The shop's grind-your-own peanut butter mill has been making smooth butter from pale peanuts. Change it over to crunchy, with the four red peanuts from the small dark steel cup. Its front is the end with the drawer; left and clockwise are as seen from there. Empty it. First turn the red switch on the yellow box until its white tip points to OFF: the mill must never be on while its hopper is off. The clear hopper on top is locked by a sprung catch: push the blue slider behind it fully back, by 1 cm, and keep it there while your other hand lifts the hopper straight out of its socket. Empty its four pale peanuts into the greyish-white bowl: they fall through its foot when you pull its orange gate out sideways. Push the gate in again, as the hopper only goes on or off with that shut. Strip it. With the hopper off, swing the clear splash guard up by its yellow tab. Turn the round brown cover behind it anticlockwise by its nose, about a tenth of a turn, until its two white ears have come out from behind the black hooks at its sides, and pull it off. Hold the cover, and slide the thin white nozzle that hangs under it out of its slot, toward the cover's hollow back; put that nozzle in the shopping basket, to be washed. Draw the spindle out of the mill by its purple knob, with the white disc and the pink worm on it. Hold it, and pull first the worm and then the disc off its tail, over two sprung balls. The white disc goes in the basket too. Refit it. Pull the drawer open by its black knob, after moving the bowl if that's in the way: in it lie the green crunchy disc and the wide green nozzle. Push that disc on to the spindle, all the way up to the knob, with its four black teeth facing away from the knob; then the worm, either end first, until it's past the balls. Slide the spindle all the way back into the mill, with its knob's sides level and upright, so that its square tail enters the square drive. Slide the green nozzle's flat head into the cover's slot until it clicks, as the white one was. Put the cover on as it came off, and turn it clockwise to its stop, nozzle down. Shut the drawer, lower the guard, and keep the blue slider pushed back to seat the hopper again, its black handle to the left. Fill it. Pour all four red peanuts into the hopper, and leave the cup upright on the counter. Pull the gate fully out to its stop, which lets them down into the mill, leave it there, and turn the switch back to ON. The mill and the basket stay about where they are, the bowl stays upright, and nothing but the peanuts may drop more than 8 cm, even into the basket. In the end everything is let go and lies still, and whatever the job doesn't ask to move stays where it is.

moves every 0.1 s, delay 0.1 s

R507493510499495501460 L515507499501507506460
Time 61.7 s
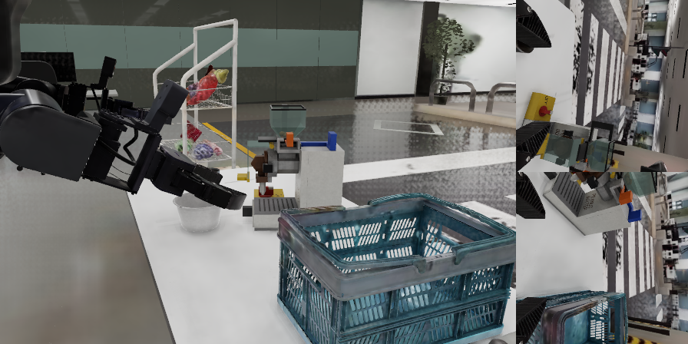C516 R493557418578545543545506411096e376504346 L445539522593523528531492405096e309497483

R514486521499490502460 L531514498502513511460
R533472532499487501460e556517490 L550517500505519515460e536526568
R543469537499486501460e572521497 L560527498505524519460e558529581
R551464541498487499460 L564532498506525518460
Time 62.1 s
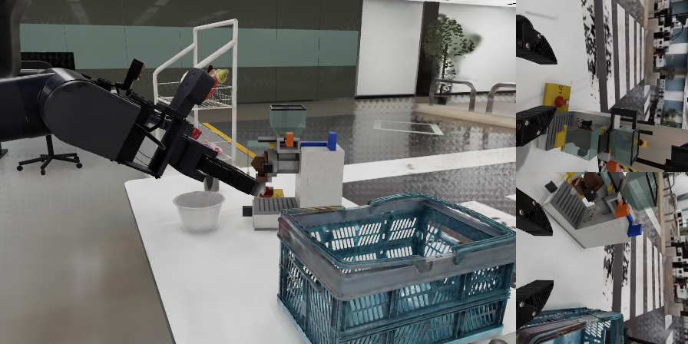C516 R505549432566551556562506422044e397509347 L466552519588547500500501400041e327505505

R551468542498488499460 L562536498505523518460
R550472545498488499462 L559542498504522518466
R549476546498488500476 L558541499505521517480
R544481551497487500490 L548538500504517515494
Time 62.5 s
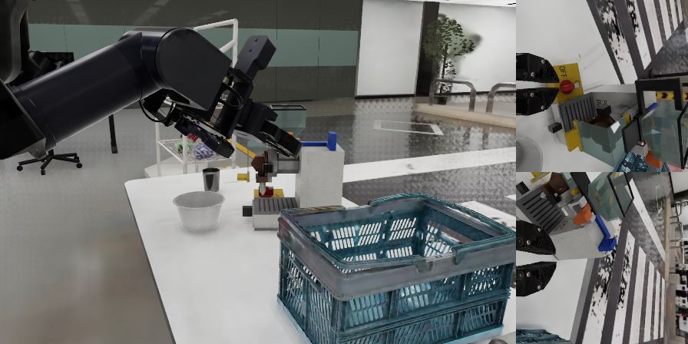C516 R524539451554553565575505434000e427512356 L489568517570568478467503406000e360508524

R541485552496486499500 L541532500503514512500
R526496549496487500500 L528525500503510509500
R516503543496488500500 L519517501502506506500
R504509533497491500500 L508509502501503503500
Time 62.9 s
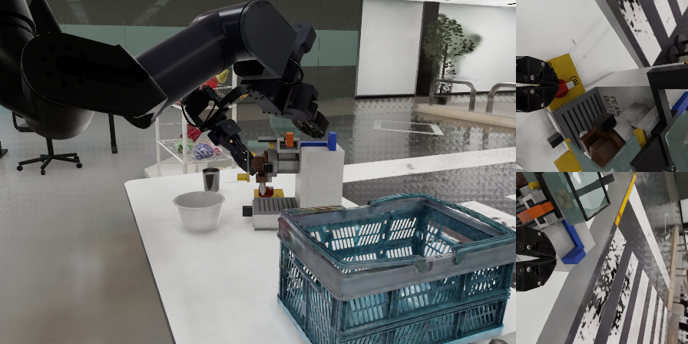C516 R533538468543556571585502447000e446507365 L499576517559576471455501411000e379505528

R501508522498494499500 L502504502
R498506511499497500500 L499502501
R500502503
hold
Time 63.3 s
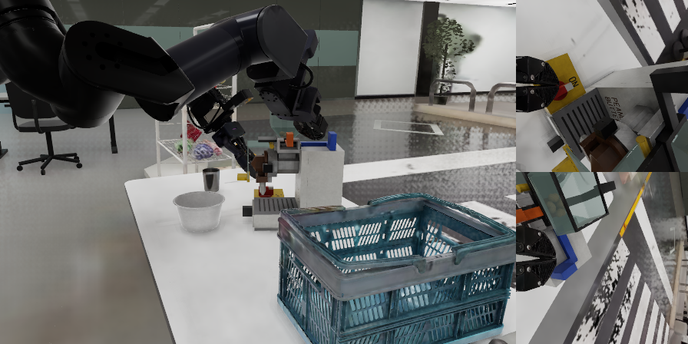C516 R533540474540557572588501452000e451505369 L500577517558576471455501411000e383504527

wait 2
L499509500
L499517500
L498520498
L498519497
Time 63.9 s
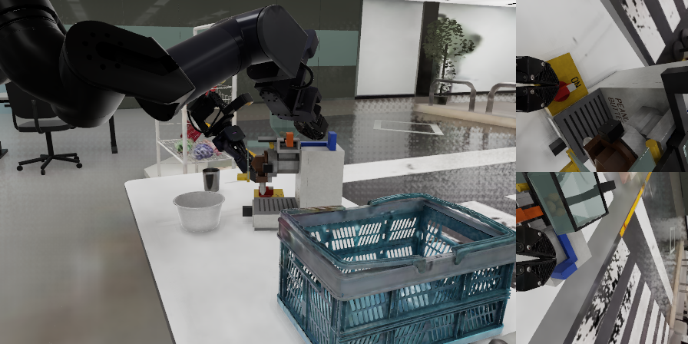C516 R533540474540557572587500451000e451505369 L500582517558576471454501411000e383505526

L499511495
L499505492
L499501491
L499500489
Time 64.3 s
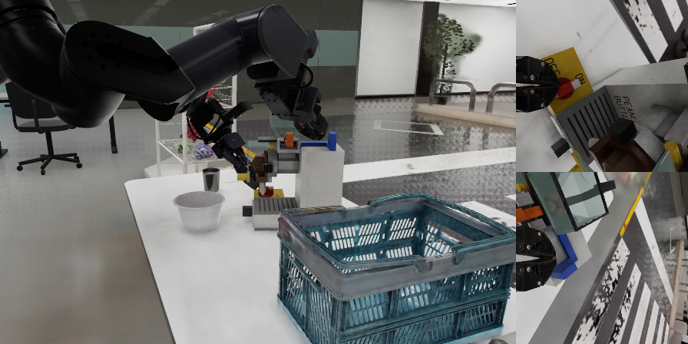C516 R533540474540557572587500451000e451505369 L499585515558576472455502411000e383506525

L499500488
L500500487
L502500487
L503500487
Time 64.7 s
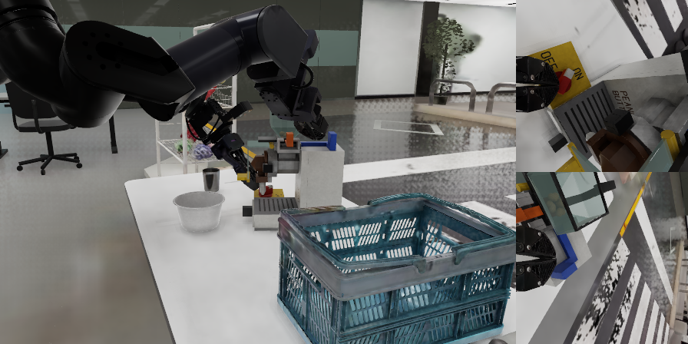C516 R533540474540557572587500451000e451505369 L499585512558576472455501411000e383506524

L504500489
L505500491
L505500493
L503501496
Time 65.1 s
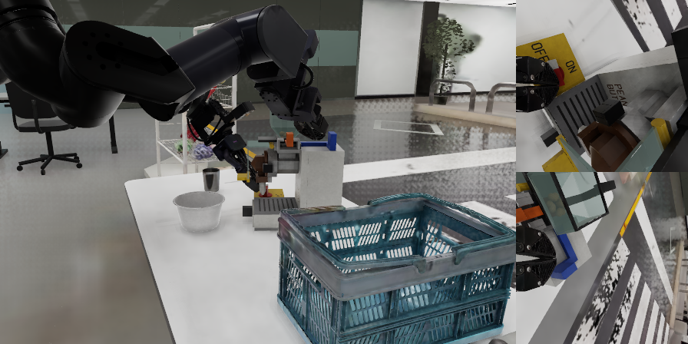C516 R533540474540557572587500451000e451505370 L501585509558576471454501411000e384507522

R504506508 L503501498
R508513516499499500500 L503501498
R509512515 L496492501
R510507509 L489482505
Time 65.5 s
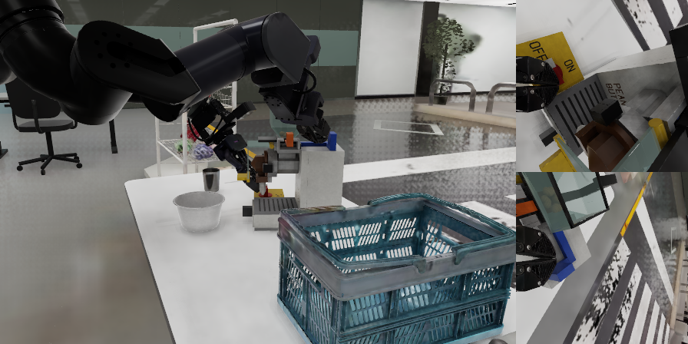C516 R537544479539557572588500452000e453504374 L500583509558577471454501411000e382506524

R512502504 L484469509500500500540
R511500502 L483461508499500500540
R508500499 L486459505499500499540
R503500499 L488463504500500499540
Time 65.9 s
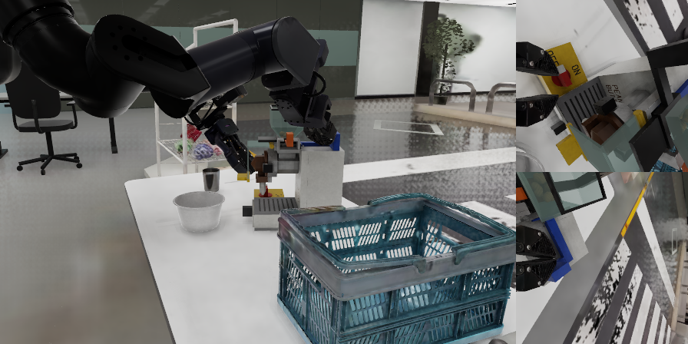C516 R540544480539557572588500452000e455503376 L493571513557577472455500411038e377505529

L492472502500501499540
L494479501500501499540
L496490500500500500532
L499497498499500500519
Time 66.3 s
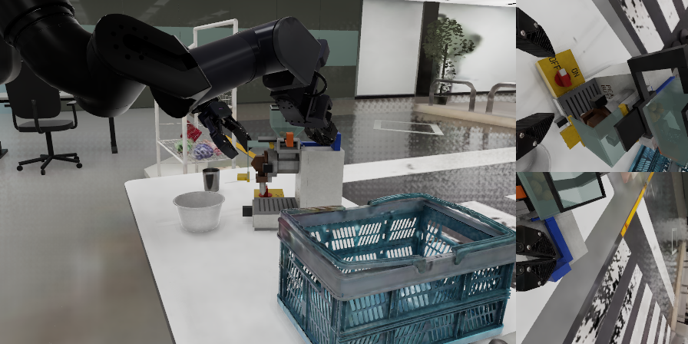C516 R540544480539557572588500452000e455503376 L490562514558577472455501411087e373503532

L500500498499500500509
hold
hold
hold
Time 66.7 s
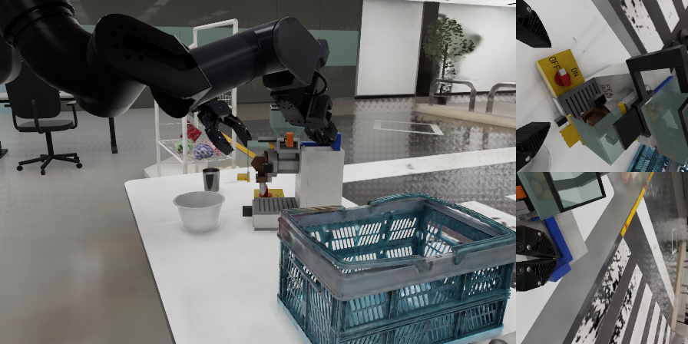C516 R540544480539557572588500452000e455503376 L490562514558577472456501410096e373505530

L503487489500496498500
L506474480500491495500
L511453465498488491500
L512443461498484490500
L518438460497482488500
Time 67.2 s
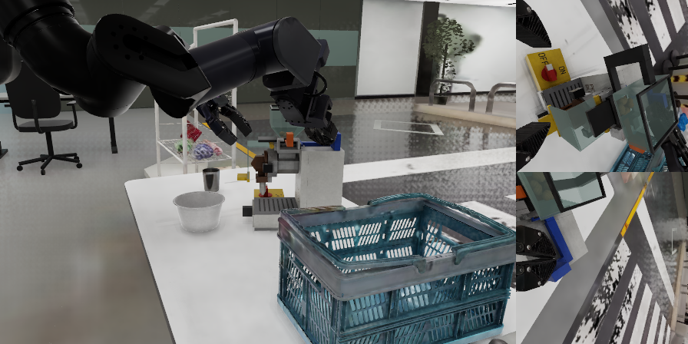C516 R540544480539557572588500452000e455503376 L495544501571569485476504403096e376511515

L521441463496480488500
L523459469497483489500
L524474473497486491500
L523498485498492496500e510500482
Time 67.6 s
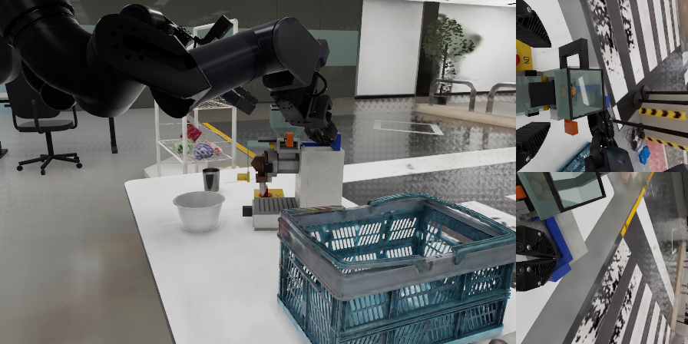C516 R540544480539557572588500452000e455503376 L504529491581558501500502400096e382517497

L525511491498498498500e510497506
L522518506
L519515500
Re504497497 L510508500501500501465
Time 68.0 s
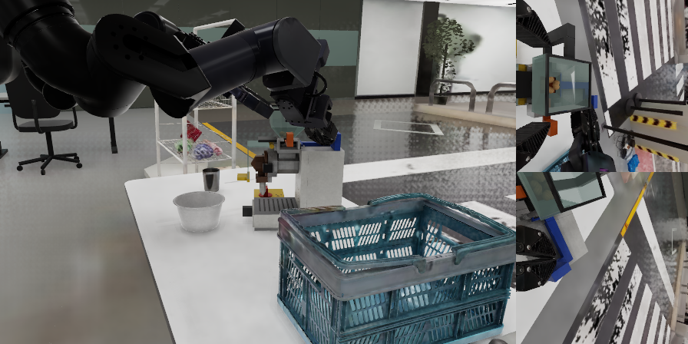C516 R540544480539557572588500452000e455503376 L513534489582557501502500400096e385516496

Re504496497 L503502500501500501465e503497514
L501499500500500500471e501497518
L501500502501500500482
L501492501501500500482
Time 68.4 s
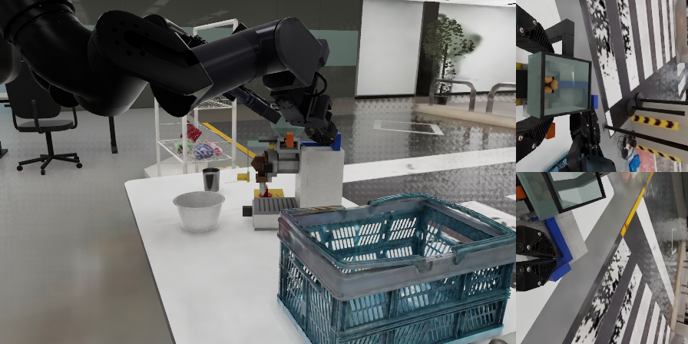C516 R540544480539557572588500452000e456502375 L514534489582557502502500400081e387515499

L500485501500500500482
L496474502e505495515
L493467502500500497490e503495518
L476470505502501495490
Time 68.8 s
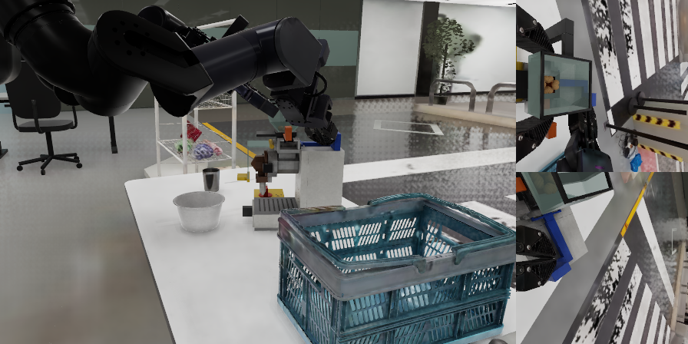C516 R540544480539557572588500452000e456502375 L512528489581558502502500400081e385515501

L459476500501502495490
R494495494 L443493495500501497490
R487490488 L437503492500501497490
R480485481501499500540 L435518488e422498522
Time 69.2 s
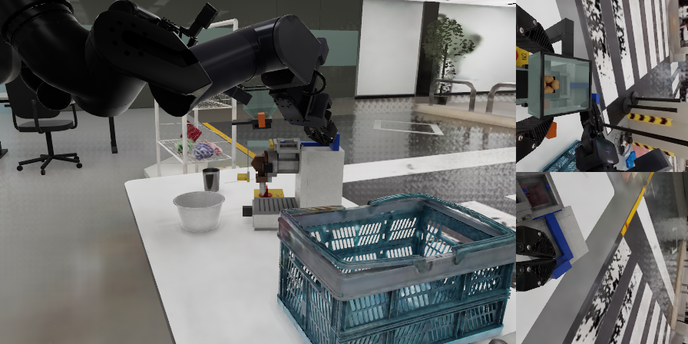C516 R538542477540558571588499452000e455503371 L491525488584555501500501400080e368516505

R476482477501496500540 L438525487e418488526
R459493476502490500532 L442538488500500501490
R444505478504484499514 L445544486499500502490
R431524480503483500500 L458549490498500503490
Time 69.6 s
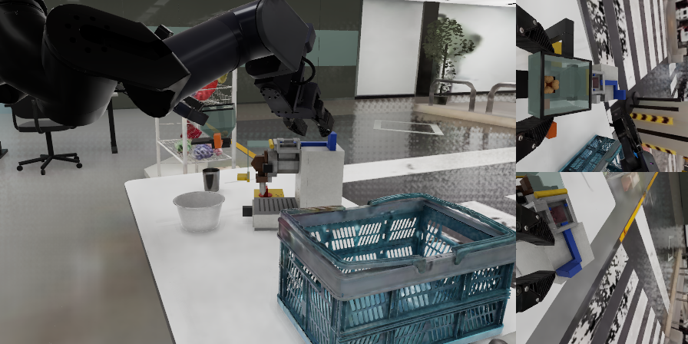C516 R525539466532555577593499463038e448503356 L468539485584554502501502400080e340512510

R427531483502485500500 L470552495498499504490
R423535488502486501500 L484546501499499504490
R423536490502486502500 L492538501
R422535493502486503500 L499527502
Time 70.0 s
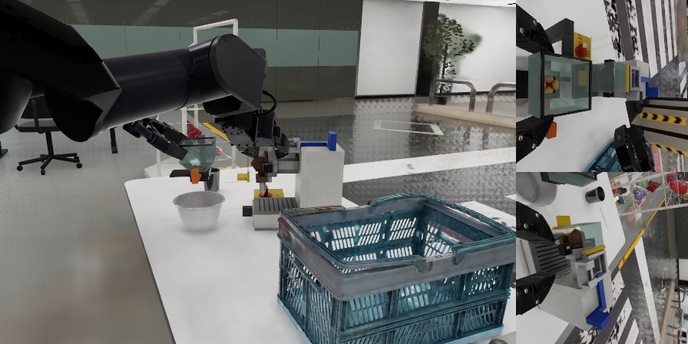C516 R498551460518552584598497481039e435502340 L460557484582557501501501400080e329507511

R423534494502487503500 L498524500
R429528498501489503500 L500512500
R437523500501490504500 L501502501
R453513503502492503500 L502497501
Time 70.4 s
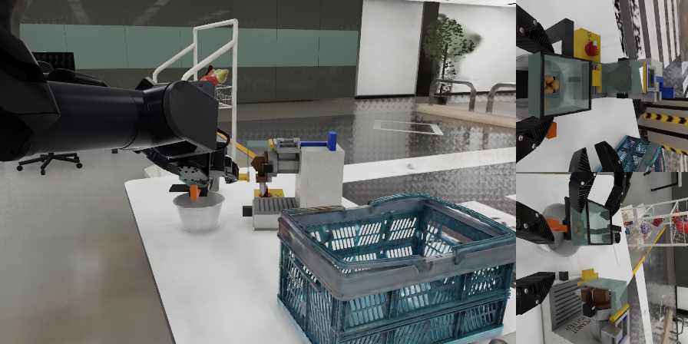C516 R472562458503550586600498497039e427501334 L459564484582558501500501400080e329507511

R465510501501495502500 L502497501
R480505501500497502500 L501497501
R489501501 L501497501
R495497502 L501498501
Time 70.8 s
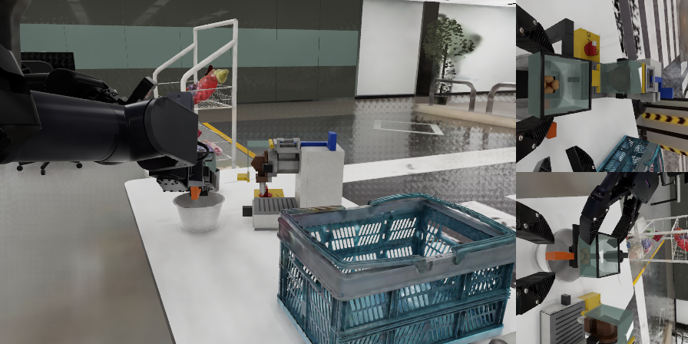C516 R465565458499551586600499501039e425500333 L459563484582557501501501400080e329507511

R495497502 L501498500
R495498502
R495498502
R496499502
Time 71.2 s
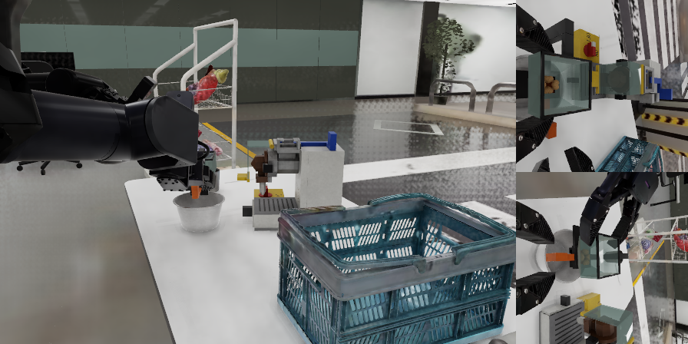C516 R464565458499550586600500502039e425500333 L460563484582557501501501400080e329507511

R498499501
hold
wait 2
R500506510501500498500
R501512520502500497500
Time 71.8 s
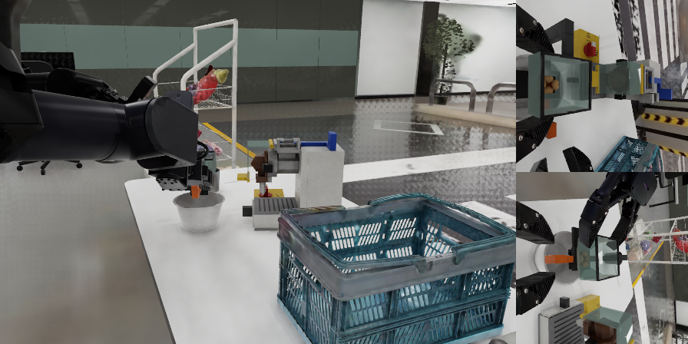C516 R463566461499549587600498502039e425502335 L460563484582557501501501400080e329507511

R500514521
R502513518
R502508510500501499460
R501504503500501499460
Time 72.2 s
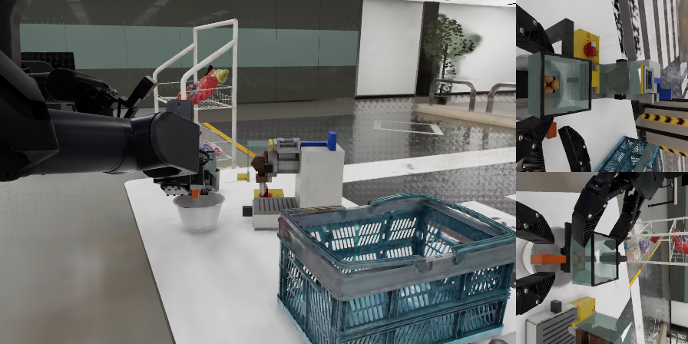C516 R463569467499548588600497502029e425506340 L460563484582557501501501400080e329507511

R501502499500500500471
R500502499500500501487
R500502489500500500486
R500502478500500500486
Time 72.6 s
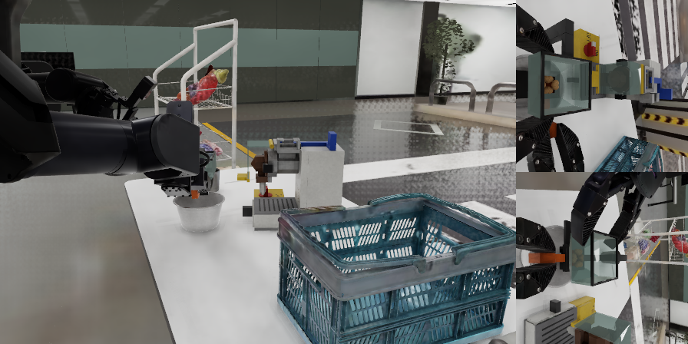C516 R464569465500548588600497502014e425505338 L460563484582557501501500400080e329507511

R500503474
R500503477
R500503486
R500502494
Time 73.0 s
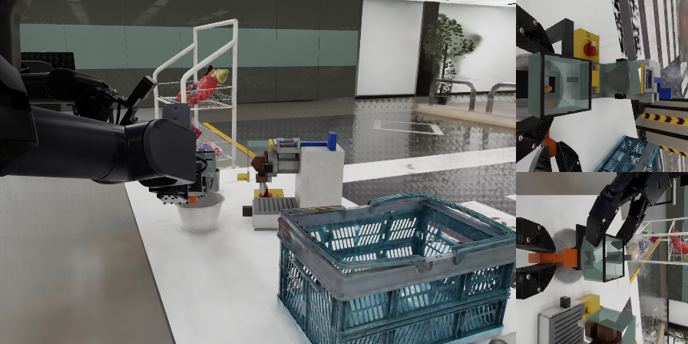C516 R464569458500547588600497502014e424502335 L460563484582557501501500400080e329507511

R500502497
R500503497
R500503497
R500503497
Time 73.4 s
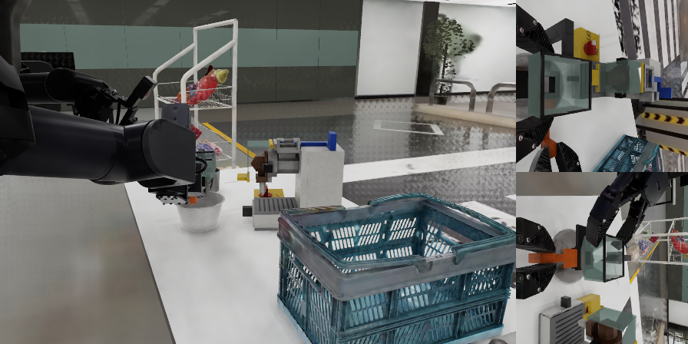C516 R464569458500547588600497502014e424502335 L460563484582557501501500400080e329507511

R500503498
R500502498
R500502498
R501502498
R500502498
R500502498
R500502498
R501502498
R501502498
R500502498
R500502498
R500502507
R500502515
R500501520
R500499523 L500499495
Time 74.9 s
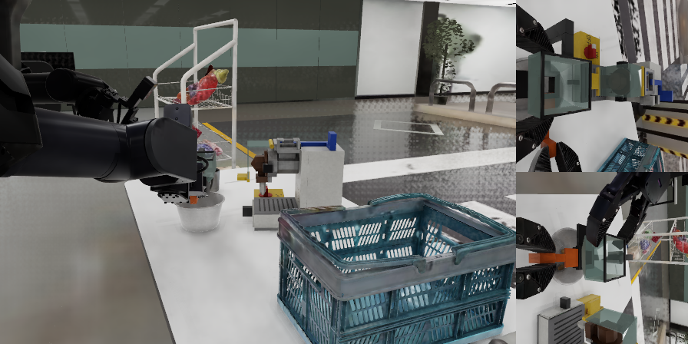C516 R464570463499548588600497502014e424505338 L460563486582557503502502400080e329507511

R500499522 L500499495
R500499521 L500499495
R500499513 L501498496
R501499505 L501498497
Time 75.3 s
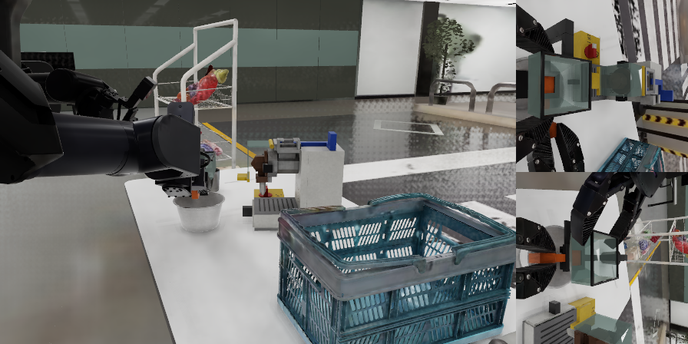C516 R464570469499548588600497502014e425507342 L460563486582557503502502400080e329507511

R500499503500501500521 L500499495
R500499503500501500521 L500499496
R499498503501500500518
R499496505501500500508 L499503506
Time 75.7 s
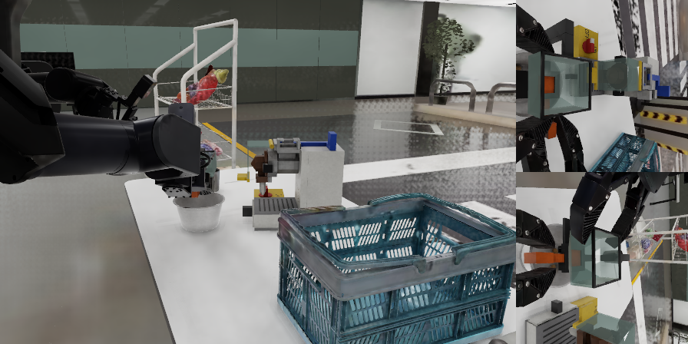C516 R464570469500549587600498502032e425507341 L460562483582557500501499400080e329507511

R500492492 L499503505
R500486481 L499503504
R502487478 L499502503
R500488482
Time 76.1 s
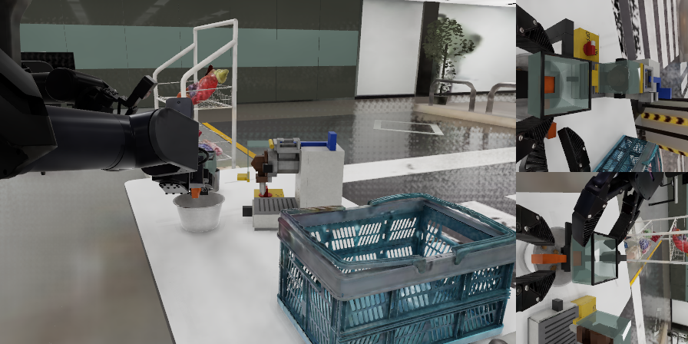C516 R464567463500549587600498502034e425504337 L460563484582557501501500400080e329507512

R500493491 L500490505
R501497498 L501480510500501500490
R506502509503508499465 L509475528501505499490
R511506518505517498465 L515477543502508499490
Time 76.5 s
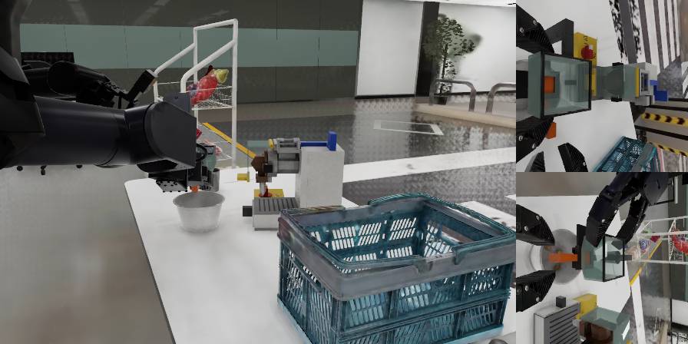C516 R466565462505547588600496497024e421504337 L460558488581558497497499400080e330505517

R514512527507527498475 L525485559503507499490
R519513534509534497494 L532493562502508499490
R518514536510536499500 L535506565502507500490
R521515533509536499500 L537511563501506500490
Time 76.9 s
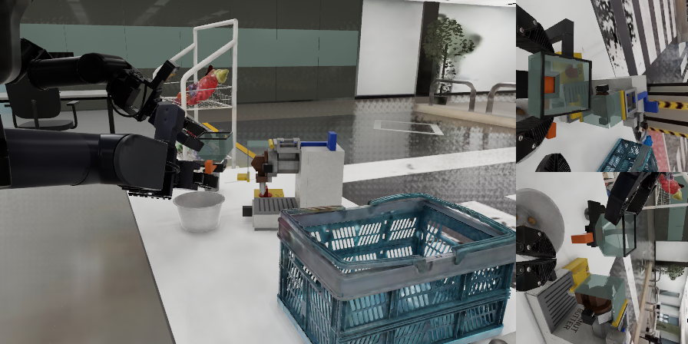C516 R477569476554533578583495445000e406514356 L474555515581557487483502402080e340500530

R521514526508531499500 L535520560500506501490
R518513521507527499500 L534526559500506502490
R523513517504518499500 L531533556500506502490
R522513519502508501500e527504532 L529536555499505502490
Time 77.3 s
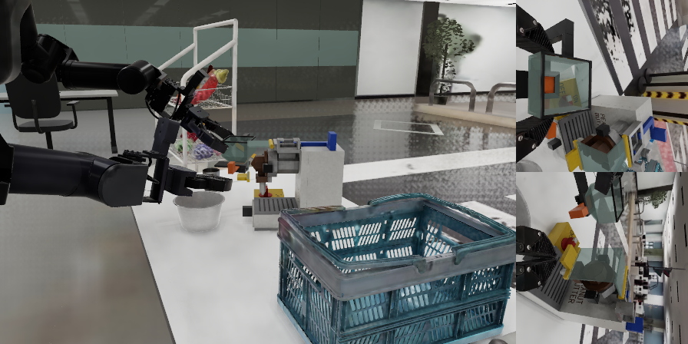C516 R485574485577526558560501420000e402519376 L488566537578558478472501404080e357500535

R520506512500504500500e532502512 L520537547499504502490
R510497513 L513534540499503502490
R492488508499499501500 L506532524499502502490
R481478502 L502529513
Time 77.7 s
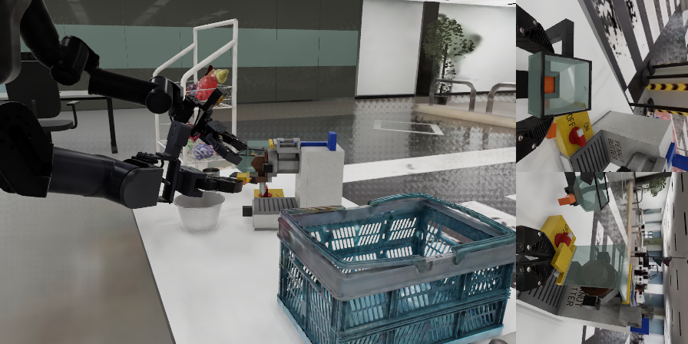C516 R488574488578528556559499419000e407520379 L493578549576559474467500406080e372502534

R475463502500500502500e500499473 L499521504
R474457502499500503500e505498473 L499515501
R480446506500498502500 L500506501499500500517
R486442505501499502500 L500501499499500500517
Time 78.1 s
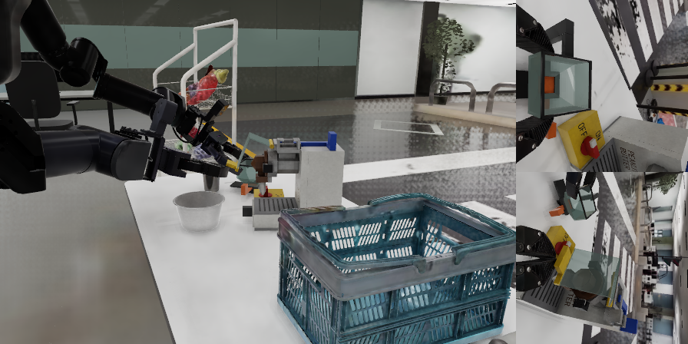C516 R477560488576534556559499419000e406520372 L492584550576559473467500406081e378502532

R497443502500500502500 L500501500500500500514
R504444501500500502500e516500499 L499501500500500501507
R517445501500501501500e525500505 L488494504
R526447502499501501500 L479485507
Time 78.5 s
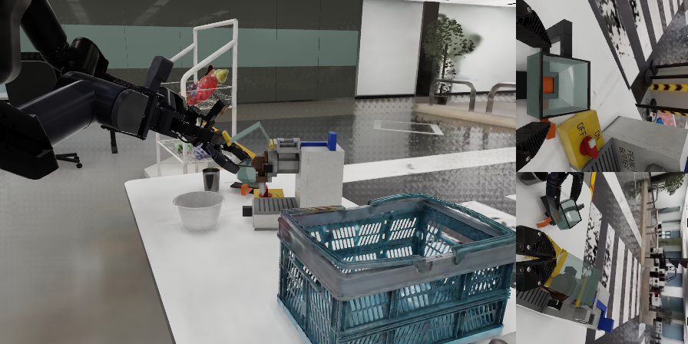C516 R477540489574539555560500420000e409519371 L491582550576560473467499406096e375502533

R532454501 L478484508
R535460499500501500500 L483487503
R529473498499501501500e530497511 L490494500
R526478498e531495507 L496499500
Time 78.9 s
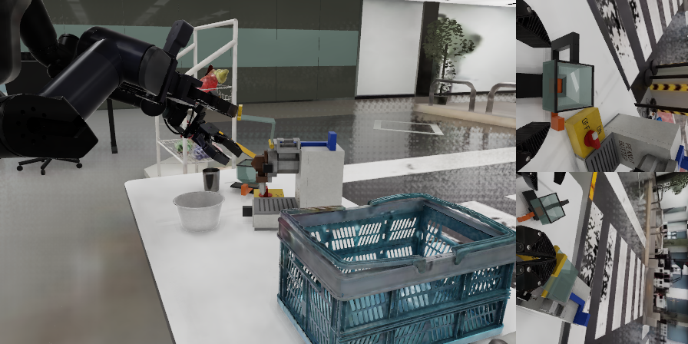C516 R488526489573542554559501420000e417519376 L484577554576560474467500406096e365500536

R506483491 L497492485499497499461
R487486484 L494483472499494498461
R479492484501493502538 L493477447498492498467
R482497486502487503538e513492461 L496474432498490497485e462511481
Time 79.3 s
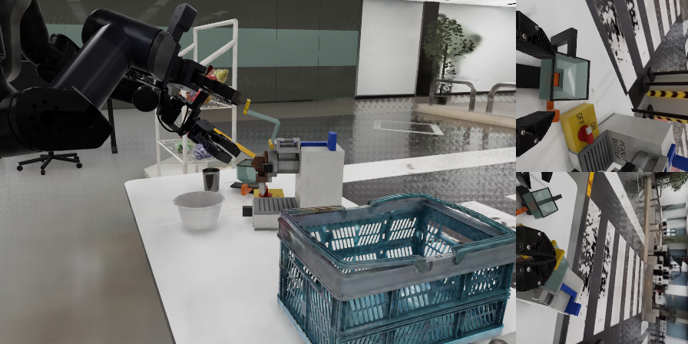C516 R485521485570542558563502422007e423517370 L483571545579558482478500402061e357502534

R493515478502482501530e520481437 L501475421499492498500e474518472
R496530476503477501513 L505478422499491499500
R500547469501478502500 L511477424499492499500
R502555470501479501500 L513480423499493500500
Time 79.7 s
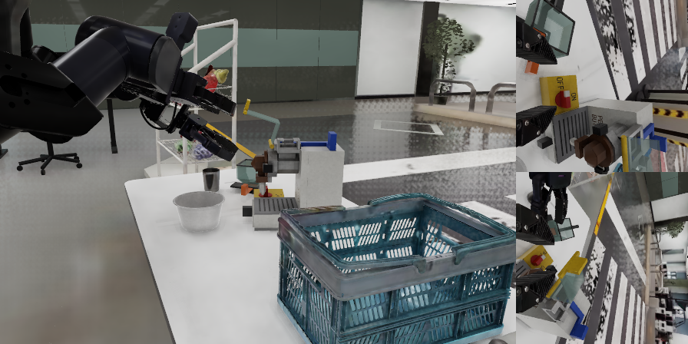C516 R481531477547540579584507446037e428509348 L485563515582557494493500400059e351509523

R502562469500480501500 L515481433500494500500
R499565469500480501500 L515481442500495500500
R498558472501481500500 L512486460501496500500
R496552475500483500500 L509490471500498500500
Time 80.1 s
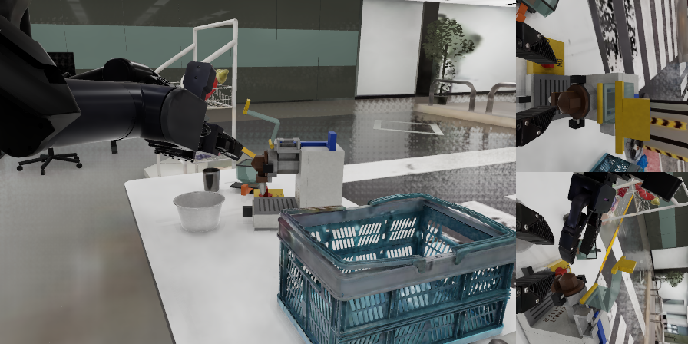C516 R480553467520537591597508476037e431501336 L491556492582557502502501400059e357516510

R498537482500488500500 L503497487
R499526487500492500500 L501499495
R499512495500496500500
R501505498
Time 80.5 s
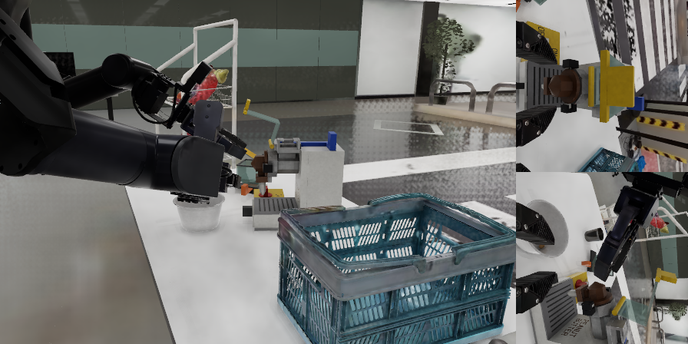C516 R479565461507537593599508489037e432502337 L492555489582557502502501400059e359517506

hold
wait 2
R502498500 L509508499
R503496500500499499500 L520515499
R502496500 L522517498
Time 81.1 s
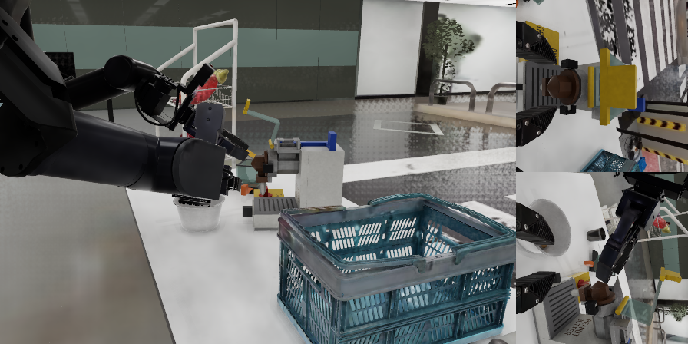C516 R479564461507537593599508490037e432502338 L497558489582557503502501400059e363517506

R501498499 L519516500
L510510500500501500460e511498506
L503504499500501500460e504497508
L500501500500500500471
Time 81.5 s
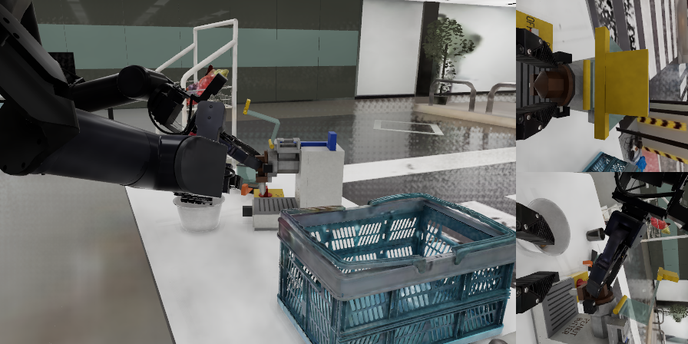C516 R479564461507537593599508490037e432501337 L501561489582557502502501400038e367517506

L500500500500500500482
L500500500493500500482
L500500499486500500482
L500500500482500500490
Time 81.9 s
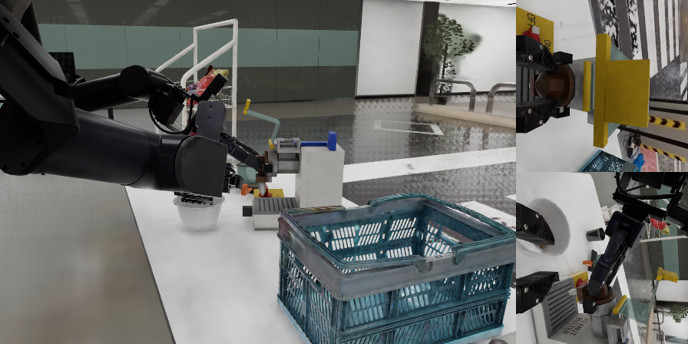C516 R479564461507537593599507490037e432501337 L501561489582557494501488401038e366517508

L500501501481499500490e496498507
L500501501480499500490e496498507
L500501501481500500490
L499501500481500500490
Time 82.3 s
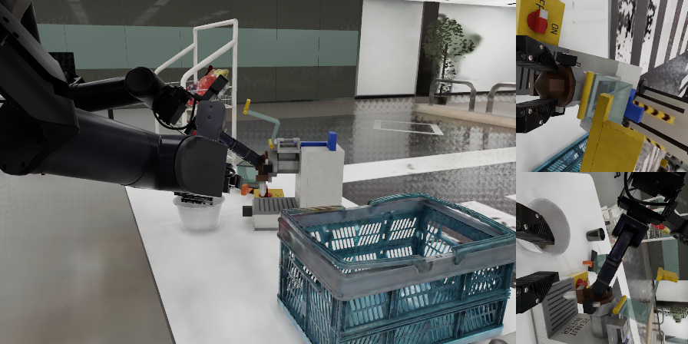C516 R479564461507537593599507490037e432501337 L501561488582553480502463407038e365516509

L499501500481500500490
L500501501485499500490
L500501501488499500490
L500501500493500500490e500498505
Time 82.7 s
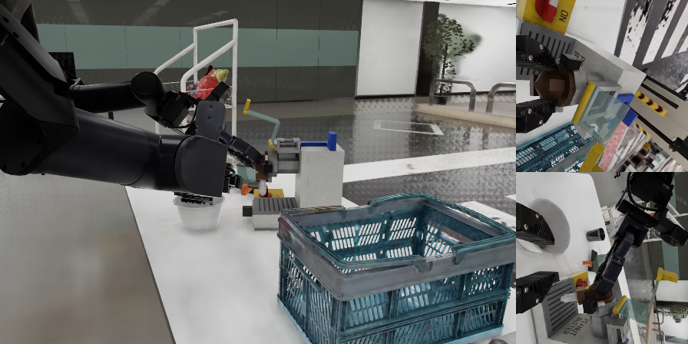C516 R479564461507537593599507490037e432501337 L501561488583547469502442418038e365516509

Le499498506
L488501499
L476502499
L467501499
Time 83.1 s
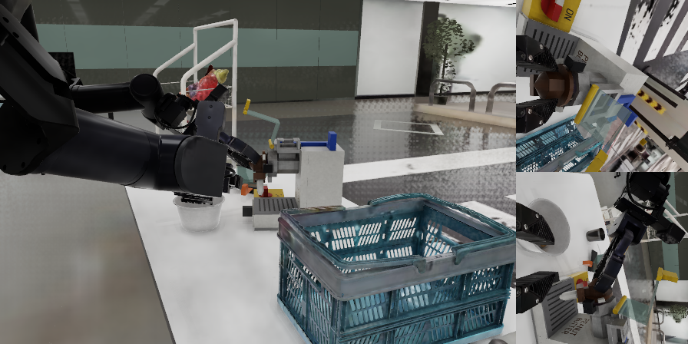C516 R479564461507537593599507490037e432501337 L494562488582547468502442419038e359515511

L464498498
L468490488502504502490
L474482478503509505490
L486477477503509503490
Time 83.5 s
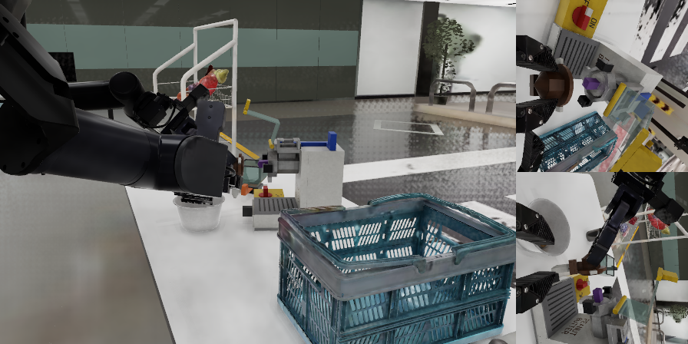C516 R479564461507537593599507490037e432501337 L483560483578552464500444417038e351514512

L493481482503507502490
L497488489501504501490
L500494497
hold
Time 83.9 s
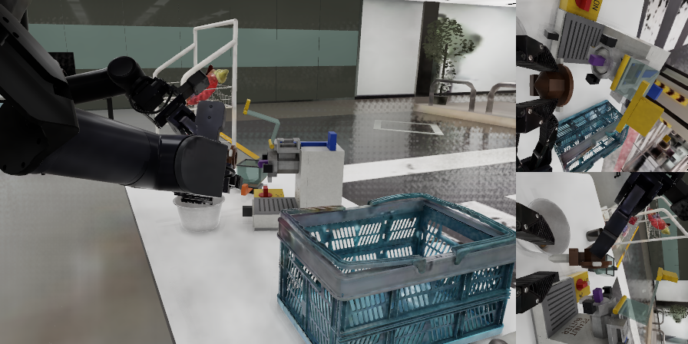C516 R479564461507537593599507490037e433502339 L481555479574554461496446416038e352513515

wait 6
R501506512
R502511524500500498500
R502512527
R503511523
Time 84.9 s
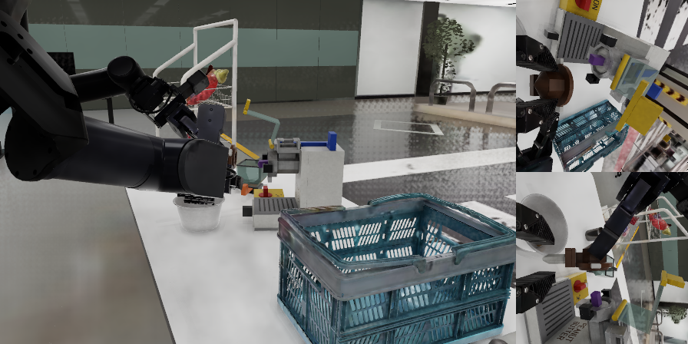C516 R480567469507536593599506490037e433505343 L481555479574554461496446416038e352513515

R503507512500500500462
R502503504500500501462
R502502499499500500472
R501501500500500500485
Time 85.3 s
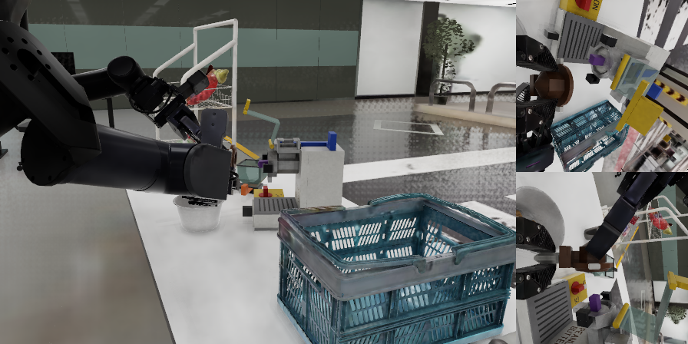C516 R480568471507536593599506491015e434507347 L481555479574554461496446416038e352513515

R508501499500500500485
R515502499500500500485
R520502498
R521502497
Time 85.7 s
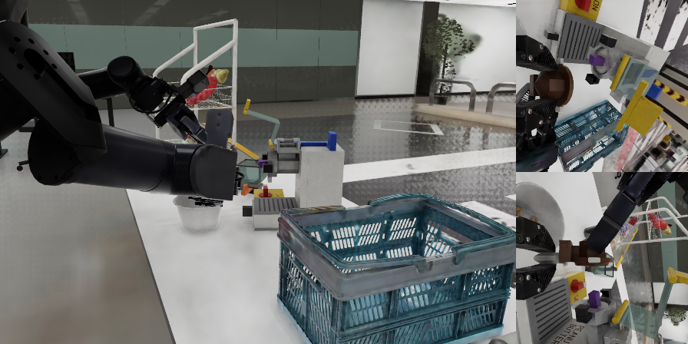C516 R484569471506536593599506491015e435507349 L481555479574554461496446416038e352513515

R525501494499502501490
R530500491498503501490
R539492475496507502490
R545486461493511503490
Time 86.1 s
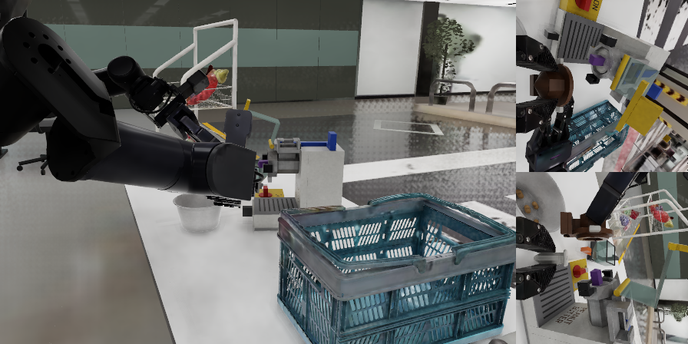C516 R498568463512541590598509483015e439503346 L481555479574554461496446416038e352513515

R549479452491514503490
R546475451492515504490e503479472
R545472449491516504490e502478474 L496507514505498499490
R544471448491517505490 L492515529510496499490
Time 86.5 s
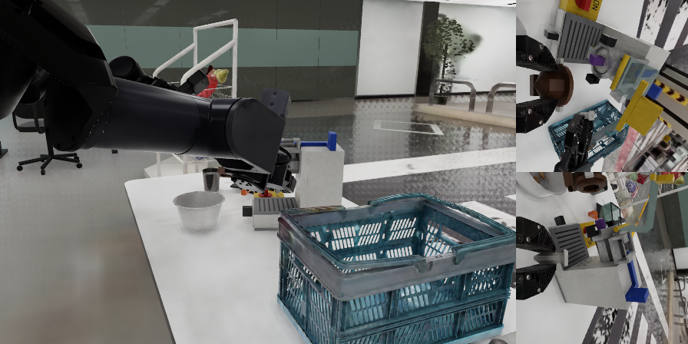C516 R515561445526553581592512463015e441496337 L481556481576554463496448415038e350513516

R543468447490518505490 L486525548517492500490
R542469446489519505490 L485528561522490500490
R542470446489520505490 L485533563523490500490
R543471445489521505490 L487536562523489499490
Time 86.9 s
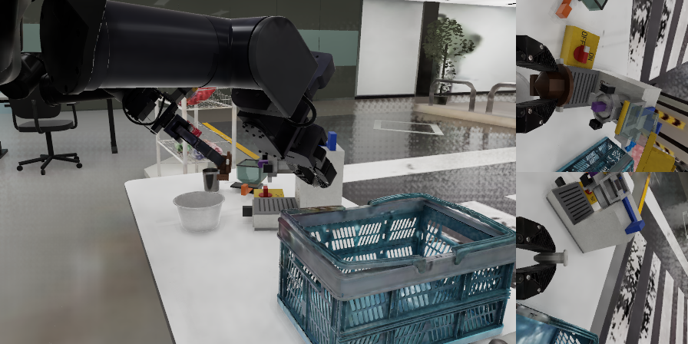C516 R532550421541568561576511436015e445487331 L476566506580560491508476403038e344510517

R545480445488523506490 L488542550520490500490
R549488443487525506490e523504523 L490544540517492501490
R544500455490522506490e523508529 L494540523510495501490
R539507465492519505490 L495536511504497501490
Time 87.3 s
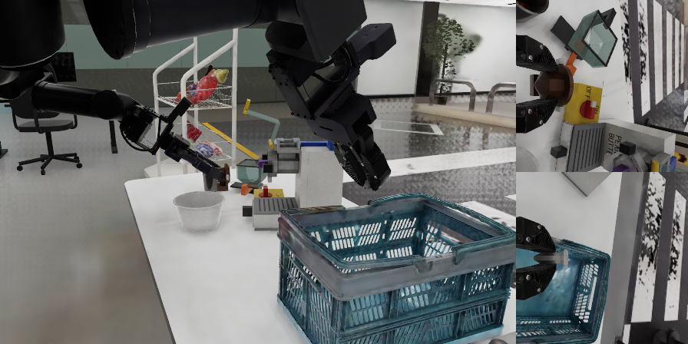C516 R550546399550581532550503414015e452486336 L473582523580558515519500402038e342511515

R526522480495512503490 L498525504
R516531494498506502490 L498518502
R509546501 L500508501500500501520
R509552504 L499504501500500501520
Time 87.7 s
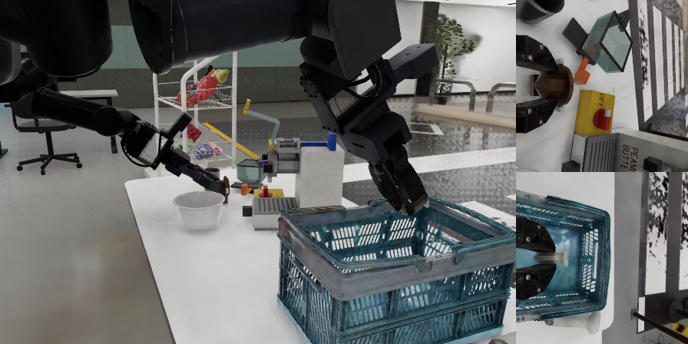C516 R559557394551583522540500408015e458489346 L472589524579559516520501402039e344513513

R507556504 L499501501500500500517
R507556504 L499502500500500500507
R507553504 L487494498
R507551503 L476486496
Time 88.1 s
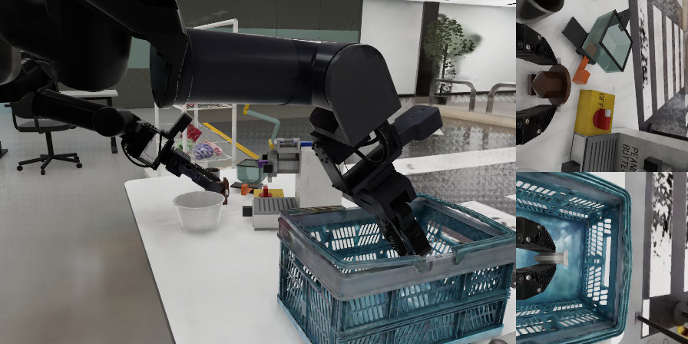C516 R563580396551583522540500408015e460492355 L471588523579559516520500402056e342511513

R505539501 L474481494497501500480
R503528500 L477480493493501499480
R503513498499500500515 L484479492484503499485e479488505
R500504500500500500515 L491479490476504498494
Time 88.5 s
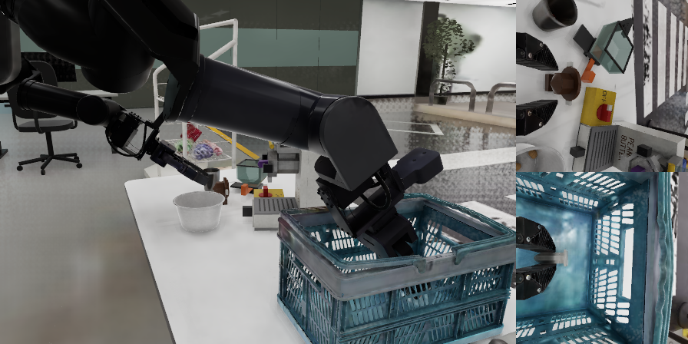C516 R565592397550584522540500408016e463493365 L462580519580560505517486402038e334507516

R501499499500500500513 L506476494471504497500
R500500499500500500506 L516478491468505498500
R498486499 L529479493468504498500
R495472498 L537483491467504498500
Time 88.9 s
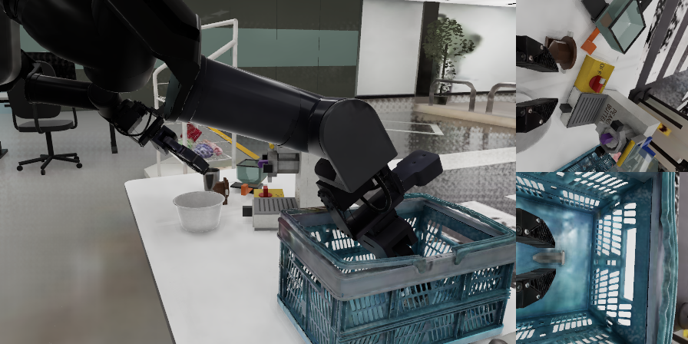C516 R564590396550584522540500408029e462493362 L467570512581551471508442419037e339507520

R494455497 L541486488466503497500
R491446499 L542489485466503498500
R492441498 L539493481466503499500
R491441499 L537494481467503499500
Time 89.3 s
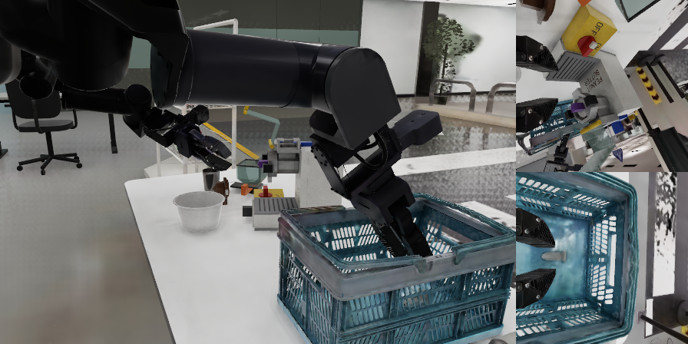C516 R561570394550584522540500408029e459491351 L485562504581525446500409459037e361510521

R492448498e494496485 L527499481471503500500
R494453498e496498491 L521501483476502500500
R495466499 L512503487483502501500
R497475499 L507504490488501501500
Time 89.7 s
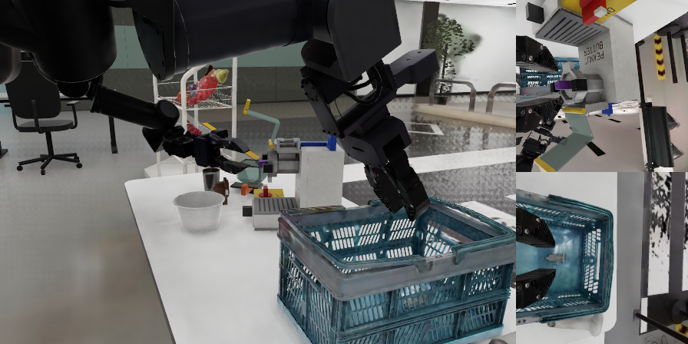C516 R557550393550584522540500408029e457489345 L494560496578500437497400496037e382509519

R498489499 L503503497494500501500
R500496500 L501504498
L500502501
L499502500
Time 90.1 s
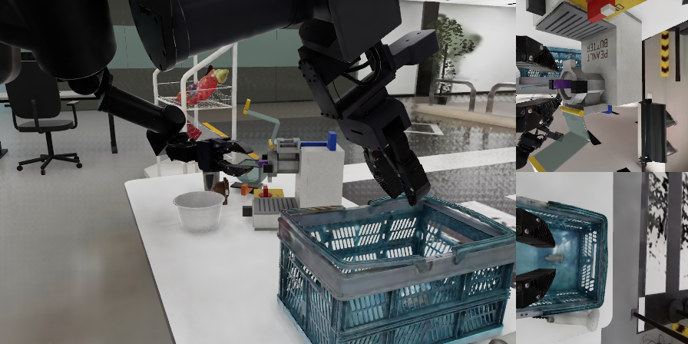C516 R557549393550584522540500408029e457488344 L495561496578498438498400500037e387508519

L499502500
L499502500
hold
hold
hold
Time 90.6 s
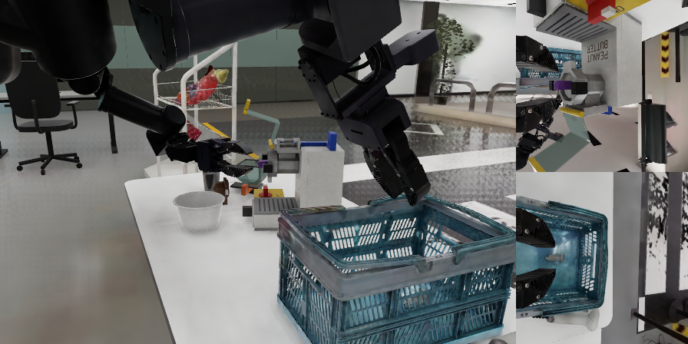C516 R557549393550584522540500408029e457488344 L495561495578499437499400499037e389508518

L510499491500500501500
L520498483500500502500
L523495481
L520497486
L511501493501500500464
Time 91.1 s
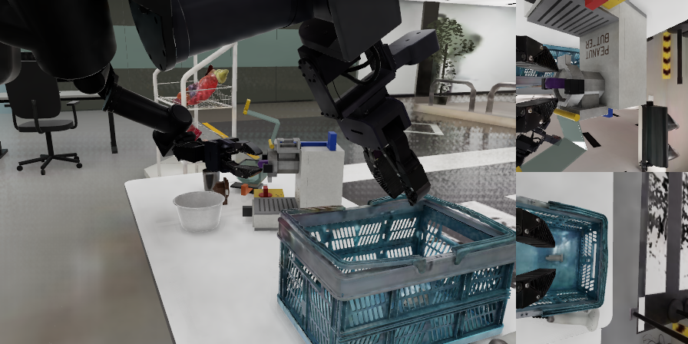C516 R557549393550584522540500408029e457488344 L503560488578500437500400500032e393507515

Re501494495 L503501497500500500464
R490496511502500502520e500497497 L500501502500499501475
R480494520503500504520 L500500501500500500485
R466487538507500507515 L491500501500500500485
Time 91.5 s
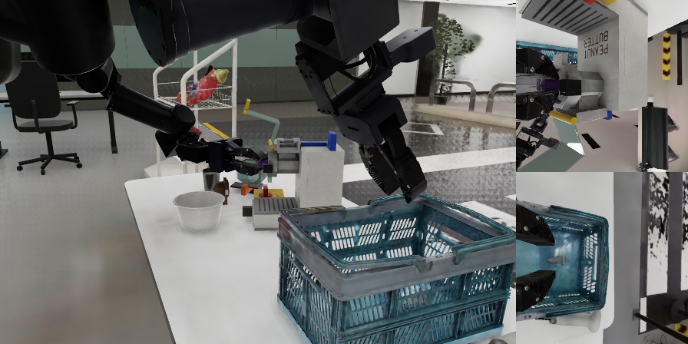C516 R551546399546585524540505408046e457490346 L503561488578500437500400499016e391508515

R458483546509500509506 L483499501500500500485
R456481551511500509500e495514513 L474499500
R456481550511500509500e495508505 L473499500
R454485548509500510500 L470499499e460508506
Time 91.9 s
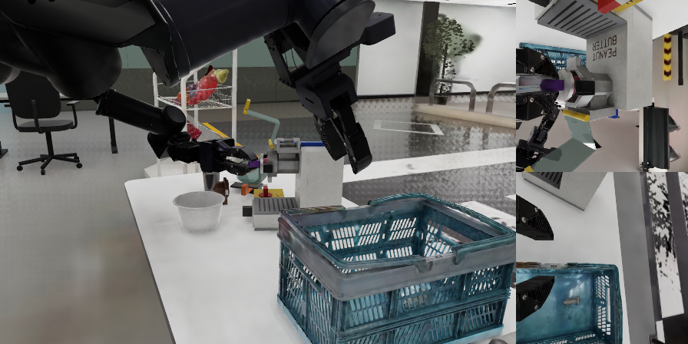C516 R532538419535586537537523410049e455495351 L493560488578500437500400500016e380511516

R452486551509499511500 L468499499e460506507
R452486552510499511500e495505500 L460501497
R453486552510500511500e495503498 L456498496
R452488550509499511500 L461497499502501497490
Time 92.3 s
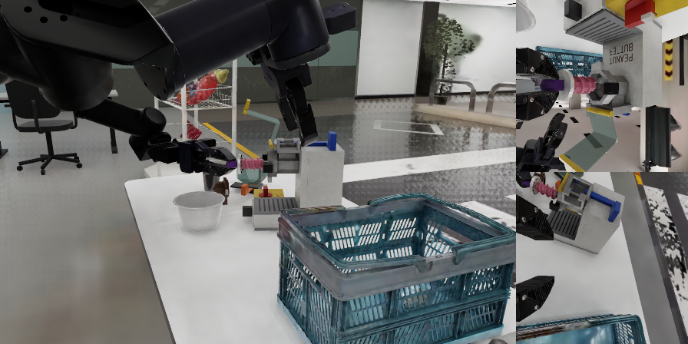C516 R516532438524584548533540414049e453499354 L479561488578501437501400499016e367513518

R451488553510499511500 L469496499504502495490
R452488554510499512500 L478492504510505488490
R452488555510499512500e498506511 L482490508516508482490
R453488556510499512500e499504510 L484482516520510477490
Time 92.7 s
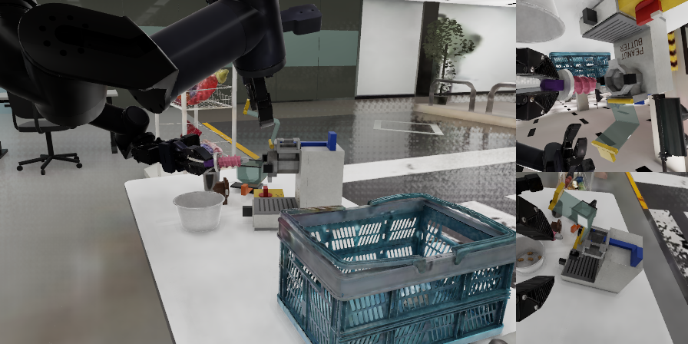C516 R498526461511579561525557422049e450504361 L468559490573499432484402485016e356510522

R453489555509499512500 L484476520522511474490
R454490558510499513500 L487472527523511473490
R456492557510499513500 L488470529523512472490
R462494550509499511500e495507521 L489469533523512472490
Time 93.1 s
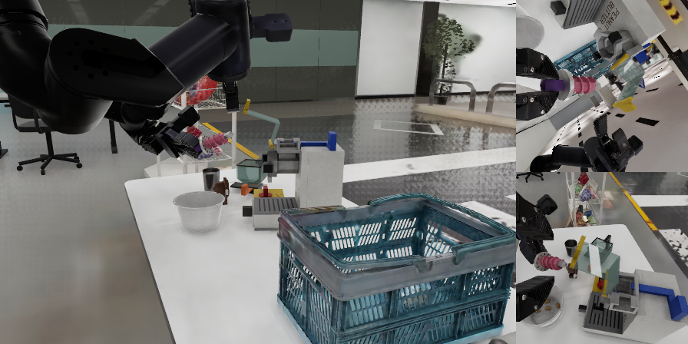C516 R480521484498569572515571432049e447508369 L461549501559498419444427461016e355505530

R468497542507500510500e499503515 L490470535522511473490
R477499529504500506500 L491475531519509477490
R482500521503499505500 L492479527516507480490
R491502510501499504500 L493486519512505486490
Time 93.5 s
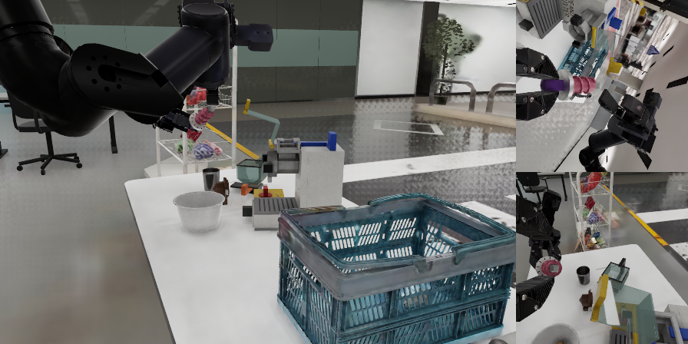C516 R471519498492562578508578438049e446509375 L456538514546505411417466456016e356500536

R496503503e508495495 L495491514508503490490
R498502500e509494493 L498495507504502495490
R498503499 L501498503
R496502500
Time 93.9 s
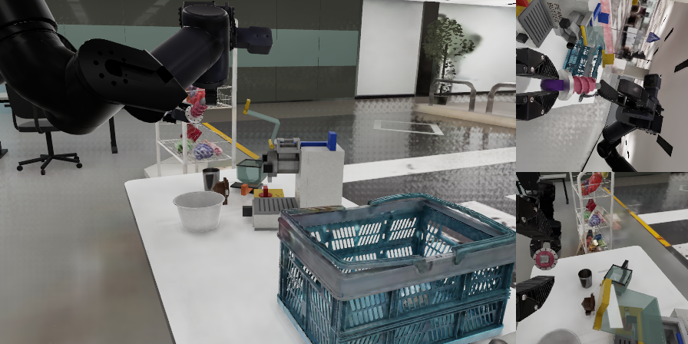C516 R471519499491562578508578438049e447509375 L455537516544507410414474456016e357499537

R497501499
R498501499
hold
hold
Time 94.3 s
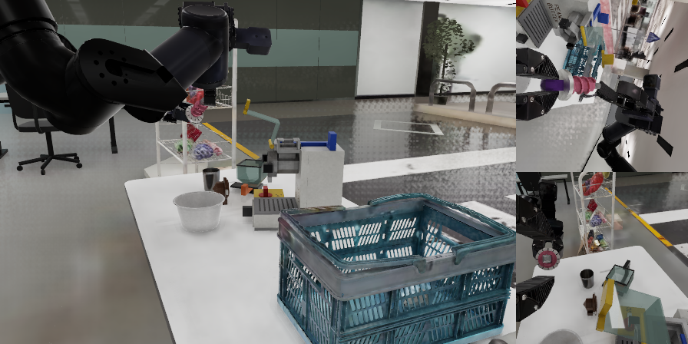C516 R470519498491562578507578438049e447509376 L455537516544507410414474456016e357499537

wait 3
R493508508
R487515517499500499500
R481520522
R481520522
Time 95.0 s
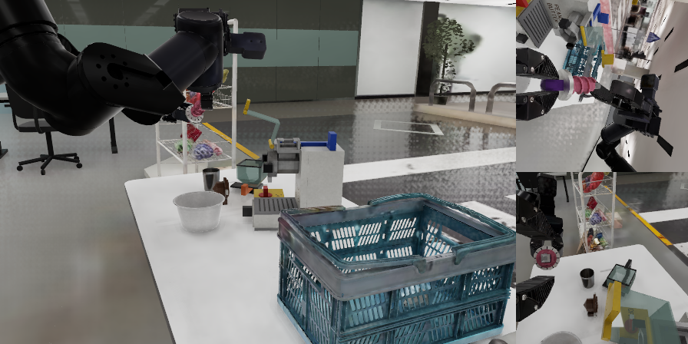C516 R465525505492563577508578438049e445510379 L455537516544507410414474456016e357499537

R483519518e500500506
R485516516e503498503
R493510508499500500462
R497504503500500501462
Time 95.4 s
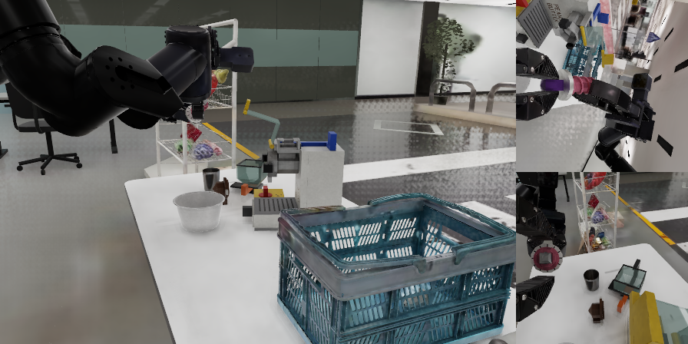C516 R460530510491563577508578437041e445510381 L455537516544507410414474456016e357499537

R501501501500500500471
R501501500500500500482e509495495
R505497496500501500482e512493491
R508493491500500499482
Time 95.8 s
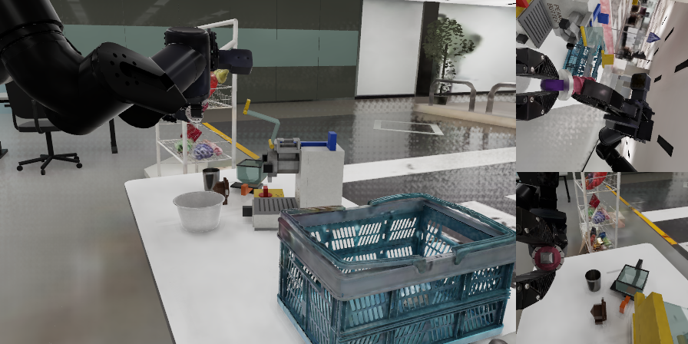C516 R461529510491563577507578438031e447509379 L455537516544507410414474456016e357499537

R513487485
R517483480
R520480478
R520480477
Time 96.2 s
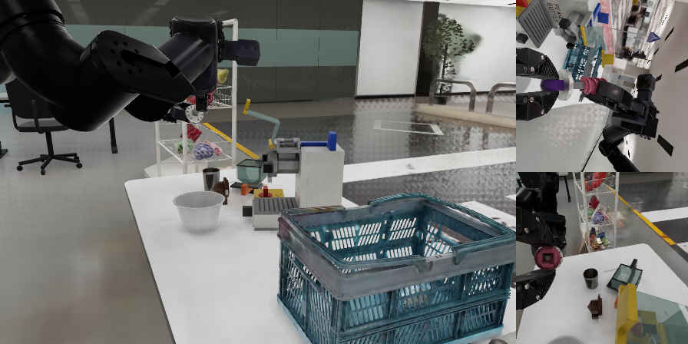C516 R467522501490563577508578437031e451506373 L455537516544507410414474456016e357499537

R519483477499500499490
R518487476498499498490
R518506470495495492490
R518523464492492487490
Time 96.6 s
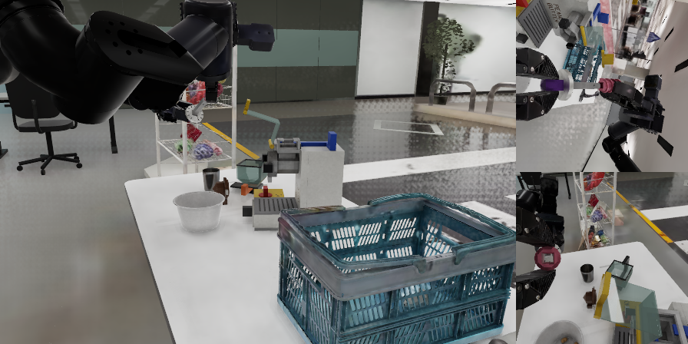C516 R473520491491566574515575435031e454502367 L455537516544507410414474456016e357499537

R518543464488490484490
R516555466486487482490
R513562472486487482490
R513564477486488482490
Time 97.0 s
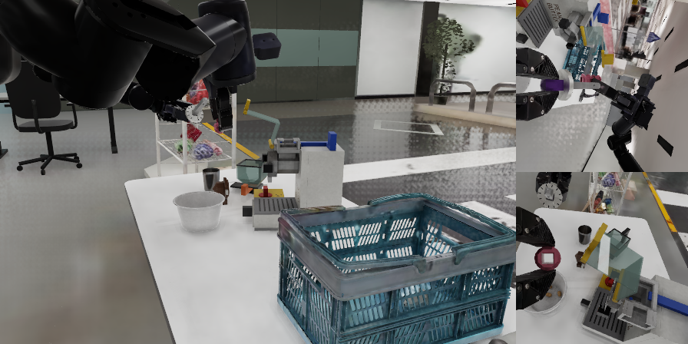C516 R481545476502582557548550428031e458497362 L455537516544507410414474456016e357499537

R510566481486488483490
R511566483486488483490
R512565483486488483490e497507514
R514563483487488484490e495508515
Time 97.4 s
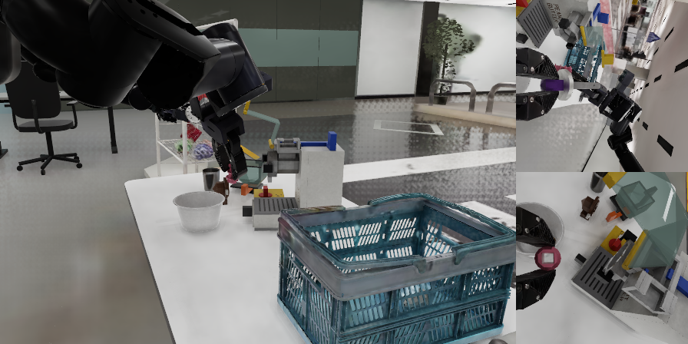C516 R488571469518589541570518431031e458498366 L455537516544507410414474456016e357499537

R512555484489491487490
R511547484490493489490
R506537491495495494490
R502529496498498498490
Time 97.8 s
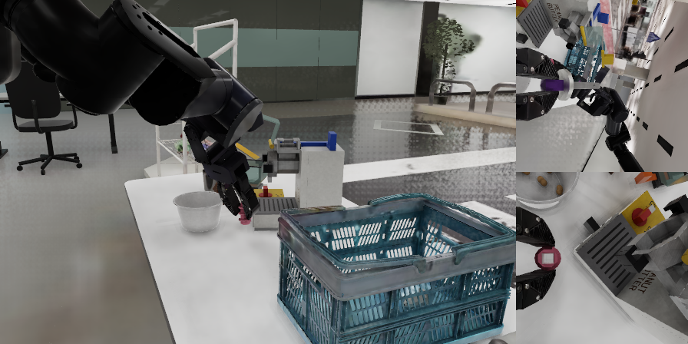C516 R492588464526590534577501437031e457500369 L455537516544507410414474456016e357499537

R501521498
R498515500
R499508499500500501519
R499503499500500501520
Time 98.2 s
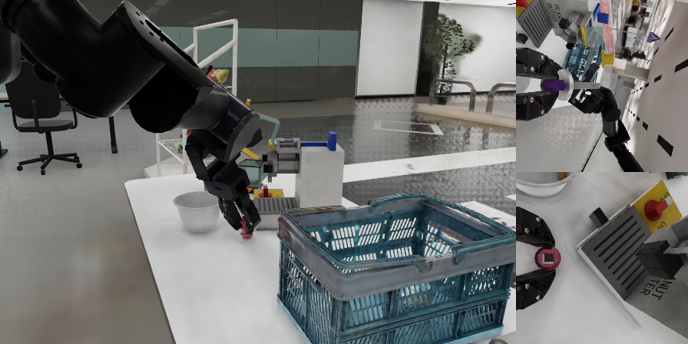C516 R493594464527591533577499437038e456501371 L455537516544507410414474456016e357499537

R499501500500500501516
R499500500501500501507
R500484500
R501468500
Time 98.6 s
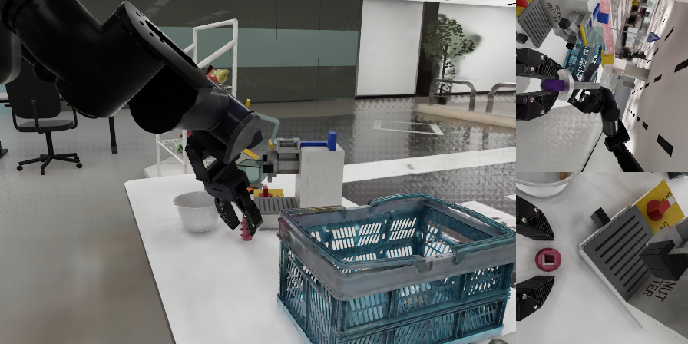C516 R492591463526591532577500437049e457501370 L455537516544507410414474456016e357499537

R498452510504503504517
R494444517508506508516
R491436524512509513512
R488433526514512518505e495505502
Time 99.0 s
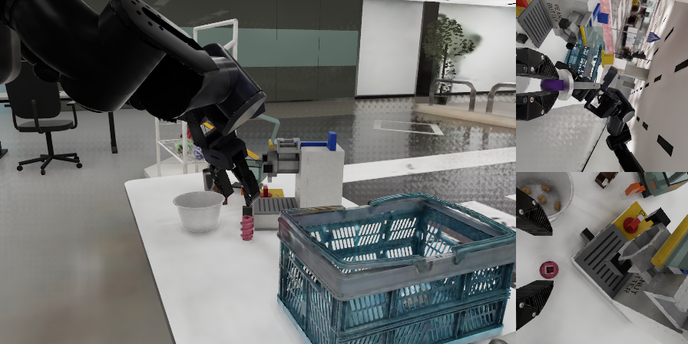C516 R488571469517590539571516431064e458500369 L455537516544507410414474456016e357499537

R487432529516514520500e491509505
R485433531518515521500
R484436533518516522500
R481438535518515523500
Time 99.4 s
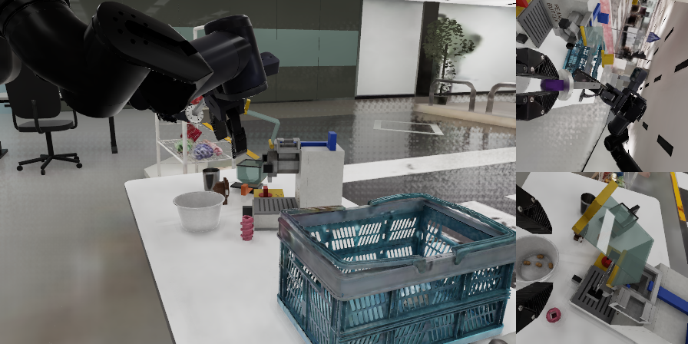C516 R482543482501581558544552427065e454503371 L455537516544507410414474456016e357499537

R478445536517514522500
R478450536515514520500
R478466531511510515500
R481478526508506510500
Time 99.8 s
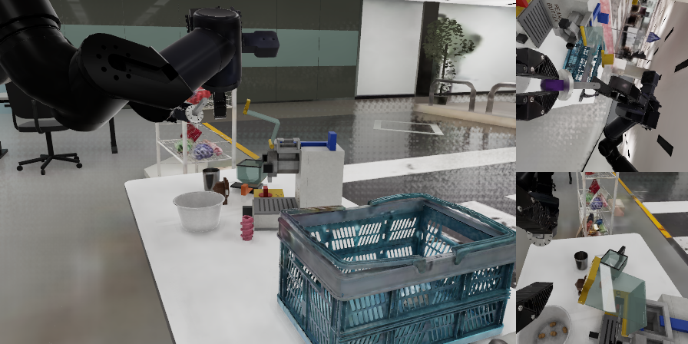C516 R473523496492566575513575435065e448508376 L455537516544507410414474456016e357499537

R481501524504503505500e494504507
R478515527e497502506
R480520521
R484515517
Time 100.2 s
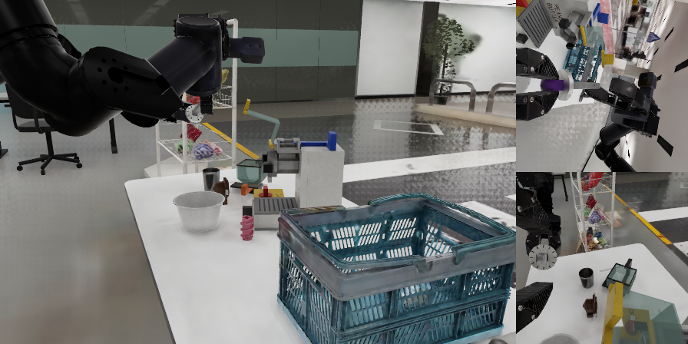C516 R465526506492563577508577437065e444510380 L455537516544507410414474456016e357499537

R493509509
R496504503e504498498
Re506497496
hold
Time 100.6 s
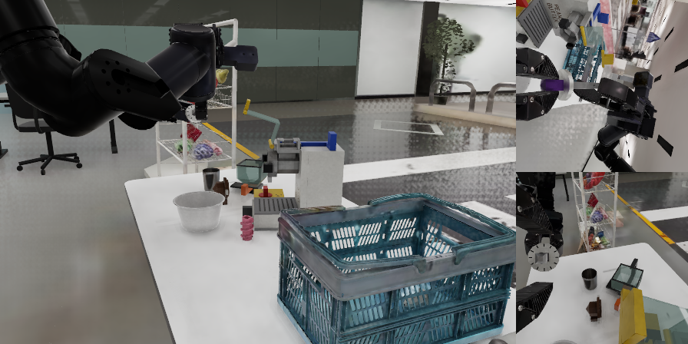C516 R464529508492564577508577437065e444511382 L455537516544507410414474456016e357499537

R499498501
hold
hold
hold
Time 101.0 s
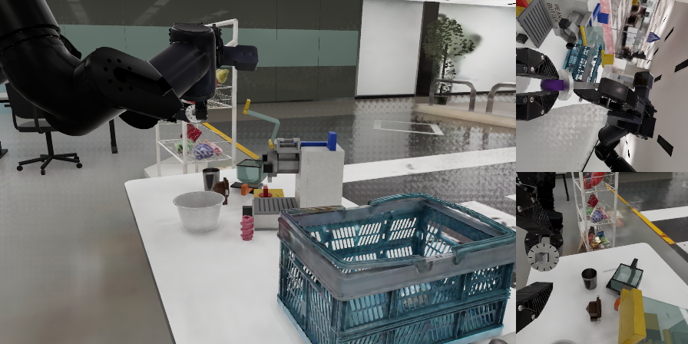C516 R464528508491563577508577437065e444511382 L455537516544507410414474456016e357499537

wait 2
R495506507501501501500
R489512514502501501500
R485516515
R487516513e504498504
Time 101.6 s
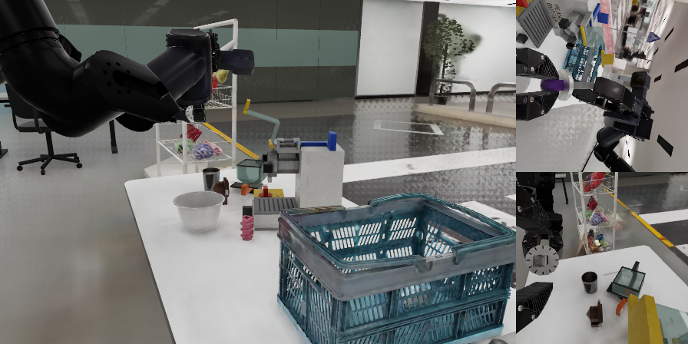C516 R460531513492562578507579439065e443511383 L455537516544507410414474456016e357499537

R494509508500500501462e510495499
R498505501499499500462
R501502500499500500471
R500501500500500500481
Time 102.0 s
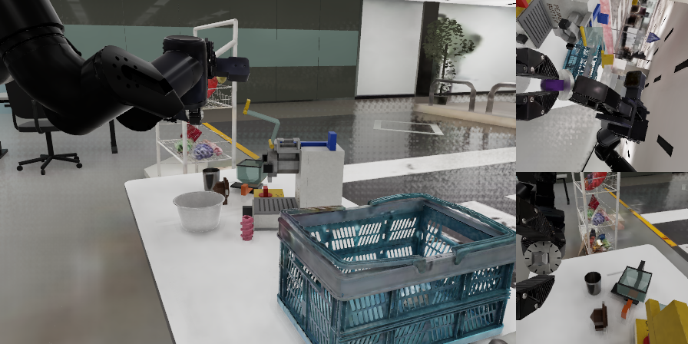C516 R459533515491561578507579439047e446510382 L455537516544507410414474456016e357499537

R506495492500500500481e511494490
R512488484500500500481e515491484
R517483480
R516483480
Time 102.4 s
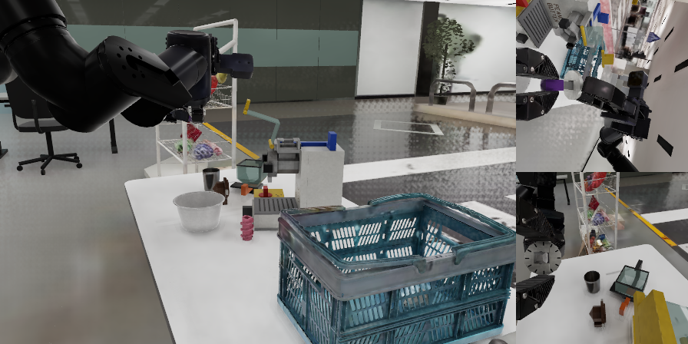C516 R462529510491561578506579439047e449508378 L455537516544507410414474456016e357499537

R515485484
R513487486
R512487486
R512487486
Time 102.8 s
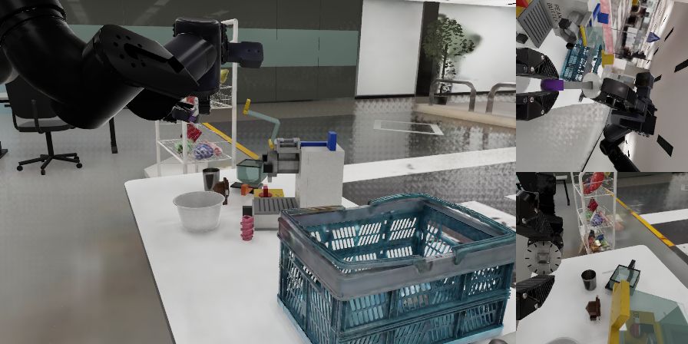C516 R467524503491561578506579439047e452505373 L455537516544507410414474456016e357499537

R515487479499500499490
R518488473
R526496459497498496490
R528505447495497494490
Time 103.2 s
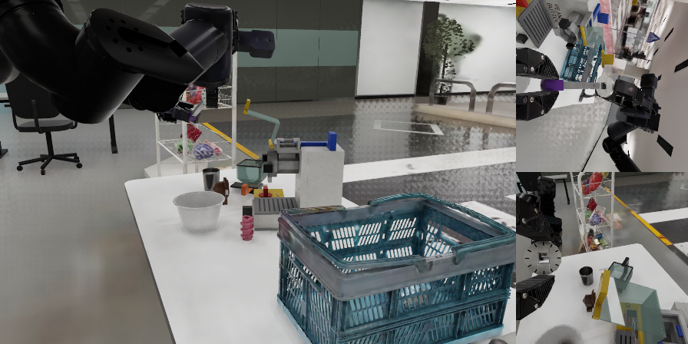C516 R475521488490564576510577437047e455500362 L455537516544507410414474456016e357499537

R534509439493497493490
R534510438493496493490
R539511438492496493490
R539511438491496492490
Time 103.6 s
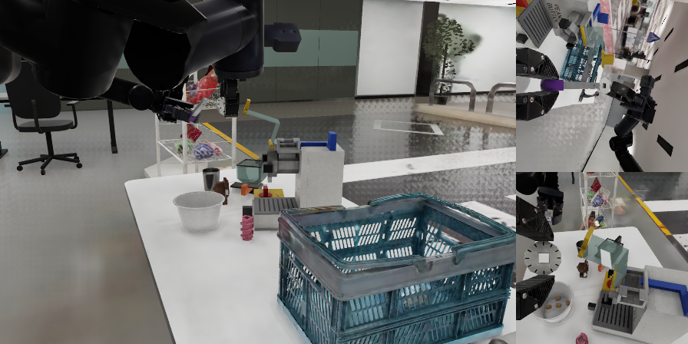C516 R487525466492572569521569431047e458491350 L455537516544507410414474456016e357499537

R541511439491495491490e507478482
R542512439490494491490e508480489
R544513441489494491490
R546513442488493490490
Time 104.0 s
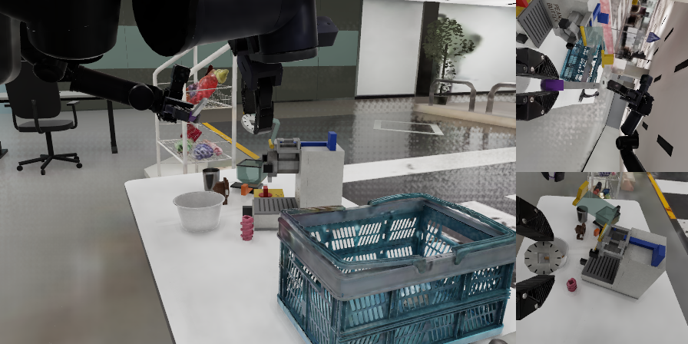C516 R503531441496582557537554424047e462482344 L455537516544507410414474456016e357499537

R546515444486492489490
R546516444486491489490
R545516447486490490490
R546515449486491490490e514475503
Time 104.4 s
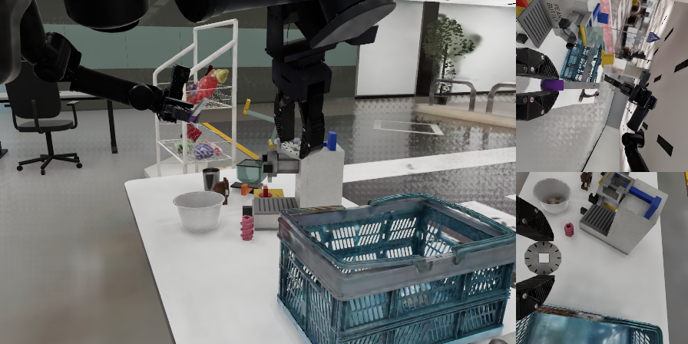C516 R524540414504593536556528422047e468474346 L455537516544507410414474456016e357499537

R545516449486491489490
R544521444484489488490
R539522449486490490490e504478493
R532521455488491492490e503482495
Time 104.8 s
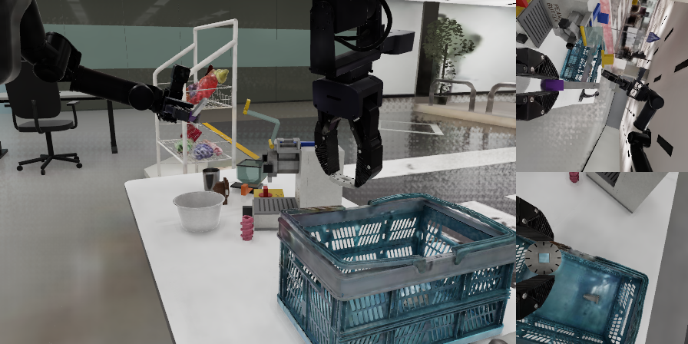C516 R539546397514596522568507427047e471468346 L455537516544507410414474456016e357499537

R518528470491495496490
R508535485495498498490
R502545496
R499553497
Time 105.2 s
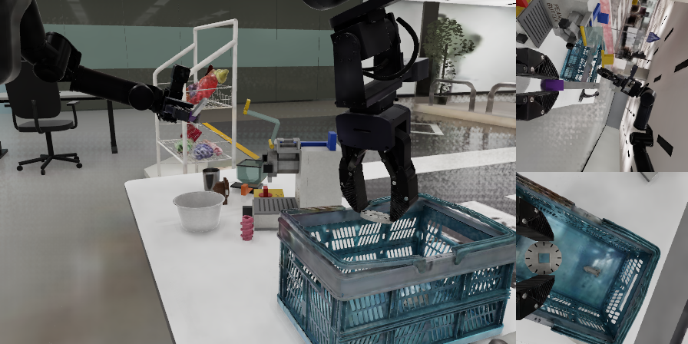C516 R546559389519597516571498430047e471468348 L455537516544507410414474456016e357499537

R497557498
R498556498
R498554497
R498551497
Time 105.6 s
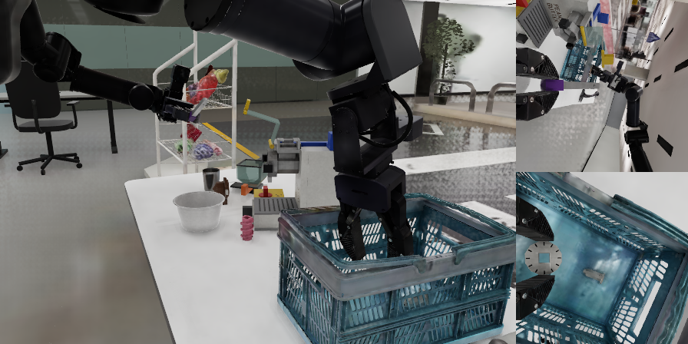C516 R546581390518597516572498430047e471476355 L455537516544507410414474456016e357499537

R498539496
R498528496
R500514496499501500515
R499505497500500501515
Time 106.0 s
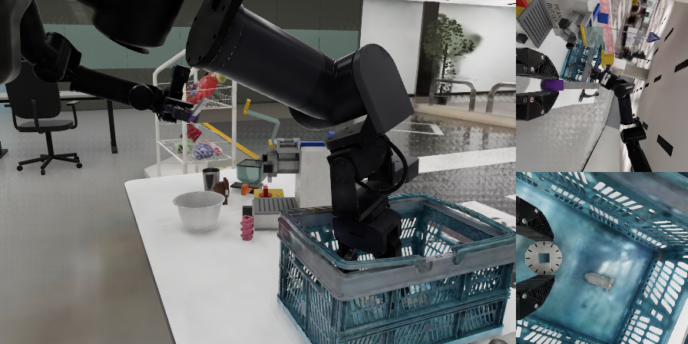C516 R546593390517597515571498430048e471482362 L455537516544507410414474456016e357499537

R500501498500500500513
R501500498499500500506
hold
hold
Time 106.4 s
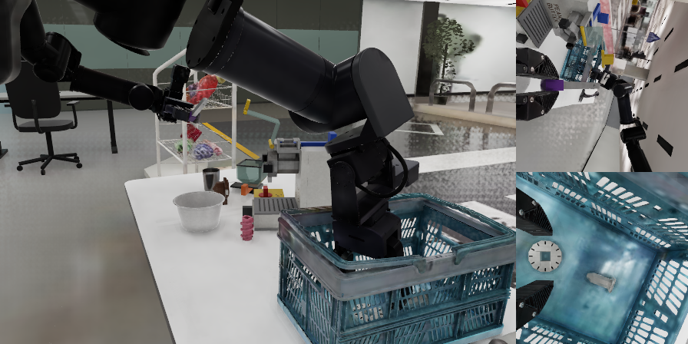C516 R546593390517597515571498430061e471482363 L455537516544507410414474456016e357499537

hold
hold
hold
R499501500
R499484500
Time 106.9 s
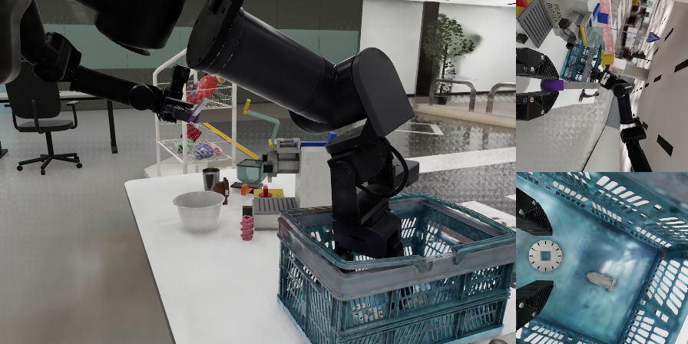C516 R545593389516598515571498430061e471480360 L455537516544507410414474456016e357499537

R499467500
R503447501
R502438504
R503434504
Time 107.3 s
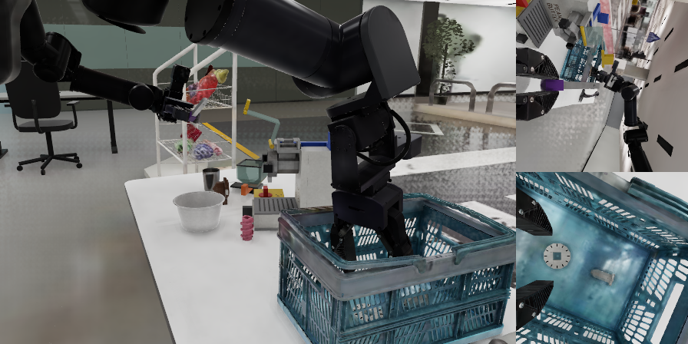C516 R544572388516598514571499430061e471473352 L455537516544507410414474456016e357499537

R502434504
R501444505501500498468
R500454506501500498468
R487470517502501499476
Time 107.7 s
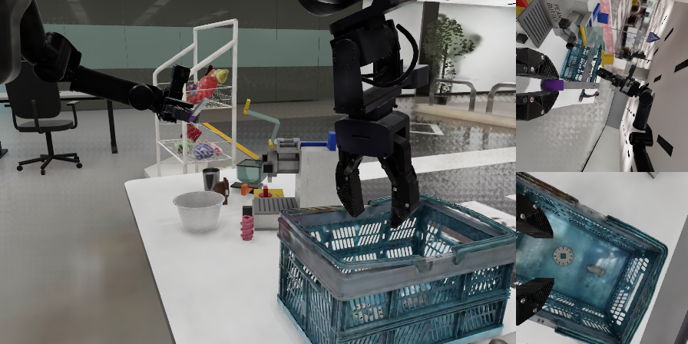C516 R544553389517598515571499429038e471467346 L455537516544507410414474456016e357499537

R478479529503503499491
R462490543505504500500
R454494552507505500500
R448502555507506501500
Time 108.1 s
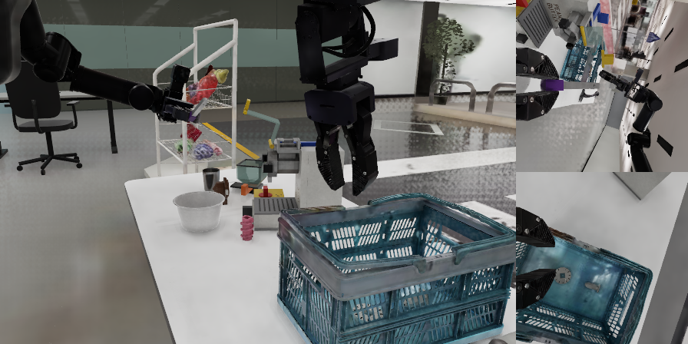C516 R528547407519596519565502424030e467473344 L455537516544507410414474456016e357499537

R447509554507507500500
R444518555507508500500e482523492
R443524551506506501500e482522496
R446527546504505500500
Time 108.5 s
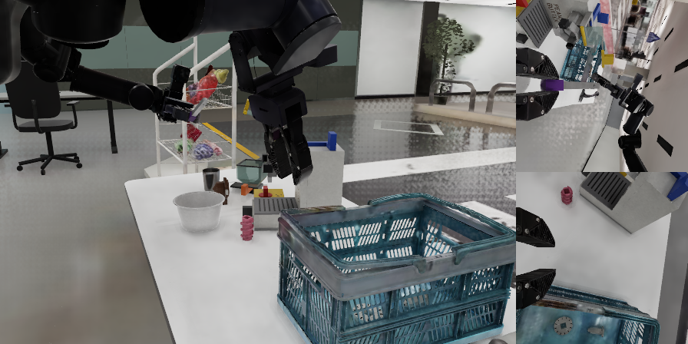C516 R508554428523594525556509417030e459486345 L455537516544507410414474456016e357499537

R445529549505506501500
R445530550505507501500
R447530549505507500500
R447528550506507500500
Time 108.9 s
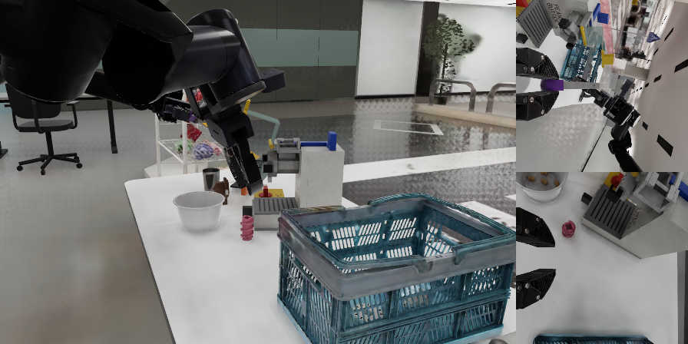C516 R491564446527592529548513413030e451498350 L455537516544507410414474456016e357499537

R448527549506508500500
R452522545505508500500
R457517540504507501500e465527529
R471511528503505501500
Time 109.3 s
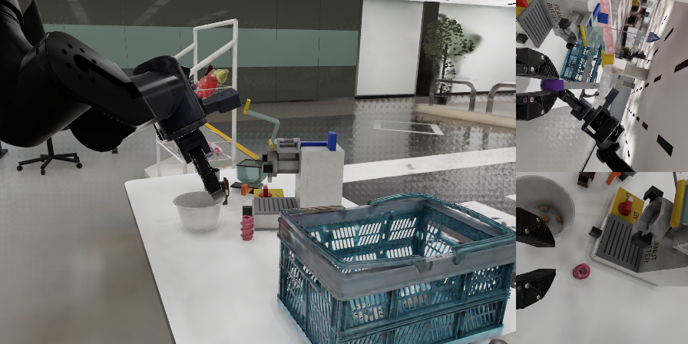C516 R472573467532589533537520409030e438511361 L455537516544507410414474456016e357499537

R480508518502503501500
R492504507
R496502502
hold
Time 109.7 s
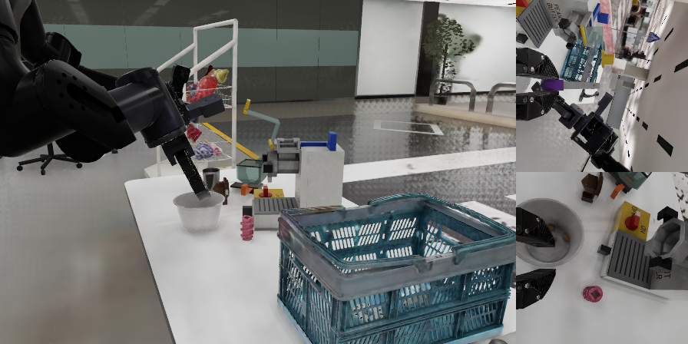C516 R468575470532589534536522409030e433514365 L455537516544507410414474456016e357499537

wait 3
R502513498
R503525498500501499500
R500529497
R497527499
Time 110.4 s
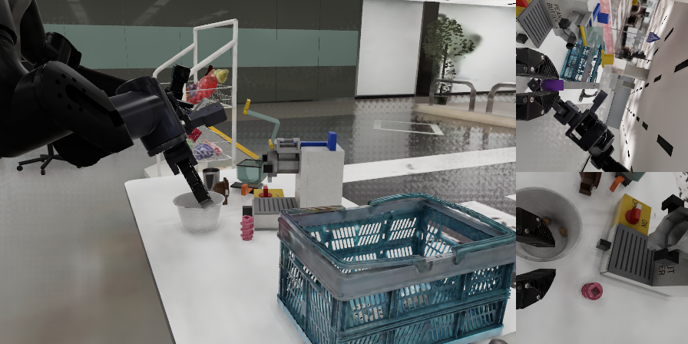C516 R469582470534588533535521409030e433514365 L455537516544507410414474456016e357499537

R498515500499500500470
R498505500499500501470
R499500501500500500479
hold
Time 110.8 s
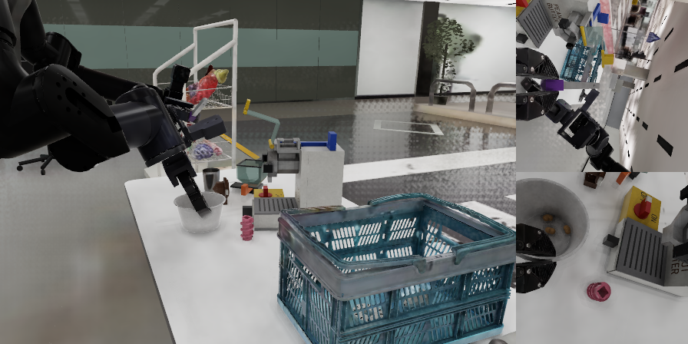C516 R469586470534588533535521409003e432514366 L455537516544507410414474456016e357499537

R500491499
R499482498
R501477489502500501497
R503478479
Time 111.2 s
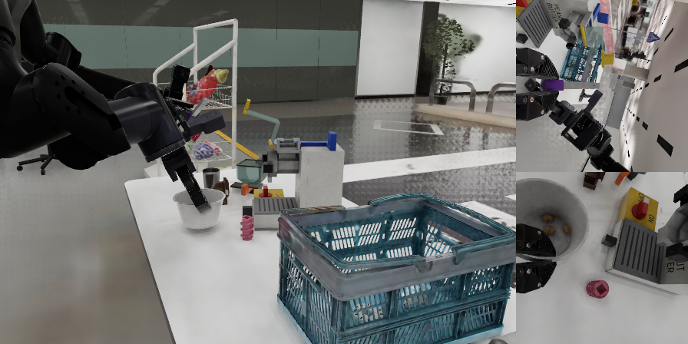C516 R469580466532589533534521409003e432513360 L455537516544507410414474456016e357499537

R503484467501500500497
R500488464502499501497
R499494461
R499496461e489484463
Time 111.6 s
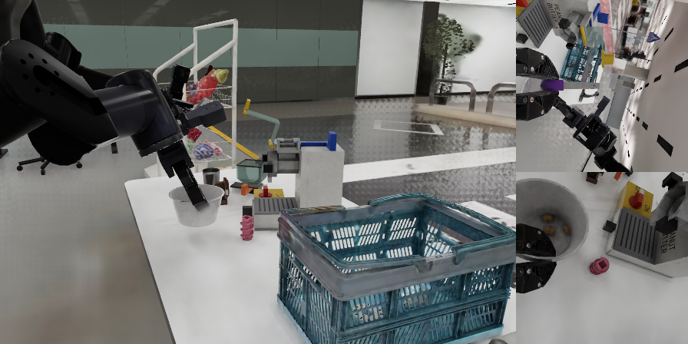C516 R470577452532589534535523409003e432508348 L455537516544507410414474456016e357499537

R497499462e487484465
R496502461
R497505469499500499497
R496507478499500498497
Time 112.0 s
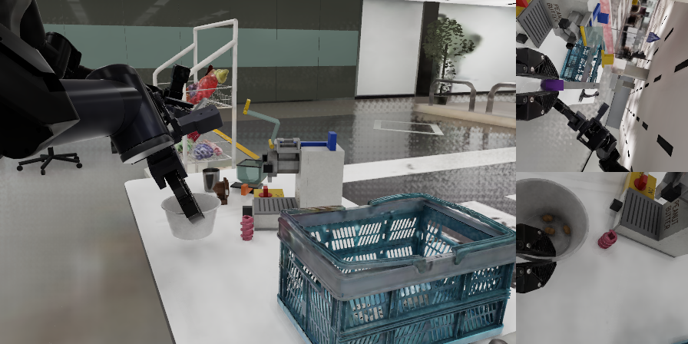C516 R469578436532589533535521409003e428502336 L455537516544507410414474456016e357499537

R496513491
R498520497
R498518500
R498513500
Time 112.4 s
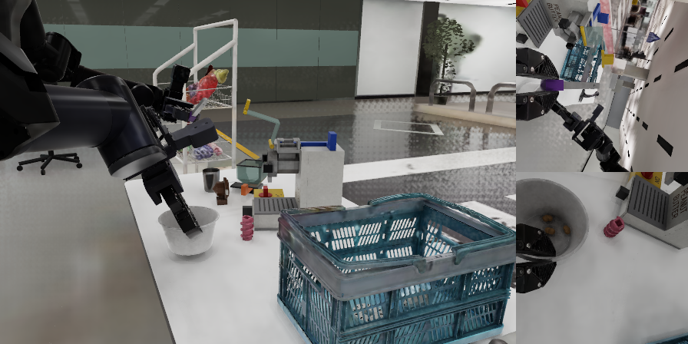C516 R468584434533588533535521409003e427501334 L455537516544507410414474456016e357499537

R499506501500500500527
R499502501500500500527
R500500501500500500522
R500500501500500500508
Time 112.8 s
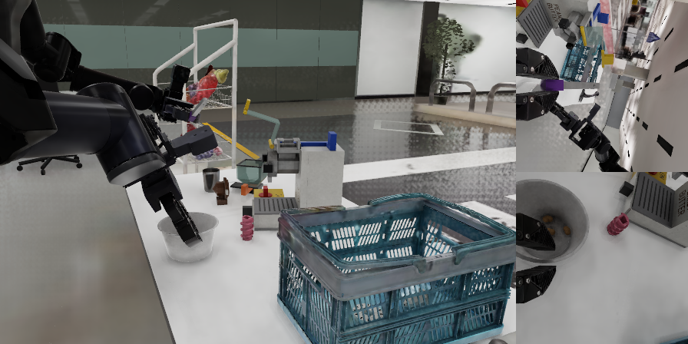C516 R468586434533588533535521409027e426501334 L455537516544507410414474456016e357499537

R500486501
R500472500
R506466510501501498507
R509469518501502497507
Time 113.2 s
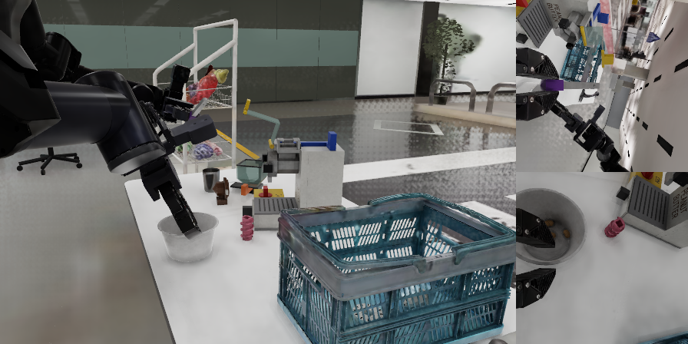C516 R469578434534589532534520408030e427502336 L455537516544507410414474456016e357499537

R515476538503504496505
R522482553503506494500
R522496562503507494500e497534562
R521507564503507495500e495530567
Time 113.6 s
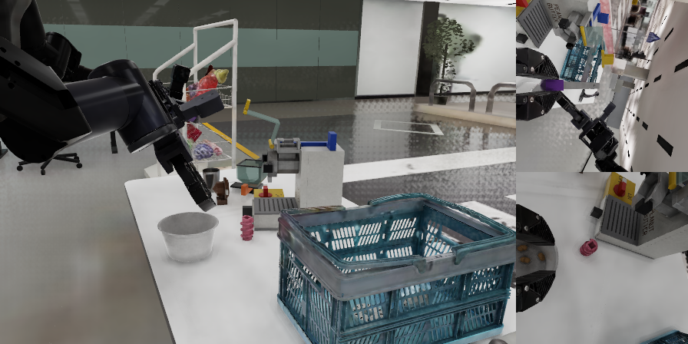C516 R477571454544584532528521406035e428510351 L455537516544507410414474456016e357499537

R518519561502507496500
R519524559502506495500
R514526550501505495500
R512526540500504496500
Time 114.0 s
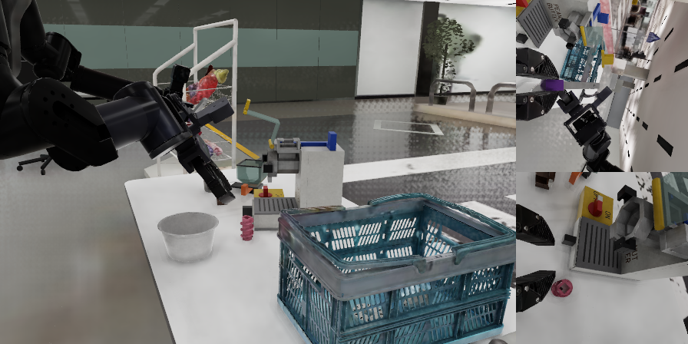C516 R485580480554579530520523405035e426517377 L455537516544507410414474456016e357499537

R508521527500503497500
R507515518500503498500e509497521
R503508508e510497509
R502502503
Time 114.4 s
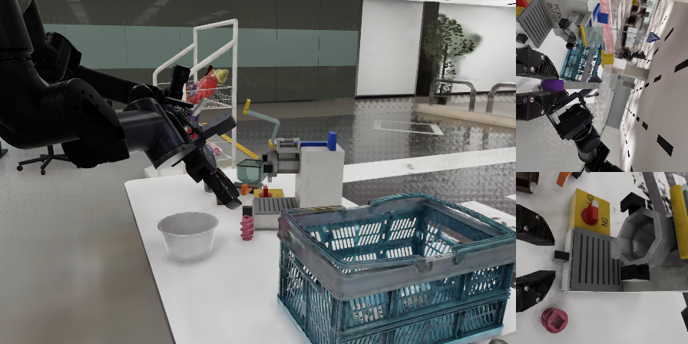C516 R487585487556578528518522404035e427517386 L455537516544507410414474456016e357499537

hold
hold
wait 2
R506508504
R512517508501499500500
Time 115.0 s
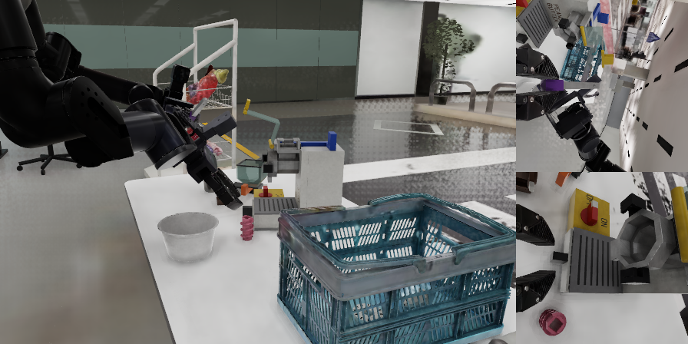C516 R488587487556578529518523404035e429517388 L455537516544507410414474456016e357499537

R514519506
R514517503
R508509502500500500465e513495506
R504503500500500500465e514495501
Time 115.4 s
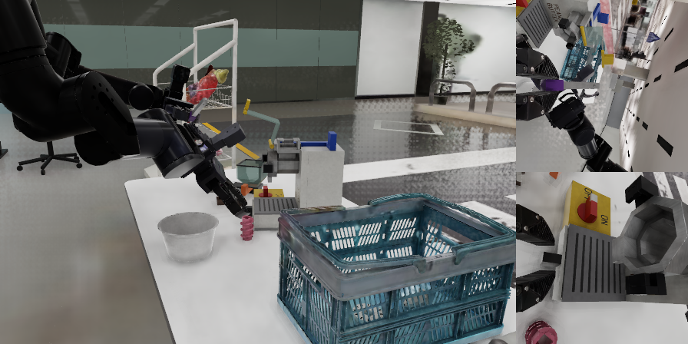C516 R492593490555578530518524405021e431515392 L455537516544507410414474456016e357499537

R502500499499500499475
R501499501500500499483
R489499500500500499483
R478499500500500499483e497502494
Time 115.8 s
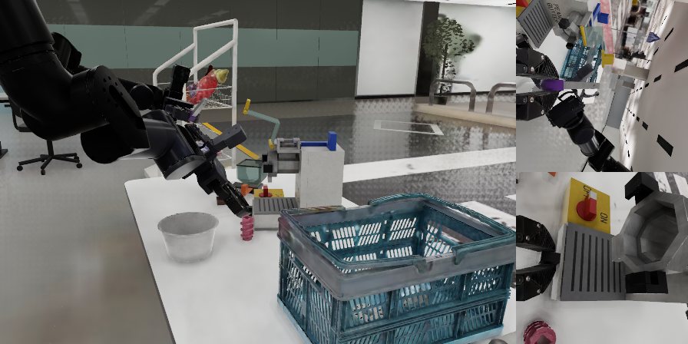C516 R489593489556577529518523404017e432515391 L455537516544507410414474456016e357499537

R470499500e495503493
R469499501
R468499500
R468500500
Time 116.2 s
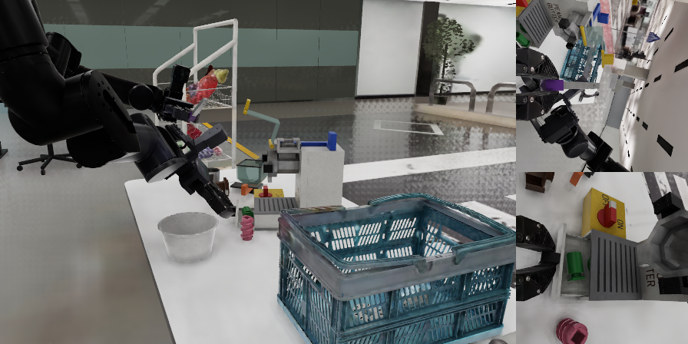C516 R479593489557577529518523404017e429516390 L455537516544507410414474456016e357499537

R470499501
R473500500
R478500500e497501497
R483500500e501500498
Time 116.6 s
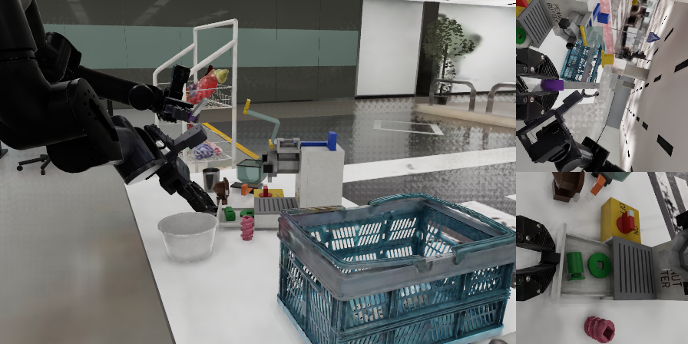C516 R468593489557577529518523404017e425518388 L455537516544507410414474456016e357499537

R491499501500499501519
R496499501500499501519
R499499501500500500516
R500500500500500500507
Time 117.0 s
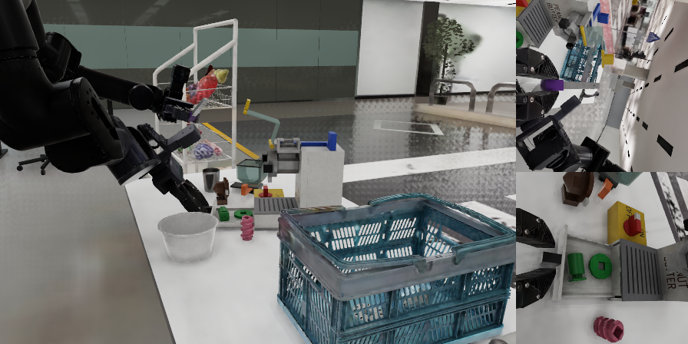C516 R466593489556577529518523404034e426518387 L455537516544507410414474456016e357499537

R497492497499500500525
R493484495498500501524
R501482499496499504518e519495500
R512484502492499506507e527491509
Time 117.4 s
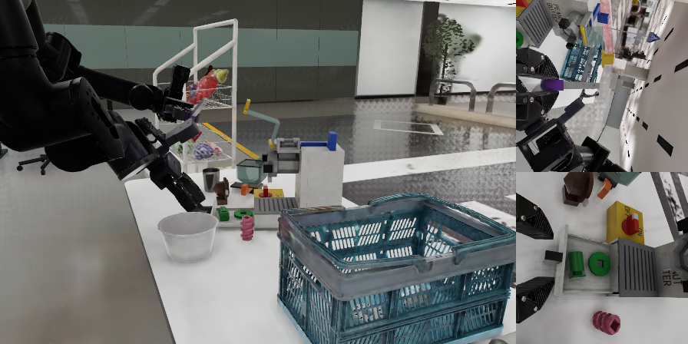C516 R465589487552582524517517403057e430516389 L455537516544507410414474456016e357499537

R525481505491500505500
R523482506491500506500
R520487503493500505500
R517490502495500503500
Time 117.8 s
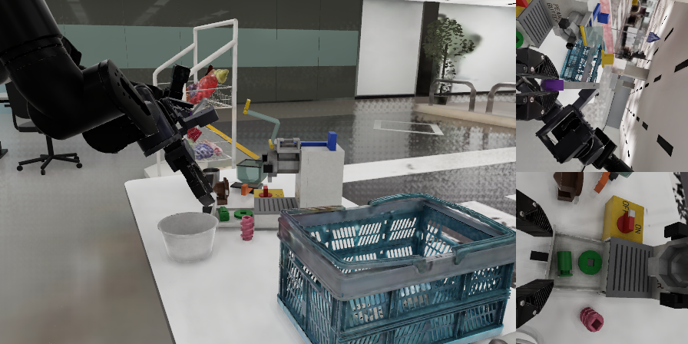C516 R472583488545588515517508402058e437513393 L455537516544507410414474456016e357499537

R508496500497500501500
R504498501
Re504498501
hold
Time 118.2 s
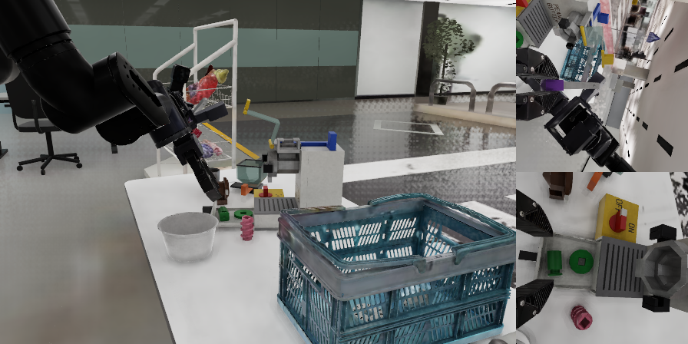C516 R474582489544589513517506402058e439512395 L455537516544507410414474456016e357499537

hold
hold
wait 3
R507510498498499503494
R514520496497498507494
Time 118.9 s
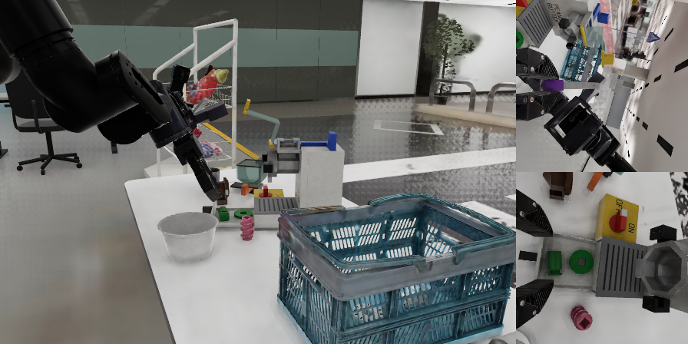C516 R474584488542590512518505402057e441511396 L455537516544507410414474456016e357499537

R518522497498499505495
R516520500
R508516502
R506512501e507494507
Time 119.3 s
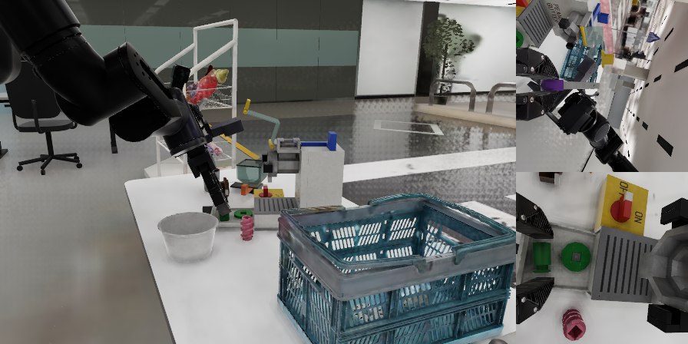C516 R480593487538592511518504402053e443509398 L455537516544507410414474456016e357499537

R503506502500499500471e508494504
R503501501499499499471
R501499501500499500479
R499499501500500500482
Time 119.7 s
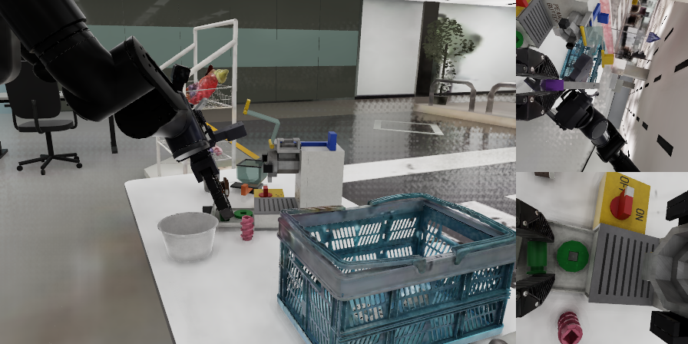C516 R481594488538592510519503402043e445507399 L455537516544507410414474456016e357499537

R499487500500499499482
R498476500501498499482e512496489
R495460495503488495490e519495469
R494448489503479489490
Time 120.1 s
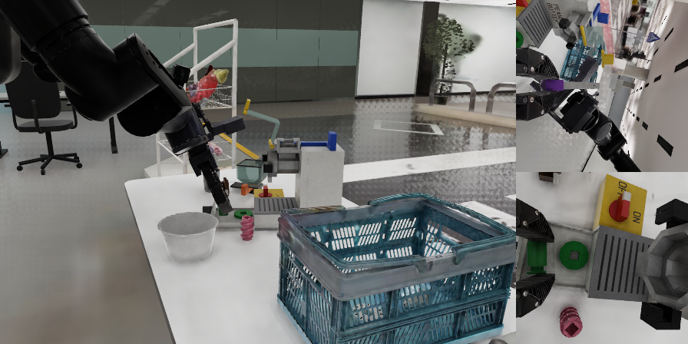C516 R480585486540590514526503403043e449505391 L455537516544507410414474456016e357499537

R498453475503472488490
R503461467504468488490
R517479454501467491490
R519492453500466495490
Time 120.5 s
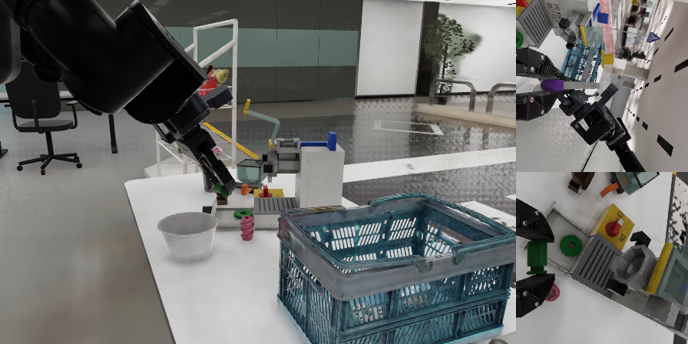C516 R482572472542583536566500425043e460496368 L455537516544507410414474456016e357499537

R528506449497467498490
R527516449494466501490
R527525454492467502490e510473483
R518518471494482502490e505489495
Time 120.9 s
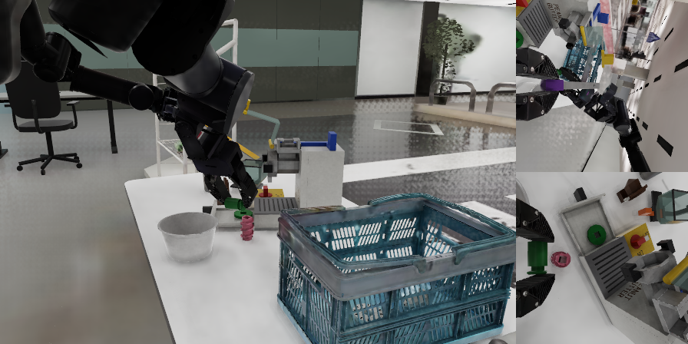C516 R493579451518586547595498469043e467481352 L455537516544507410414474456016e357499537

R514521474494482503490
R508515483496484503490
R513518479494487502490
R506522484494480505490
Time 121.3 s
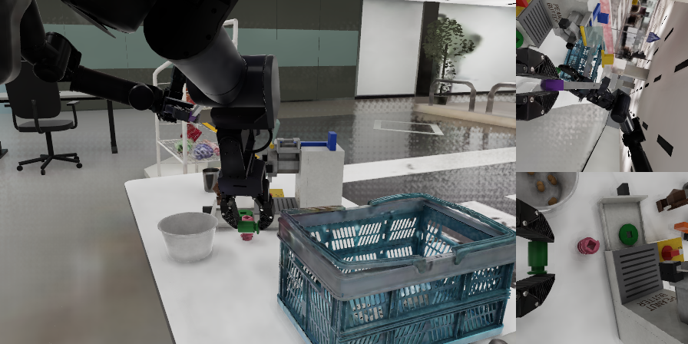C516 R495585445504589545599501490043e469479353 L455537516544507410414474456016e357499537

R507528485494485503490
R506528491497493501490
R500522496499497501490
R500517497
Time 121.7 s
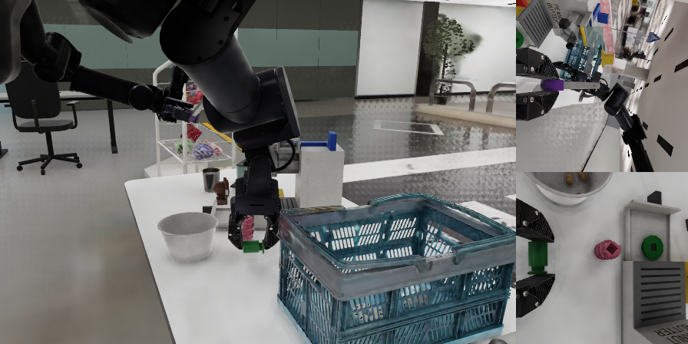C516 R497595440495592540600504505043e471480359 L455537516544507410414474456016e357499537

R499508500500499500515
R498503500500499500515
R499500500500500500513
R499500500500500500505
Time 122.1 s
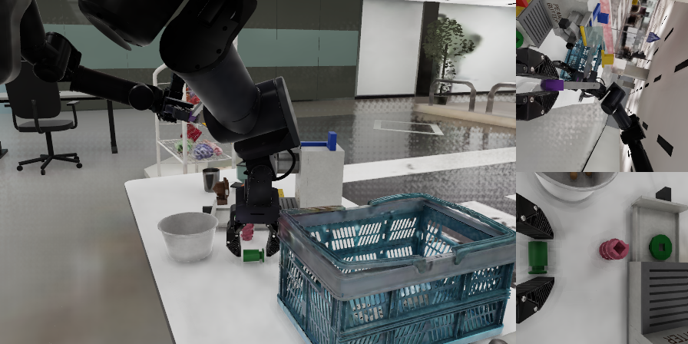C516 R497597440495592540600503505056e470480359 L455537516544507410414474456016e357499537

R499486500
R499471501
R500461511501508499500
R497458518501516499500e497496488
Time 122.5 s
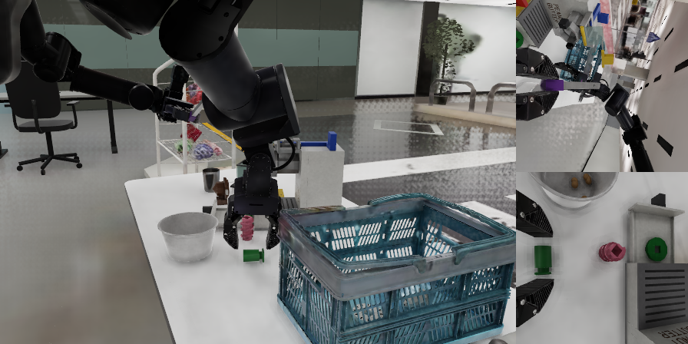C516 R497587441499592539600503495057e470480357 L455537516544507410414474456016e357499537

R486461531502524499500e492512495
R482467540504530498500
R482480529503518500500
R483489528503518500500
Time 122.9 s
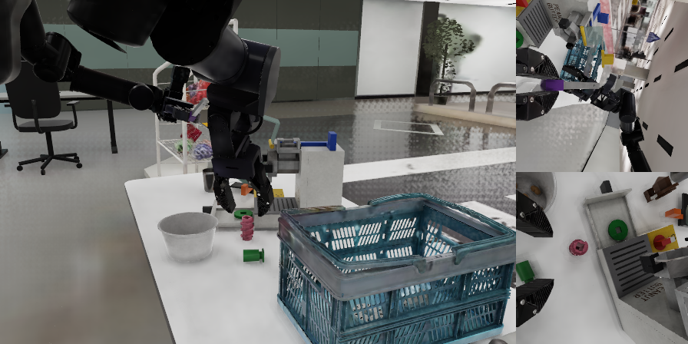C516 R492576453515591539592501461057e467485357 L455537516544507410414474456016e357499537

R491494521502516499500
R477495533504520500500
R483500540504532496500
R471507553507534498500
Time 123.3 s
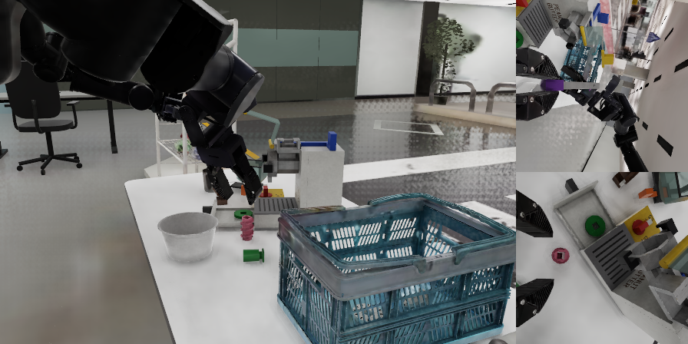C516 R487574467534587534571500429057e457497367 L455537516544507410414474456016e357499537

R479517547507534498500
R490522543507535497500e448541552
R497525534505530497500e454529551
R502525527505525498500
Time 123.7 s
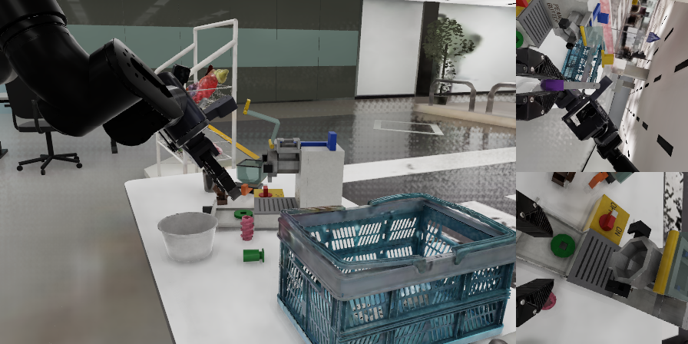C516 R484581485553582523532505405057e442511385 L455537516544507410414474456016e357499537

R509519516503518498500
R505515510501512499500
R505508503500507499500
R501503501
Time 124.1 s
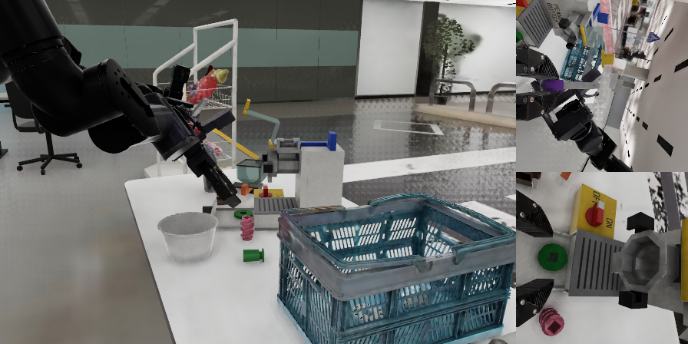C516 R486586489557580516517507402057e436513395 L455537516544507410414474456016e357499537

hold
hold
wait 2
R506507502
R511514504
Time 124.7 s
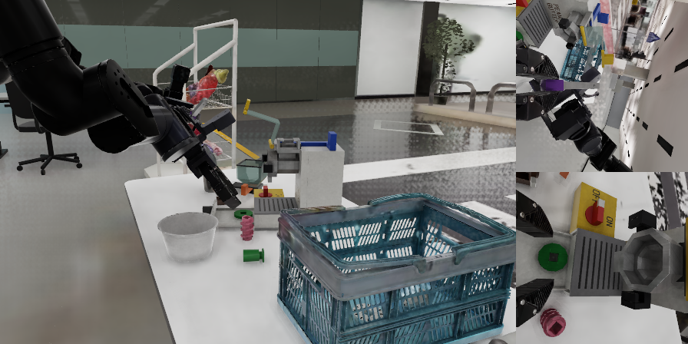C516 R488588489557581516517507402057e435513398 L455537516544507410414474456016e357499537

R513516503
R512515502
R509511501e509494507
R507507501e510494505
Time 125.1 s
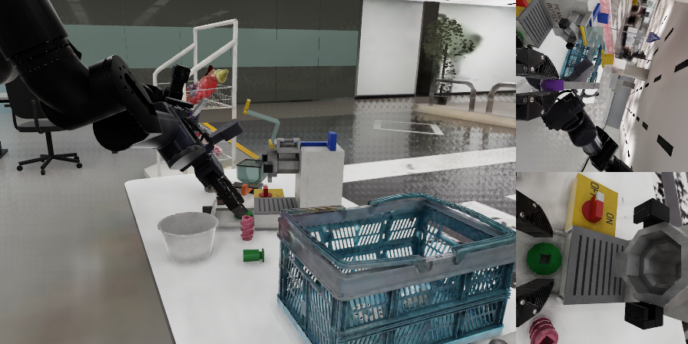C516 R491594490557581515516507402057e436511401 L455537516544507410414474456016e357499537

R505502501500499499471
R501501500500500500471
R500500500500500500478
R500500500500500500480 Le500495505
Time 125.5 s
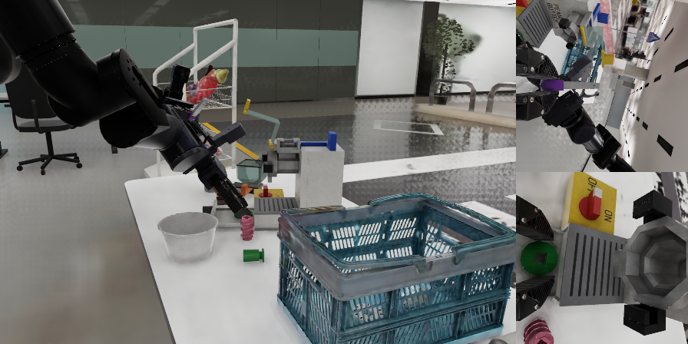C516 R492594490557580515517507402048e439510401 L455536516544506410414474456016e357499538

R496490500500500500480 Le500495505
R493480500500500500480e511498489
R482472500501498498490e509500482
R475466499500496495490
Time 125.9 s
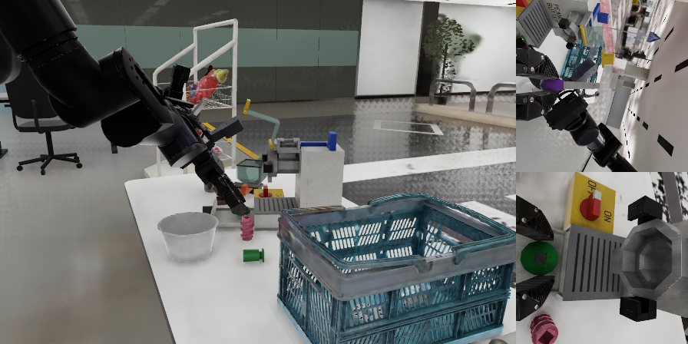C516 R488586489559579515517506402048e440511395 L455537516544507410414474456016e357498538

R468476489499491489490
R468485480498487483490
R468491468495484477490
R469487469495480473490
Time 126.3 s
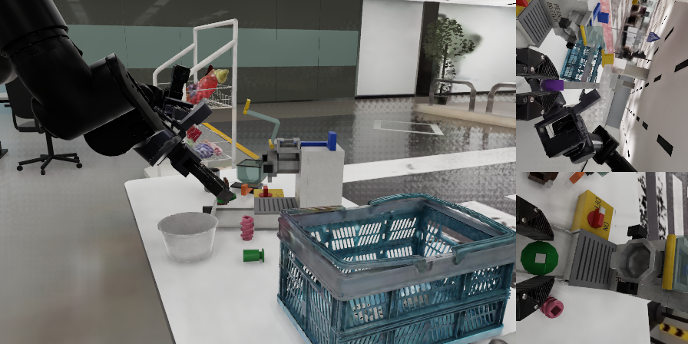C516 R478577479577559525536493407048e440512382 L455537516544507410414474456016e357498538

R475485469493479471490
R482484470492480470490e497498461
R494479476492480470490e500495464 L500502487497496506490
R501480476491481471490 L501503474495492512490e474489506
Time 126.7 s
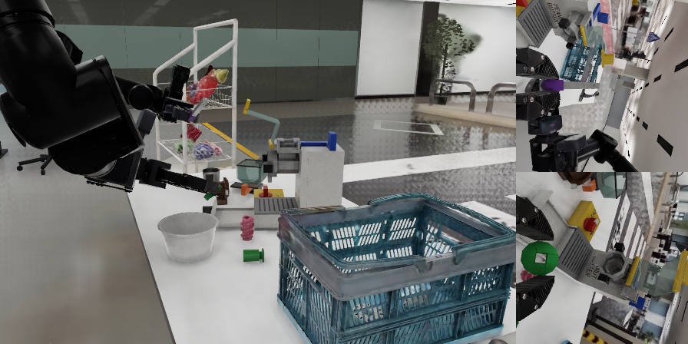C516 R474570469586529542551467420048e441511369 L456537516547507412417470453016e354497539

R515474481490482470490 L499506453492489520490e465486506
R524470485488483469490 L499509440490487526490
R537464492485487469490e520480479 L497509431489486527490
R544463496483491470490e518480483 L499508433489485527490
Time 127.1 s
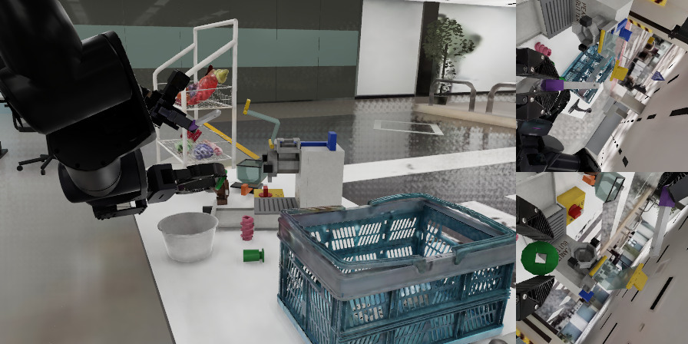C516 R483558463579500561544431443048e448504360 L458541496563516424446438443016e342494538

R539467500484500476490 L498508434488485526490
R529475503484506481490 L499508436488484525490
R503485507487508487490 L499506445490487521490
R488494504489510490490 L498503452491489517490
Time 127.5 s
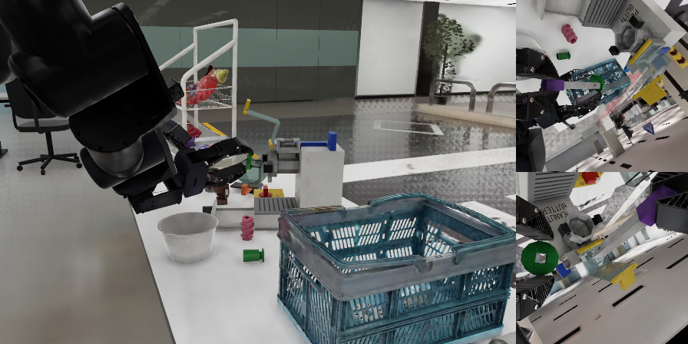C516 R495548462581491558517409461048e451502359 L459546472571530437488416446016e336498531

R477500504495505496490e479518508 L499502467494492512490e493518471
R477500503e479513498 L498500474495495508490e495514476
R488501498 L501499490497497504490
R495500501 L500498495
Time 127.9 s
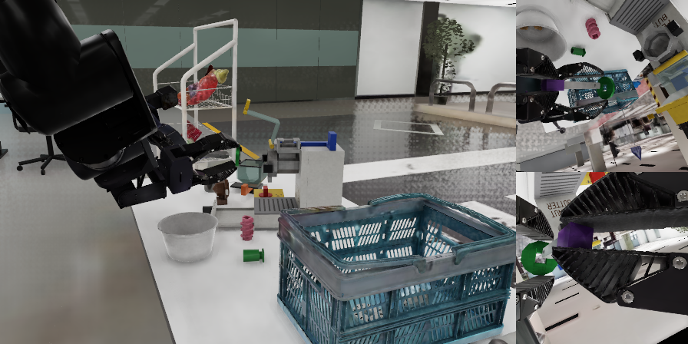C516 R487548463583490554512407465048e447506361 L459548462572536441505412452016e334504522

hold
hold
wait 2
R496500500499502501490
R492500501499504502490
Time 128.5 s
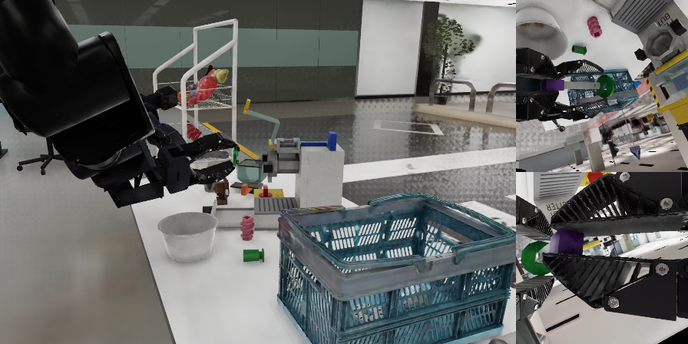C516 R486548463585491553512407466048e445507362 L459548462572536441505412452016e334504522

R488499502
R488499502
R488499501e486507497
R487498501e484507496
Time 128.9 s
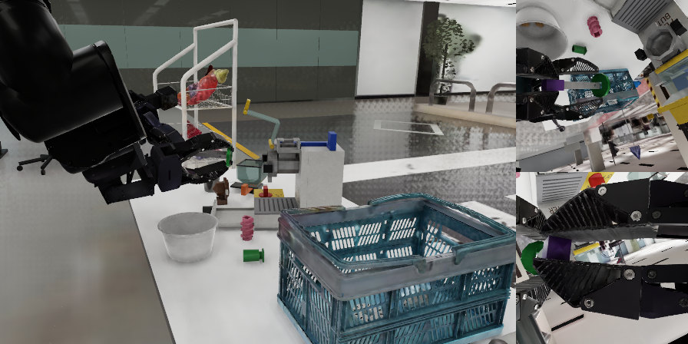C516 R483548464585492552512407465048e442509363 L459548462572536441505412452016e334504522

R487500500
R488499501
R484498501499499498490
R478497502499499497490
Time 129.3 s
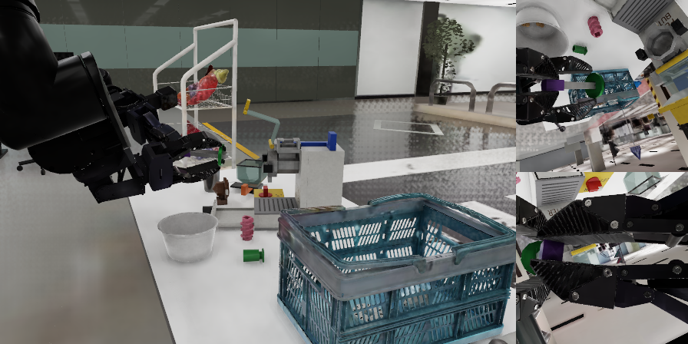C516 R478547464585491552511407466048e437511362 L459548462572536441505412452016e334504522

R476498503499498497490e481508499
R476498503499498497490e479508498
R481501500
R487500500
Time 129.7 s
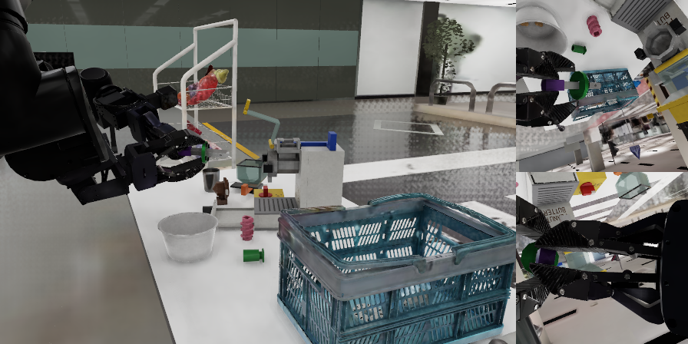C516 R468547465584489553508406467048e432514362 L459547462572536441505412452016e334504522

R493500500500500500514
R496500500500500500512
R498500500500500500510e492502497
R499500500e492502497
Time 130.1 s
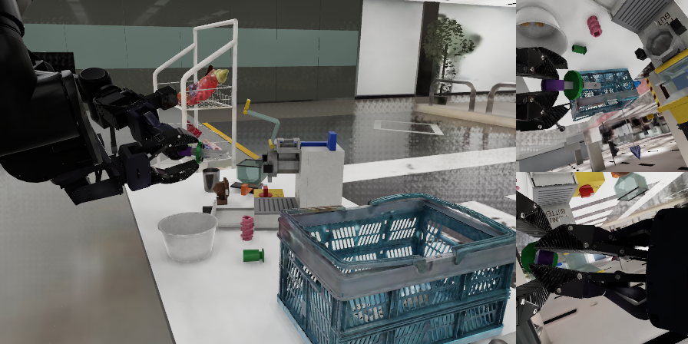C516 R467546465584488554507406467058e430514361 L459547462572536441505412452016e334504522

R494506487
R488508476
R485510474500500503490
R486508478501500505490
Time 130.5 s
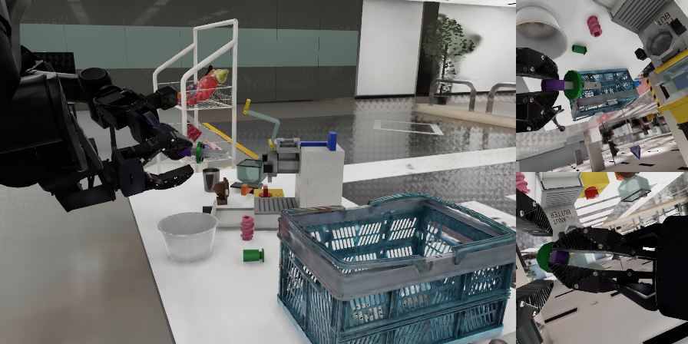C516 R464549458584490553509406467057e427513357 L459547462572536441505412452016e333504522

R495507486501503514492e483497482 L498500507503502493490
R502507493501506522500e482498485 L496501514506504485490
R514507499504509529500 L494504523508505479490
R525514502504509533500 L493504526509507475490
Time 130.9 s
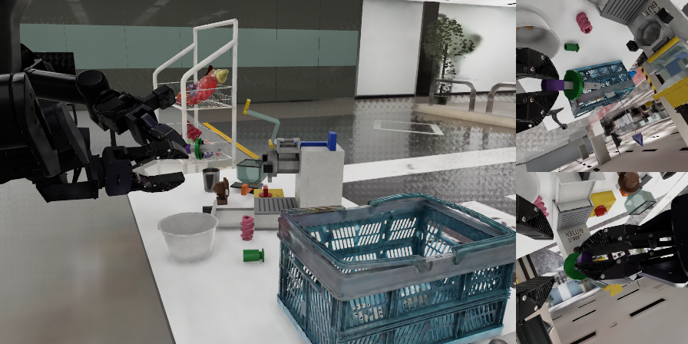C516 R463555454587517547536413465050e423513352 L458546466575524439483417446016e332502523

R536515506504510533500 L491506528510508474490
R542517508504511534500 L491507528510507474490
R545518510505511533500 L492507529510507474490
R547520509505512533500 L493506529510507473490
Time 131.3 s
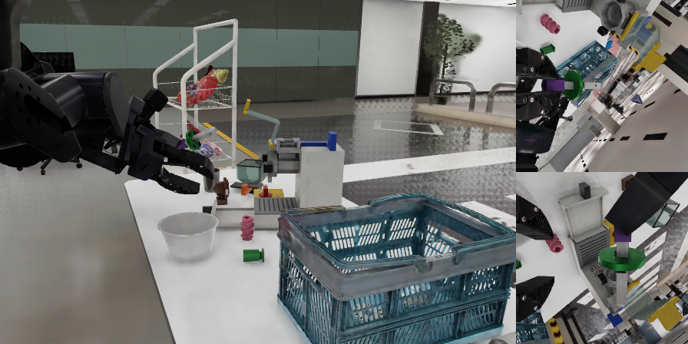C516 R478567459568563538572449453050e425514359 L453547478571500430441445440016e334504522

R545523508504512533500 L495506527509506476490
R542524507504512532500 L496507525508505479490
R533523504503511528500 L498505519506503484490
R524521501502510524500 L500505515505501490490
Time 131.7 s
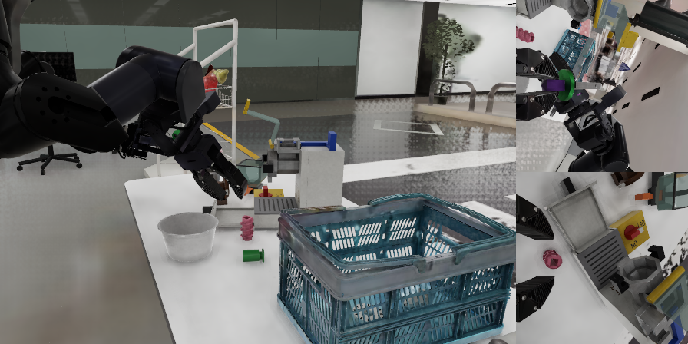C516 R489575463542584534580484442050e431516372 L451549486565489424426469441016e340509519

R514516500501507518500 L500502508503500495490
R510512499501505512500e522492509 L502500504
R505507498500502506500e515494500
R507505493
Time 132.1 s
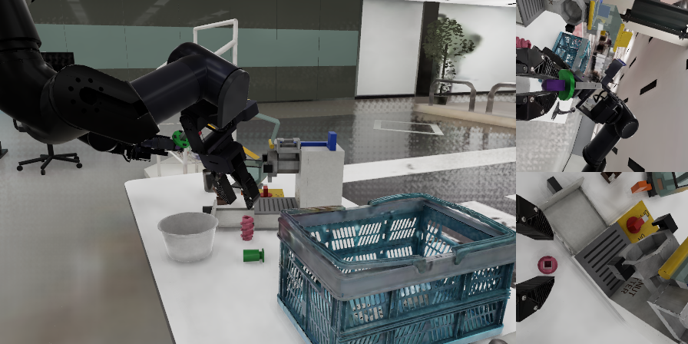C516 R493580464527590533578500437050e438514379 L451549487564488424424473441016e343510517

R501502498
R500502498
R501502498
R501502498
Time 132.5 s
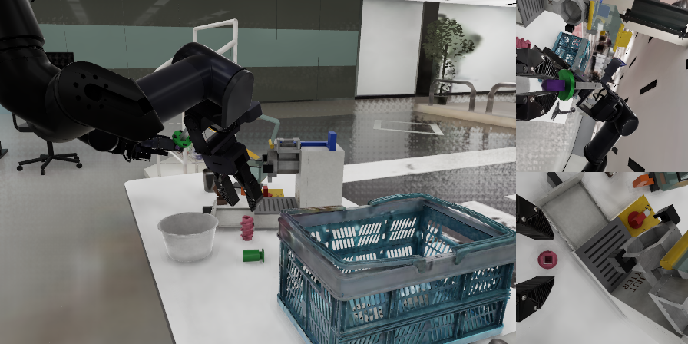C516 R493580464527590533578500437050e439513379 L451549487564488424424473441016e343510517

R500502498
hold
hold
hold
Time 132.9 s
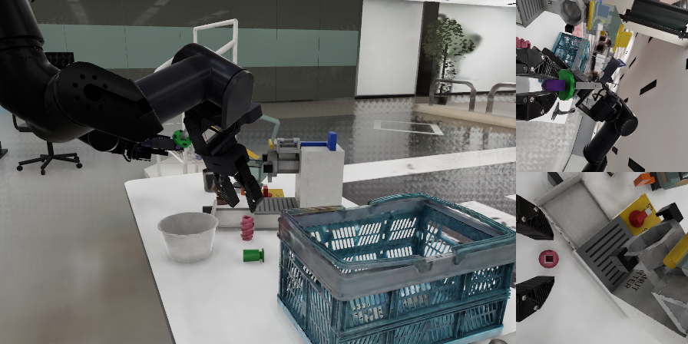C516 R493581464527591533578500437050e439513379 L451549487564488424424473440016e343510517

hold
R501510500
R502519500
R500526498500500501500
R500527499e509495493
R500524498e510495495
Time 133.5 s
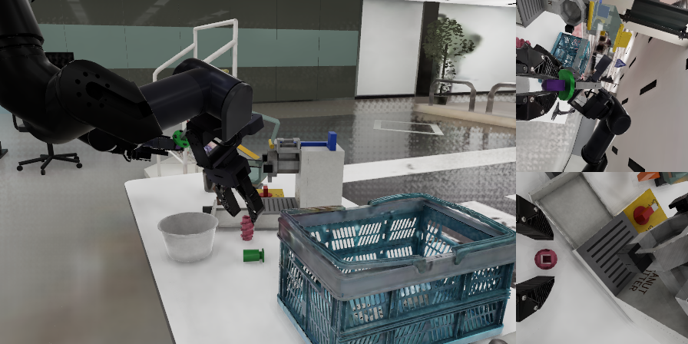C516 R493591464526590534577501437050e440513378 L451549487564488424424473440016e343510517

R501520497
R500510500499499500462
R500503500499500500462
R501499500500500500471
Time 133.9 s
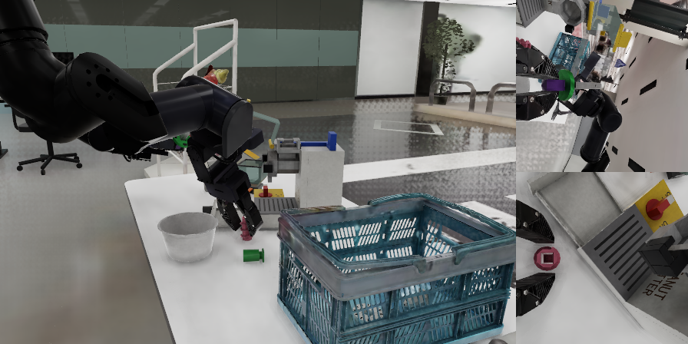C516 R493594464526590533578501437031e441512377 L451549487564488424424473440016e343510517

R500500500500500500482
R500487500500500500482
R499474500500500501482
R496457503504503505490e506497496
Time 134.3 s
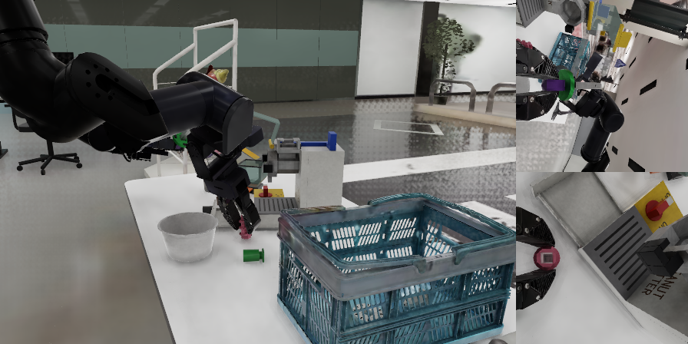C516 R491588464524591534577503436031e441512377 L451549487564488424424473440016e343510517

R492447505506505509490e504498499
R495436503508506511490
R493429504510507514490
R493428503510509516490
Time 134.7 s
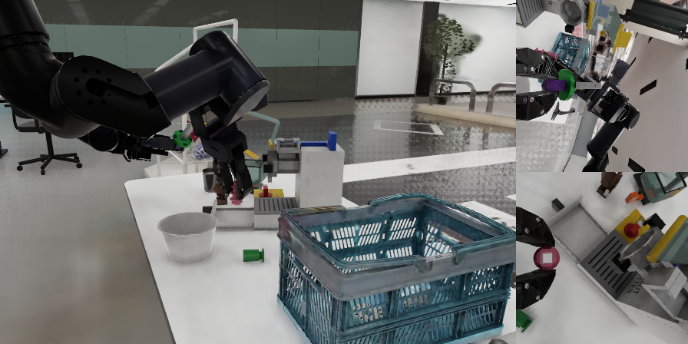C516 R486563466511590542570523432031e444511378 L451549487564488424424473440016e343510517

R493427500510509518490
R488419503512511523490e532479470
R486414501512512527490e534476460
R479424504511511528490e523480464
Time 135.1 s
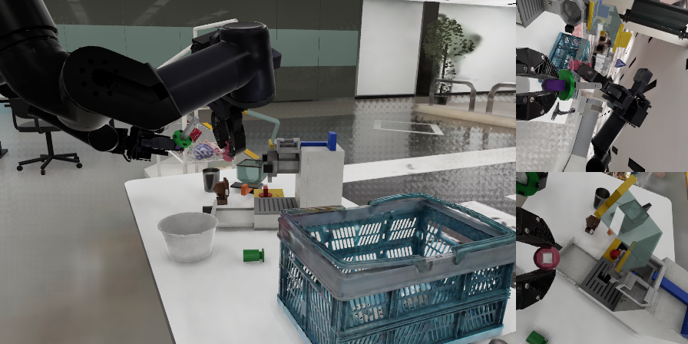C516 R483539468496584554553548430031e448508376 L451549487564488424424473440016e343510517

R474439508510510525490e510489474
R477470510506507515490
R478489512505504510490
R482503511503501505490e498500491
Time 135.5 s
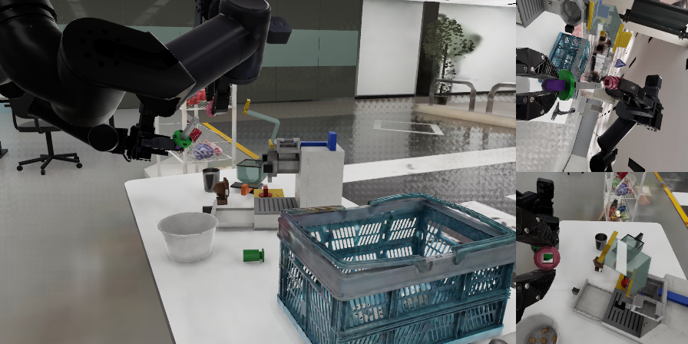C516 R473523473480573565528568432031e451505367 L451549487564488424424473440016e343510517

R486510509e503495488
R492509503
R495502502
hold
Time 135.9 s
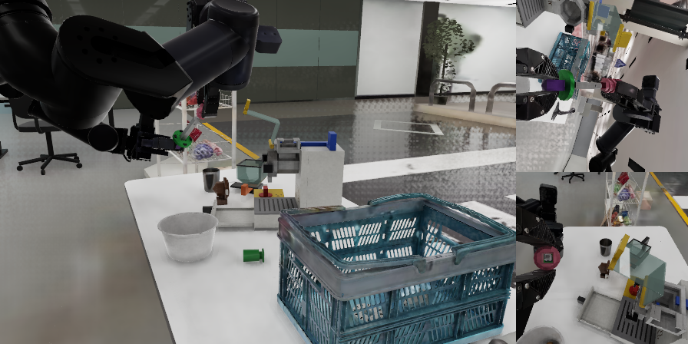C516 R470525474480573565529568432031e450505366 L451549487564488424424473440016e343510517

hold
R496502503
R493505505499500499490
R491506506e505495494
R491507505e507493492
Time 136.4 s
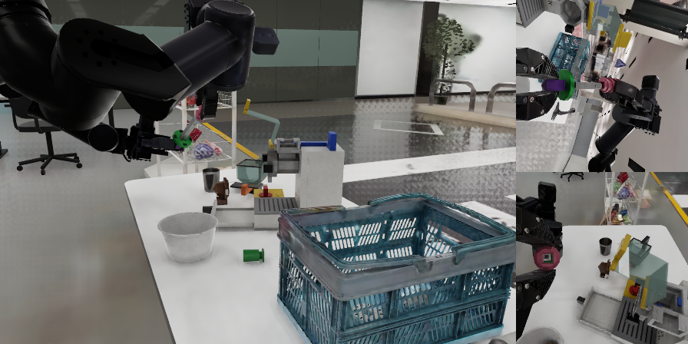C516 R468527476480573565528568432031e450505365 L451549487564488424424473440016e343510517

R493508503
R491508505
R490511506
R489512507e499501500
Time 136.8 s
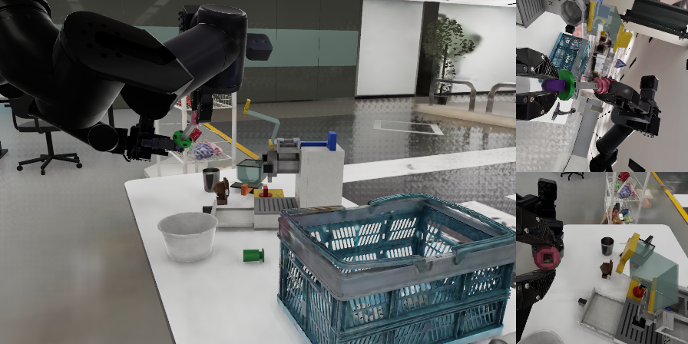C516 R465531479481574565529567432031e450505364 L451549488564488424424473440016e343510517

R487514508e498501500
R486516508
R485516509
R486515509
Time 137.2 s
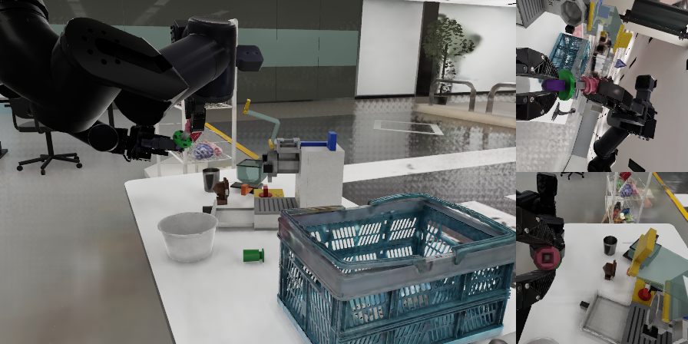C516 R460536482481574564530567432031e448506365 L451549488564488424424473440016e343510517

R489511507
R492509505
R496505502
R498502500
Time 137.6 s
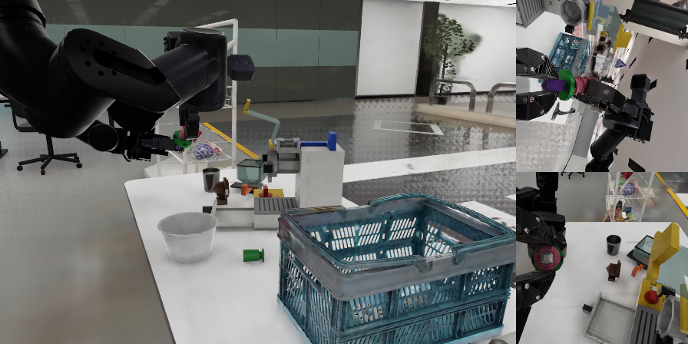C516 R457540484481574564530567432031e446508366 L451549487564488424424473440016e343510517

R499500500500500501520
R499500500500500501520
R500501500500500500516
R500501500500500500507
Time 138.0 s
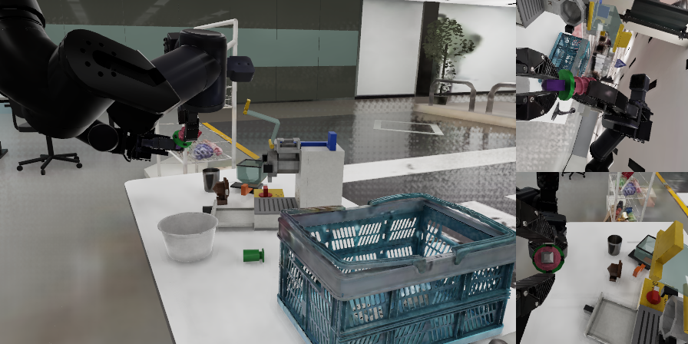C516 R457540484480574564529567432048e447507366 L451549487564488424424473440016e343510517

R507491494
R515481489
R525474485
R525471484
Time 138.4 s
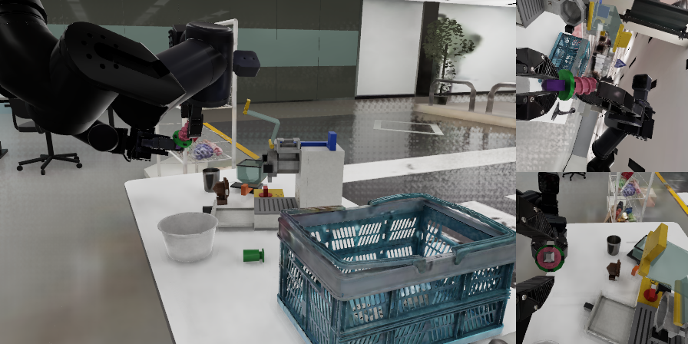C516 R462534480479574564528567432049e449505364 L451549487564488424424473440016e343510517

R521479486498501498490
R515486488497502498490
R506493494499501499492e510489491 L504503500494500507490
R503497498e509490492 L508506500489499513490
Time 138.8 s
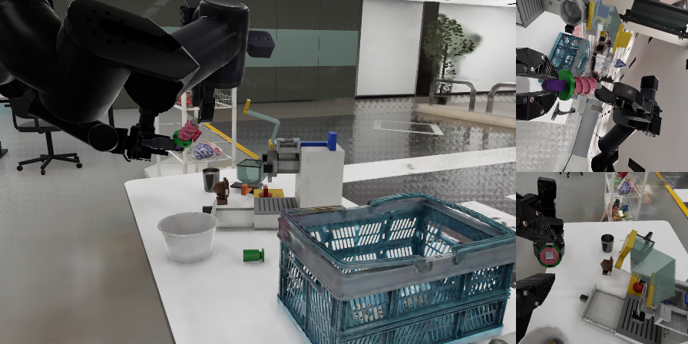C516 R468528475482575563528566430041e454501362 L452550488565487425426468441016e343510518

L512510498483498520490
L515512497478498525490
L516513497477498527490
L516512499477498527490
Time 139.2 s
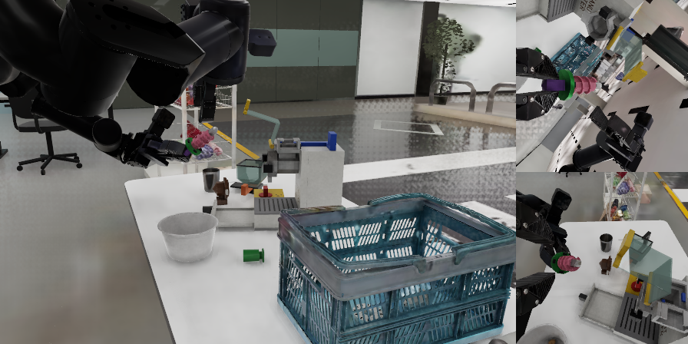C516 R468528475482576563528565430040e455499360 L458554487572489432446429455016e345510519

L517511498476498527490
Re506494497 L519511499476498528490
Re506493496 L518510500479498525490
L518508502482498521490
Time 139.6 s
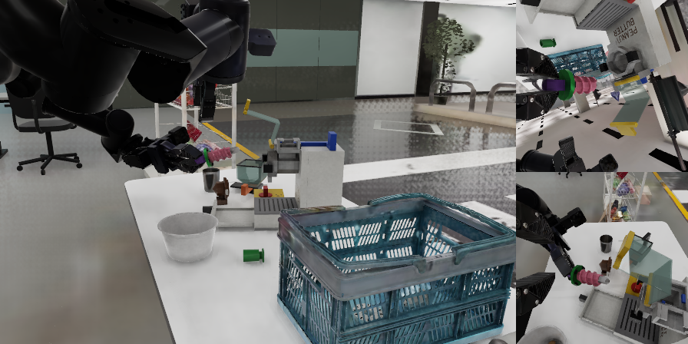C516 R468528475482576563528565430040e456499359 L466559487578496437482403484016e350510520

L519506502486498516490
L520504502490499511490
L520502502496499506490
L521501502e520504494
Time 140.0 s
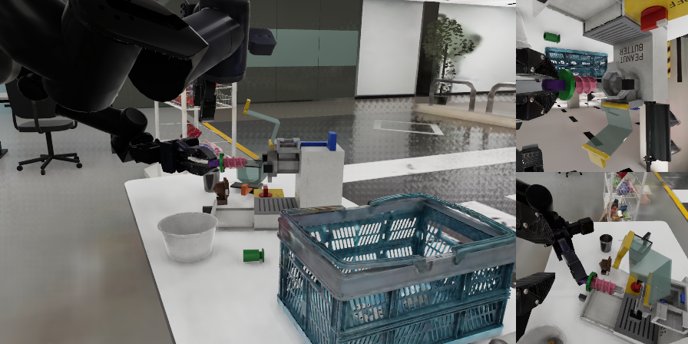C516 R468528475482576563528565430040e456498359 L475560487579501439500400499016e358512519

L512500501e513503495
L504500502
L499503502
L498503501
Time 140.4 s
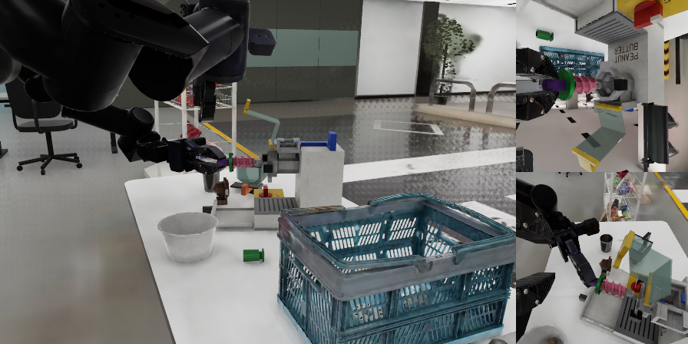C516 R468528475482576563528565430040e456498359 L477560487579500439500400499016e361513518

L499502501
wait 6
L510500500499501500490
L521499500
L525498500
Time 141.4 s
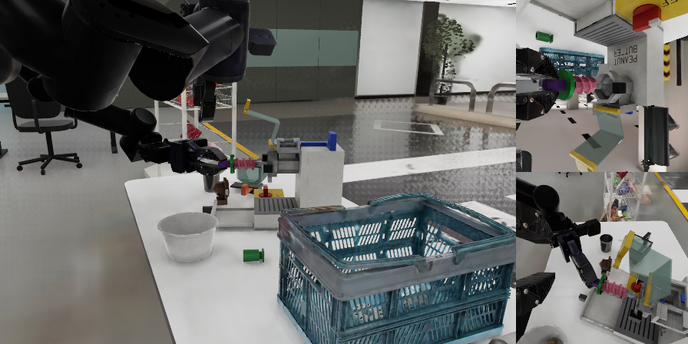C516 R468528475482576563528565430040e456498359 L481560487579500438500400499016e365512519

L522499500500501500490
L517500500
L515499500
L512501499
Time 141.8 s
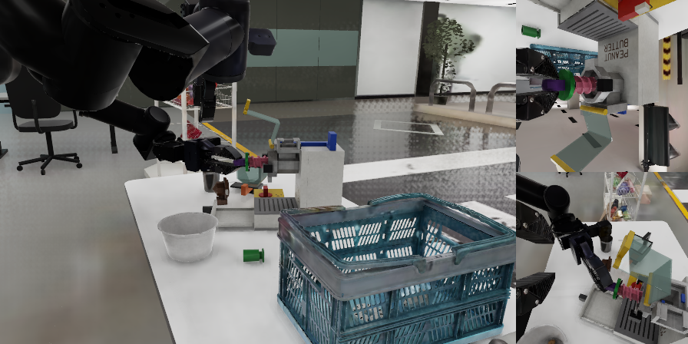C516 R468528475482576563528565430040e456498359 L489560488578501438500400499016e375511518

L512500499
L512500499
L512500499
L512500499
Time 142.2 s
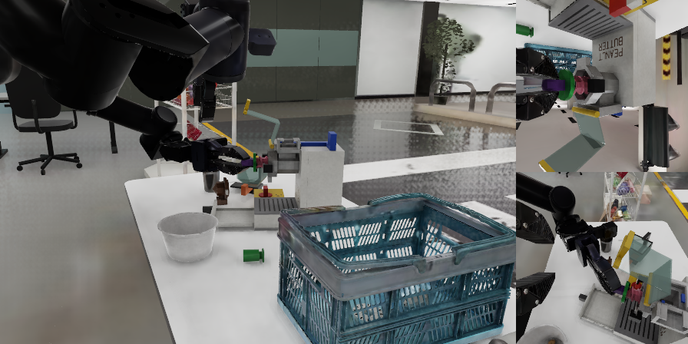C516 R468528475482576563528565430040e456498359 L493560488578501438500400499016e380511518

L512500499
L512500499
L512500500
L512500500
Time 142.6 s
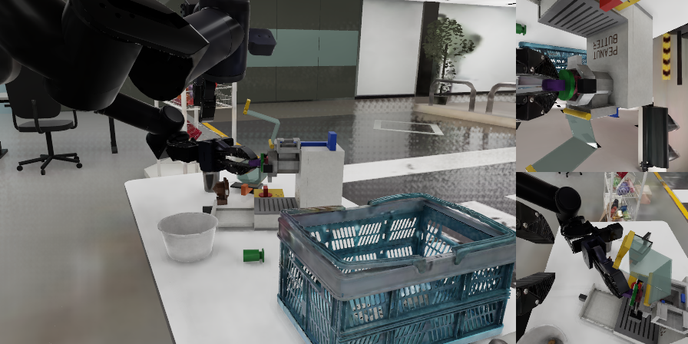C516 R468528475482576563528565430040e456498359 L498560488578500438500400499016e386509517

L512500499
L512500499
L511501500
L507500500
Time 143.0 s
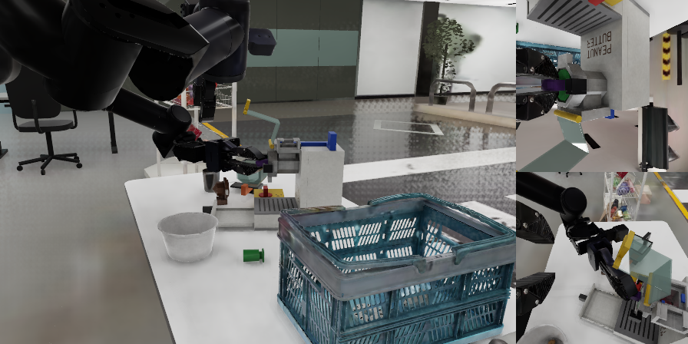C516 R468528475482576563528565430040e456498359 L503560488578500438500400500016e391507517

L503500500
hold
hold
R505511493496501500500 L501500500500500500521
R511522486492503499500 L501500500500500500521
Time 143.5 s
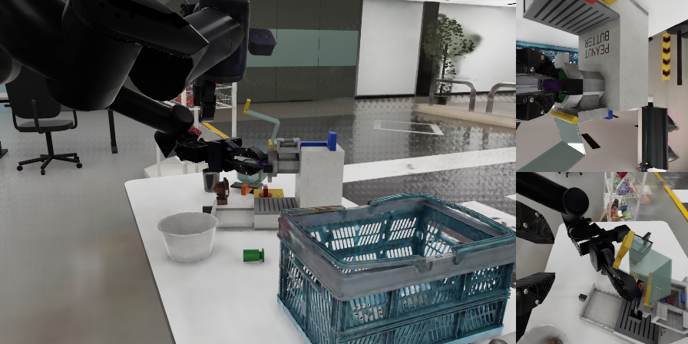C516 R468529474482577562528564429040e456498358 L503560488578501438500400500018e393506516

R519539475487506498500 L501500500500500500518
R522548469484507498500 L500501499500500500507
R523554465482507499500 L487501509
R523554465481507498500e504495498 L475501519
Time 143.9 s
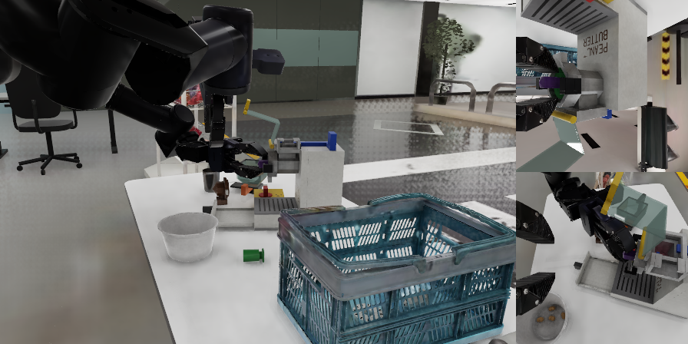C516 R478549461490590543522544413040e457497357 L500560490578500438500400499035e387507518

R524555464481508498500e506495500 L471503523508499501522
R524554464481507498500 L474500518515498501522
R524553464482507498500 L467498518525497501516
R523551467483507498500 L461501521533496502506
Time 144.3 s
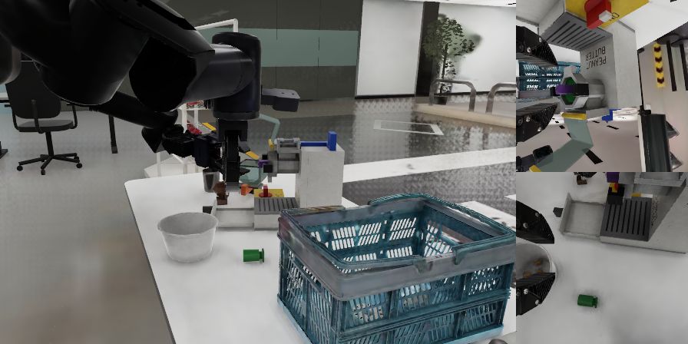C516 R489571447497598518514519403040e458497360 L487563501581522445505405470056e366508523

R519544470484507498500 L457502520536496501500
R516538475487506499500 L457506518537496501500
R511527483491504499500e507497511 L459512517537497501500
R509519487493502499500e507495508 L462514517538497502500
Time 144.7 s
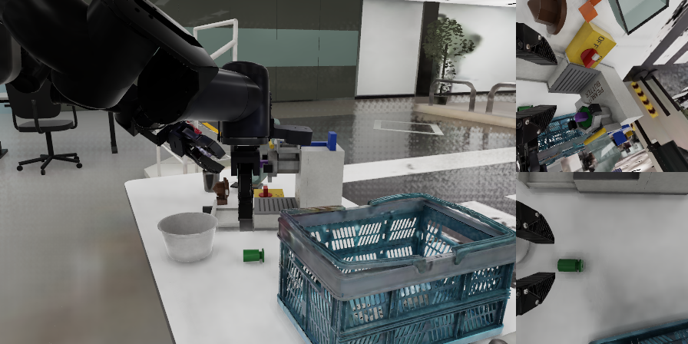C516 R495585438500600502507502400040e459497364 L471569512582550472512437423057e342505525

R505509493496500500500 L470518517537497502500
R502504497 L477522515536497502500
R500501500 L487524512531497502500
L495522508527498502500
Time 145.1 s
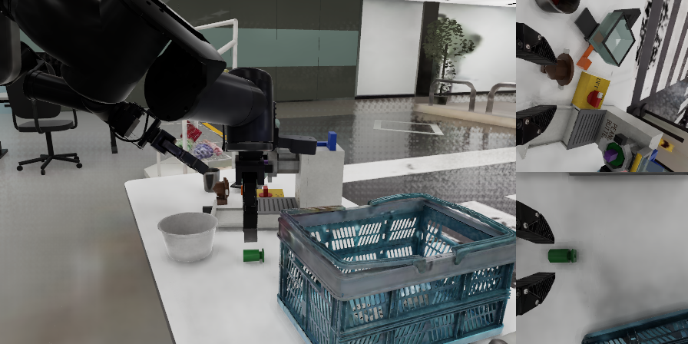C516 R496586437500600500506500400040e461496365 L463577519582558502517479404057e334503523

L500518507519498502500
Re505494498 L502513504512499501500
Re505494497 L502507504507500500500
R501500498 L500503500
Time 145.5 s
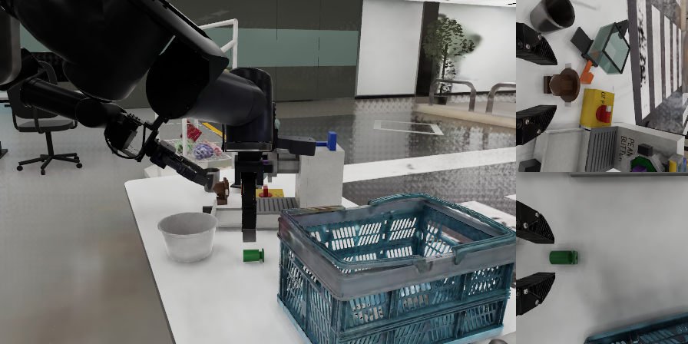C516 R496586437500600500506500400040e461495365 L463582522581557516519501402057e335506520

R500500500
hold
hold
hold
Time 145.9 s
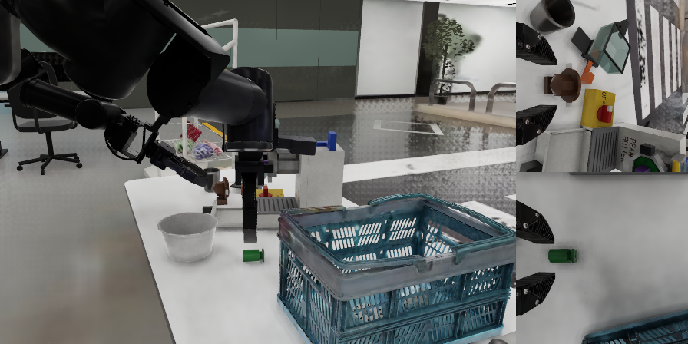C516 R495586437500600500507500400040e461495365 L463583522581557516519501402057e335506520

hold
hold
hold
R499510502 L510508502
R498521503 L520516504
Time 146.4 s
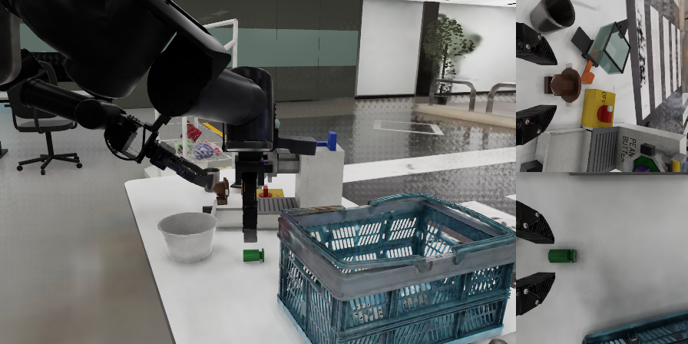C516 R496589438500600501506501400040e461496367 L466585522581557516519501402057e339508519

R497526500 L522518505
R498525498 L520516505
R499518498 L511509503500499500462
R499512498 L503503502500499500462
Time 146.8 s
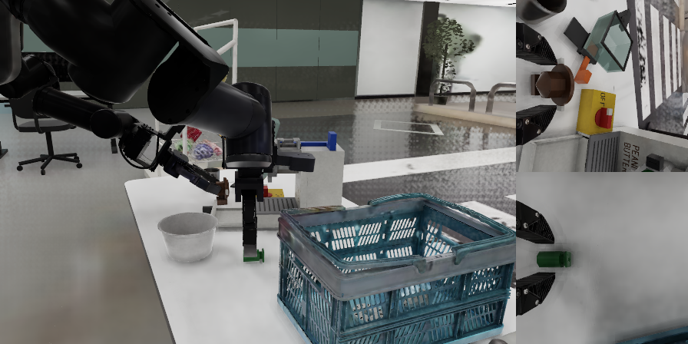C516 R495596438500600500506500400040e461497369 L473589524581557516519501402048e344511517

R500506499500501499468 L499502501500500500471
R500503499500501499468 L499501500500500500482
R498501500500500500476 L499488498499501501482
R499501499500500501484 L500475496499501501482
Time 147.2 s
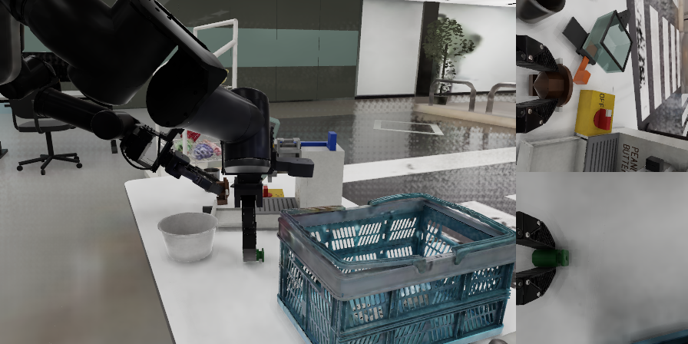C516 R495598438501600500506500400024e461497369 L472587523580558516519501402038e344510519

R499491499500500501484 L503459481499505501490
R499481499500500500484 L504454464498509502490
R500471501 L505450450497513502490
R499466502501499499490 L505450443497515503490
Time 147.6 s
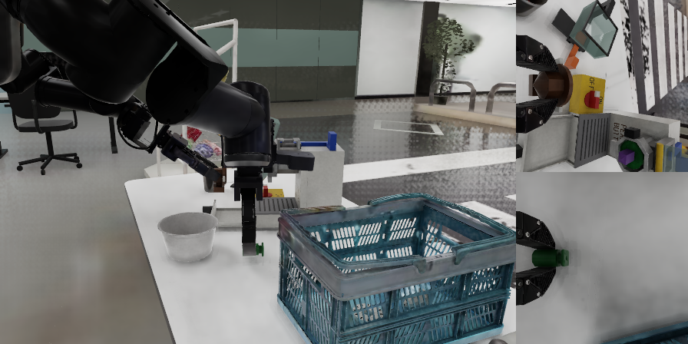C516 R495589437500600500506500400024e460496364 L472570508578563503505498400038e344507523

R500473502508494493490 L506452439497516504490
R499482503513490488490 L506455436497516504490e525507499
R497485506517486483490 L506460445497514503490e527510494
R498483516523482479490 L505464452497512502490
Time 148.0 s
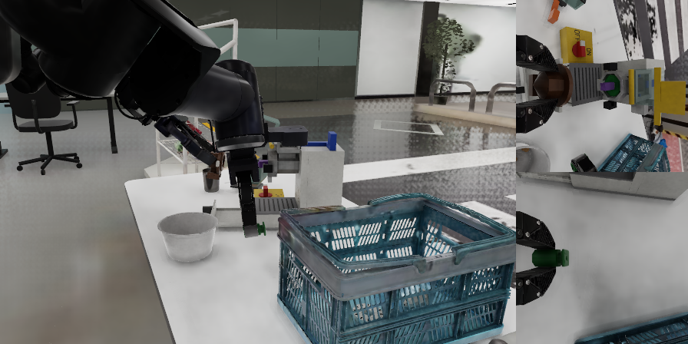C516 R497582439517597519520515403024e458493353 L473556486572568485486493401038e351508525

R498484521523481479490 L505474469498508501490
R498486526522481479490 L504481477498506501490
R498487532523481478490 L501491490
R497491532522481478490 L502494497
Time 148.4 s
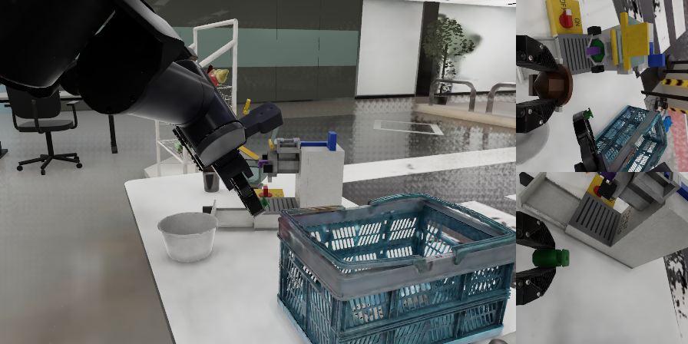C516 R499573452536573558555534424024e451492342 L474549476569569478478491403038e358510523

R495495532521481478490
R496497530521482477490
R493499525519483478490e480530521
R491501521518483479490e480533531
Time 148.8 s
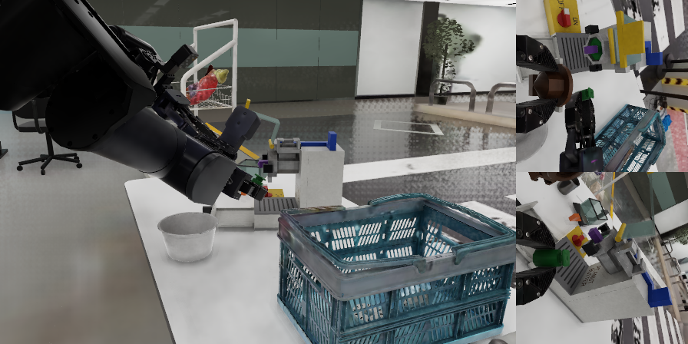C516 R496568467533535588585529456024e445499345 L474549476569569478478491403038e359510523

R493501512515487482490
R495504505511491486490
R492503502507495491490
R489503503503498495490
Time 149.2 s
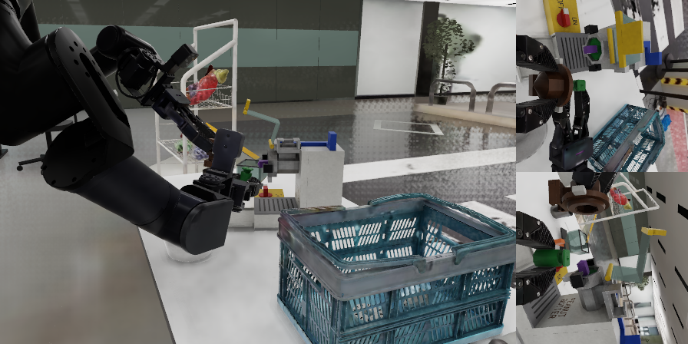C516 R491566472523510597596515476024e440508356 L474548476569569477478491403038e359510523

R492502501
R497502500
hold
hold
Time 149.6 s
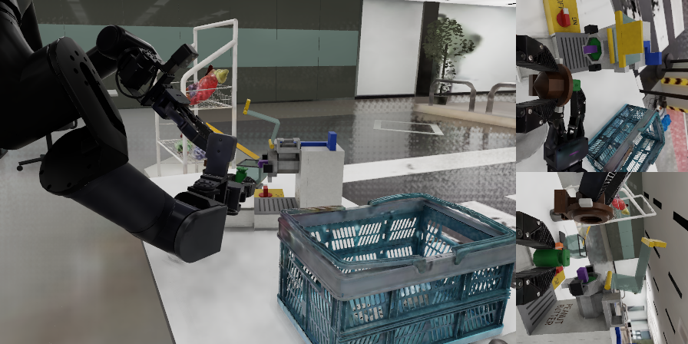C516 R490567472522510597596514476024e438509356 L474548476569569477478491403038e359510523

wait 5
R490499502
R480498505499500501490
R474497507
R475495508499500501490
R482496507
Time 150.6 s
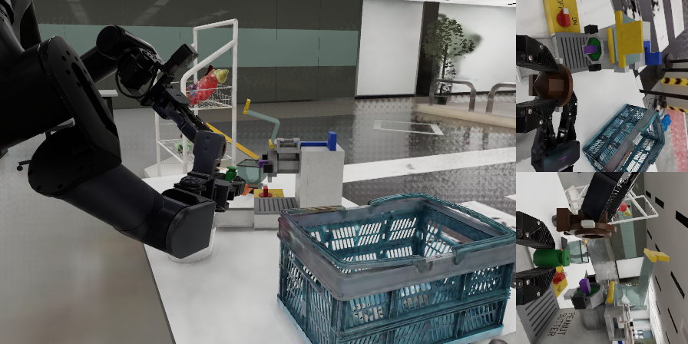C516 R481566474523512597596515475024e437509354 L474548476569569477478491403038e359510523

R488496506
R494498503
R495501500
R495502498
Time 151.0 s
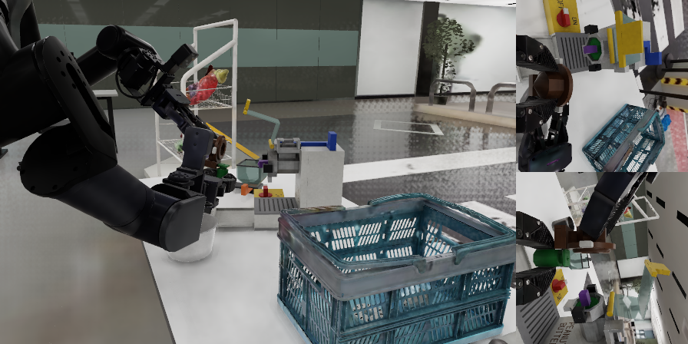C516 R478565475523512597596515476024e436509353 L474548476569569477478491403038e359510523

R495502496
R496501496
R497501497
R497500500
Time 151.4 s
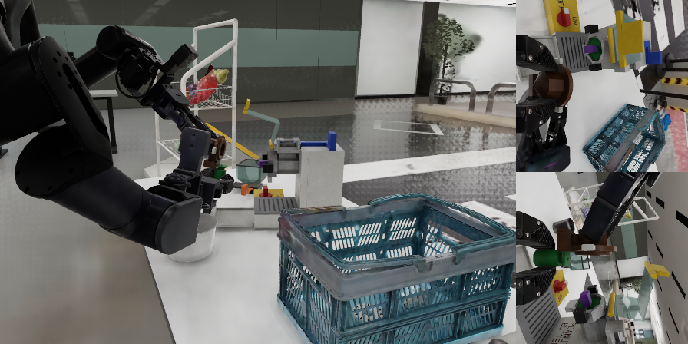C516 R477565474523511597596515476024e436509352 L474548476569569477477491403038e359510523

R497500503
R497500505
R498501506
R496500504
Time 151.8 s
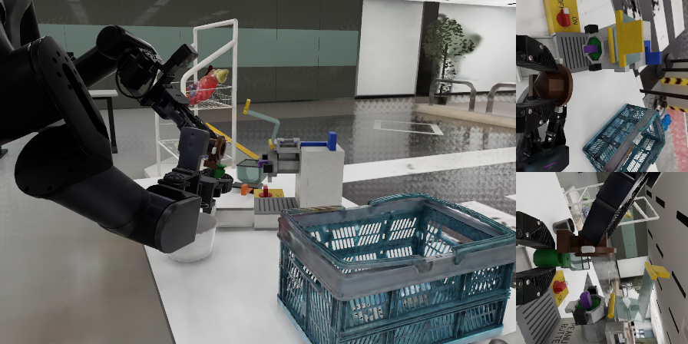C516 R477565475523511597596515476024e435509352 L474548476569569478478491403038e359510523

R494499501
R495499500
R497501500
hold
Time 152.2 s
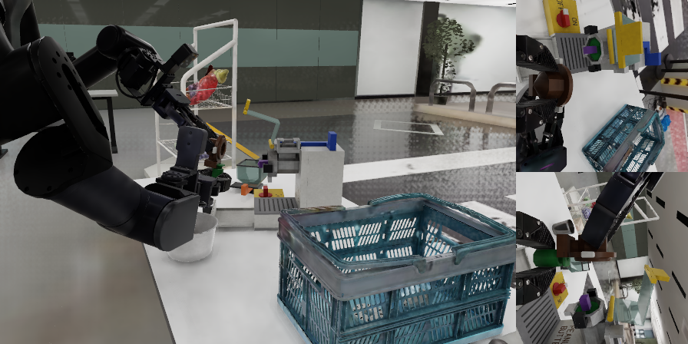C516 R476565475523512597596515475024e435509352 L474548476569569478478491403038e359510523

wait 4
R495500501
R491499502
R487498503
R488498503
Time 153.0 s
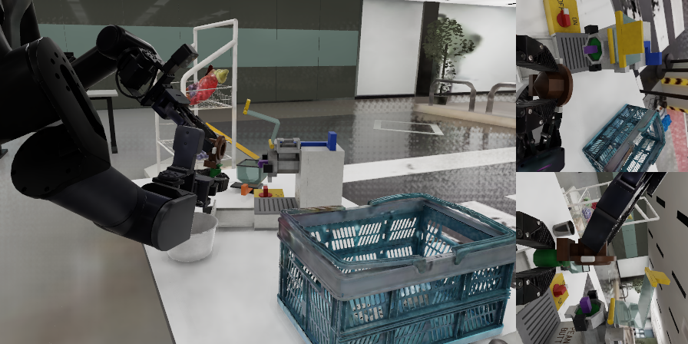C516 R473565476523512597596515475024e435509351 L474548476569569478478491403038e359510523

R493499502
R497500501
R497500501500500500522
R497500501500500500522
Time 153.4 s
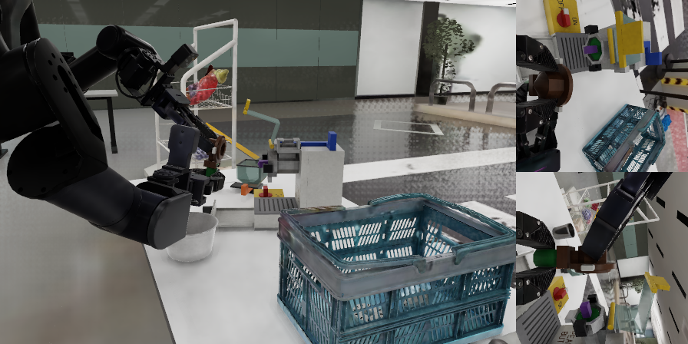C516 R472565476523512597596515475026e434509351 L474548476569569477478491403038e359510523

R498499501500500501518
R502498500501500500507
R499496485
R496496471
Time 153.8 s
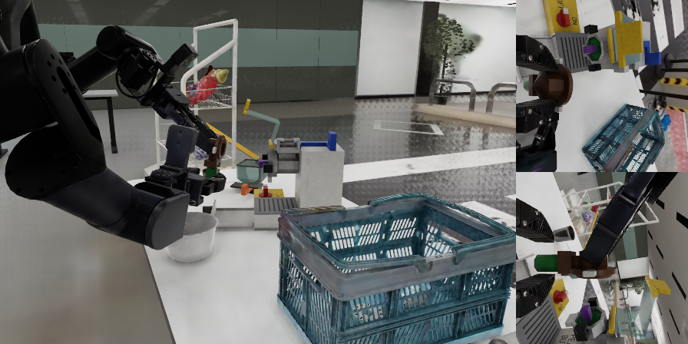C516 R470564475523511597596515476044e434508349 L474548476569569477478491403038e359510523

R498496471497503500496
R503494480495505499500
R501493492498502499500 L502506506494496499490
R500496498 L504512512487492497490
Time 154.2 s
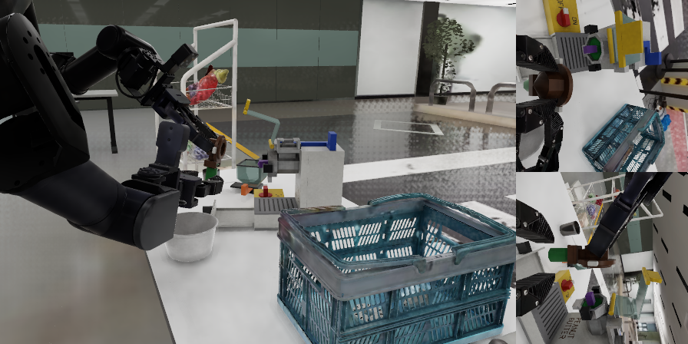C516 R471563465527516595595513471041e434504341 L475548476572565475480484403038e355510522

L507527525480487498490
L511535530475485498490
L514533529477485498490
L516526522479487499490
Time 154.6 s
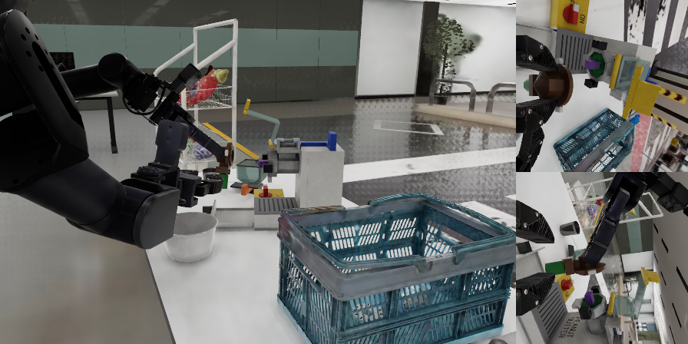C516 R471563465527515595595513471040e434503341 L481558485580552469496453412038e350512517

L519514512485491499490
L521509509491493500490
L522501503495497499490
L519501503
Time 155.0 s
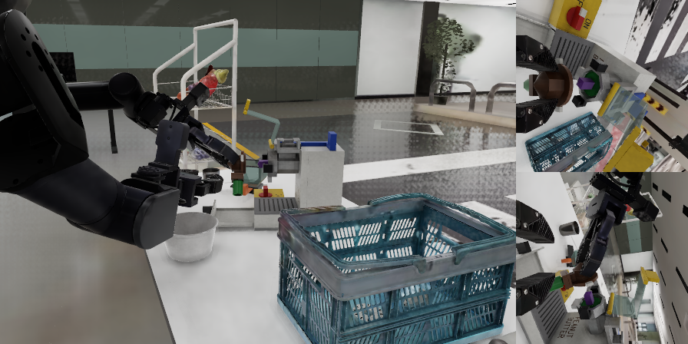C516 R471562465527515595595513471040e434503341 L489561488583547469502442418038e352514513

L511501502
L503502500
L499503500
L499502500
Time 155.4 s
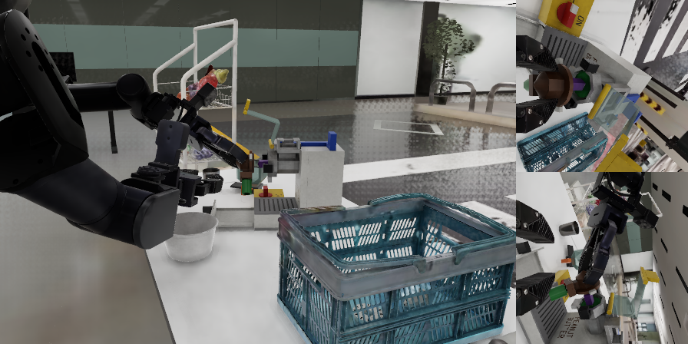C516 R471562465527515595595513471040e434503341 L492561488583547469502443418038e356515512

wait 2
L505502501
L511502501
L514499501499500497490
L513498501499500494490
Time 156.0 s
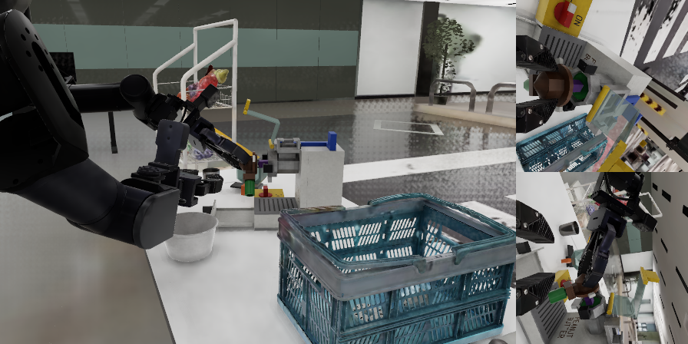C516 R471562465527515595595513471040e434503341 L496561488584544469500442419038e359515511

L512500501500499494490
L511499500500499494490
L509499500500500496490
L507500502500500498490
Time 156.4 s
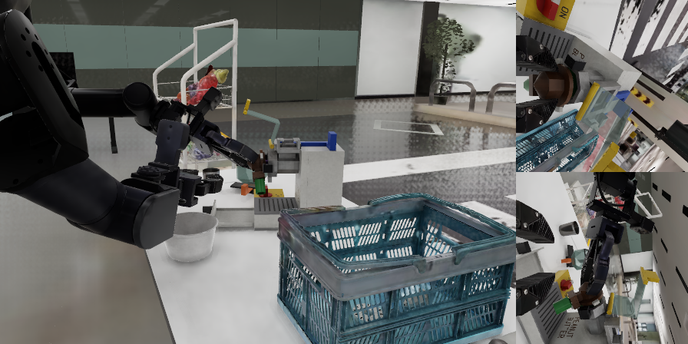C516 R471562465527515595595513471040e434503341 L500561489587538469497442419038e361516510

L506498502
L504499501
L503499500
L502498501
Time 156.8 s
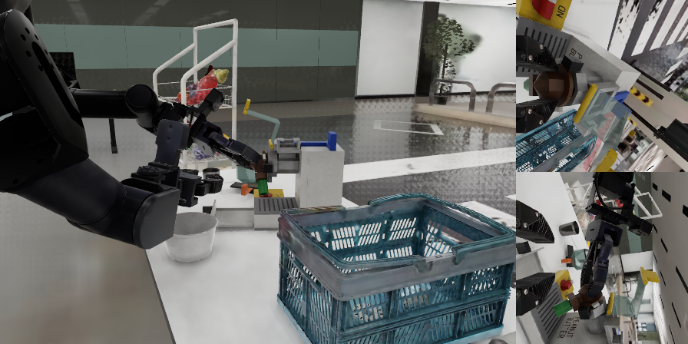C516 R471562465527515595595513471040e434503341 L500561489587538469496442419038e362516510

L502498501
L502498501
L502499501
L502500501500500501490
L503500501500500504490e506497508
L503500500500500506490e508497509
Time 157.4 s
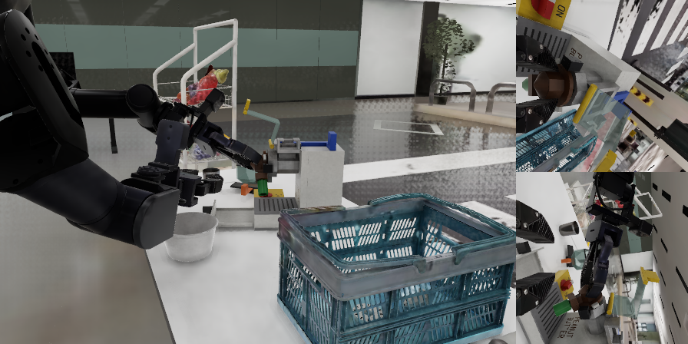C516 R471562465527515595595513471040e434503341 L501561489586540469498441419038e363516511

L502499501501500506490
L502499501501500506490
L502498501501500504490
L502497502
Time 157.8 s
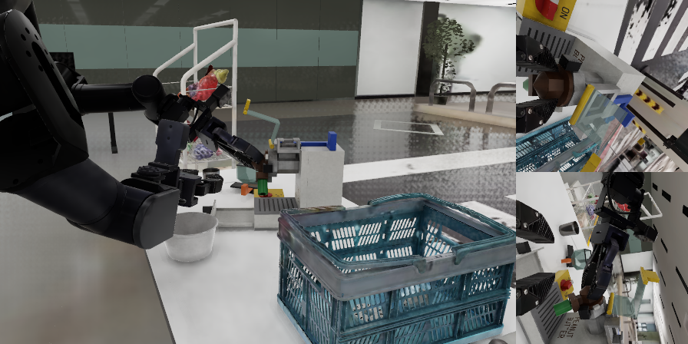C516 R471562465527515595595513471040e434503341 L501561489583547469502442419038e366515513

L501498501
L501499501
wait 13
L501499500507500500490
L501499500514500501490
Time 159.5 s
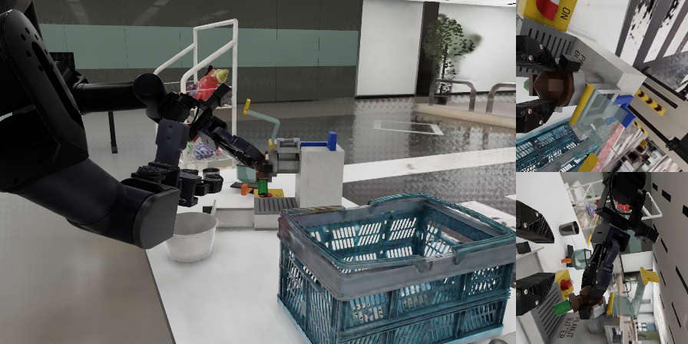C516 R471562465527515595595513471040e434503341 L501561488582549470502445416038e366515513

L501499501518500501490
L501499501519500501490
L501499500519500500490
L501498500519500500490
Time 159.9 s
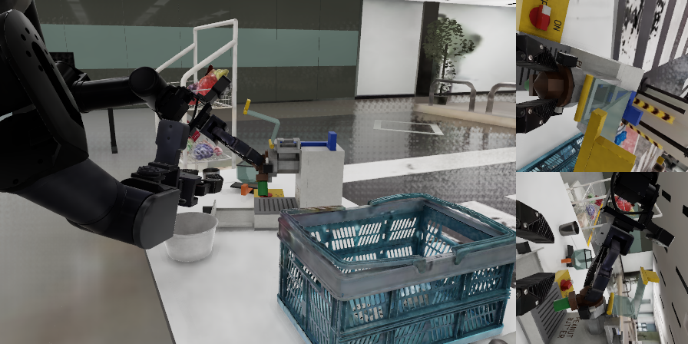C516 R471562465527515595595513471040e434503341 L502561489581556485503470405038e367515513

L501499500518500500490
L501499500516500500490
L501499500513500500490
L501499500510500500490
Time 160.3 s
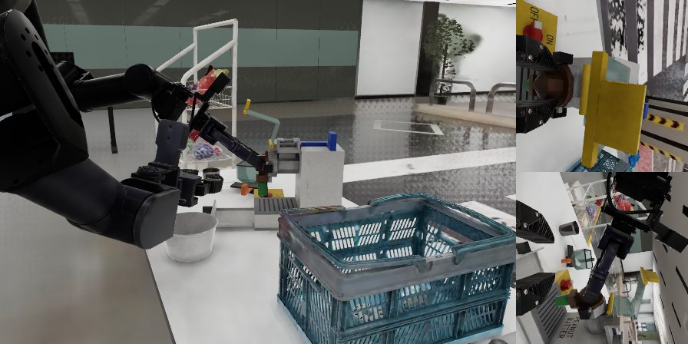C516 R471562465527515595595513471040e434503341 L502561489581558499503494400038e370515513

L501499500510500500490
L501499500510500500490
L501499500509500500490
L501499501508500500490
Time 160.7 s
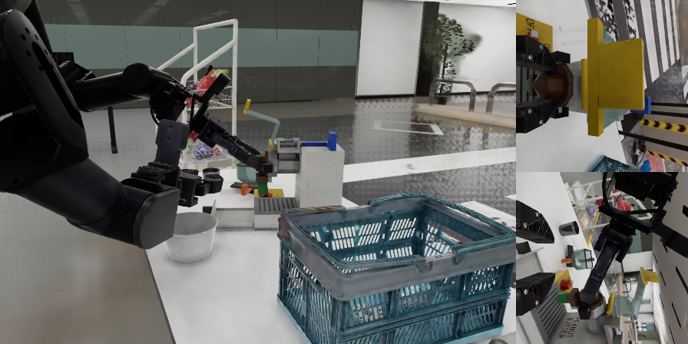C516 R471562465527515595595513471040e434503341 L502561489581558506503506400038e371515513

L500499501505500500490
hold
L500499501501500500519
L500499501501500500520
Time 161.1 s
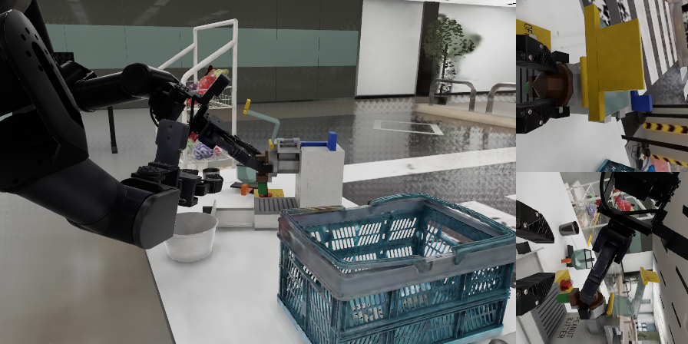C516 R471562465527515595595513471040e434503341 L502561489581558508503510401040e372515512

R496505511495504503460 L500499500500500500516
R493510521490508506460 L499501500500500500506
R480515533487512509470 L487492498
R474522538483515511489 L476484497
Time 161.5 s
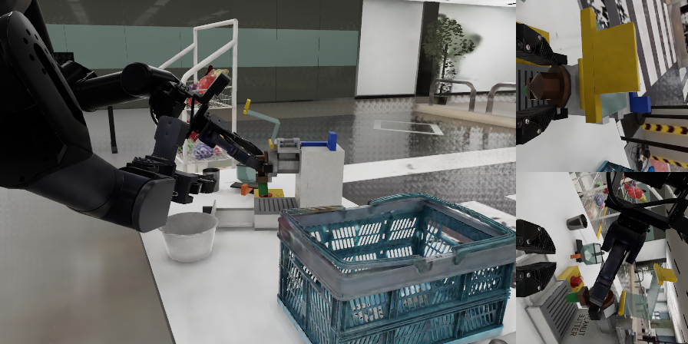C516 R468571473539535585587515453000e432507347 L499559489581558509503511401056e369514514

R466530538482517511500 L473483502500502500540
R468534533482519510500 L475486506500503500540
R472539525482520509500 L476497525500506500530
R481541518481521508500e463522563 L477505540499510500512
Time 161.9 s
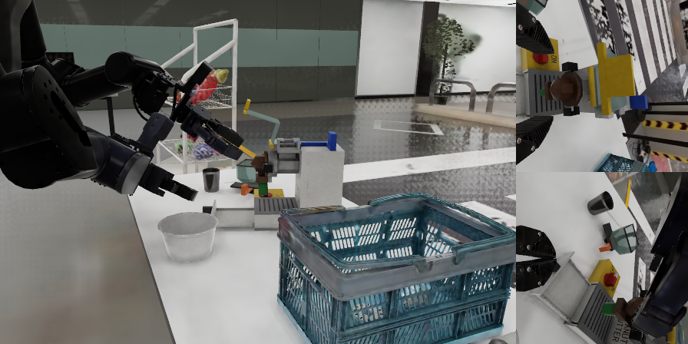C516 R457583485552559562570511430000e425515363 L490554491582558503497510401094e361510521

R497533512484519506500e472513556 L481517560500510501500
R507524507488516504500 L487522563499509501500
R518515501492509501500 L491530570499507501500
R519506501496504501500 L495531571498507501500
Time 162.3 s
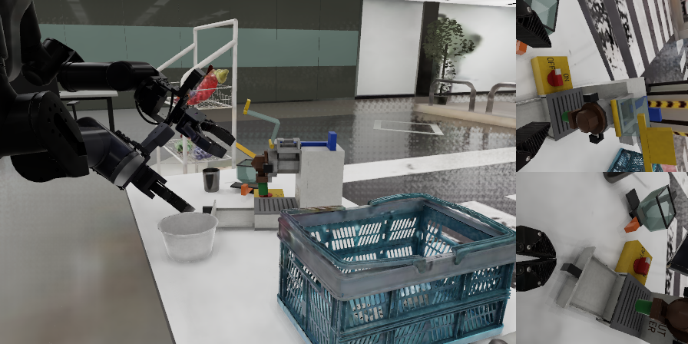C516 R459593488559572537553501415000e418519381 L484564518581557486479506402096e354500536

R527502499 L497532573498506502500
R529500501e522496504 L500530574498505501500
R535499500e526495503 L500526565498504501500
R540498499 L500524557498503501500
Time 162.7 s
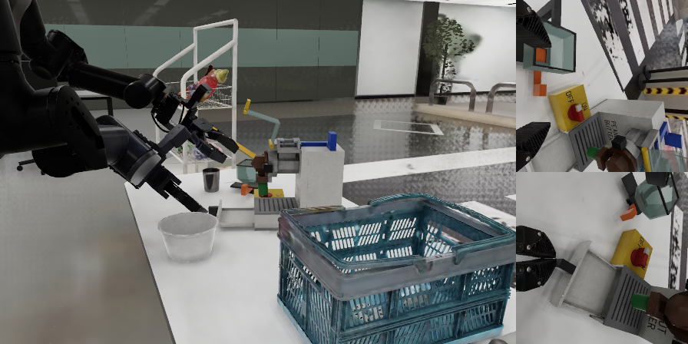C516 R470594489559572536552501414000e424518385 L484574543579557476469502405096e359498539

R539499500 L501516541499502501500
R540499500 L499513531499501501500
R532499499 L500506515
R524499499 L499504508
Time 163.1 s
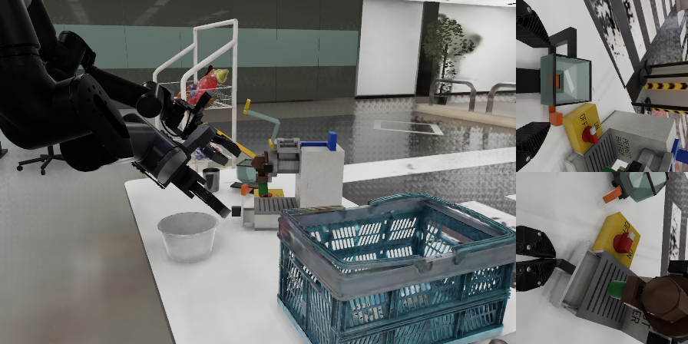C516 R482594489559572536552501414000e430516386 L484578552578557473467500406096e366498538

R516501499e514495501
R514500499e515495501
R500488493
R486478488
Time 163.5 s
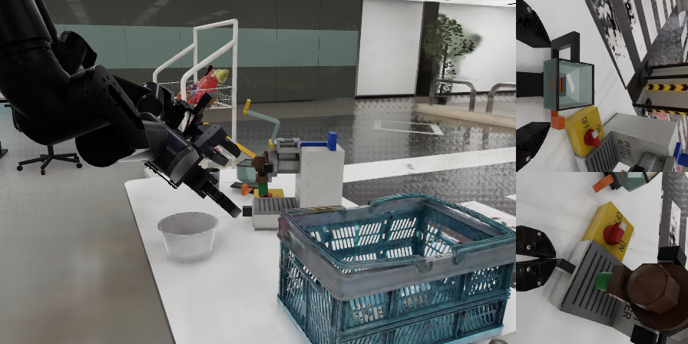C516 R485591487560572535551500414000e434515384 L484578553578557473467500406096e366499538

R481477491
R482481494
R490489496
R496497499
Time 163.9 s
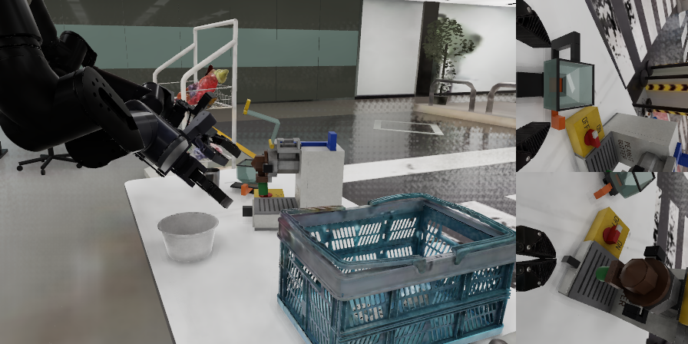C516 R480585484560572536551500414000e434515378 L484578553578557473467500406096e366499538

hold
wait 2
R504487493
R509473487500499501500
R520453482500499501500
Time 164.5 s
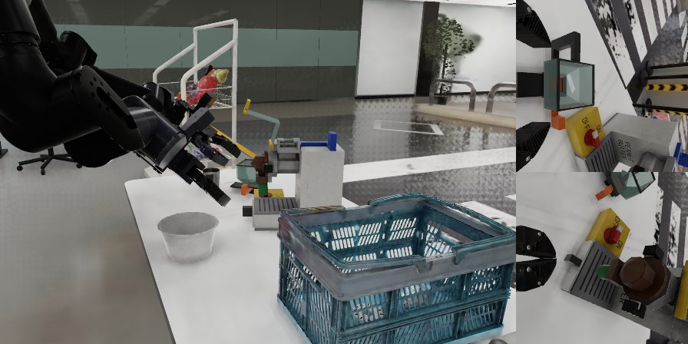C516 R481578480557574535552500415000e437513373 L484578553578557473467500406096e366499538

R526439478500499501500
R532431481501499500500
R534431482501498500500
R536431487
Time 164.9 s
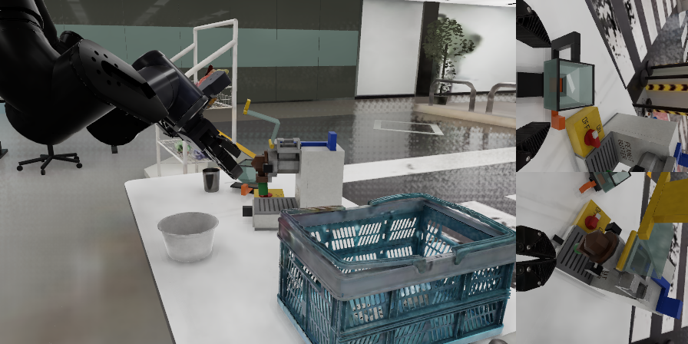C516 R490557472554576536554501416000e446508367 L484578553578557473467500406096e366499538

R539431490500499499500e526483502
R537432501501498498500e527483514
R537432509502498498500
R528446524501498498500
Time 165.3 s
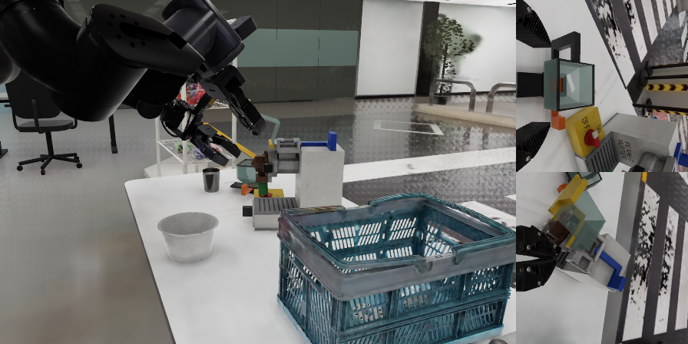C516 R503531471553576538557501418000e457501371 L484578553578557473467500406096e366499538

R522457536501499497500
R507479539501498498500
R502494535
R492509524500499499500e504495513
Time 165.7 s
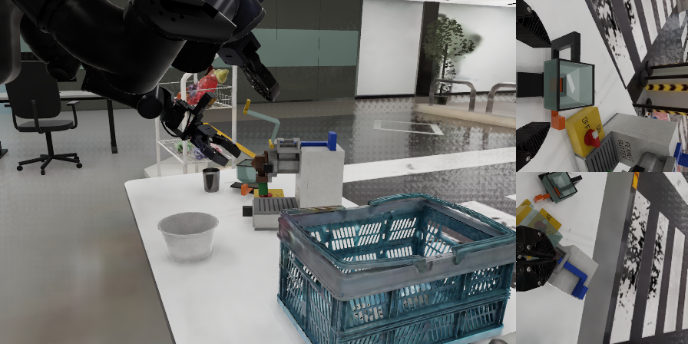C516 R508520486555574540559501419000e463495382 L484578553578557473467500406096e366499538

R487515516e500500501
R480519505501499497500
R472517502503499496500
R467525500504499495500
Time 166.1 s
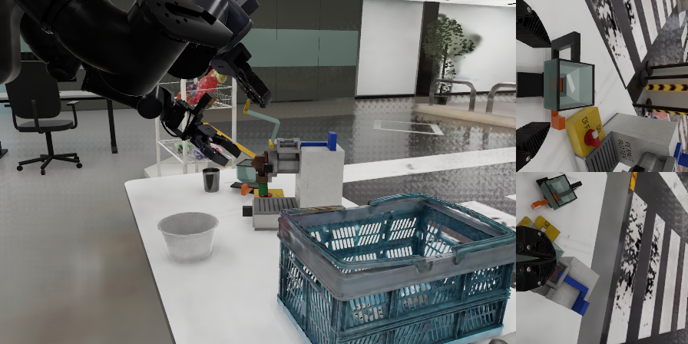C516 R502525489558570541559500419000e460498382 L484578553578557473467500406096e366499538

R466531501504499495500
R468538500504499495500
R474538500505499494500
R481543499504499495500
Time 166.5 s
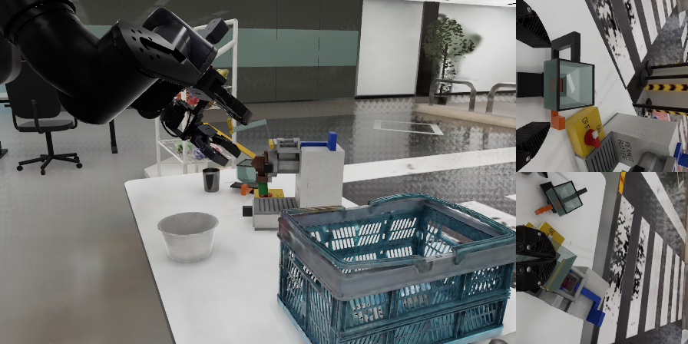C516 R492538489565560547559500419000e451506376 L484578553578557473467500406096e367499538

R487545498504500494500
R496544497504500494500 L510507497
R501544497503500494500 L520514494501499501500
R506534497502500495500 L521515492
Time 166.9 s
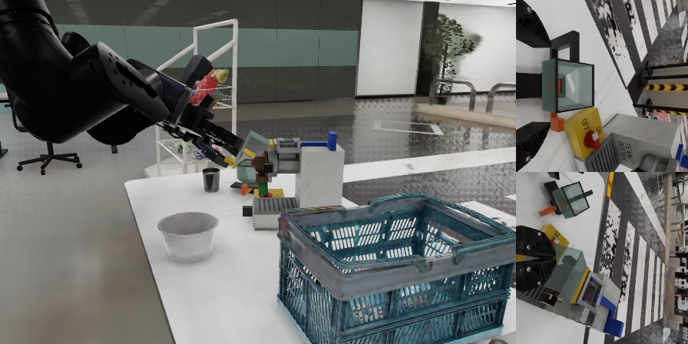C516 R489555490570549552560501420000e442511371 L490581550577558474467501406096e372500535

R507525496502501496500 L518514496
R495505491e489504491 L509509500500500500465
R483492483 L502503501500500500465
R485479477499497501500 L498501504500499501471
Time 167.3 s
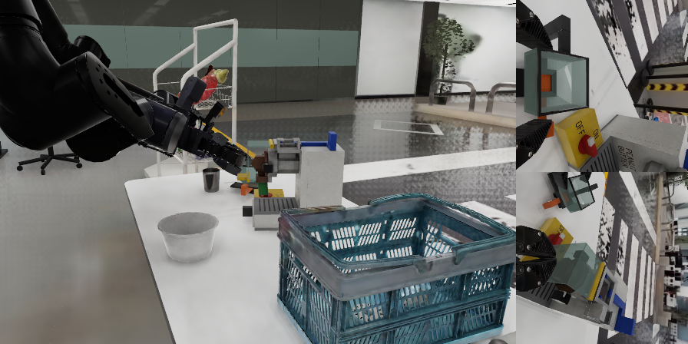C516 R487557486572546552559500419000e440511366 L493584550577557474467501406080e378501533

R493474473497494502500 L499500502500499500482
R515467469496492502500 L500487501500499500482
R531462470496489503500 L500475500500499500482
R551464475496490501500 L506455491
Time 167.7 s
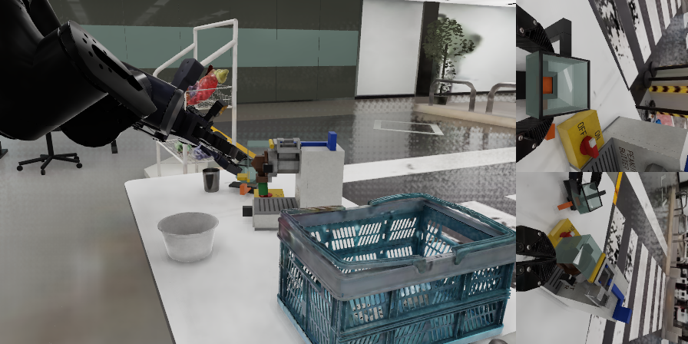C516 R490548473561555557569499427000e447503354 L492581551577559475469500405080e374500535

R559468482497490500500e527467482 L511445481501499497490
R566476490498490501500e524473493 L514435472501499496490
R573482493499491500500 L514432466501499496490
R569489501500491500500 L515431463501498496490
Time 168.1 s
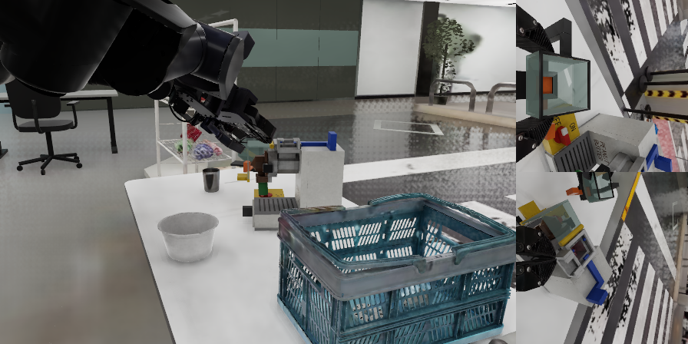C516 R516539469548558566582499442000e459490349 L496555541579558480474502403080e366496541

R564497505500492500500 L515432461501497496490
R547505513501492500500 L516437455501496497490e507507494
R534511517501493500500 L517440452501494497490e517514486
R520515518501497500500 L519448443499493497490
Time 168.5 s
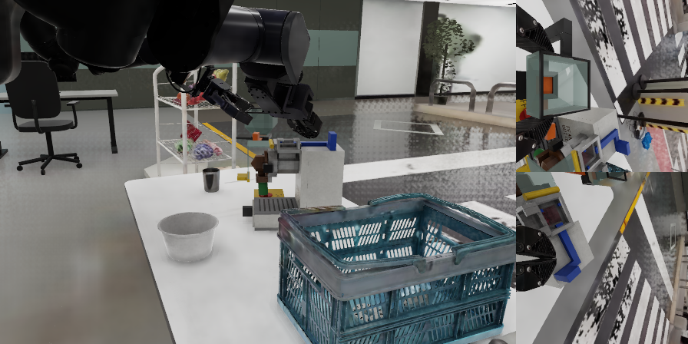C516 R533541475540557572588500452000e465487357 L502534524581557489484504401080e370499536

R516514517 L520457441499492498490
R511510511 L521472435498492499490
R511504505 L522483436498491499490
R513500501 L518496445498493500490
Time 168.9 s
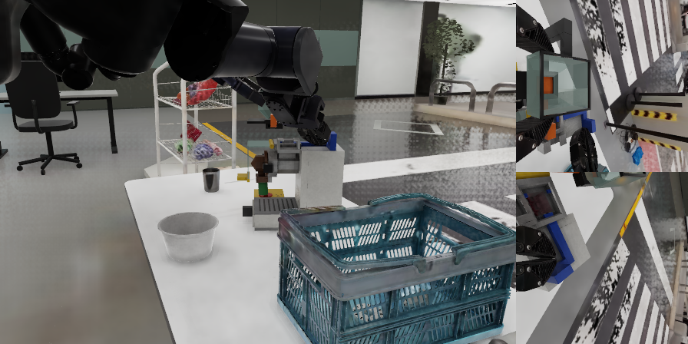C516 R538544479540556572588500452000e467488364 L510525499582557499497502400080e383507522

R511500501 L515502455498495501490
R508499500 L510510477500496501490
R505499500 L505512486
R503498500 L501509497e498499505
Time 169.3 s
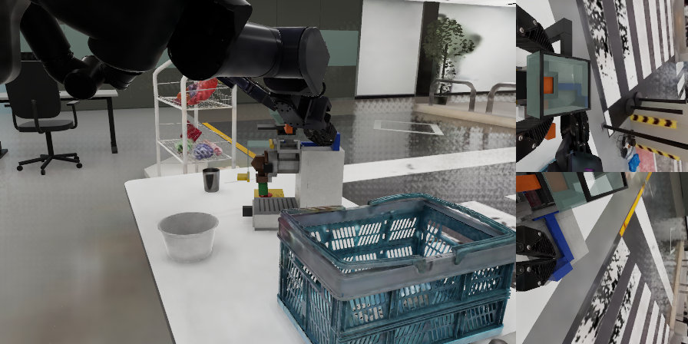C516 R539545479539557572588500452000e468487365 L514529490582557502502501400080e389510511

R503498500 L500502498e500498506
R503498500 L502497502
R503498500 L501497501
R502498500 L501497500
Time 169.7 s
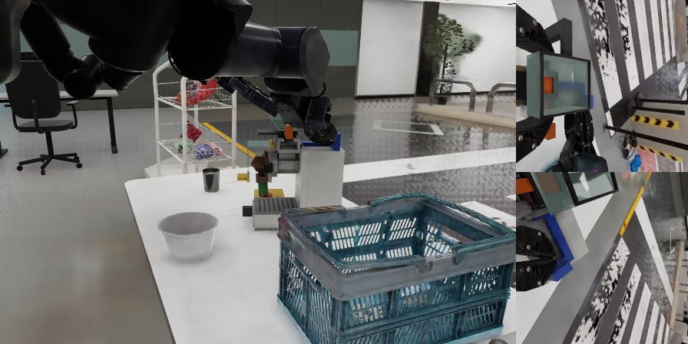C516 R540544479540557572588500452000e468487365 L514530489582558502501501400080e389510512

L501497500
L501498500
L500498500
hold
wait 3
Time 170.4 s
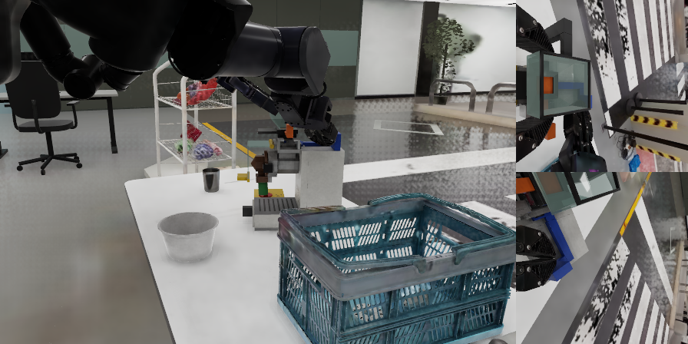C516 R540544479540557572588500452000e468487365 L514529489582557502501501400080e389510512

L500503501
L501506501
L500508500
L499509500
L498508501e497497510
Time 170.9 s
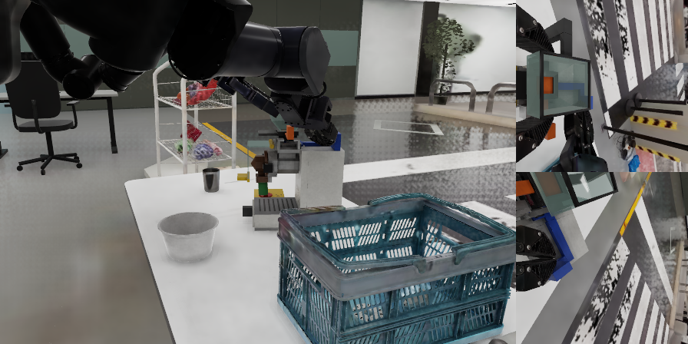C516 R540544479540557572588500452000e468487365 L514531489582557502501501400080e388510513

L496507502e496497511
L498506502
L498507501
L500508501
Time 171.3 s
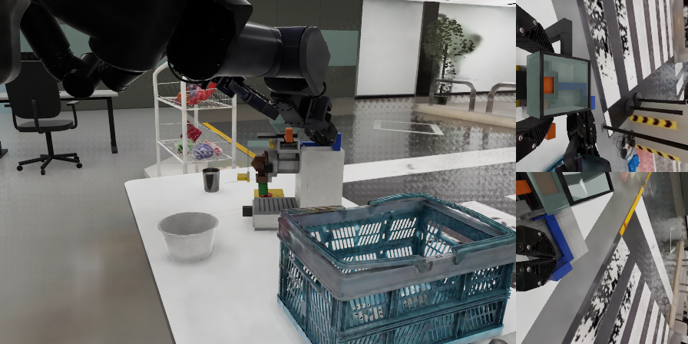C516 R540544479540557572588500452000e468487365 L514532489583556501501501400080e387510515

L501509500
L501510500
L500511500e501497506
L498511500e501497506
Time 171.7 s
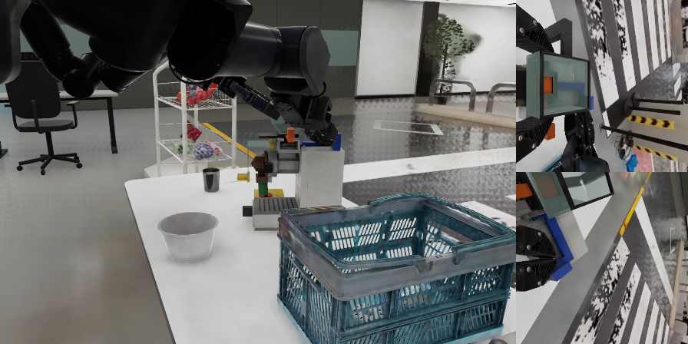C516 R540544479540557572588500452000e468487365 L515532489583555502502501400080e387509516

L497511500
L497512500
L497512500
L496512500
L496512500
L496512500
L496512500
L496512500
L496512500
L496512500
L496512500
L496512500
L496507500500500502490
L496503500500500500490
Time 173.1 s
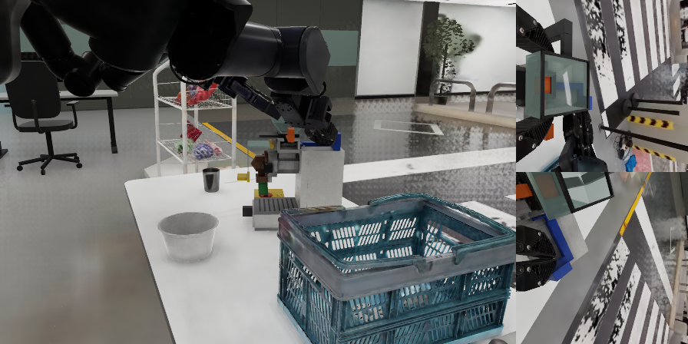C516 R540544479540557572588500452000e468487365 L515532489583555502502501400080e387509517

L497499500500500499490
L498494499500500498490
L499496499
hold
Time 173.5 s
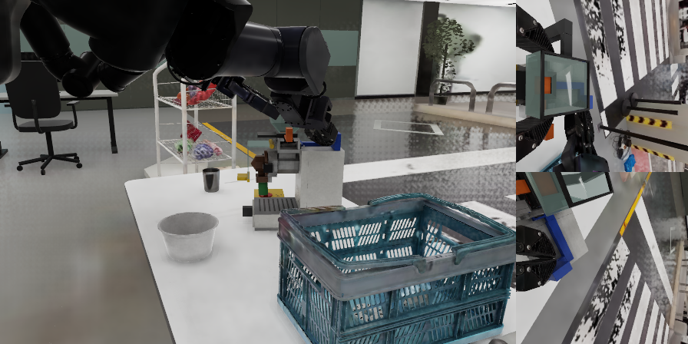C516 R540544479540557572588500452000e468487365 L514531489584554502502500400080e386509517

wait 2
L501500501
L501500502
L501501502
L501502502
L500503501
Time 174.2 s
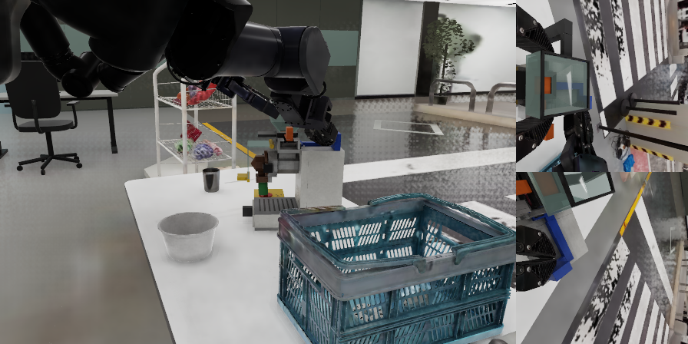C516 R540544479540557572588500452000e468487365 L514531489584554502502500400080e386509517

L500504500
L499505499
L499505498
L500505499
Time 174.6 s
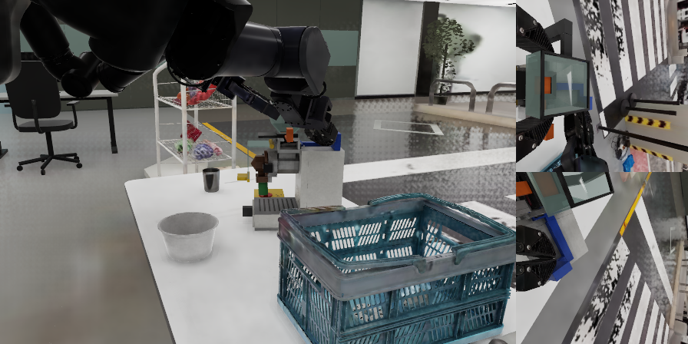C516 R540544479540557572588500452000e468487365 L514532489585553502502501400080e385509517

L500505500e500497505
L499506500e500497506
L500506500
L501505500
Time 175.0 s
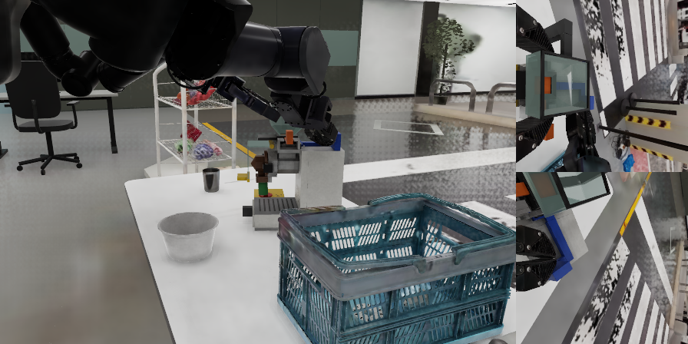C516 R540544479540557572588500452000e468487365 L514534489584554502502500400080e385509518

L501505500
L500504500
L500502500
L500502500
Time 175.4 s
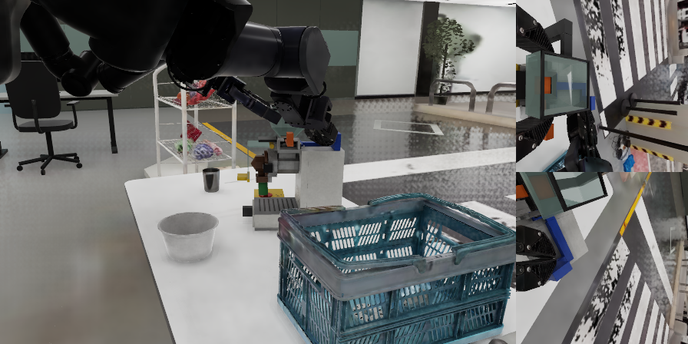C516 R540544479540557572588500452000e468487365 L515534489584553502502500400080e385509518

hold
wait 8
L499501501501499500517
L499501501501499500517
R494496494 L499501500500500500514
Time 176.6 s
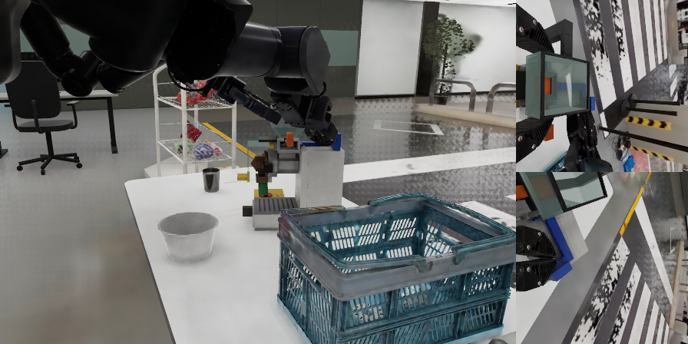C516 R540544479540557572588500452000e468487363 L515535490584554503503501400090e385509518

R487491488 L500499499500500500507
R481489477499497501540 L488492499
R477488471498494502540 L476484498
R474485471499483502532 L471484502500501499489
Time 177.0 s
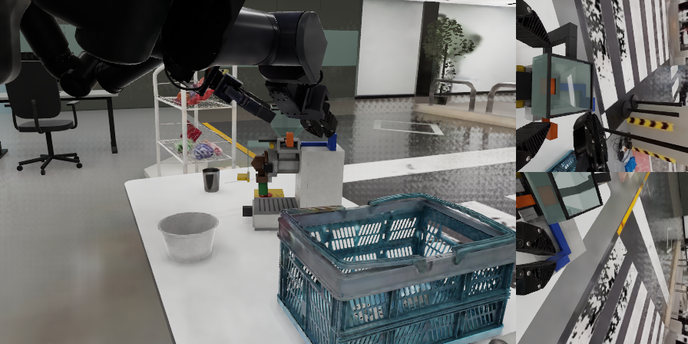C516 R535534470536555575591499458030e467482354 L508532489584554503503501400095e379509520

R469487474500474501514 L471490506500500498489
R467500479498474501500 L465507519500499497491
R459511488497474502500 L460519526499499497500
R466516495498481503500 L457532536500498498500
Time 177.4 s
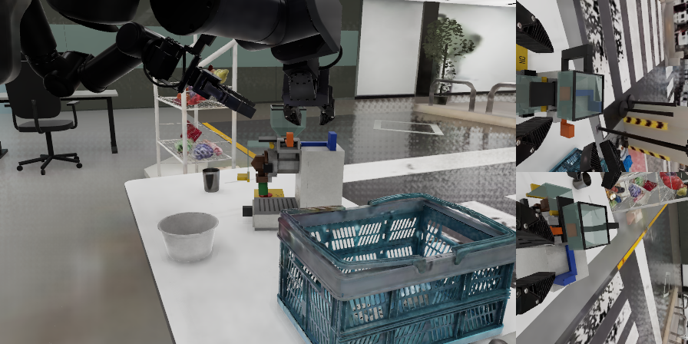C516 R522531464507555583600498493039e467477346 L494536499586551504504501400086e362507526

R478517496497488503500 L458534537500498496500
R486513497498493503500 L458540541500498497500
R492509498499498503500 L460545542500498498500
R495509497 L463547545501498498500
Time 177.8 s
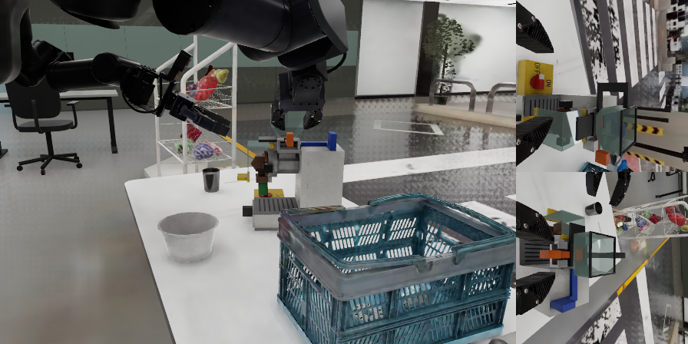C516 R519533464500556583600498501039e467476346 L480549513589545506506501400086e343501531

R494509498 L464548545500498498500
R494509498 L465548547500498498500
R494508498 L465549548501497499500e484503486
R495506498 L464548548501497499500e490508483
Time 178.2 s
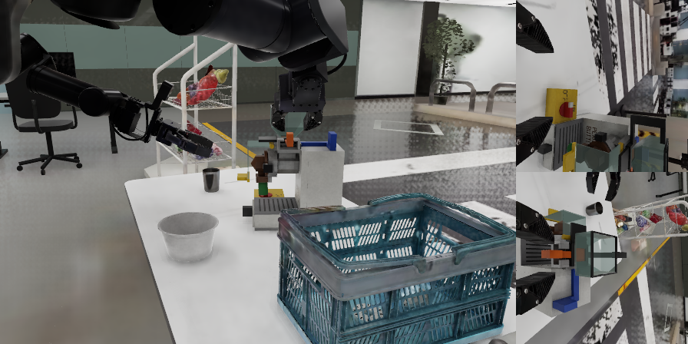C516 R519534464499556583600499501039e467476346 L467567532591541507507501400086e334499529

R496504499 L463546546500497498500
R498503499 L466540542501498498500
R499502500 L469535535
R499501500 L479522526501498499500
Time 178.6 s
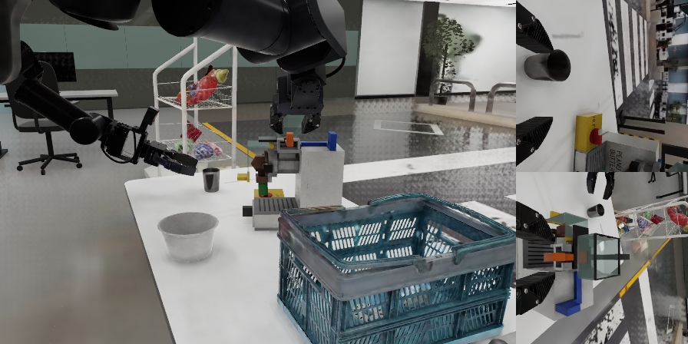C516 R518535463499557582600500501039e467476346 L452584548592538509509500400086e333503523

L486515519
L494507508
L499501504
L502498501
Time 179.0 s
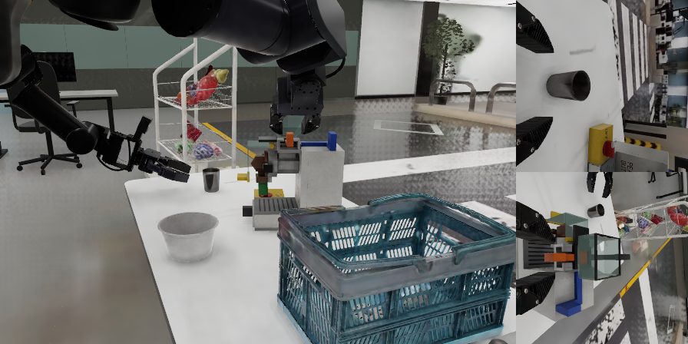C516 R518535464498557582600501502039e467476346 L449587552592538510510501401086e335505522

L502498500
L501498500
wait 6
L513505501
L525509502
L531511502
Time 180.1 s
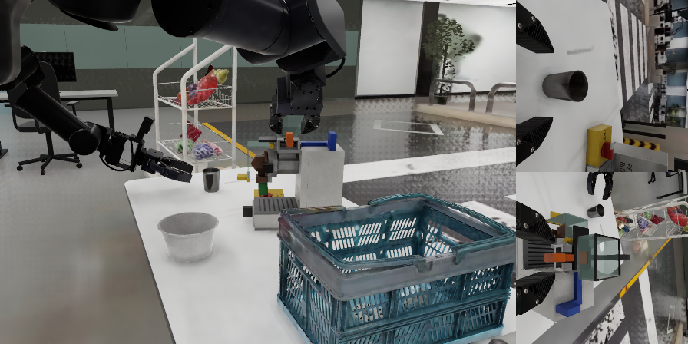C516 R518535464498557582600501502039e467477346 L456589552592537510510501401086e341507521

L531513504
L527513504
L523511504
L512507503500500500460
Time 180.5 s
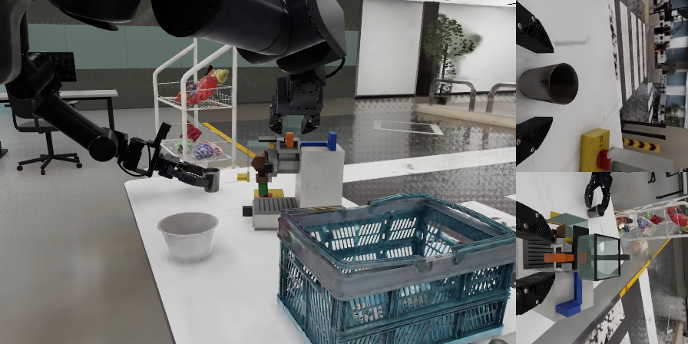C516 R518535464498557582600501502039e467477346 L466593553592537510510501401082e350511519

L504503501500500500460
L499503501500500501460
L499502500500500501473
L499501500500500500481
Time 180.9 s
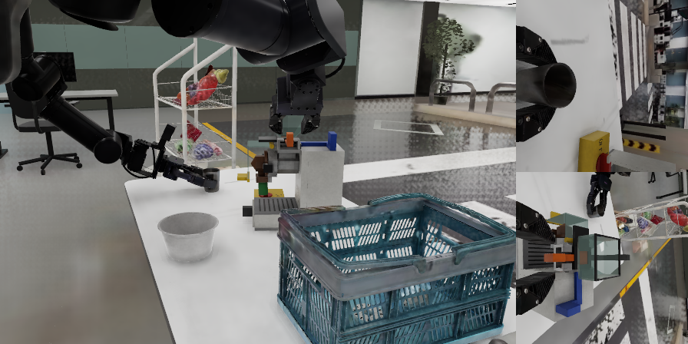C516 R518535464498557582600501502039e467477346 L467593553592537510511501401052e353512519

L499501500500500500481
L500488499500500500481
L501475499
L512459494502503499490
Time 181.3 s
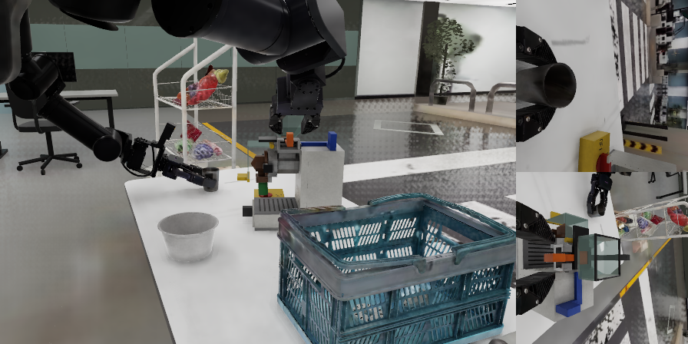C516 R518535464498557582600501502039e467477346 L466590554592539511511501401052e350510521

L523452487503505498490
L533446483505506497490
L536446482506507497490
L540445481506508497490
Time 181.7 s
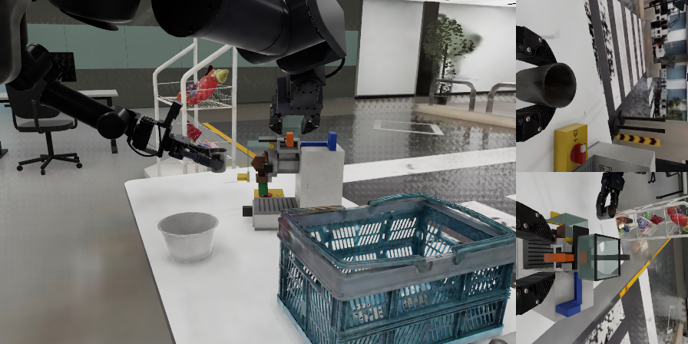C516 R518535464498557582600501502039e467477346 L477571549593537506503508400052e346504528

L541446482506508497490
L543447482506508497490e517497510
L543449483507508498490e522498508
L545448483506507497490
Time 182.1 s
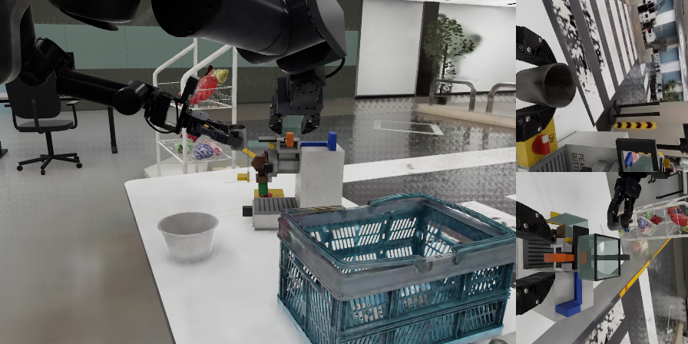C516 R518535464498557582600501502039e467477346 L493552542593536499492517402052e352502533

L546449483506507497490
L546452480506508498490
L546452480506508498490
L546452479506507498490
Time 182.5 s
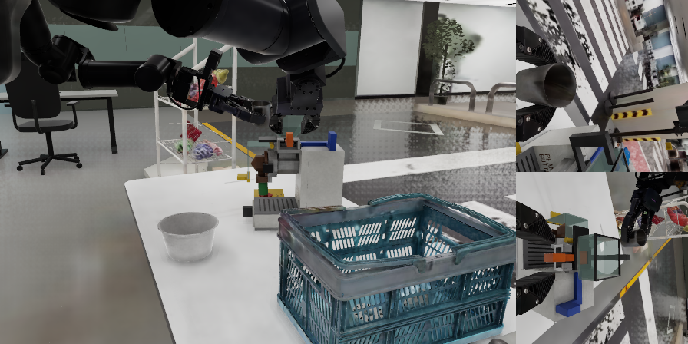C516 R518535464498557582600501502039e467477346 L511534535593535492483525405052e366500536

L545453479506507499490
L541457480505506499490
L537460483505505498490
L526472487504504499490
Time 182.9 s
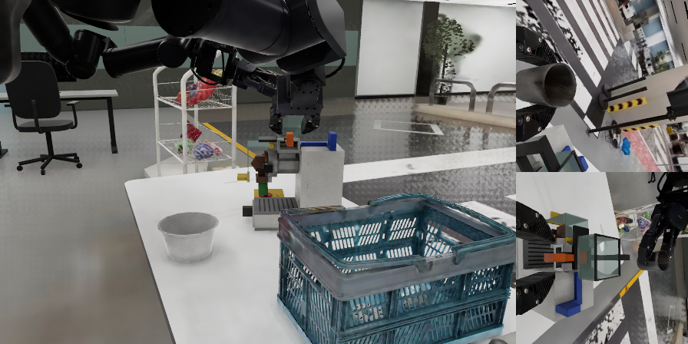C516 R518535464498557582600501502039e467477346 L529516525593535486474533409052e383496537

L519479491502502500490
L509490497
L504495498
hold
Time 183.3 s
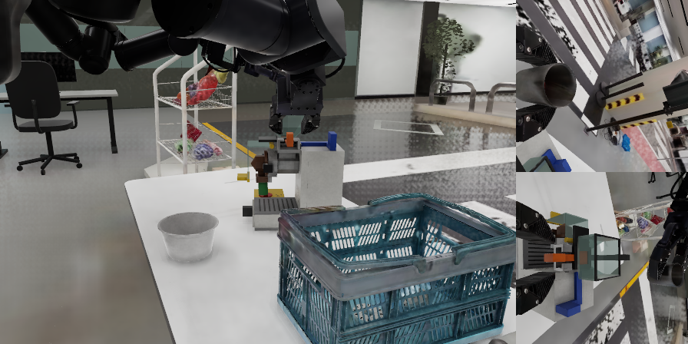C516 R518535464498557582600501502039e467477346 L532513524592536486473534410052e388494536

hold
L500498500
L500498500
L501498500
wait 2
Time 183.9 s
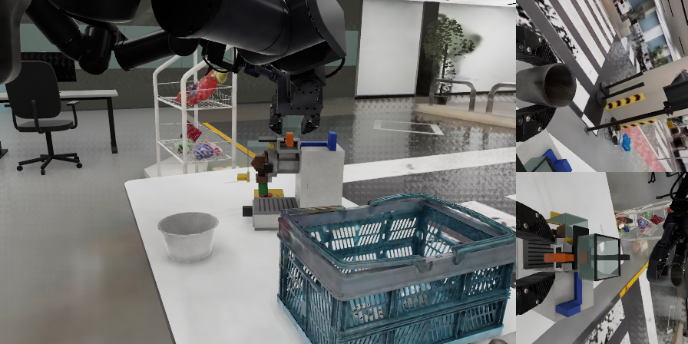C516 R518535464498557582600501502039e467477346 L532513524592536486473534410052e388494537

hold
hold
L497499489508501497490
L493498478517501494490
L489499463524502492490
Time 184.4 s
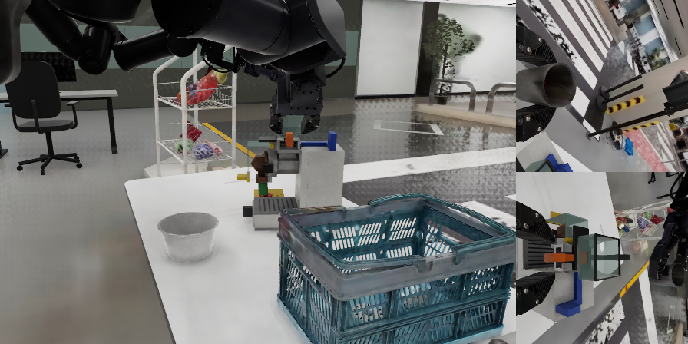C516 R518535464498557582600501502039e467477346 L532511521594533491475547415052e387494537

L488499459528502491490
L490500466529502492490
L493501478529502492490
L496501488525501493490
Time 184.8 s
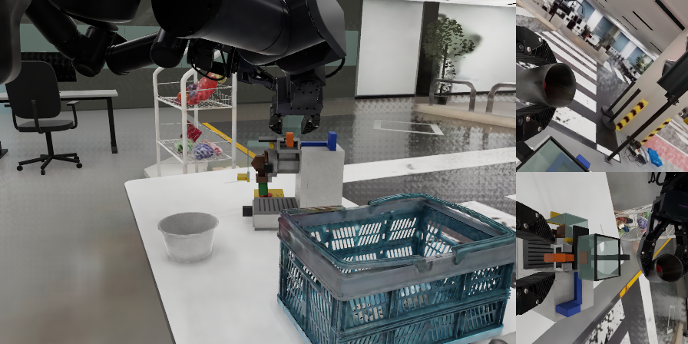C516 R518535464498557582600501502039e467477346 L528510510598520503484584448052e386495537

L496503489521500495490
L496501489519500495490
L497500488519501494490
L497501488519501494490
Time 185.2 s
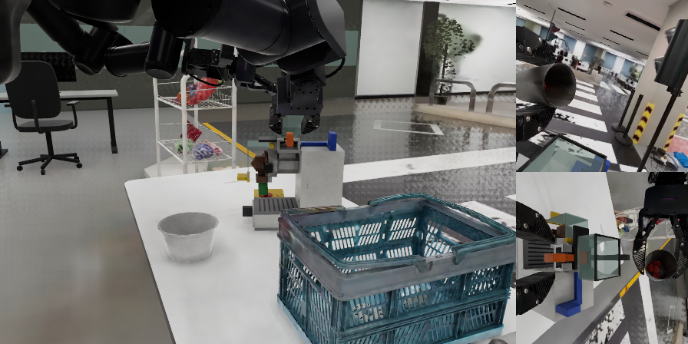C516 R518535464498557582600501502039e467477346 L527509507599510506492595471052e388494537

L497503490519500495490
L497501490519500495490
L497500490519500495490
L497500491519500495490
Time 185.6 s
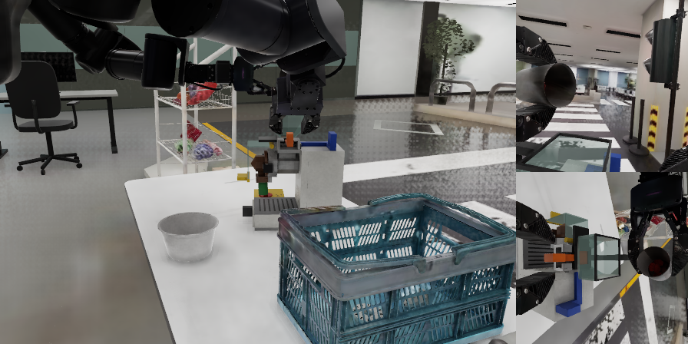C516 R518535464498557582600501502039e467477346 L526509503600500508500600500052e390494536

L497501491519500495490
L497501493519500495490
L497502493519500495490
L498501493519499494490e506503494
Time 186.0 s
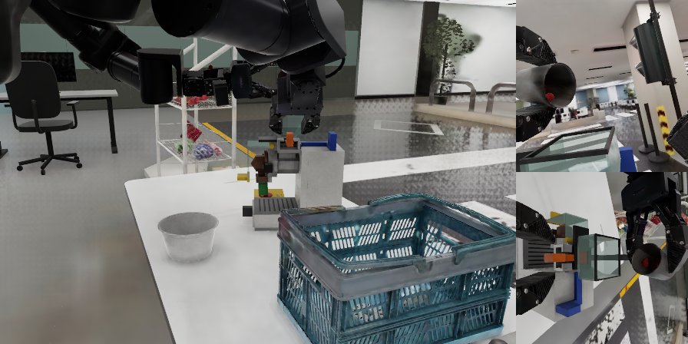C516 R518535464498557582600501502039e467477346 L525507499599487506510594531052e394493534

L498501492519500494490e506503493
L497504493519500495490
L497503495519499495490
L498502494515499496490
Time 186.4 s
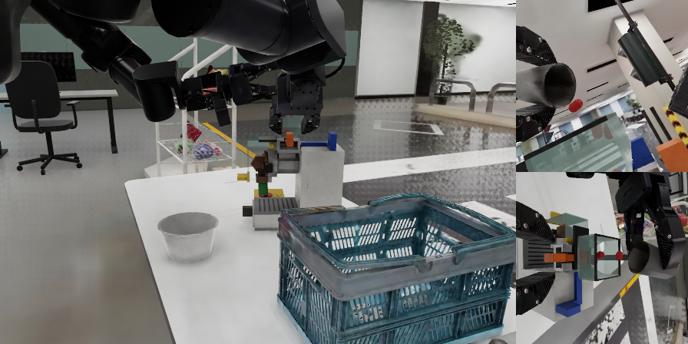C516 R518535464498557582600501502039e467477346 L524507495598479502517583553052e396494532

L498502496512499497490
L499501499507500498490
hold
hold
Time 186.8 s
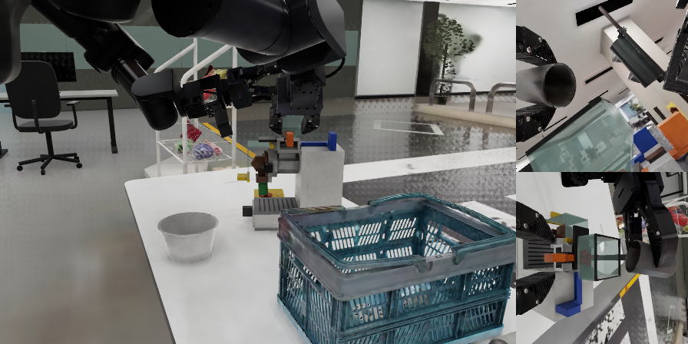C516 R518535464498557582600501502039e467477346 L524507494597476499519576562052e398493531

hold
hold
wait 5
L501500503492500503490
L502501507484500505490
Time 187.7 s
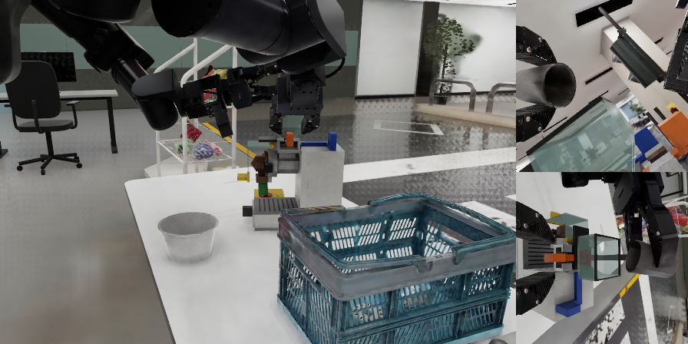C516 R518535464498557582600501502039e467477346 L524508496598479502516581556052e397493532

L502498508474500507490
L503500510468500509490
L504496511465501509490
L504496512464501509490
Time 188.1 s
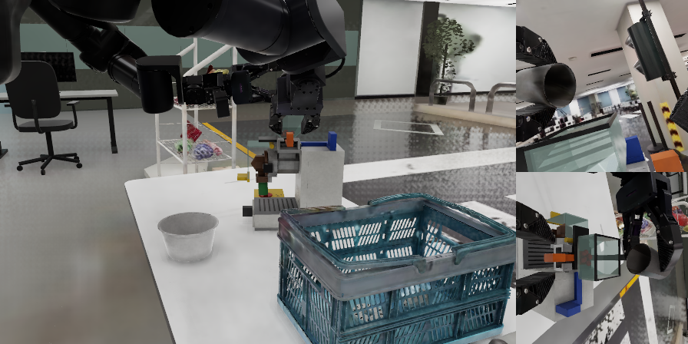C516 R518535464498557582600501502039e467477346 L525511501600495507504598519052e393494534

L504495513465500508490
L504496513466500509490
L504496513465500509490
L505494513465499509490e489508497
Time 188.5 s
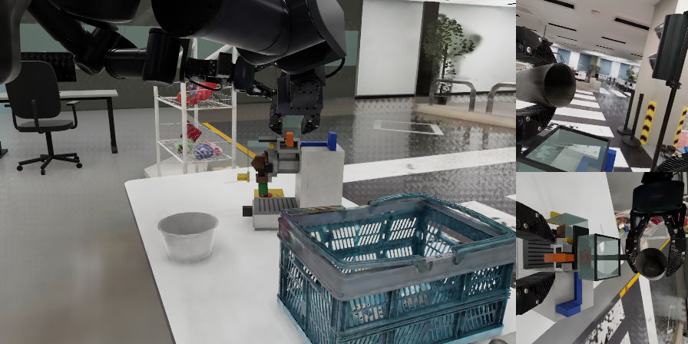C516 R518535464498557582600501502039e467477346 L527512507599514506488594467052e387495536

L504495511468500508490
L503495510471500507490
L501497511478499506490
L499497511484499504490
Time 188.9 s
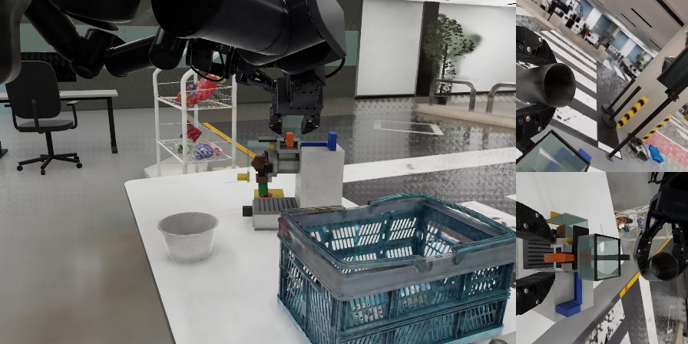C516 R518535464498557582600501502039e467477346 L528512511596528497478568430052e382497536

L485505518488499502490
L473510527491498500490
L462524533490496501490
L456531532488496500490
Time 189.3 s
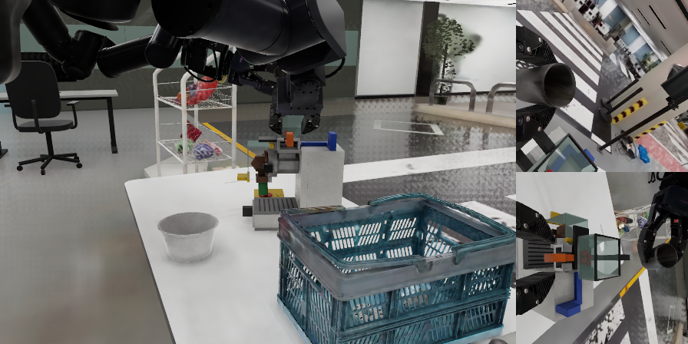C516 R518535464498557582600501502039e467477346 L519516521596528496480557420052e373498537

L455543530488495501490
L457550526487495502490
L459556521487494502490
L461558521488493502490e469512482
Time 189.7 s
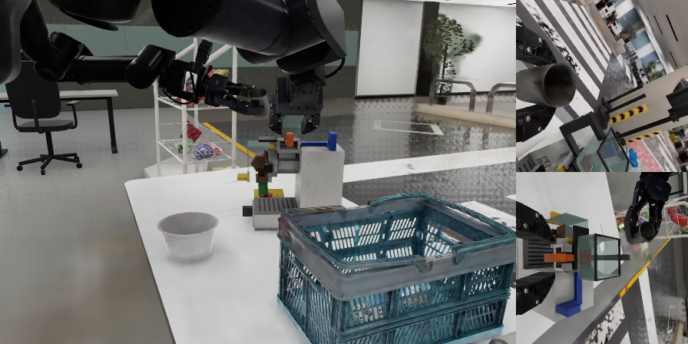C516 R518535464498557582600501502039e467477346 L499538533596529498486539409052e354500535

L462560518487493502490e475514479
L462560519487492502490
L462560521487491503490
L463559521487491503490
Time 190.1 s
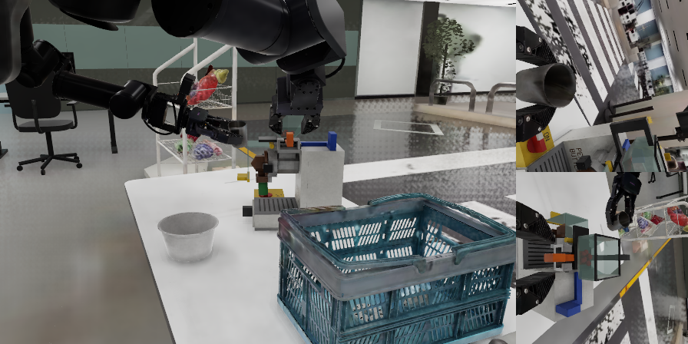C516 R518535464498557582600501502039e467477346 L484562541595532503497521402052e347505528

L463557524487491503490
L461556526487491503490
L466547525490492502490
L470541523492493502490
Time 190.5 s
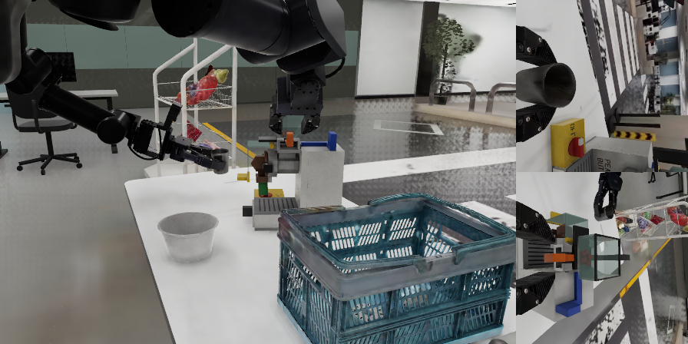C516 R518535464498557582600501502039e467477346 L470583550593536508507504400052e347509522

L482532515495496501490
L492527509
L499518502
L499514500
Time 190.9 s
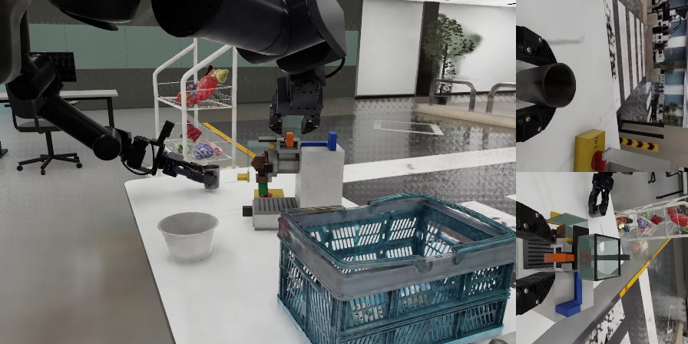C516 R518535464498557582600501502039e467477346 L467593553593537510510501401052e352512518

L500506500499500500534
L500503499499500500534
L499501498500500500529
L500500498500500500512
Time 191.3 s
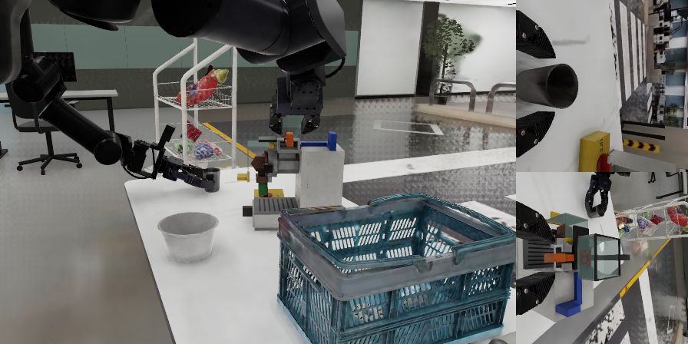C516 R518535464498557582600501502039e467477346 L467594554592537510511501401084e352512518

L488494497
L475490496
L465487495
L463484492
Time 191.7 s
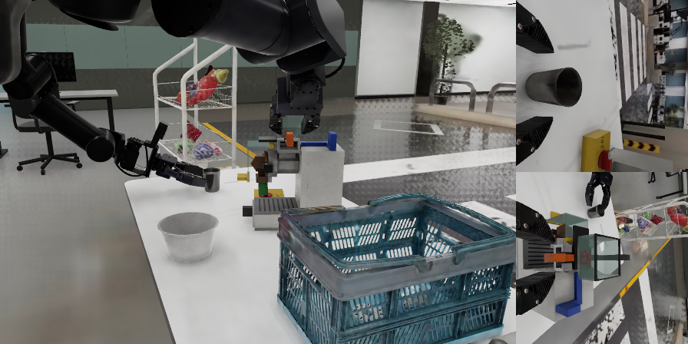C516 R518535464498557582600501502039e467477346 L458590553592537510511501401085e344509519

L474480486500503502460
L486476480501505504460
L507468469502510507460e476474519
L519468460502513511460e488474525
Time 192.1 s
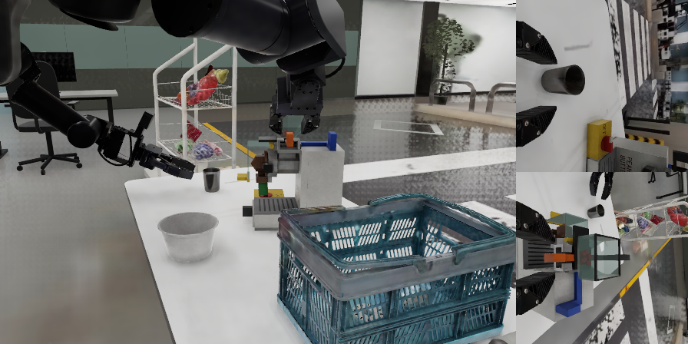C516 R518535464498557582600501502039e467477346 L450583546589545504504503400047e333501525

L540470460503514511460
L552481460503516512465
L560488464502516511480
L563493470502515510500
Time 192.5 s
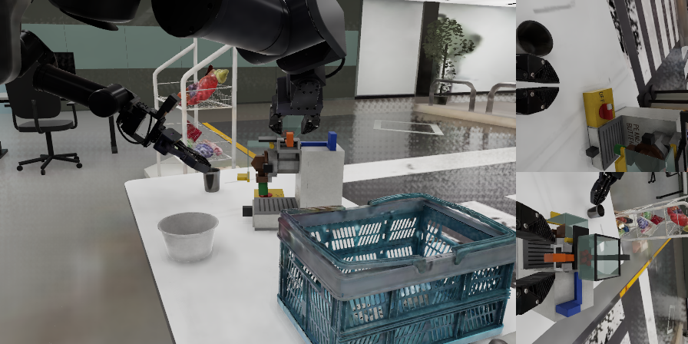C516 R518535464498557582600501502039e467477346 L472576530576563486479505402000e346499534

L562498473501514510500
L560500475501514510500
L550501480502512509500
L541501483502510508500
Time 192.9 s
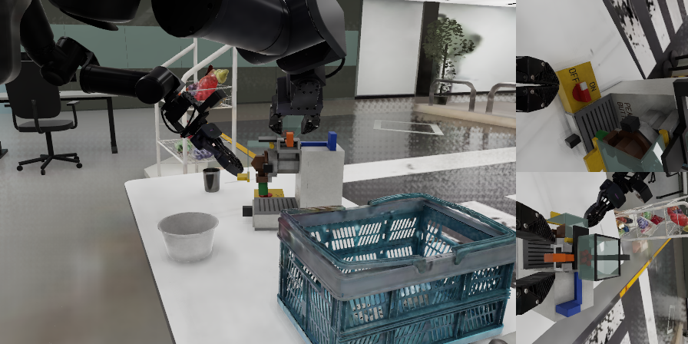C516 R518535464498557582600501502039e467477346 L493577519563573474460502409000e371501534

L527503489501507506500
L520501493501505504500
L508503498501502502500
L503500499
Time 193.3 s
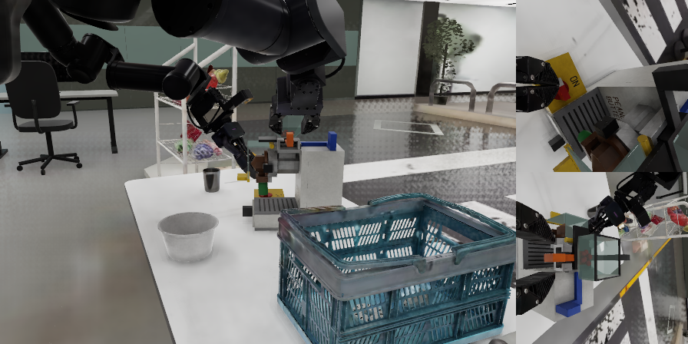C516 R518535464498557582600501502039e467477346 L500577516558576471454501411000e383500532

hold
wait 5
R500507509
R500514518
R499516521
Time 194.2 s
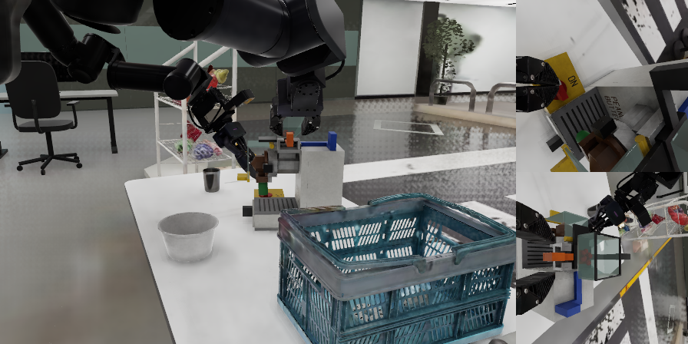C516 R518537467498557582600501502039e467478349 L500577516558576471454501411000e384500532

R500514517
R501507509499500499460
R501502503499500500460
R502499500500500500471
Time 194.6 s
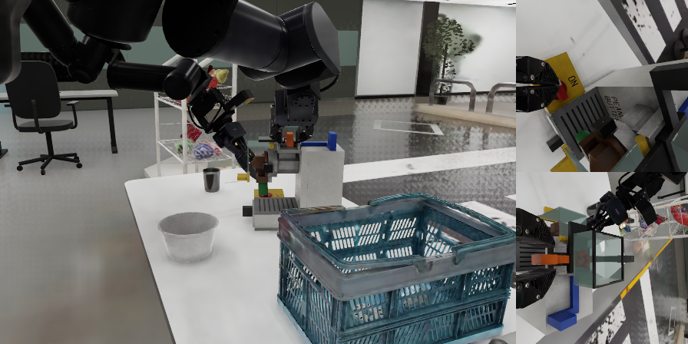C516 R517541471498558582600500502014e468480353 L500577516558576471454501411000e384500532

R501499500500500500487
R501499490500500500486
R501499480500500500486
R501499476
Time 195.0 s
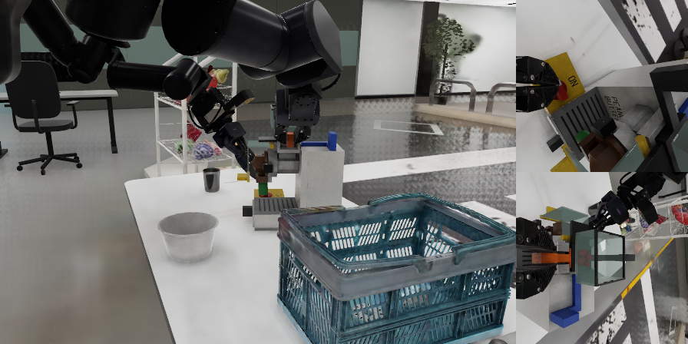C516 R518541467498558582600501502014e468480351 L500577516558576471454501411000e384500532

R501499479
R500499488
R500499496
R501500497
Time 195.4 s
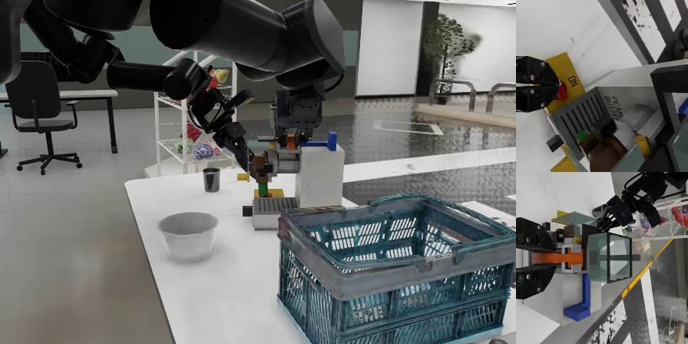C516 R517541463498557582600500502014e466478347 L500577516558576471454501411000e384500532

R501500497
R501500497
R501500497
R501500497
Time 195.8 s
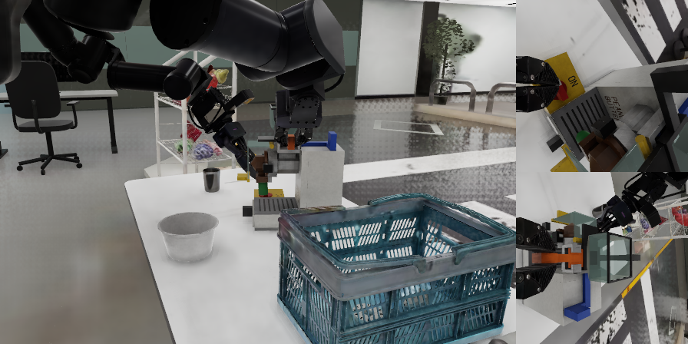C516 R517541463498557582600500502015e466478347 L500578517558576471454501411000e384500532

R501500497
R501500497
R502500497
R501500497
R501500497
R501500497
R501500497
R501500497
R502500497
R502500497
R501500497500500500526 L499507500
R501500497500500500526 L498515500
R501500498500500500522 L498519498
R500500501500500500509 L500519498
R500493490 L504511499
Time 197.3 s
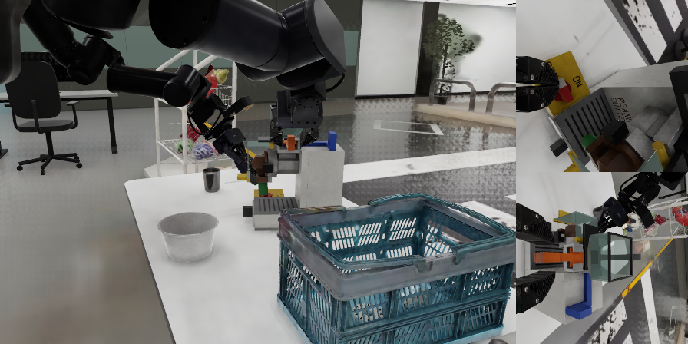C516 R518541462498557582600500502038e466477345 L500584517558576471454501411000e385501530

R500486480 L507504499
R501480473 L511498500
R499478472 L510498499
R499483478 L510498498
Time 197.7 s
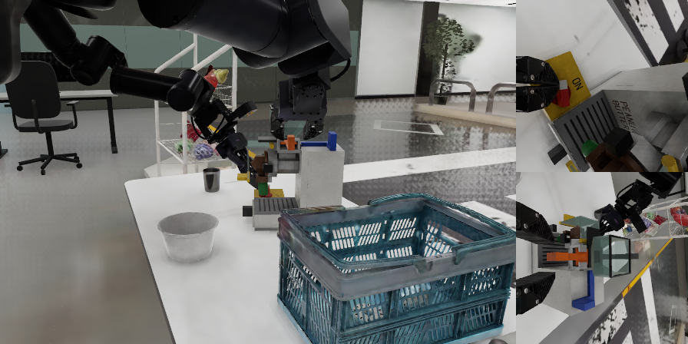C516 R518534451498558582600501501038e464473339 L502585517557577472455501411000e388501528

R499488485 L511498497
R497494494 L511497495
R499497498 L510497494
R498499502 L508498493
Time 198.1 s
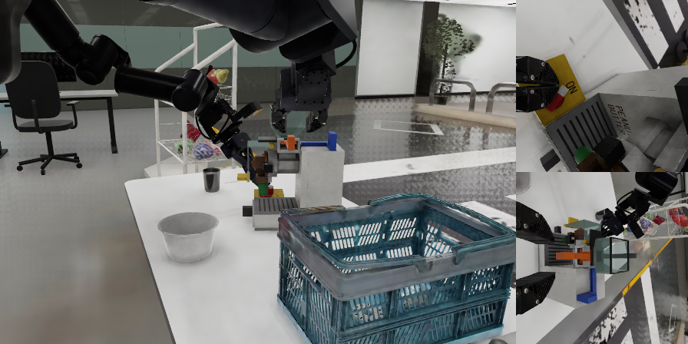C516 R519531447499558582600500501038e462470335 L506585517558577472455501411000e392501527

R498499502 L506498493
L503499493
L503499493
L495490498
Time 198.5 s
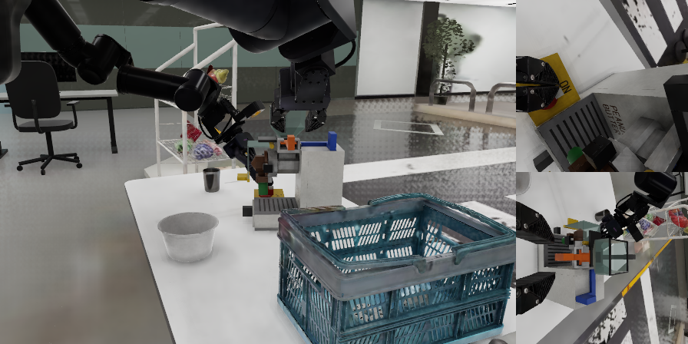C516 R518531447498558582600500502038e462470335 L507585516558577472455501411000e392500527

L488481502
L484469506500500500540
L483460506499500499540
L487458504499501498540
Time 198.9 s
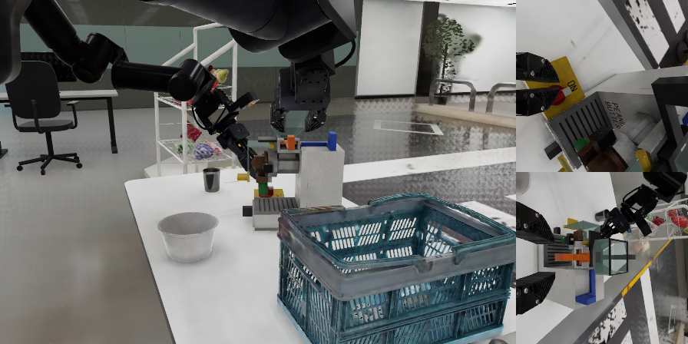C516 R518531448498558582600500502039e462470335 L501574519557577472455500411027e385499533

L488463504500501499534
L492471500500501499522
L495479500500501499512
L497490498
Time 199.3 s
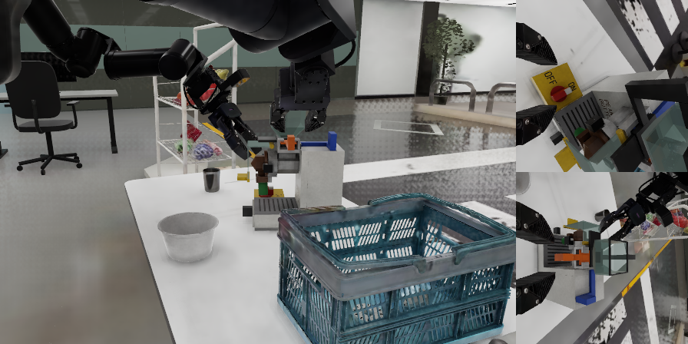C516 R518531448498558582600500502039e462470335 L496562521558577472455501411059e379496538

L500496498
L500499497
L500499497
L500499498
L500499497
L500499498
hold
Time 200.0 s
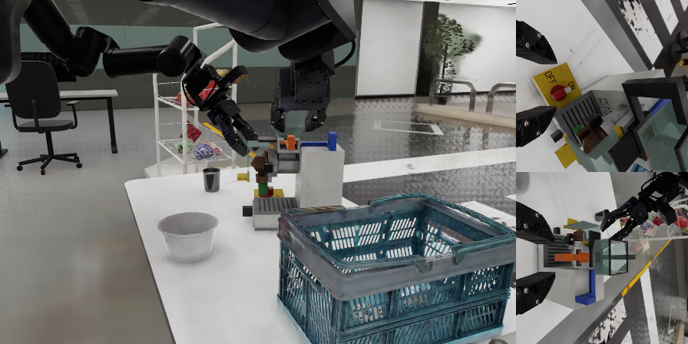C516 R518531448498558582600500502039e462470335 L496562521558576471454501411059e379495539

hold
hold
hold
hold
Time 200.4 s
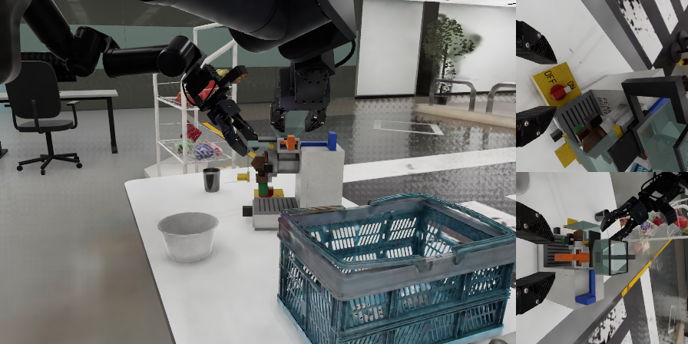C516 R518531448498558582600500502039e462470335 L496562520558576471454501411059e379495539

hold
hold
hold
hold
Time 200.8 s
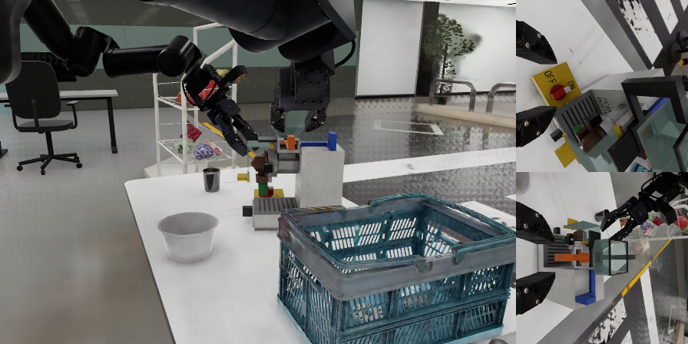C516 R518531448498558582600500502039e462470335 L496562520558576471454501411059e379495539

hold
hold
hold
hold
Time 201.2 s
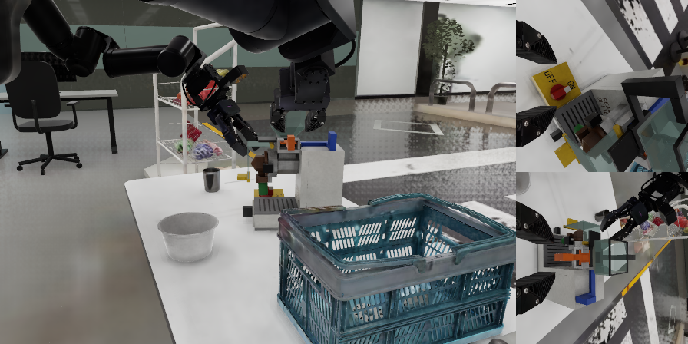C516 R518531448498558582600500502039e462470335 L496562520558576471454501411059e379495539

done
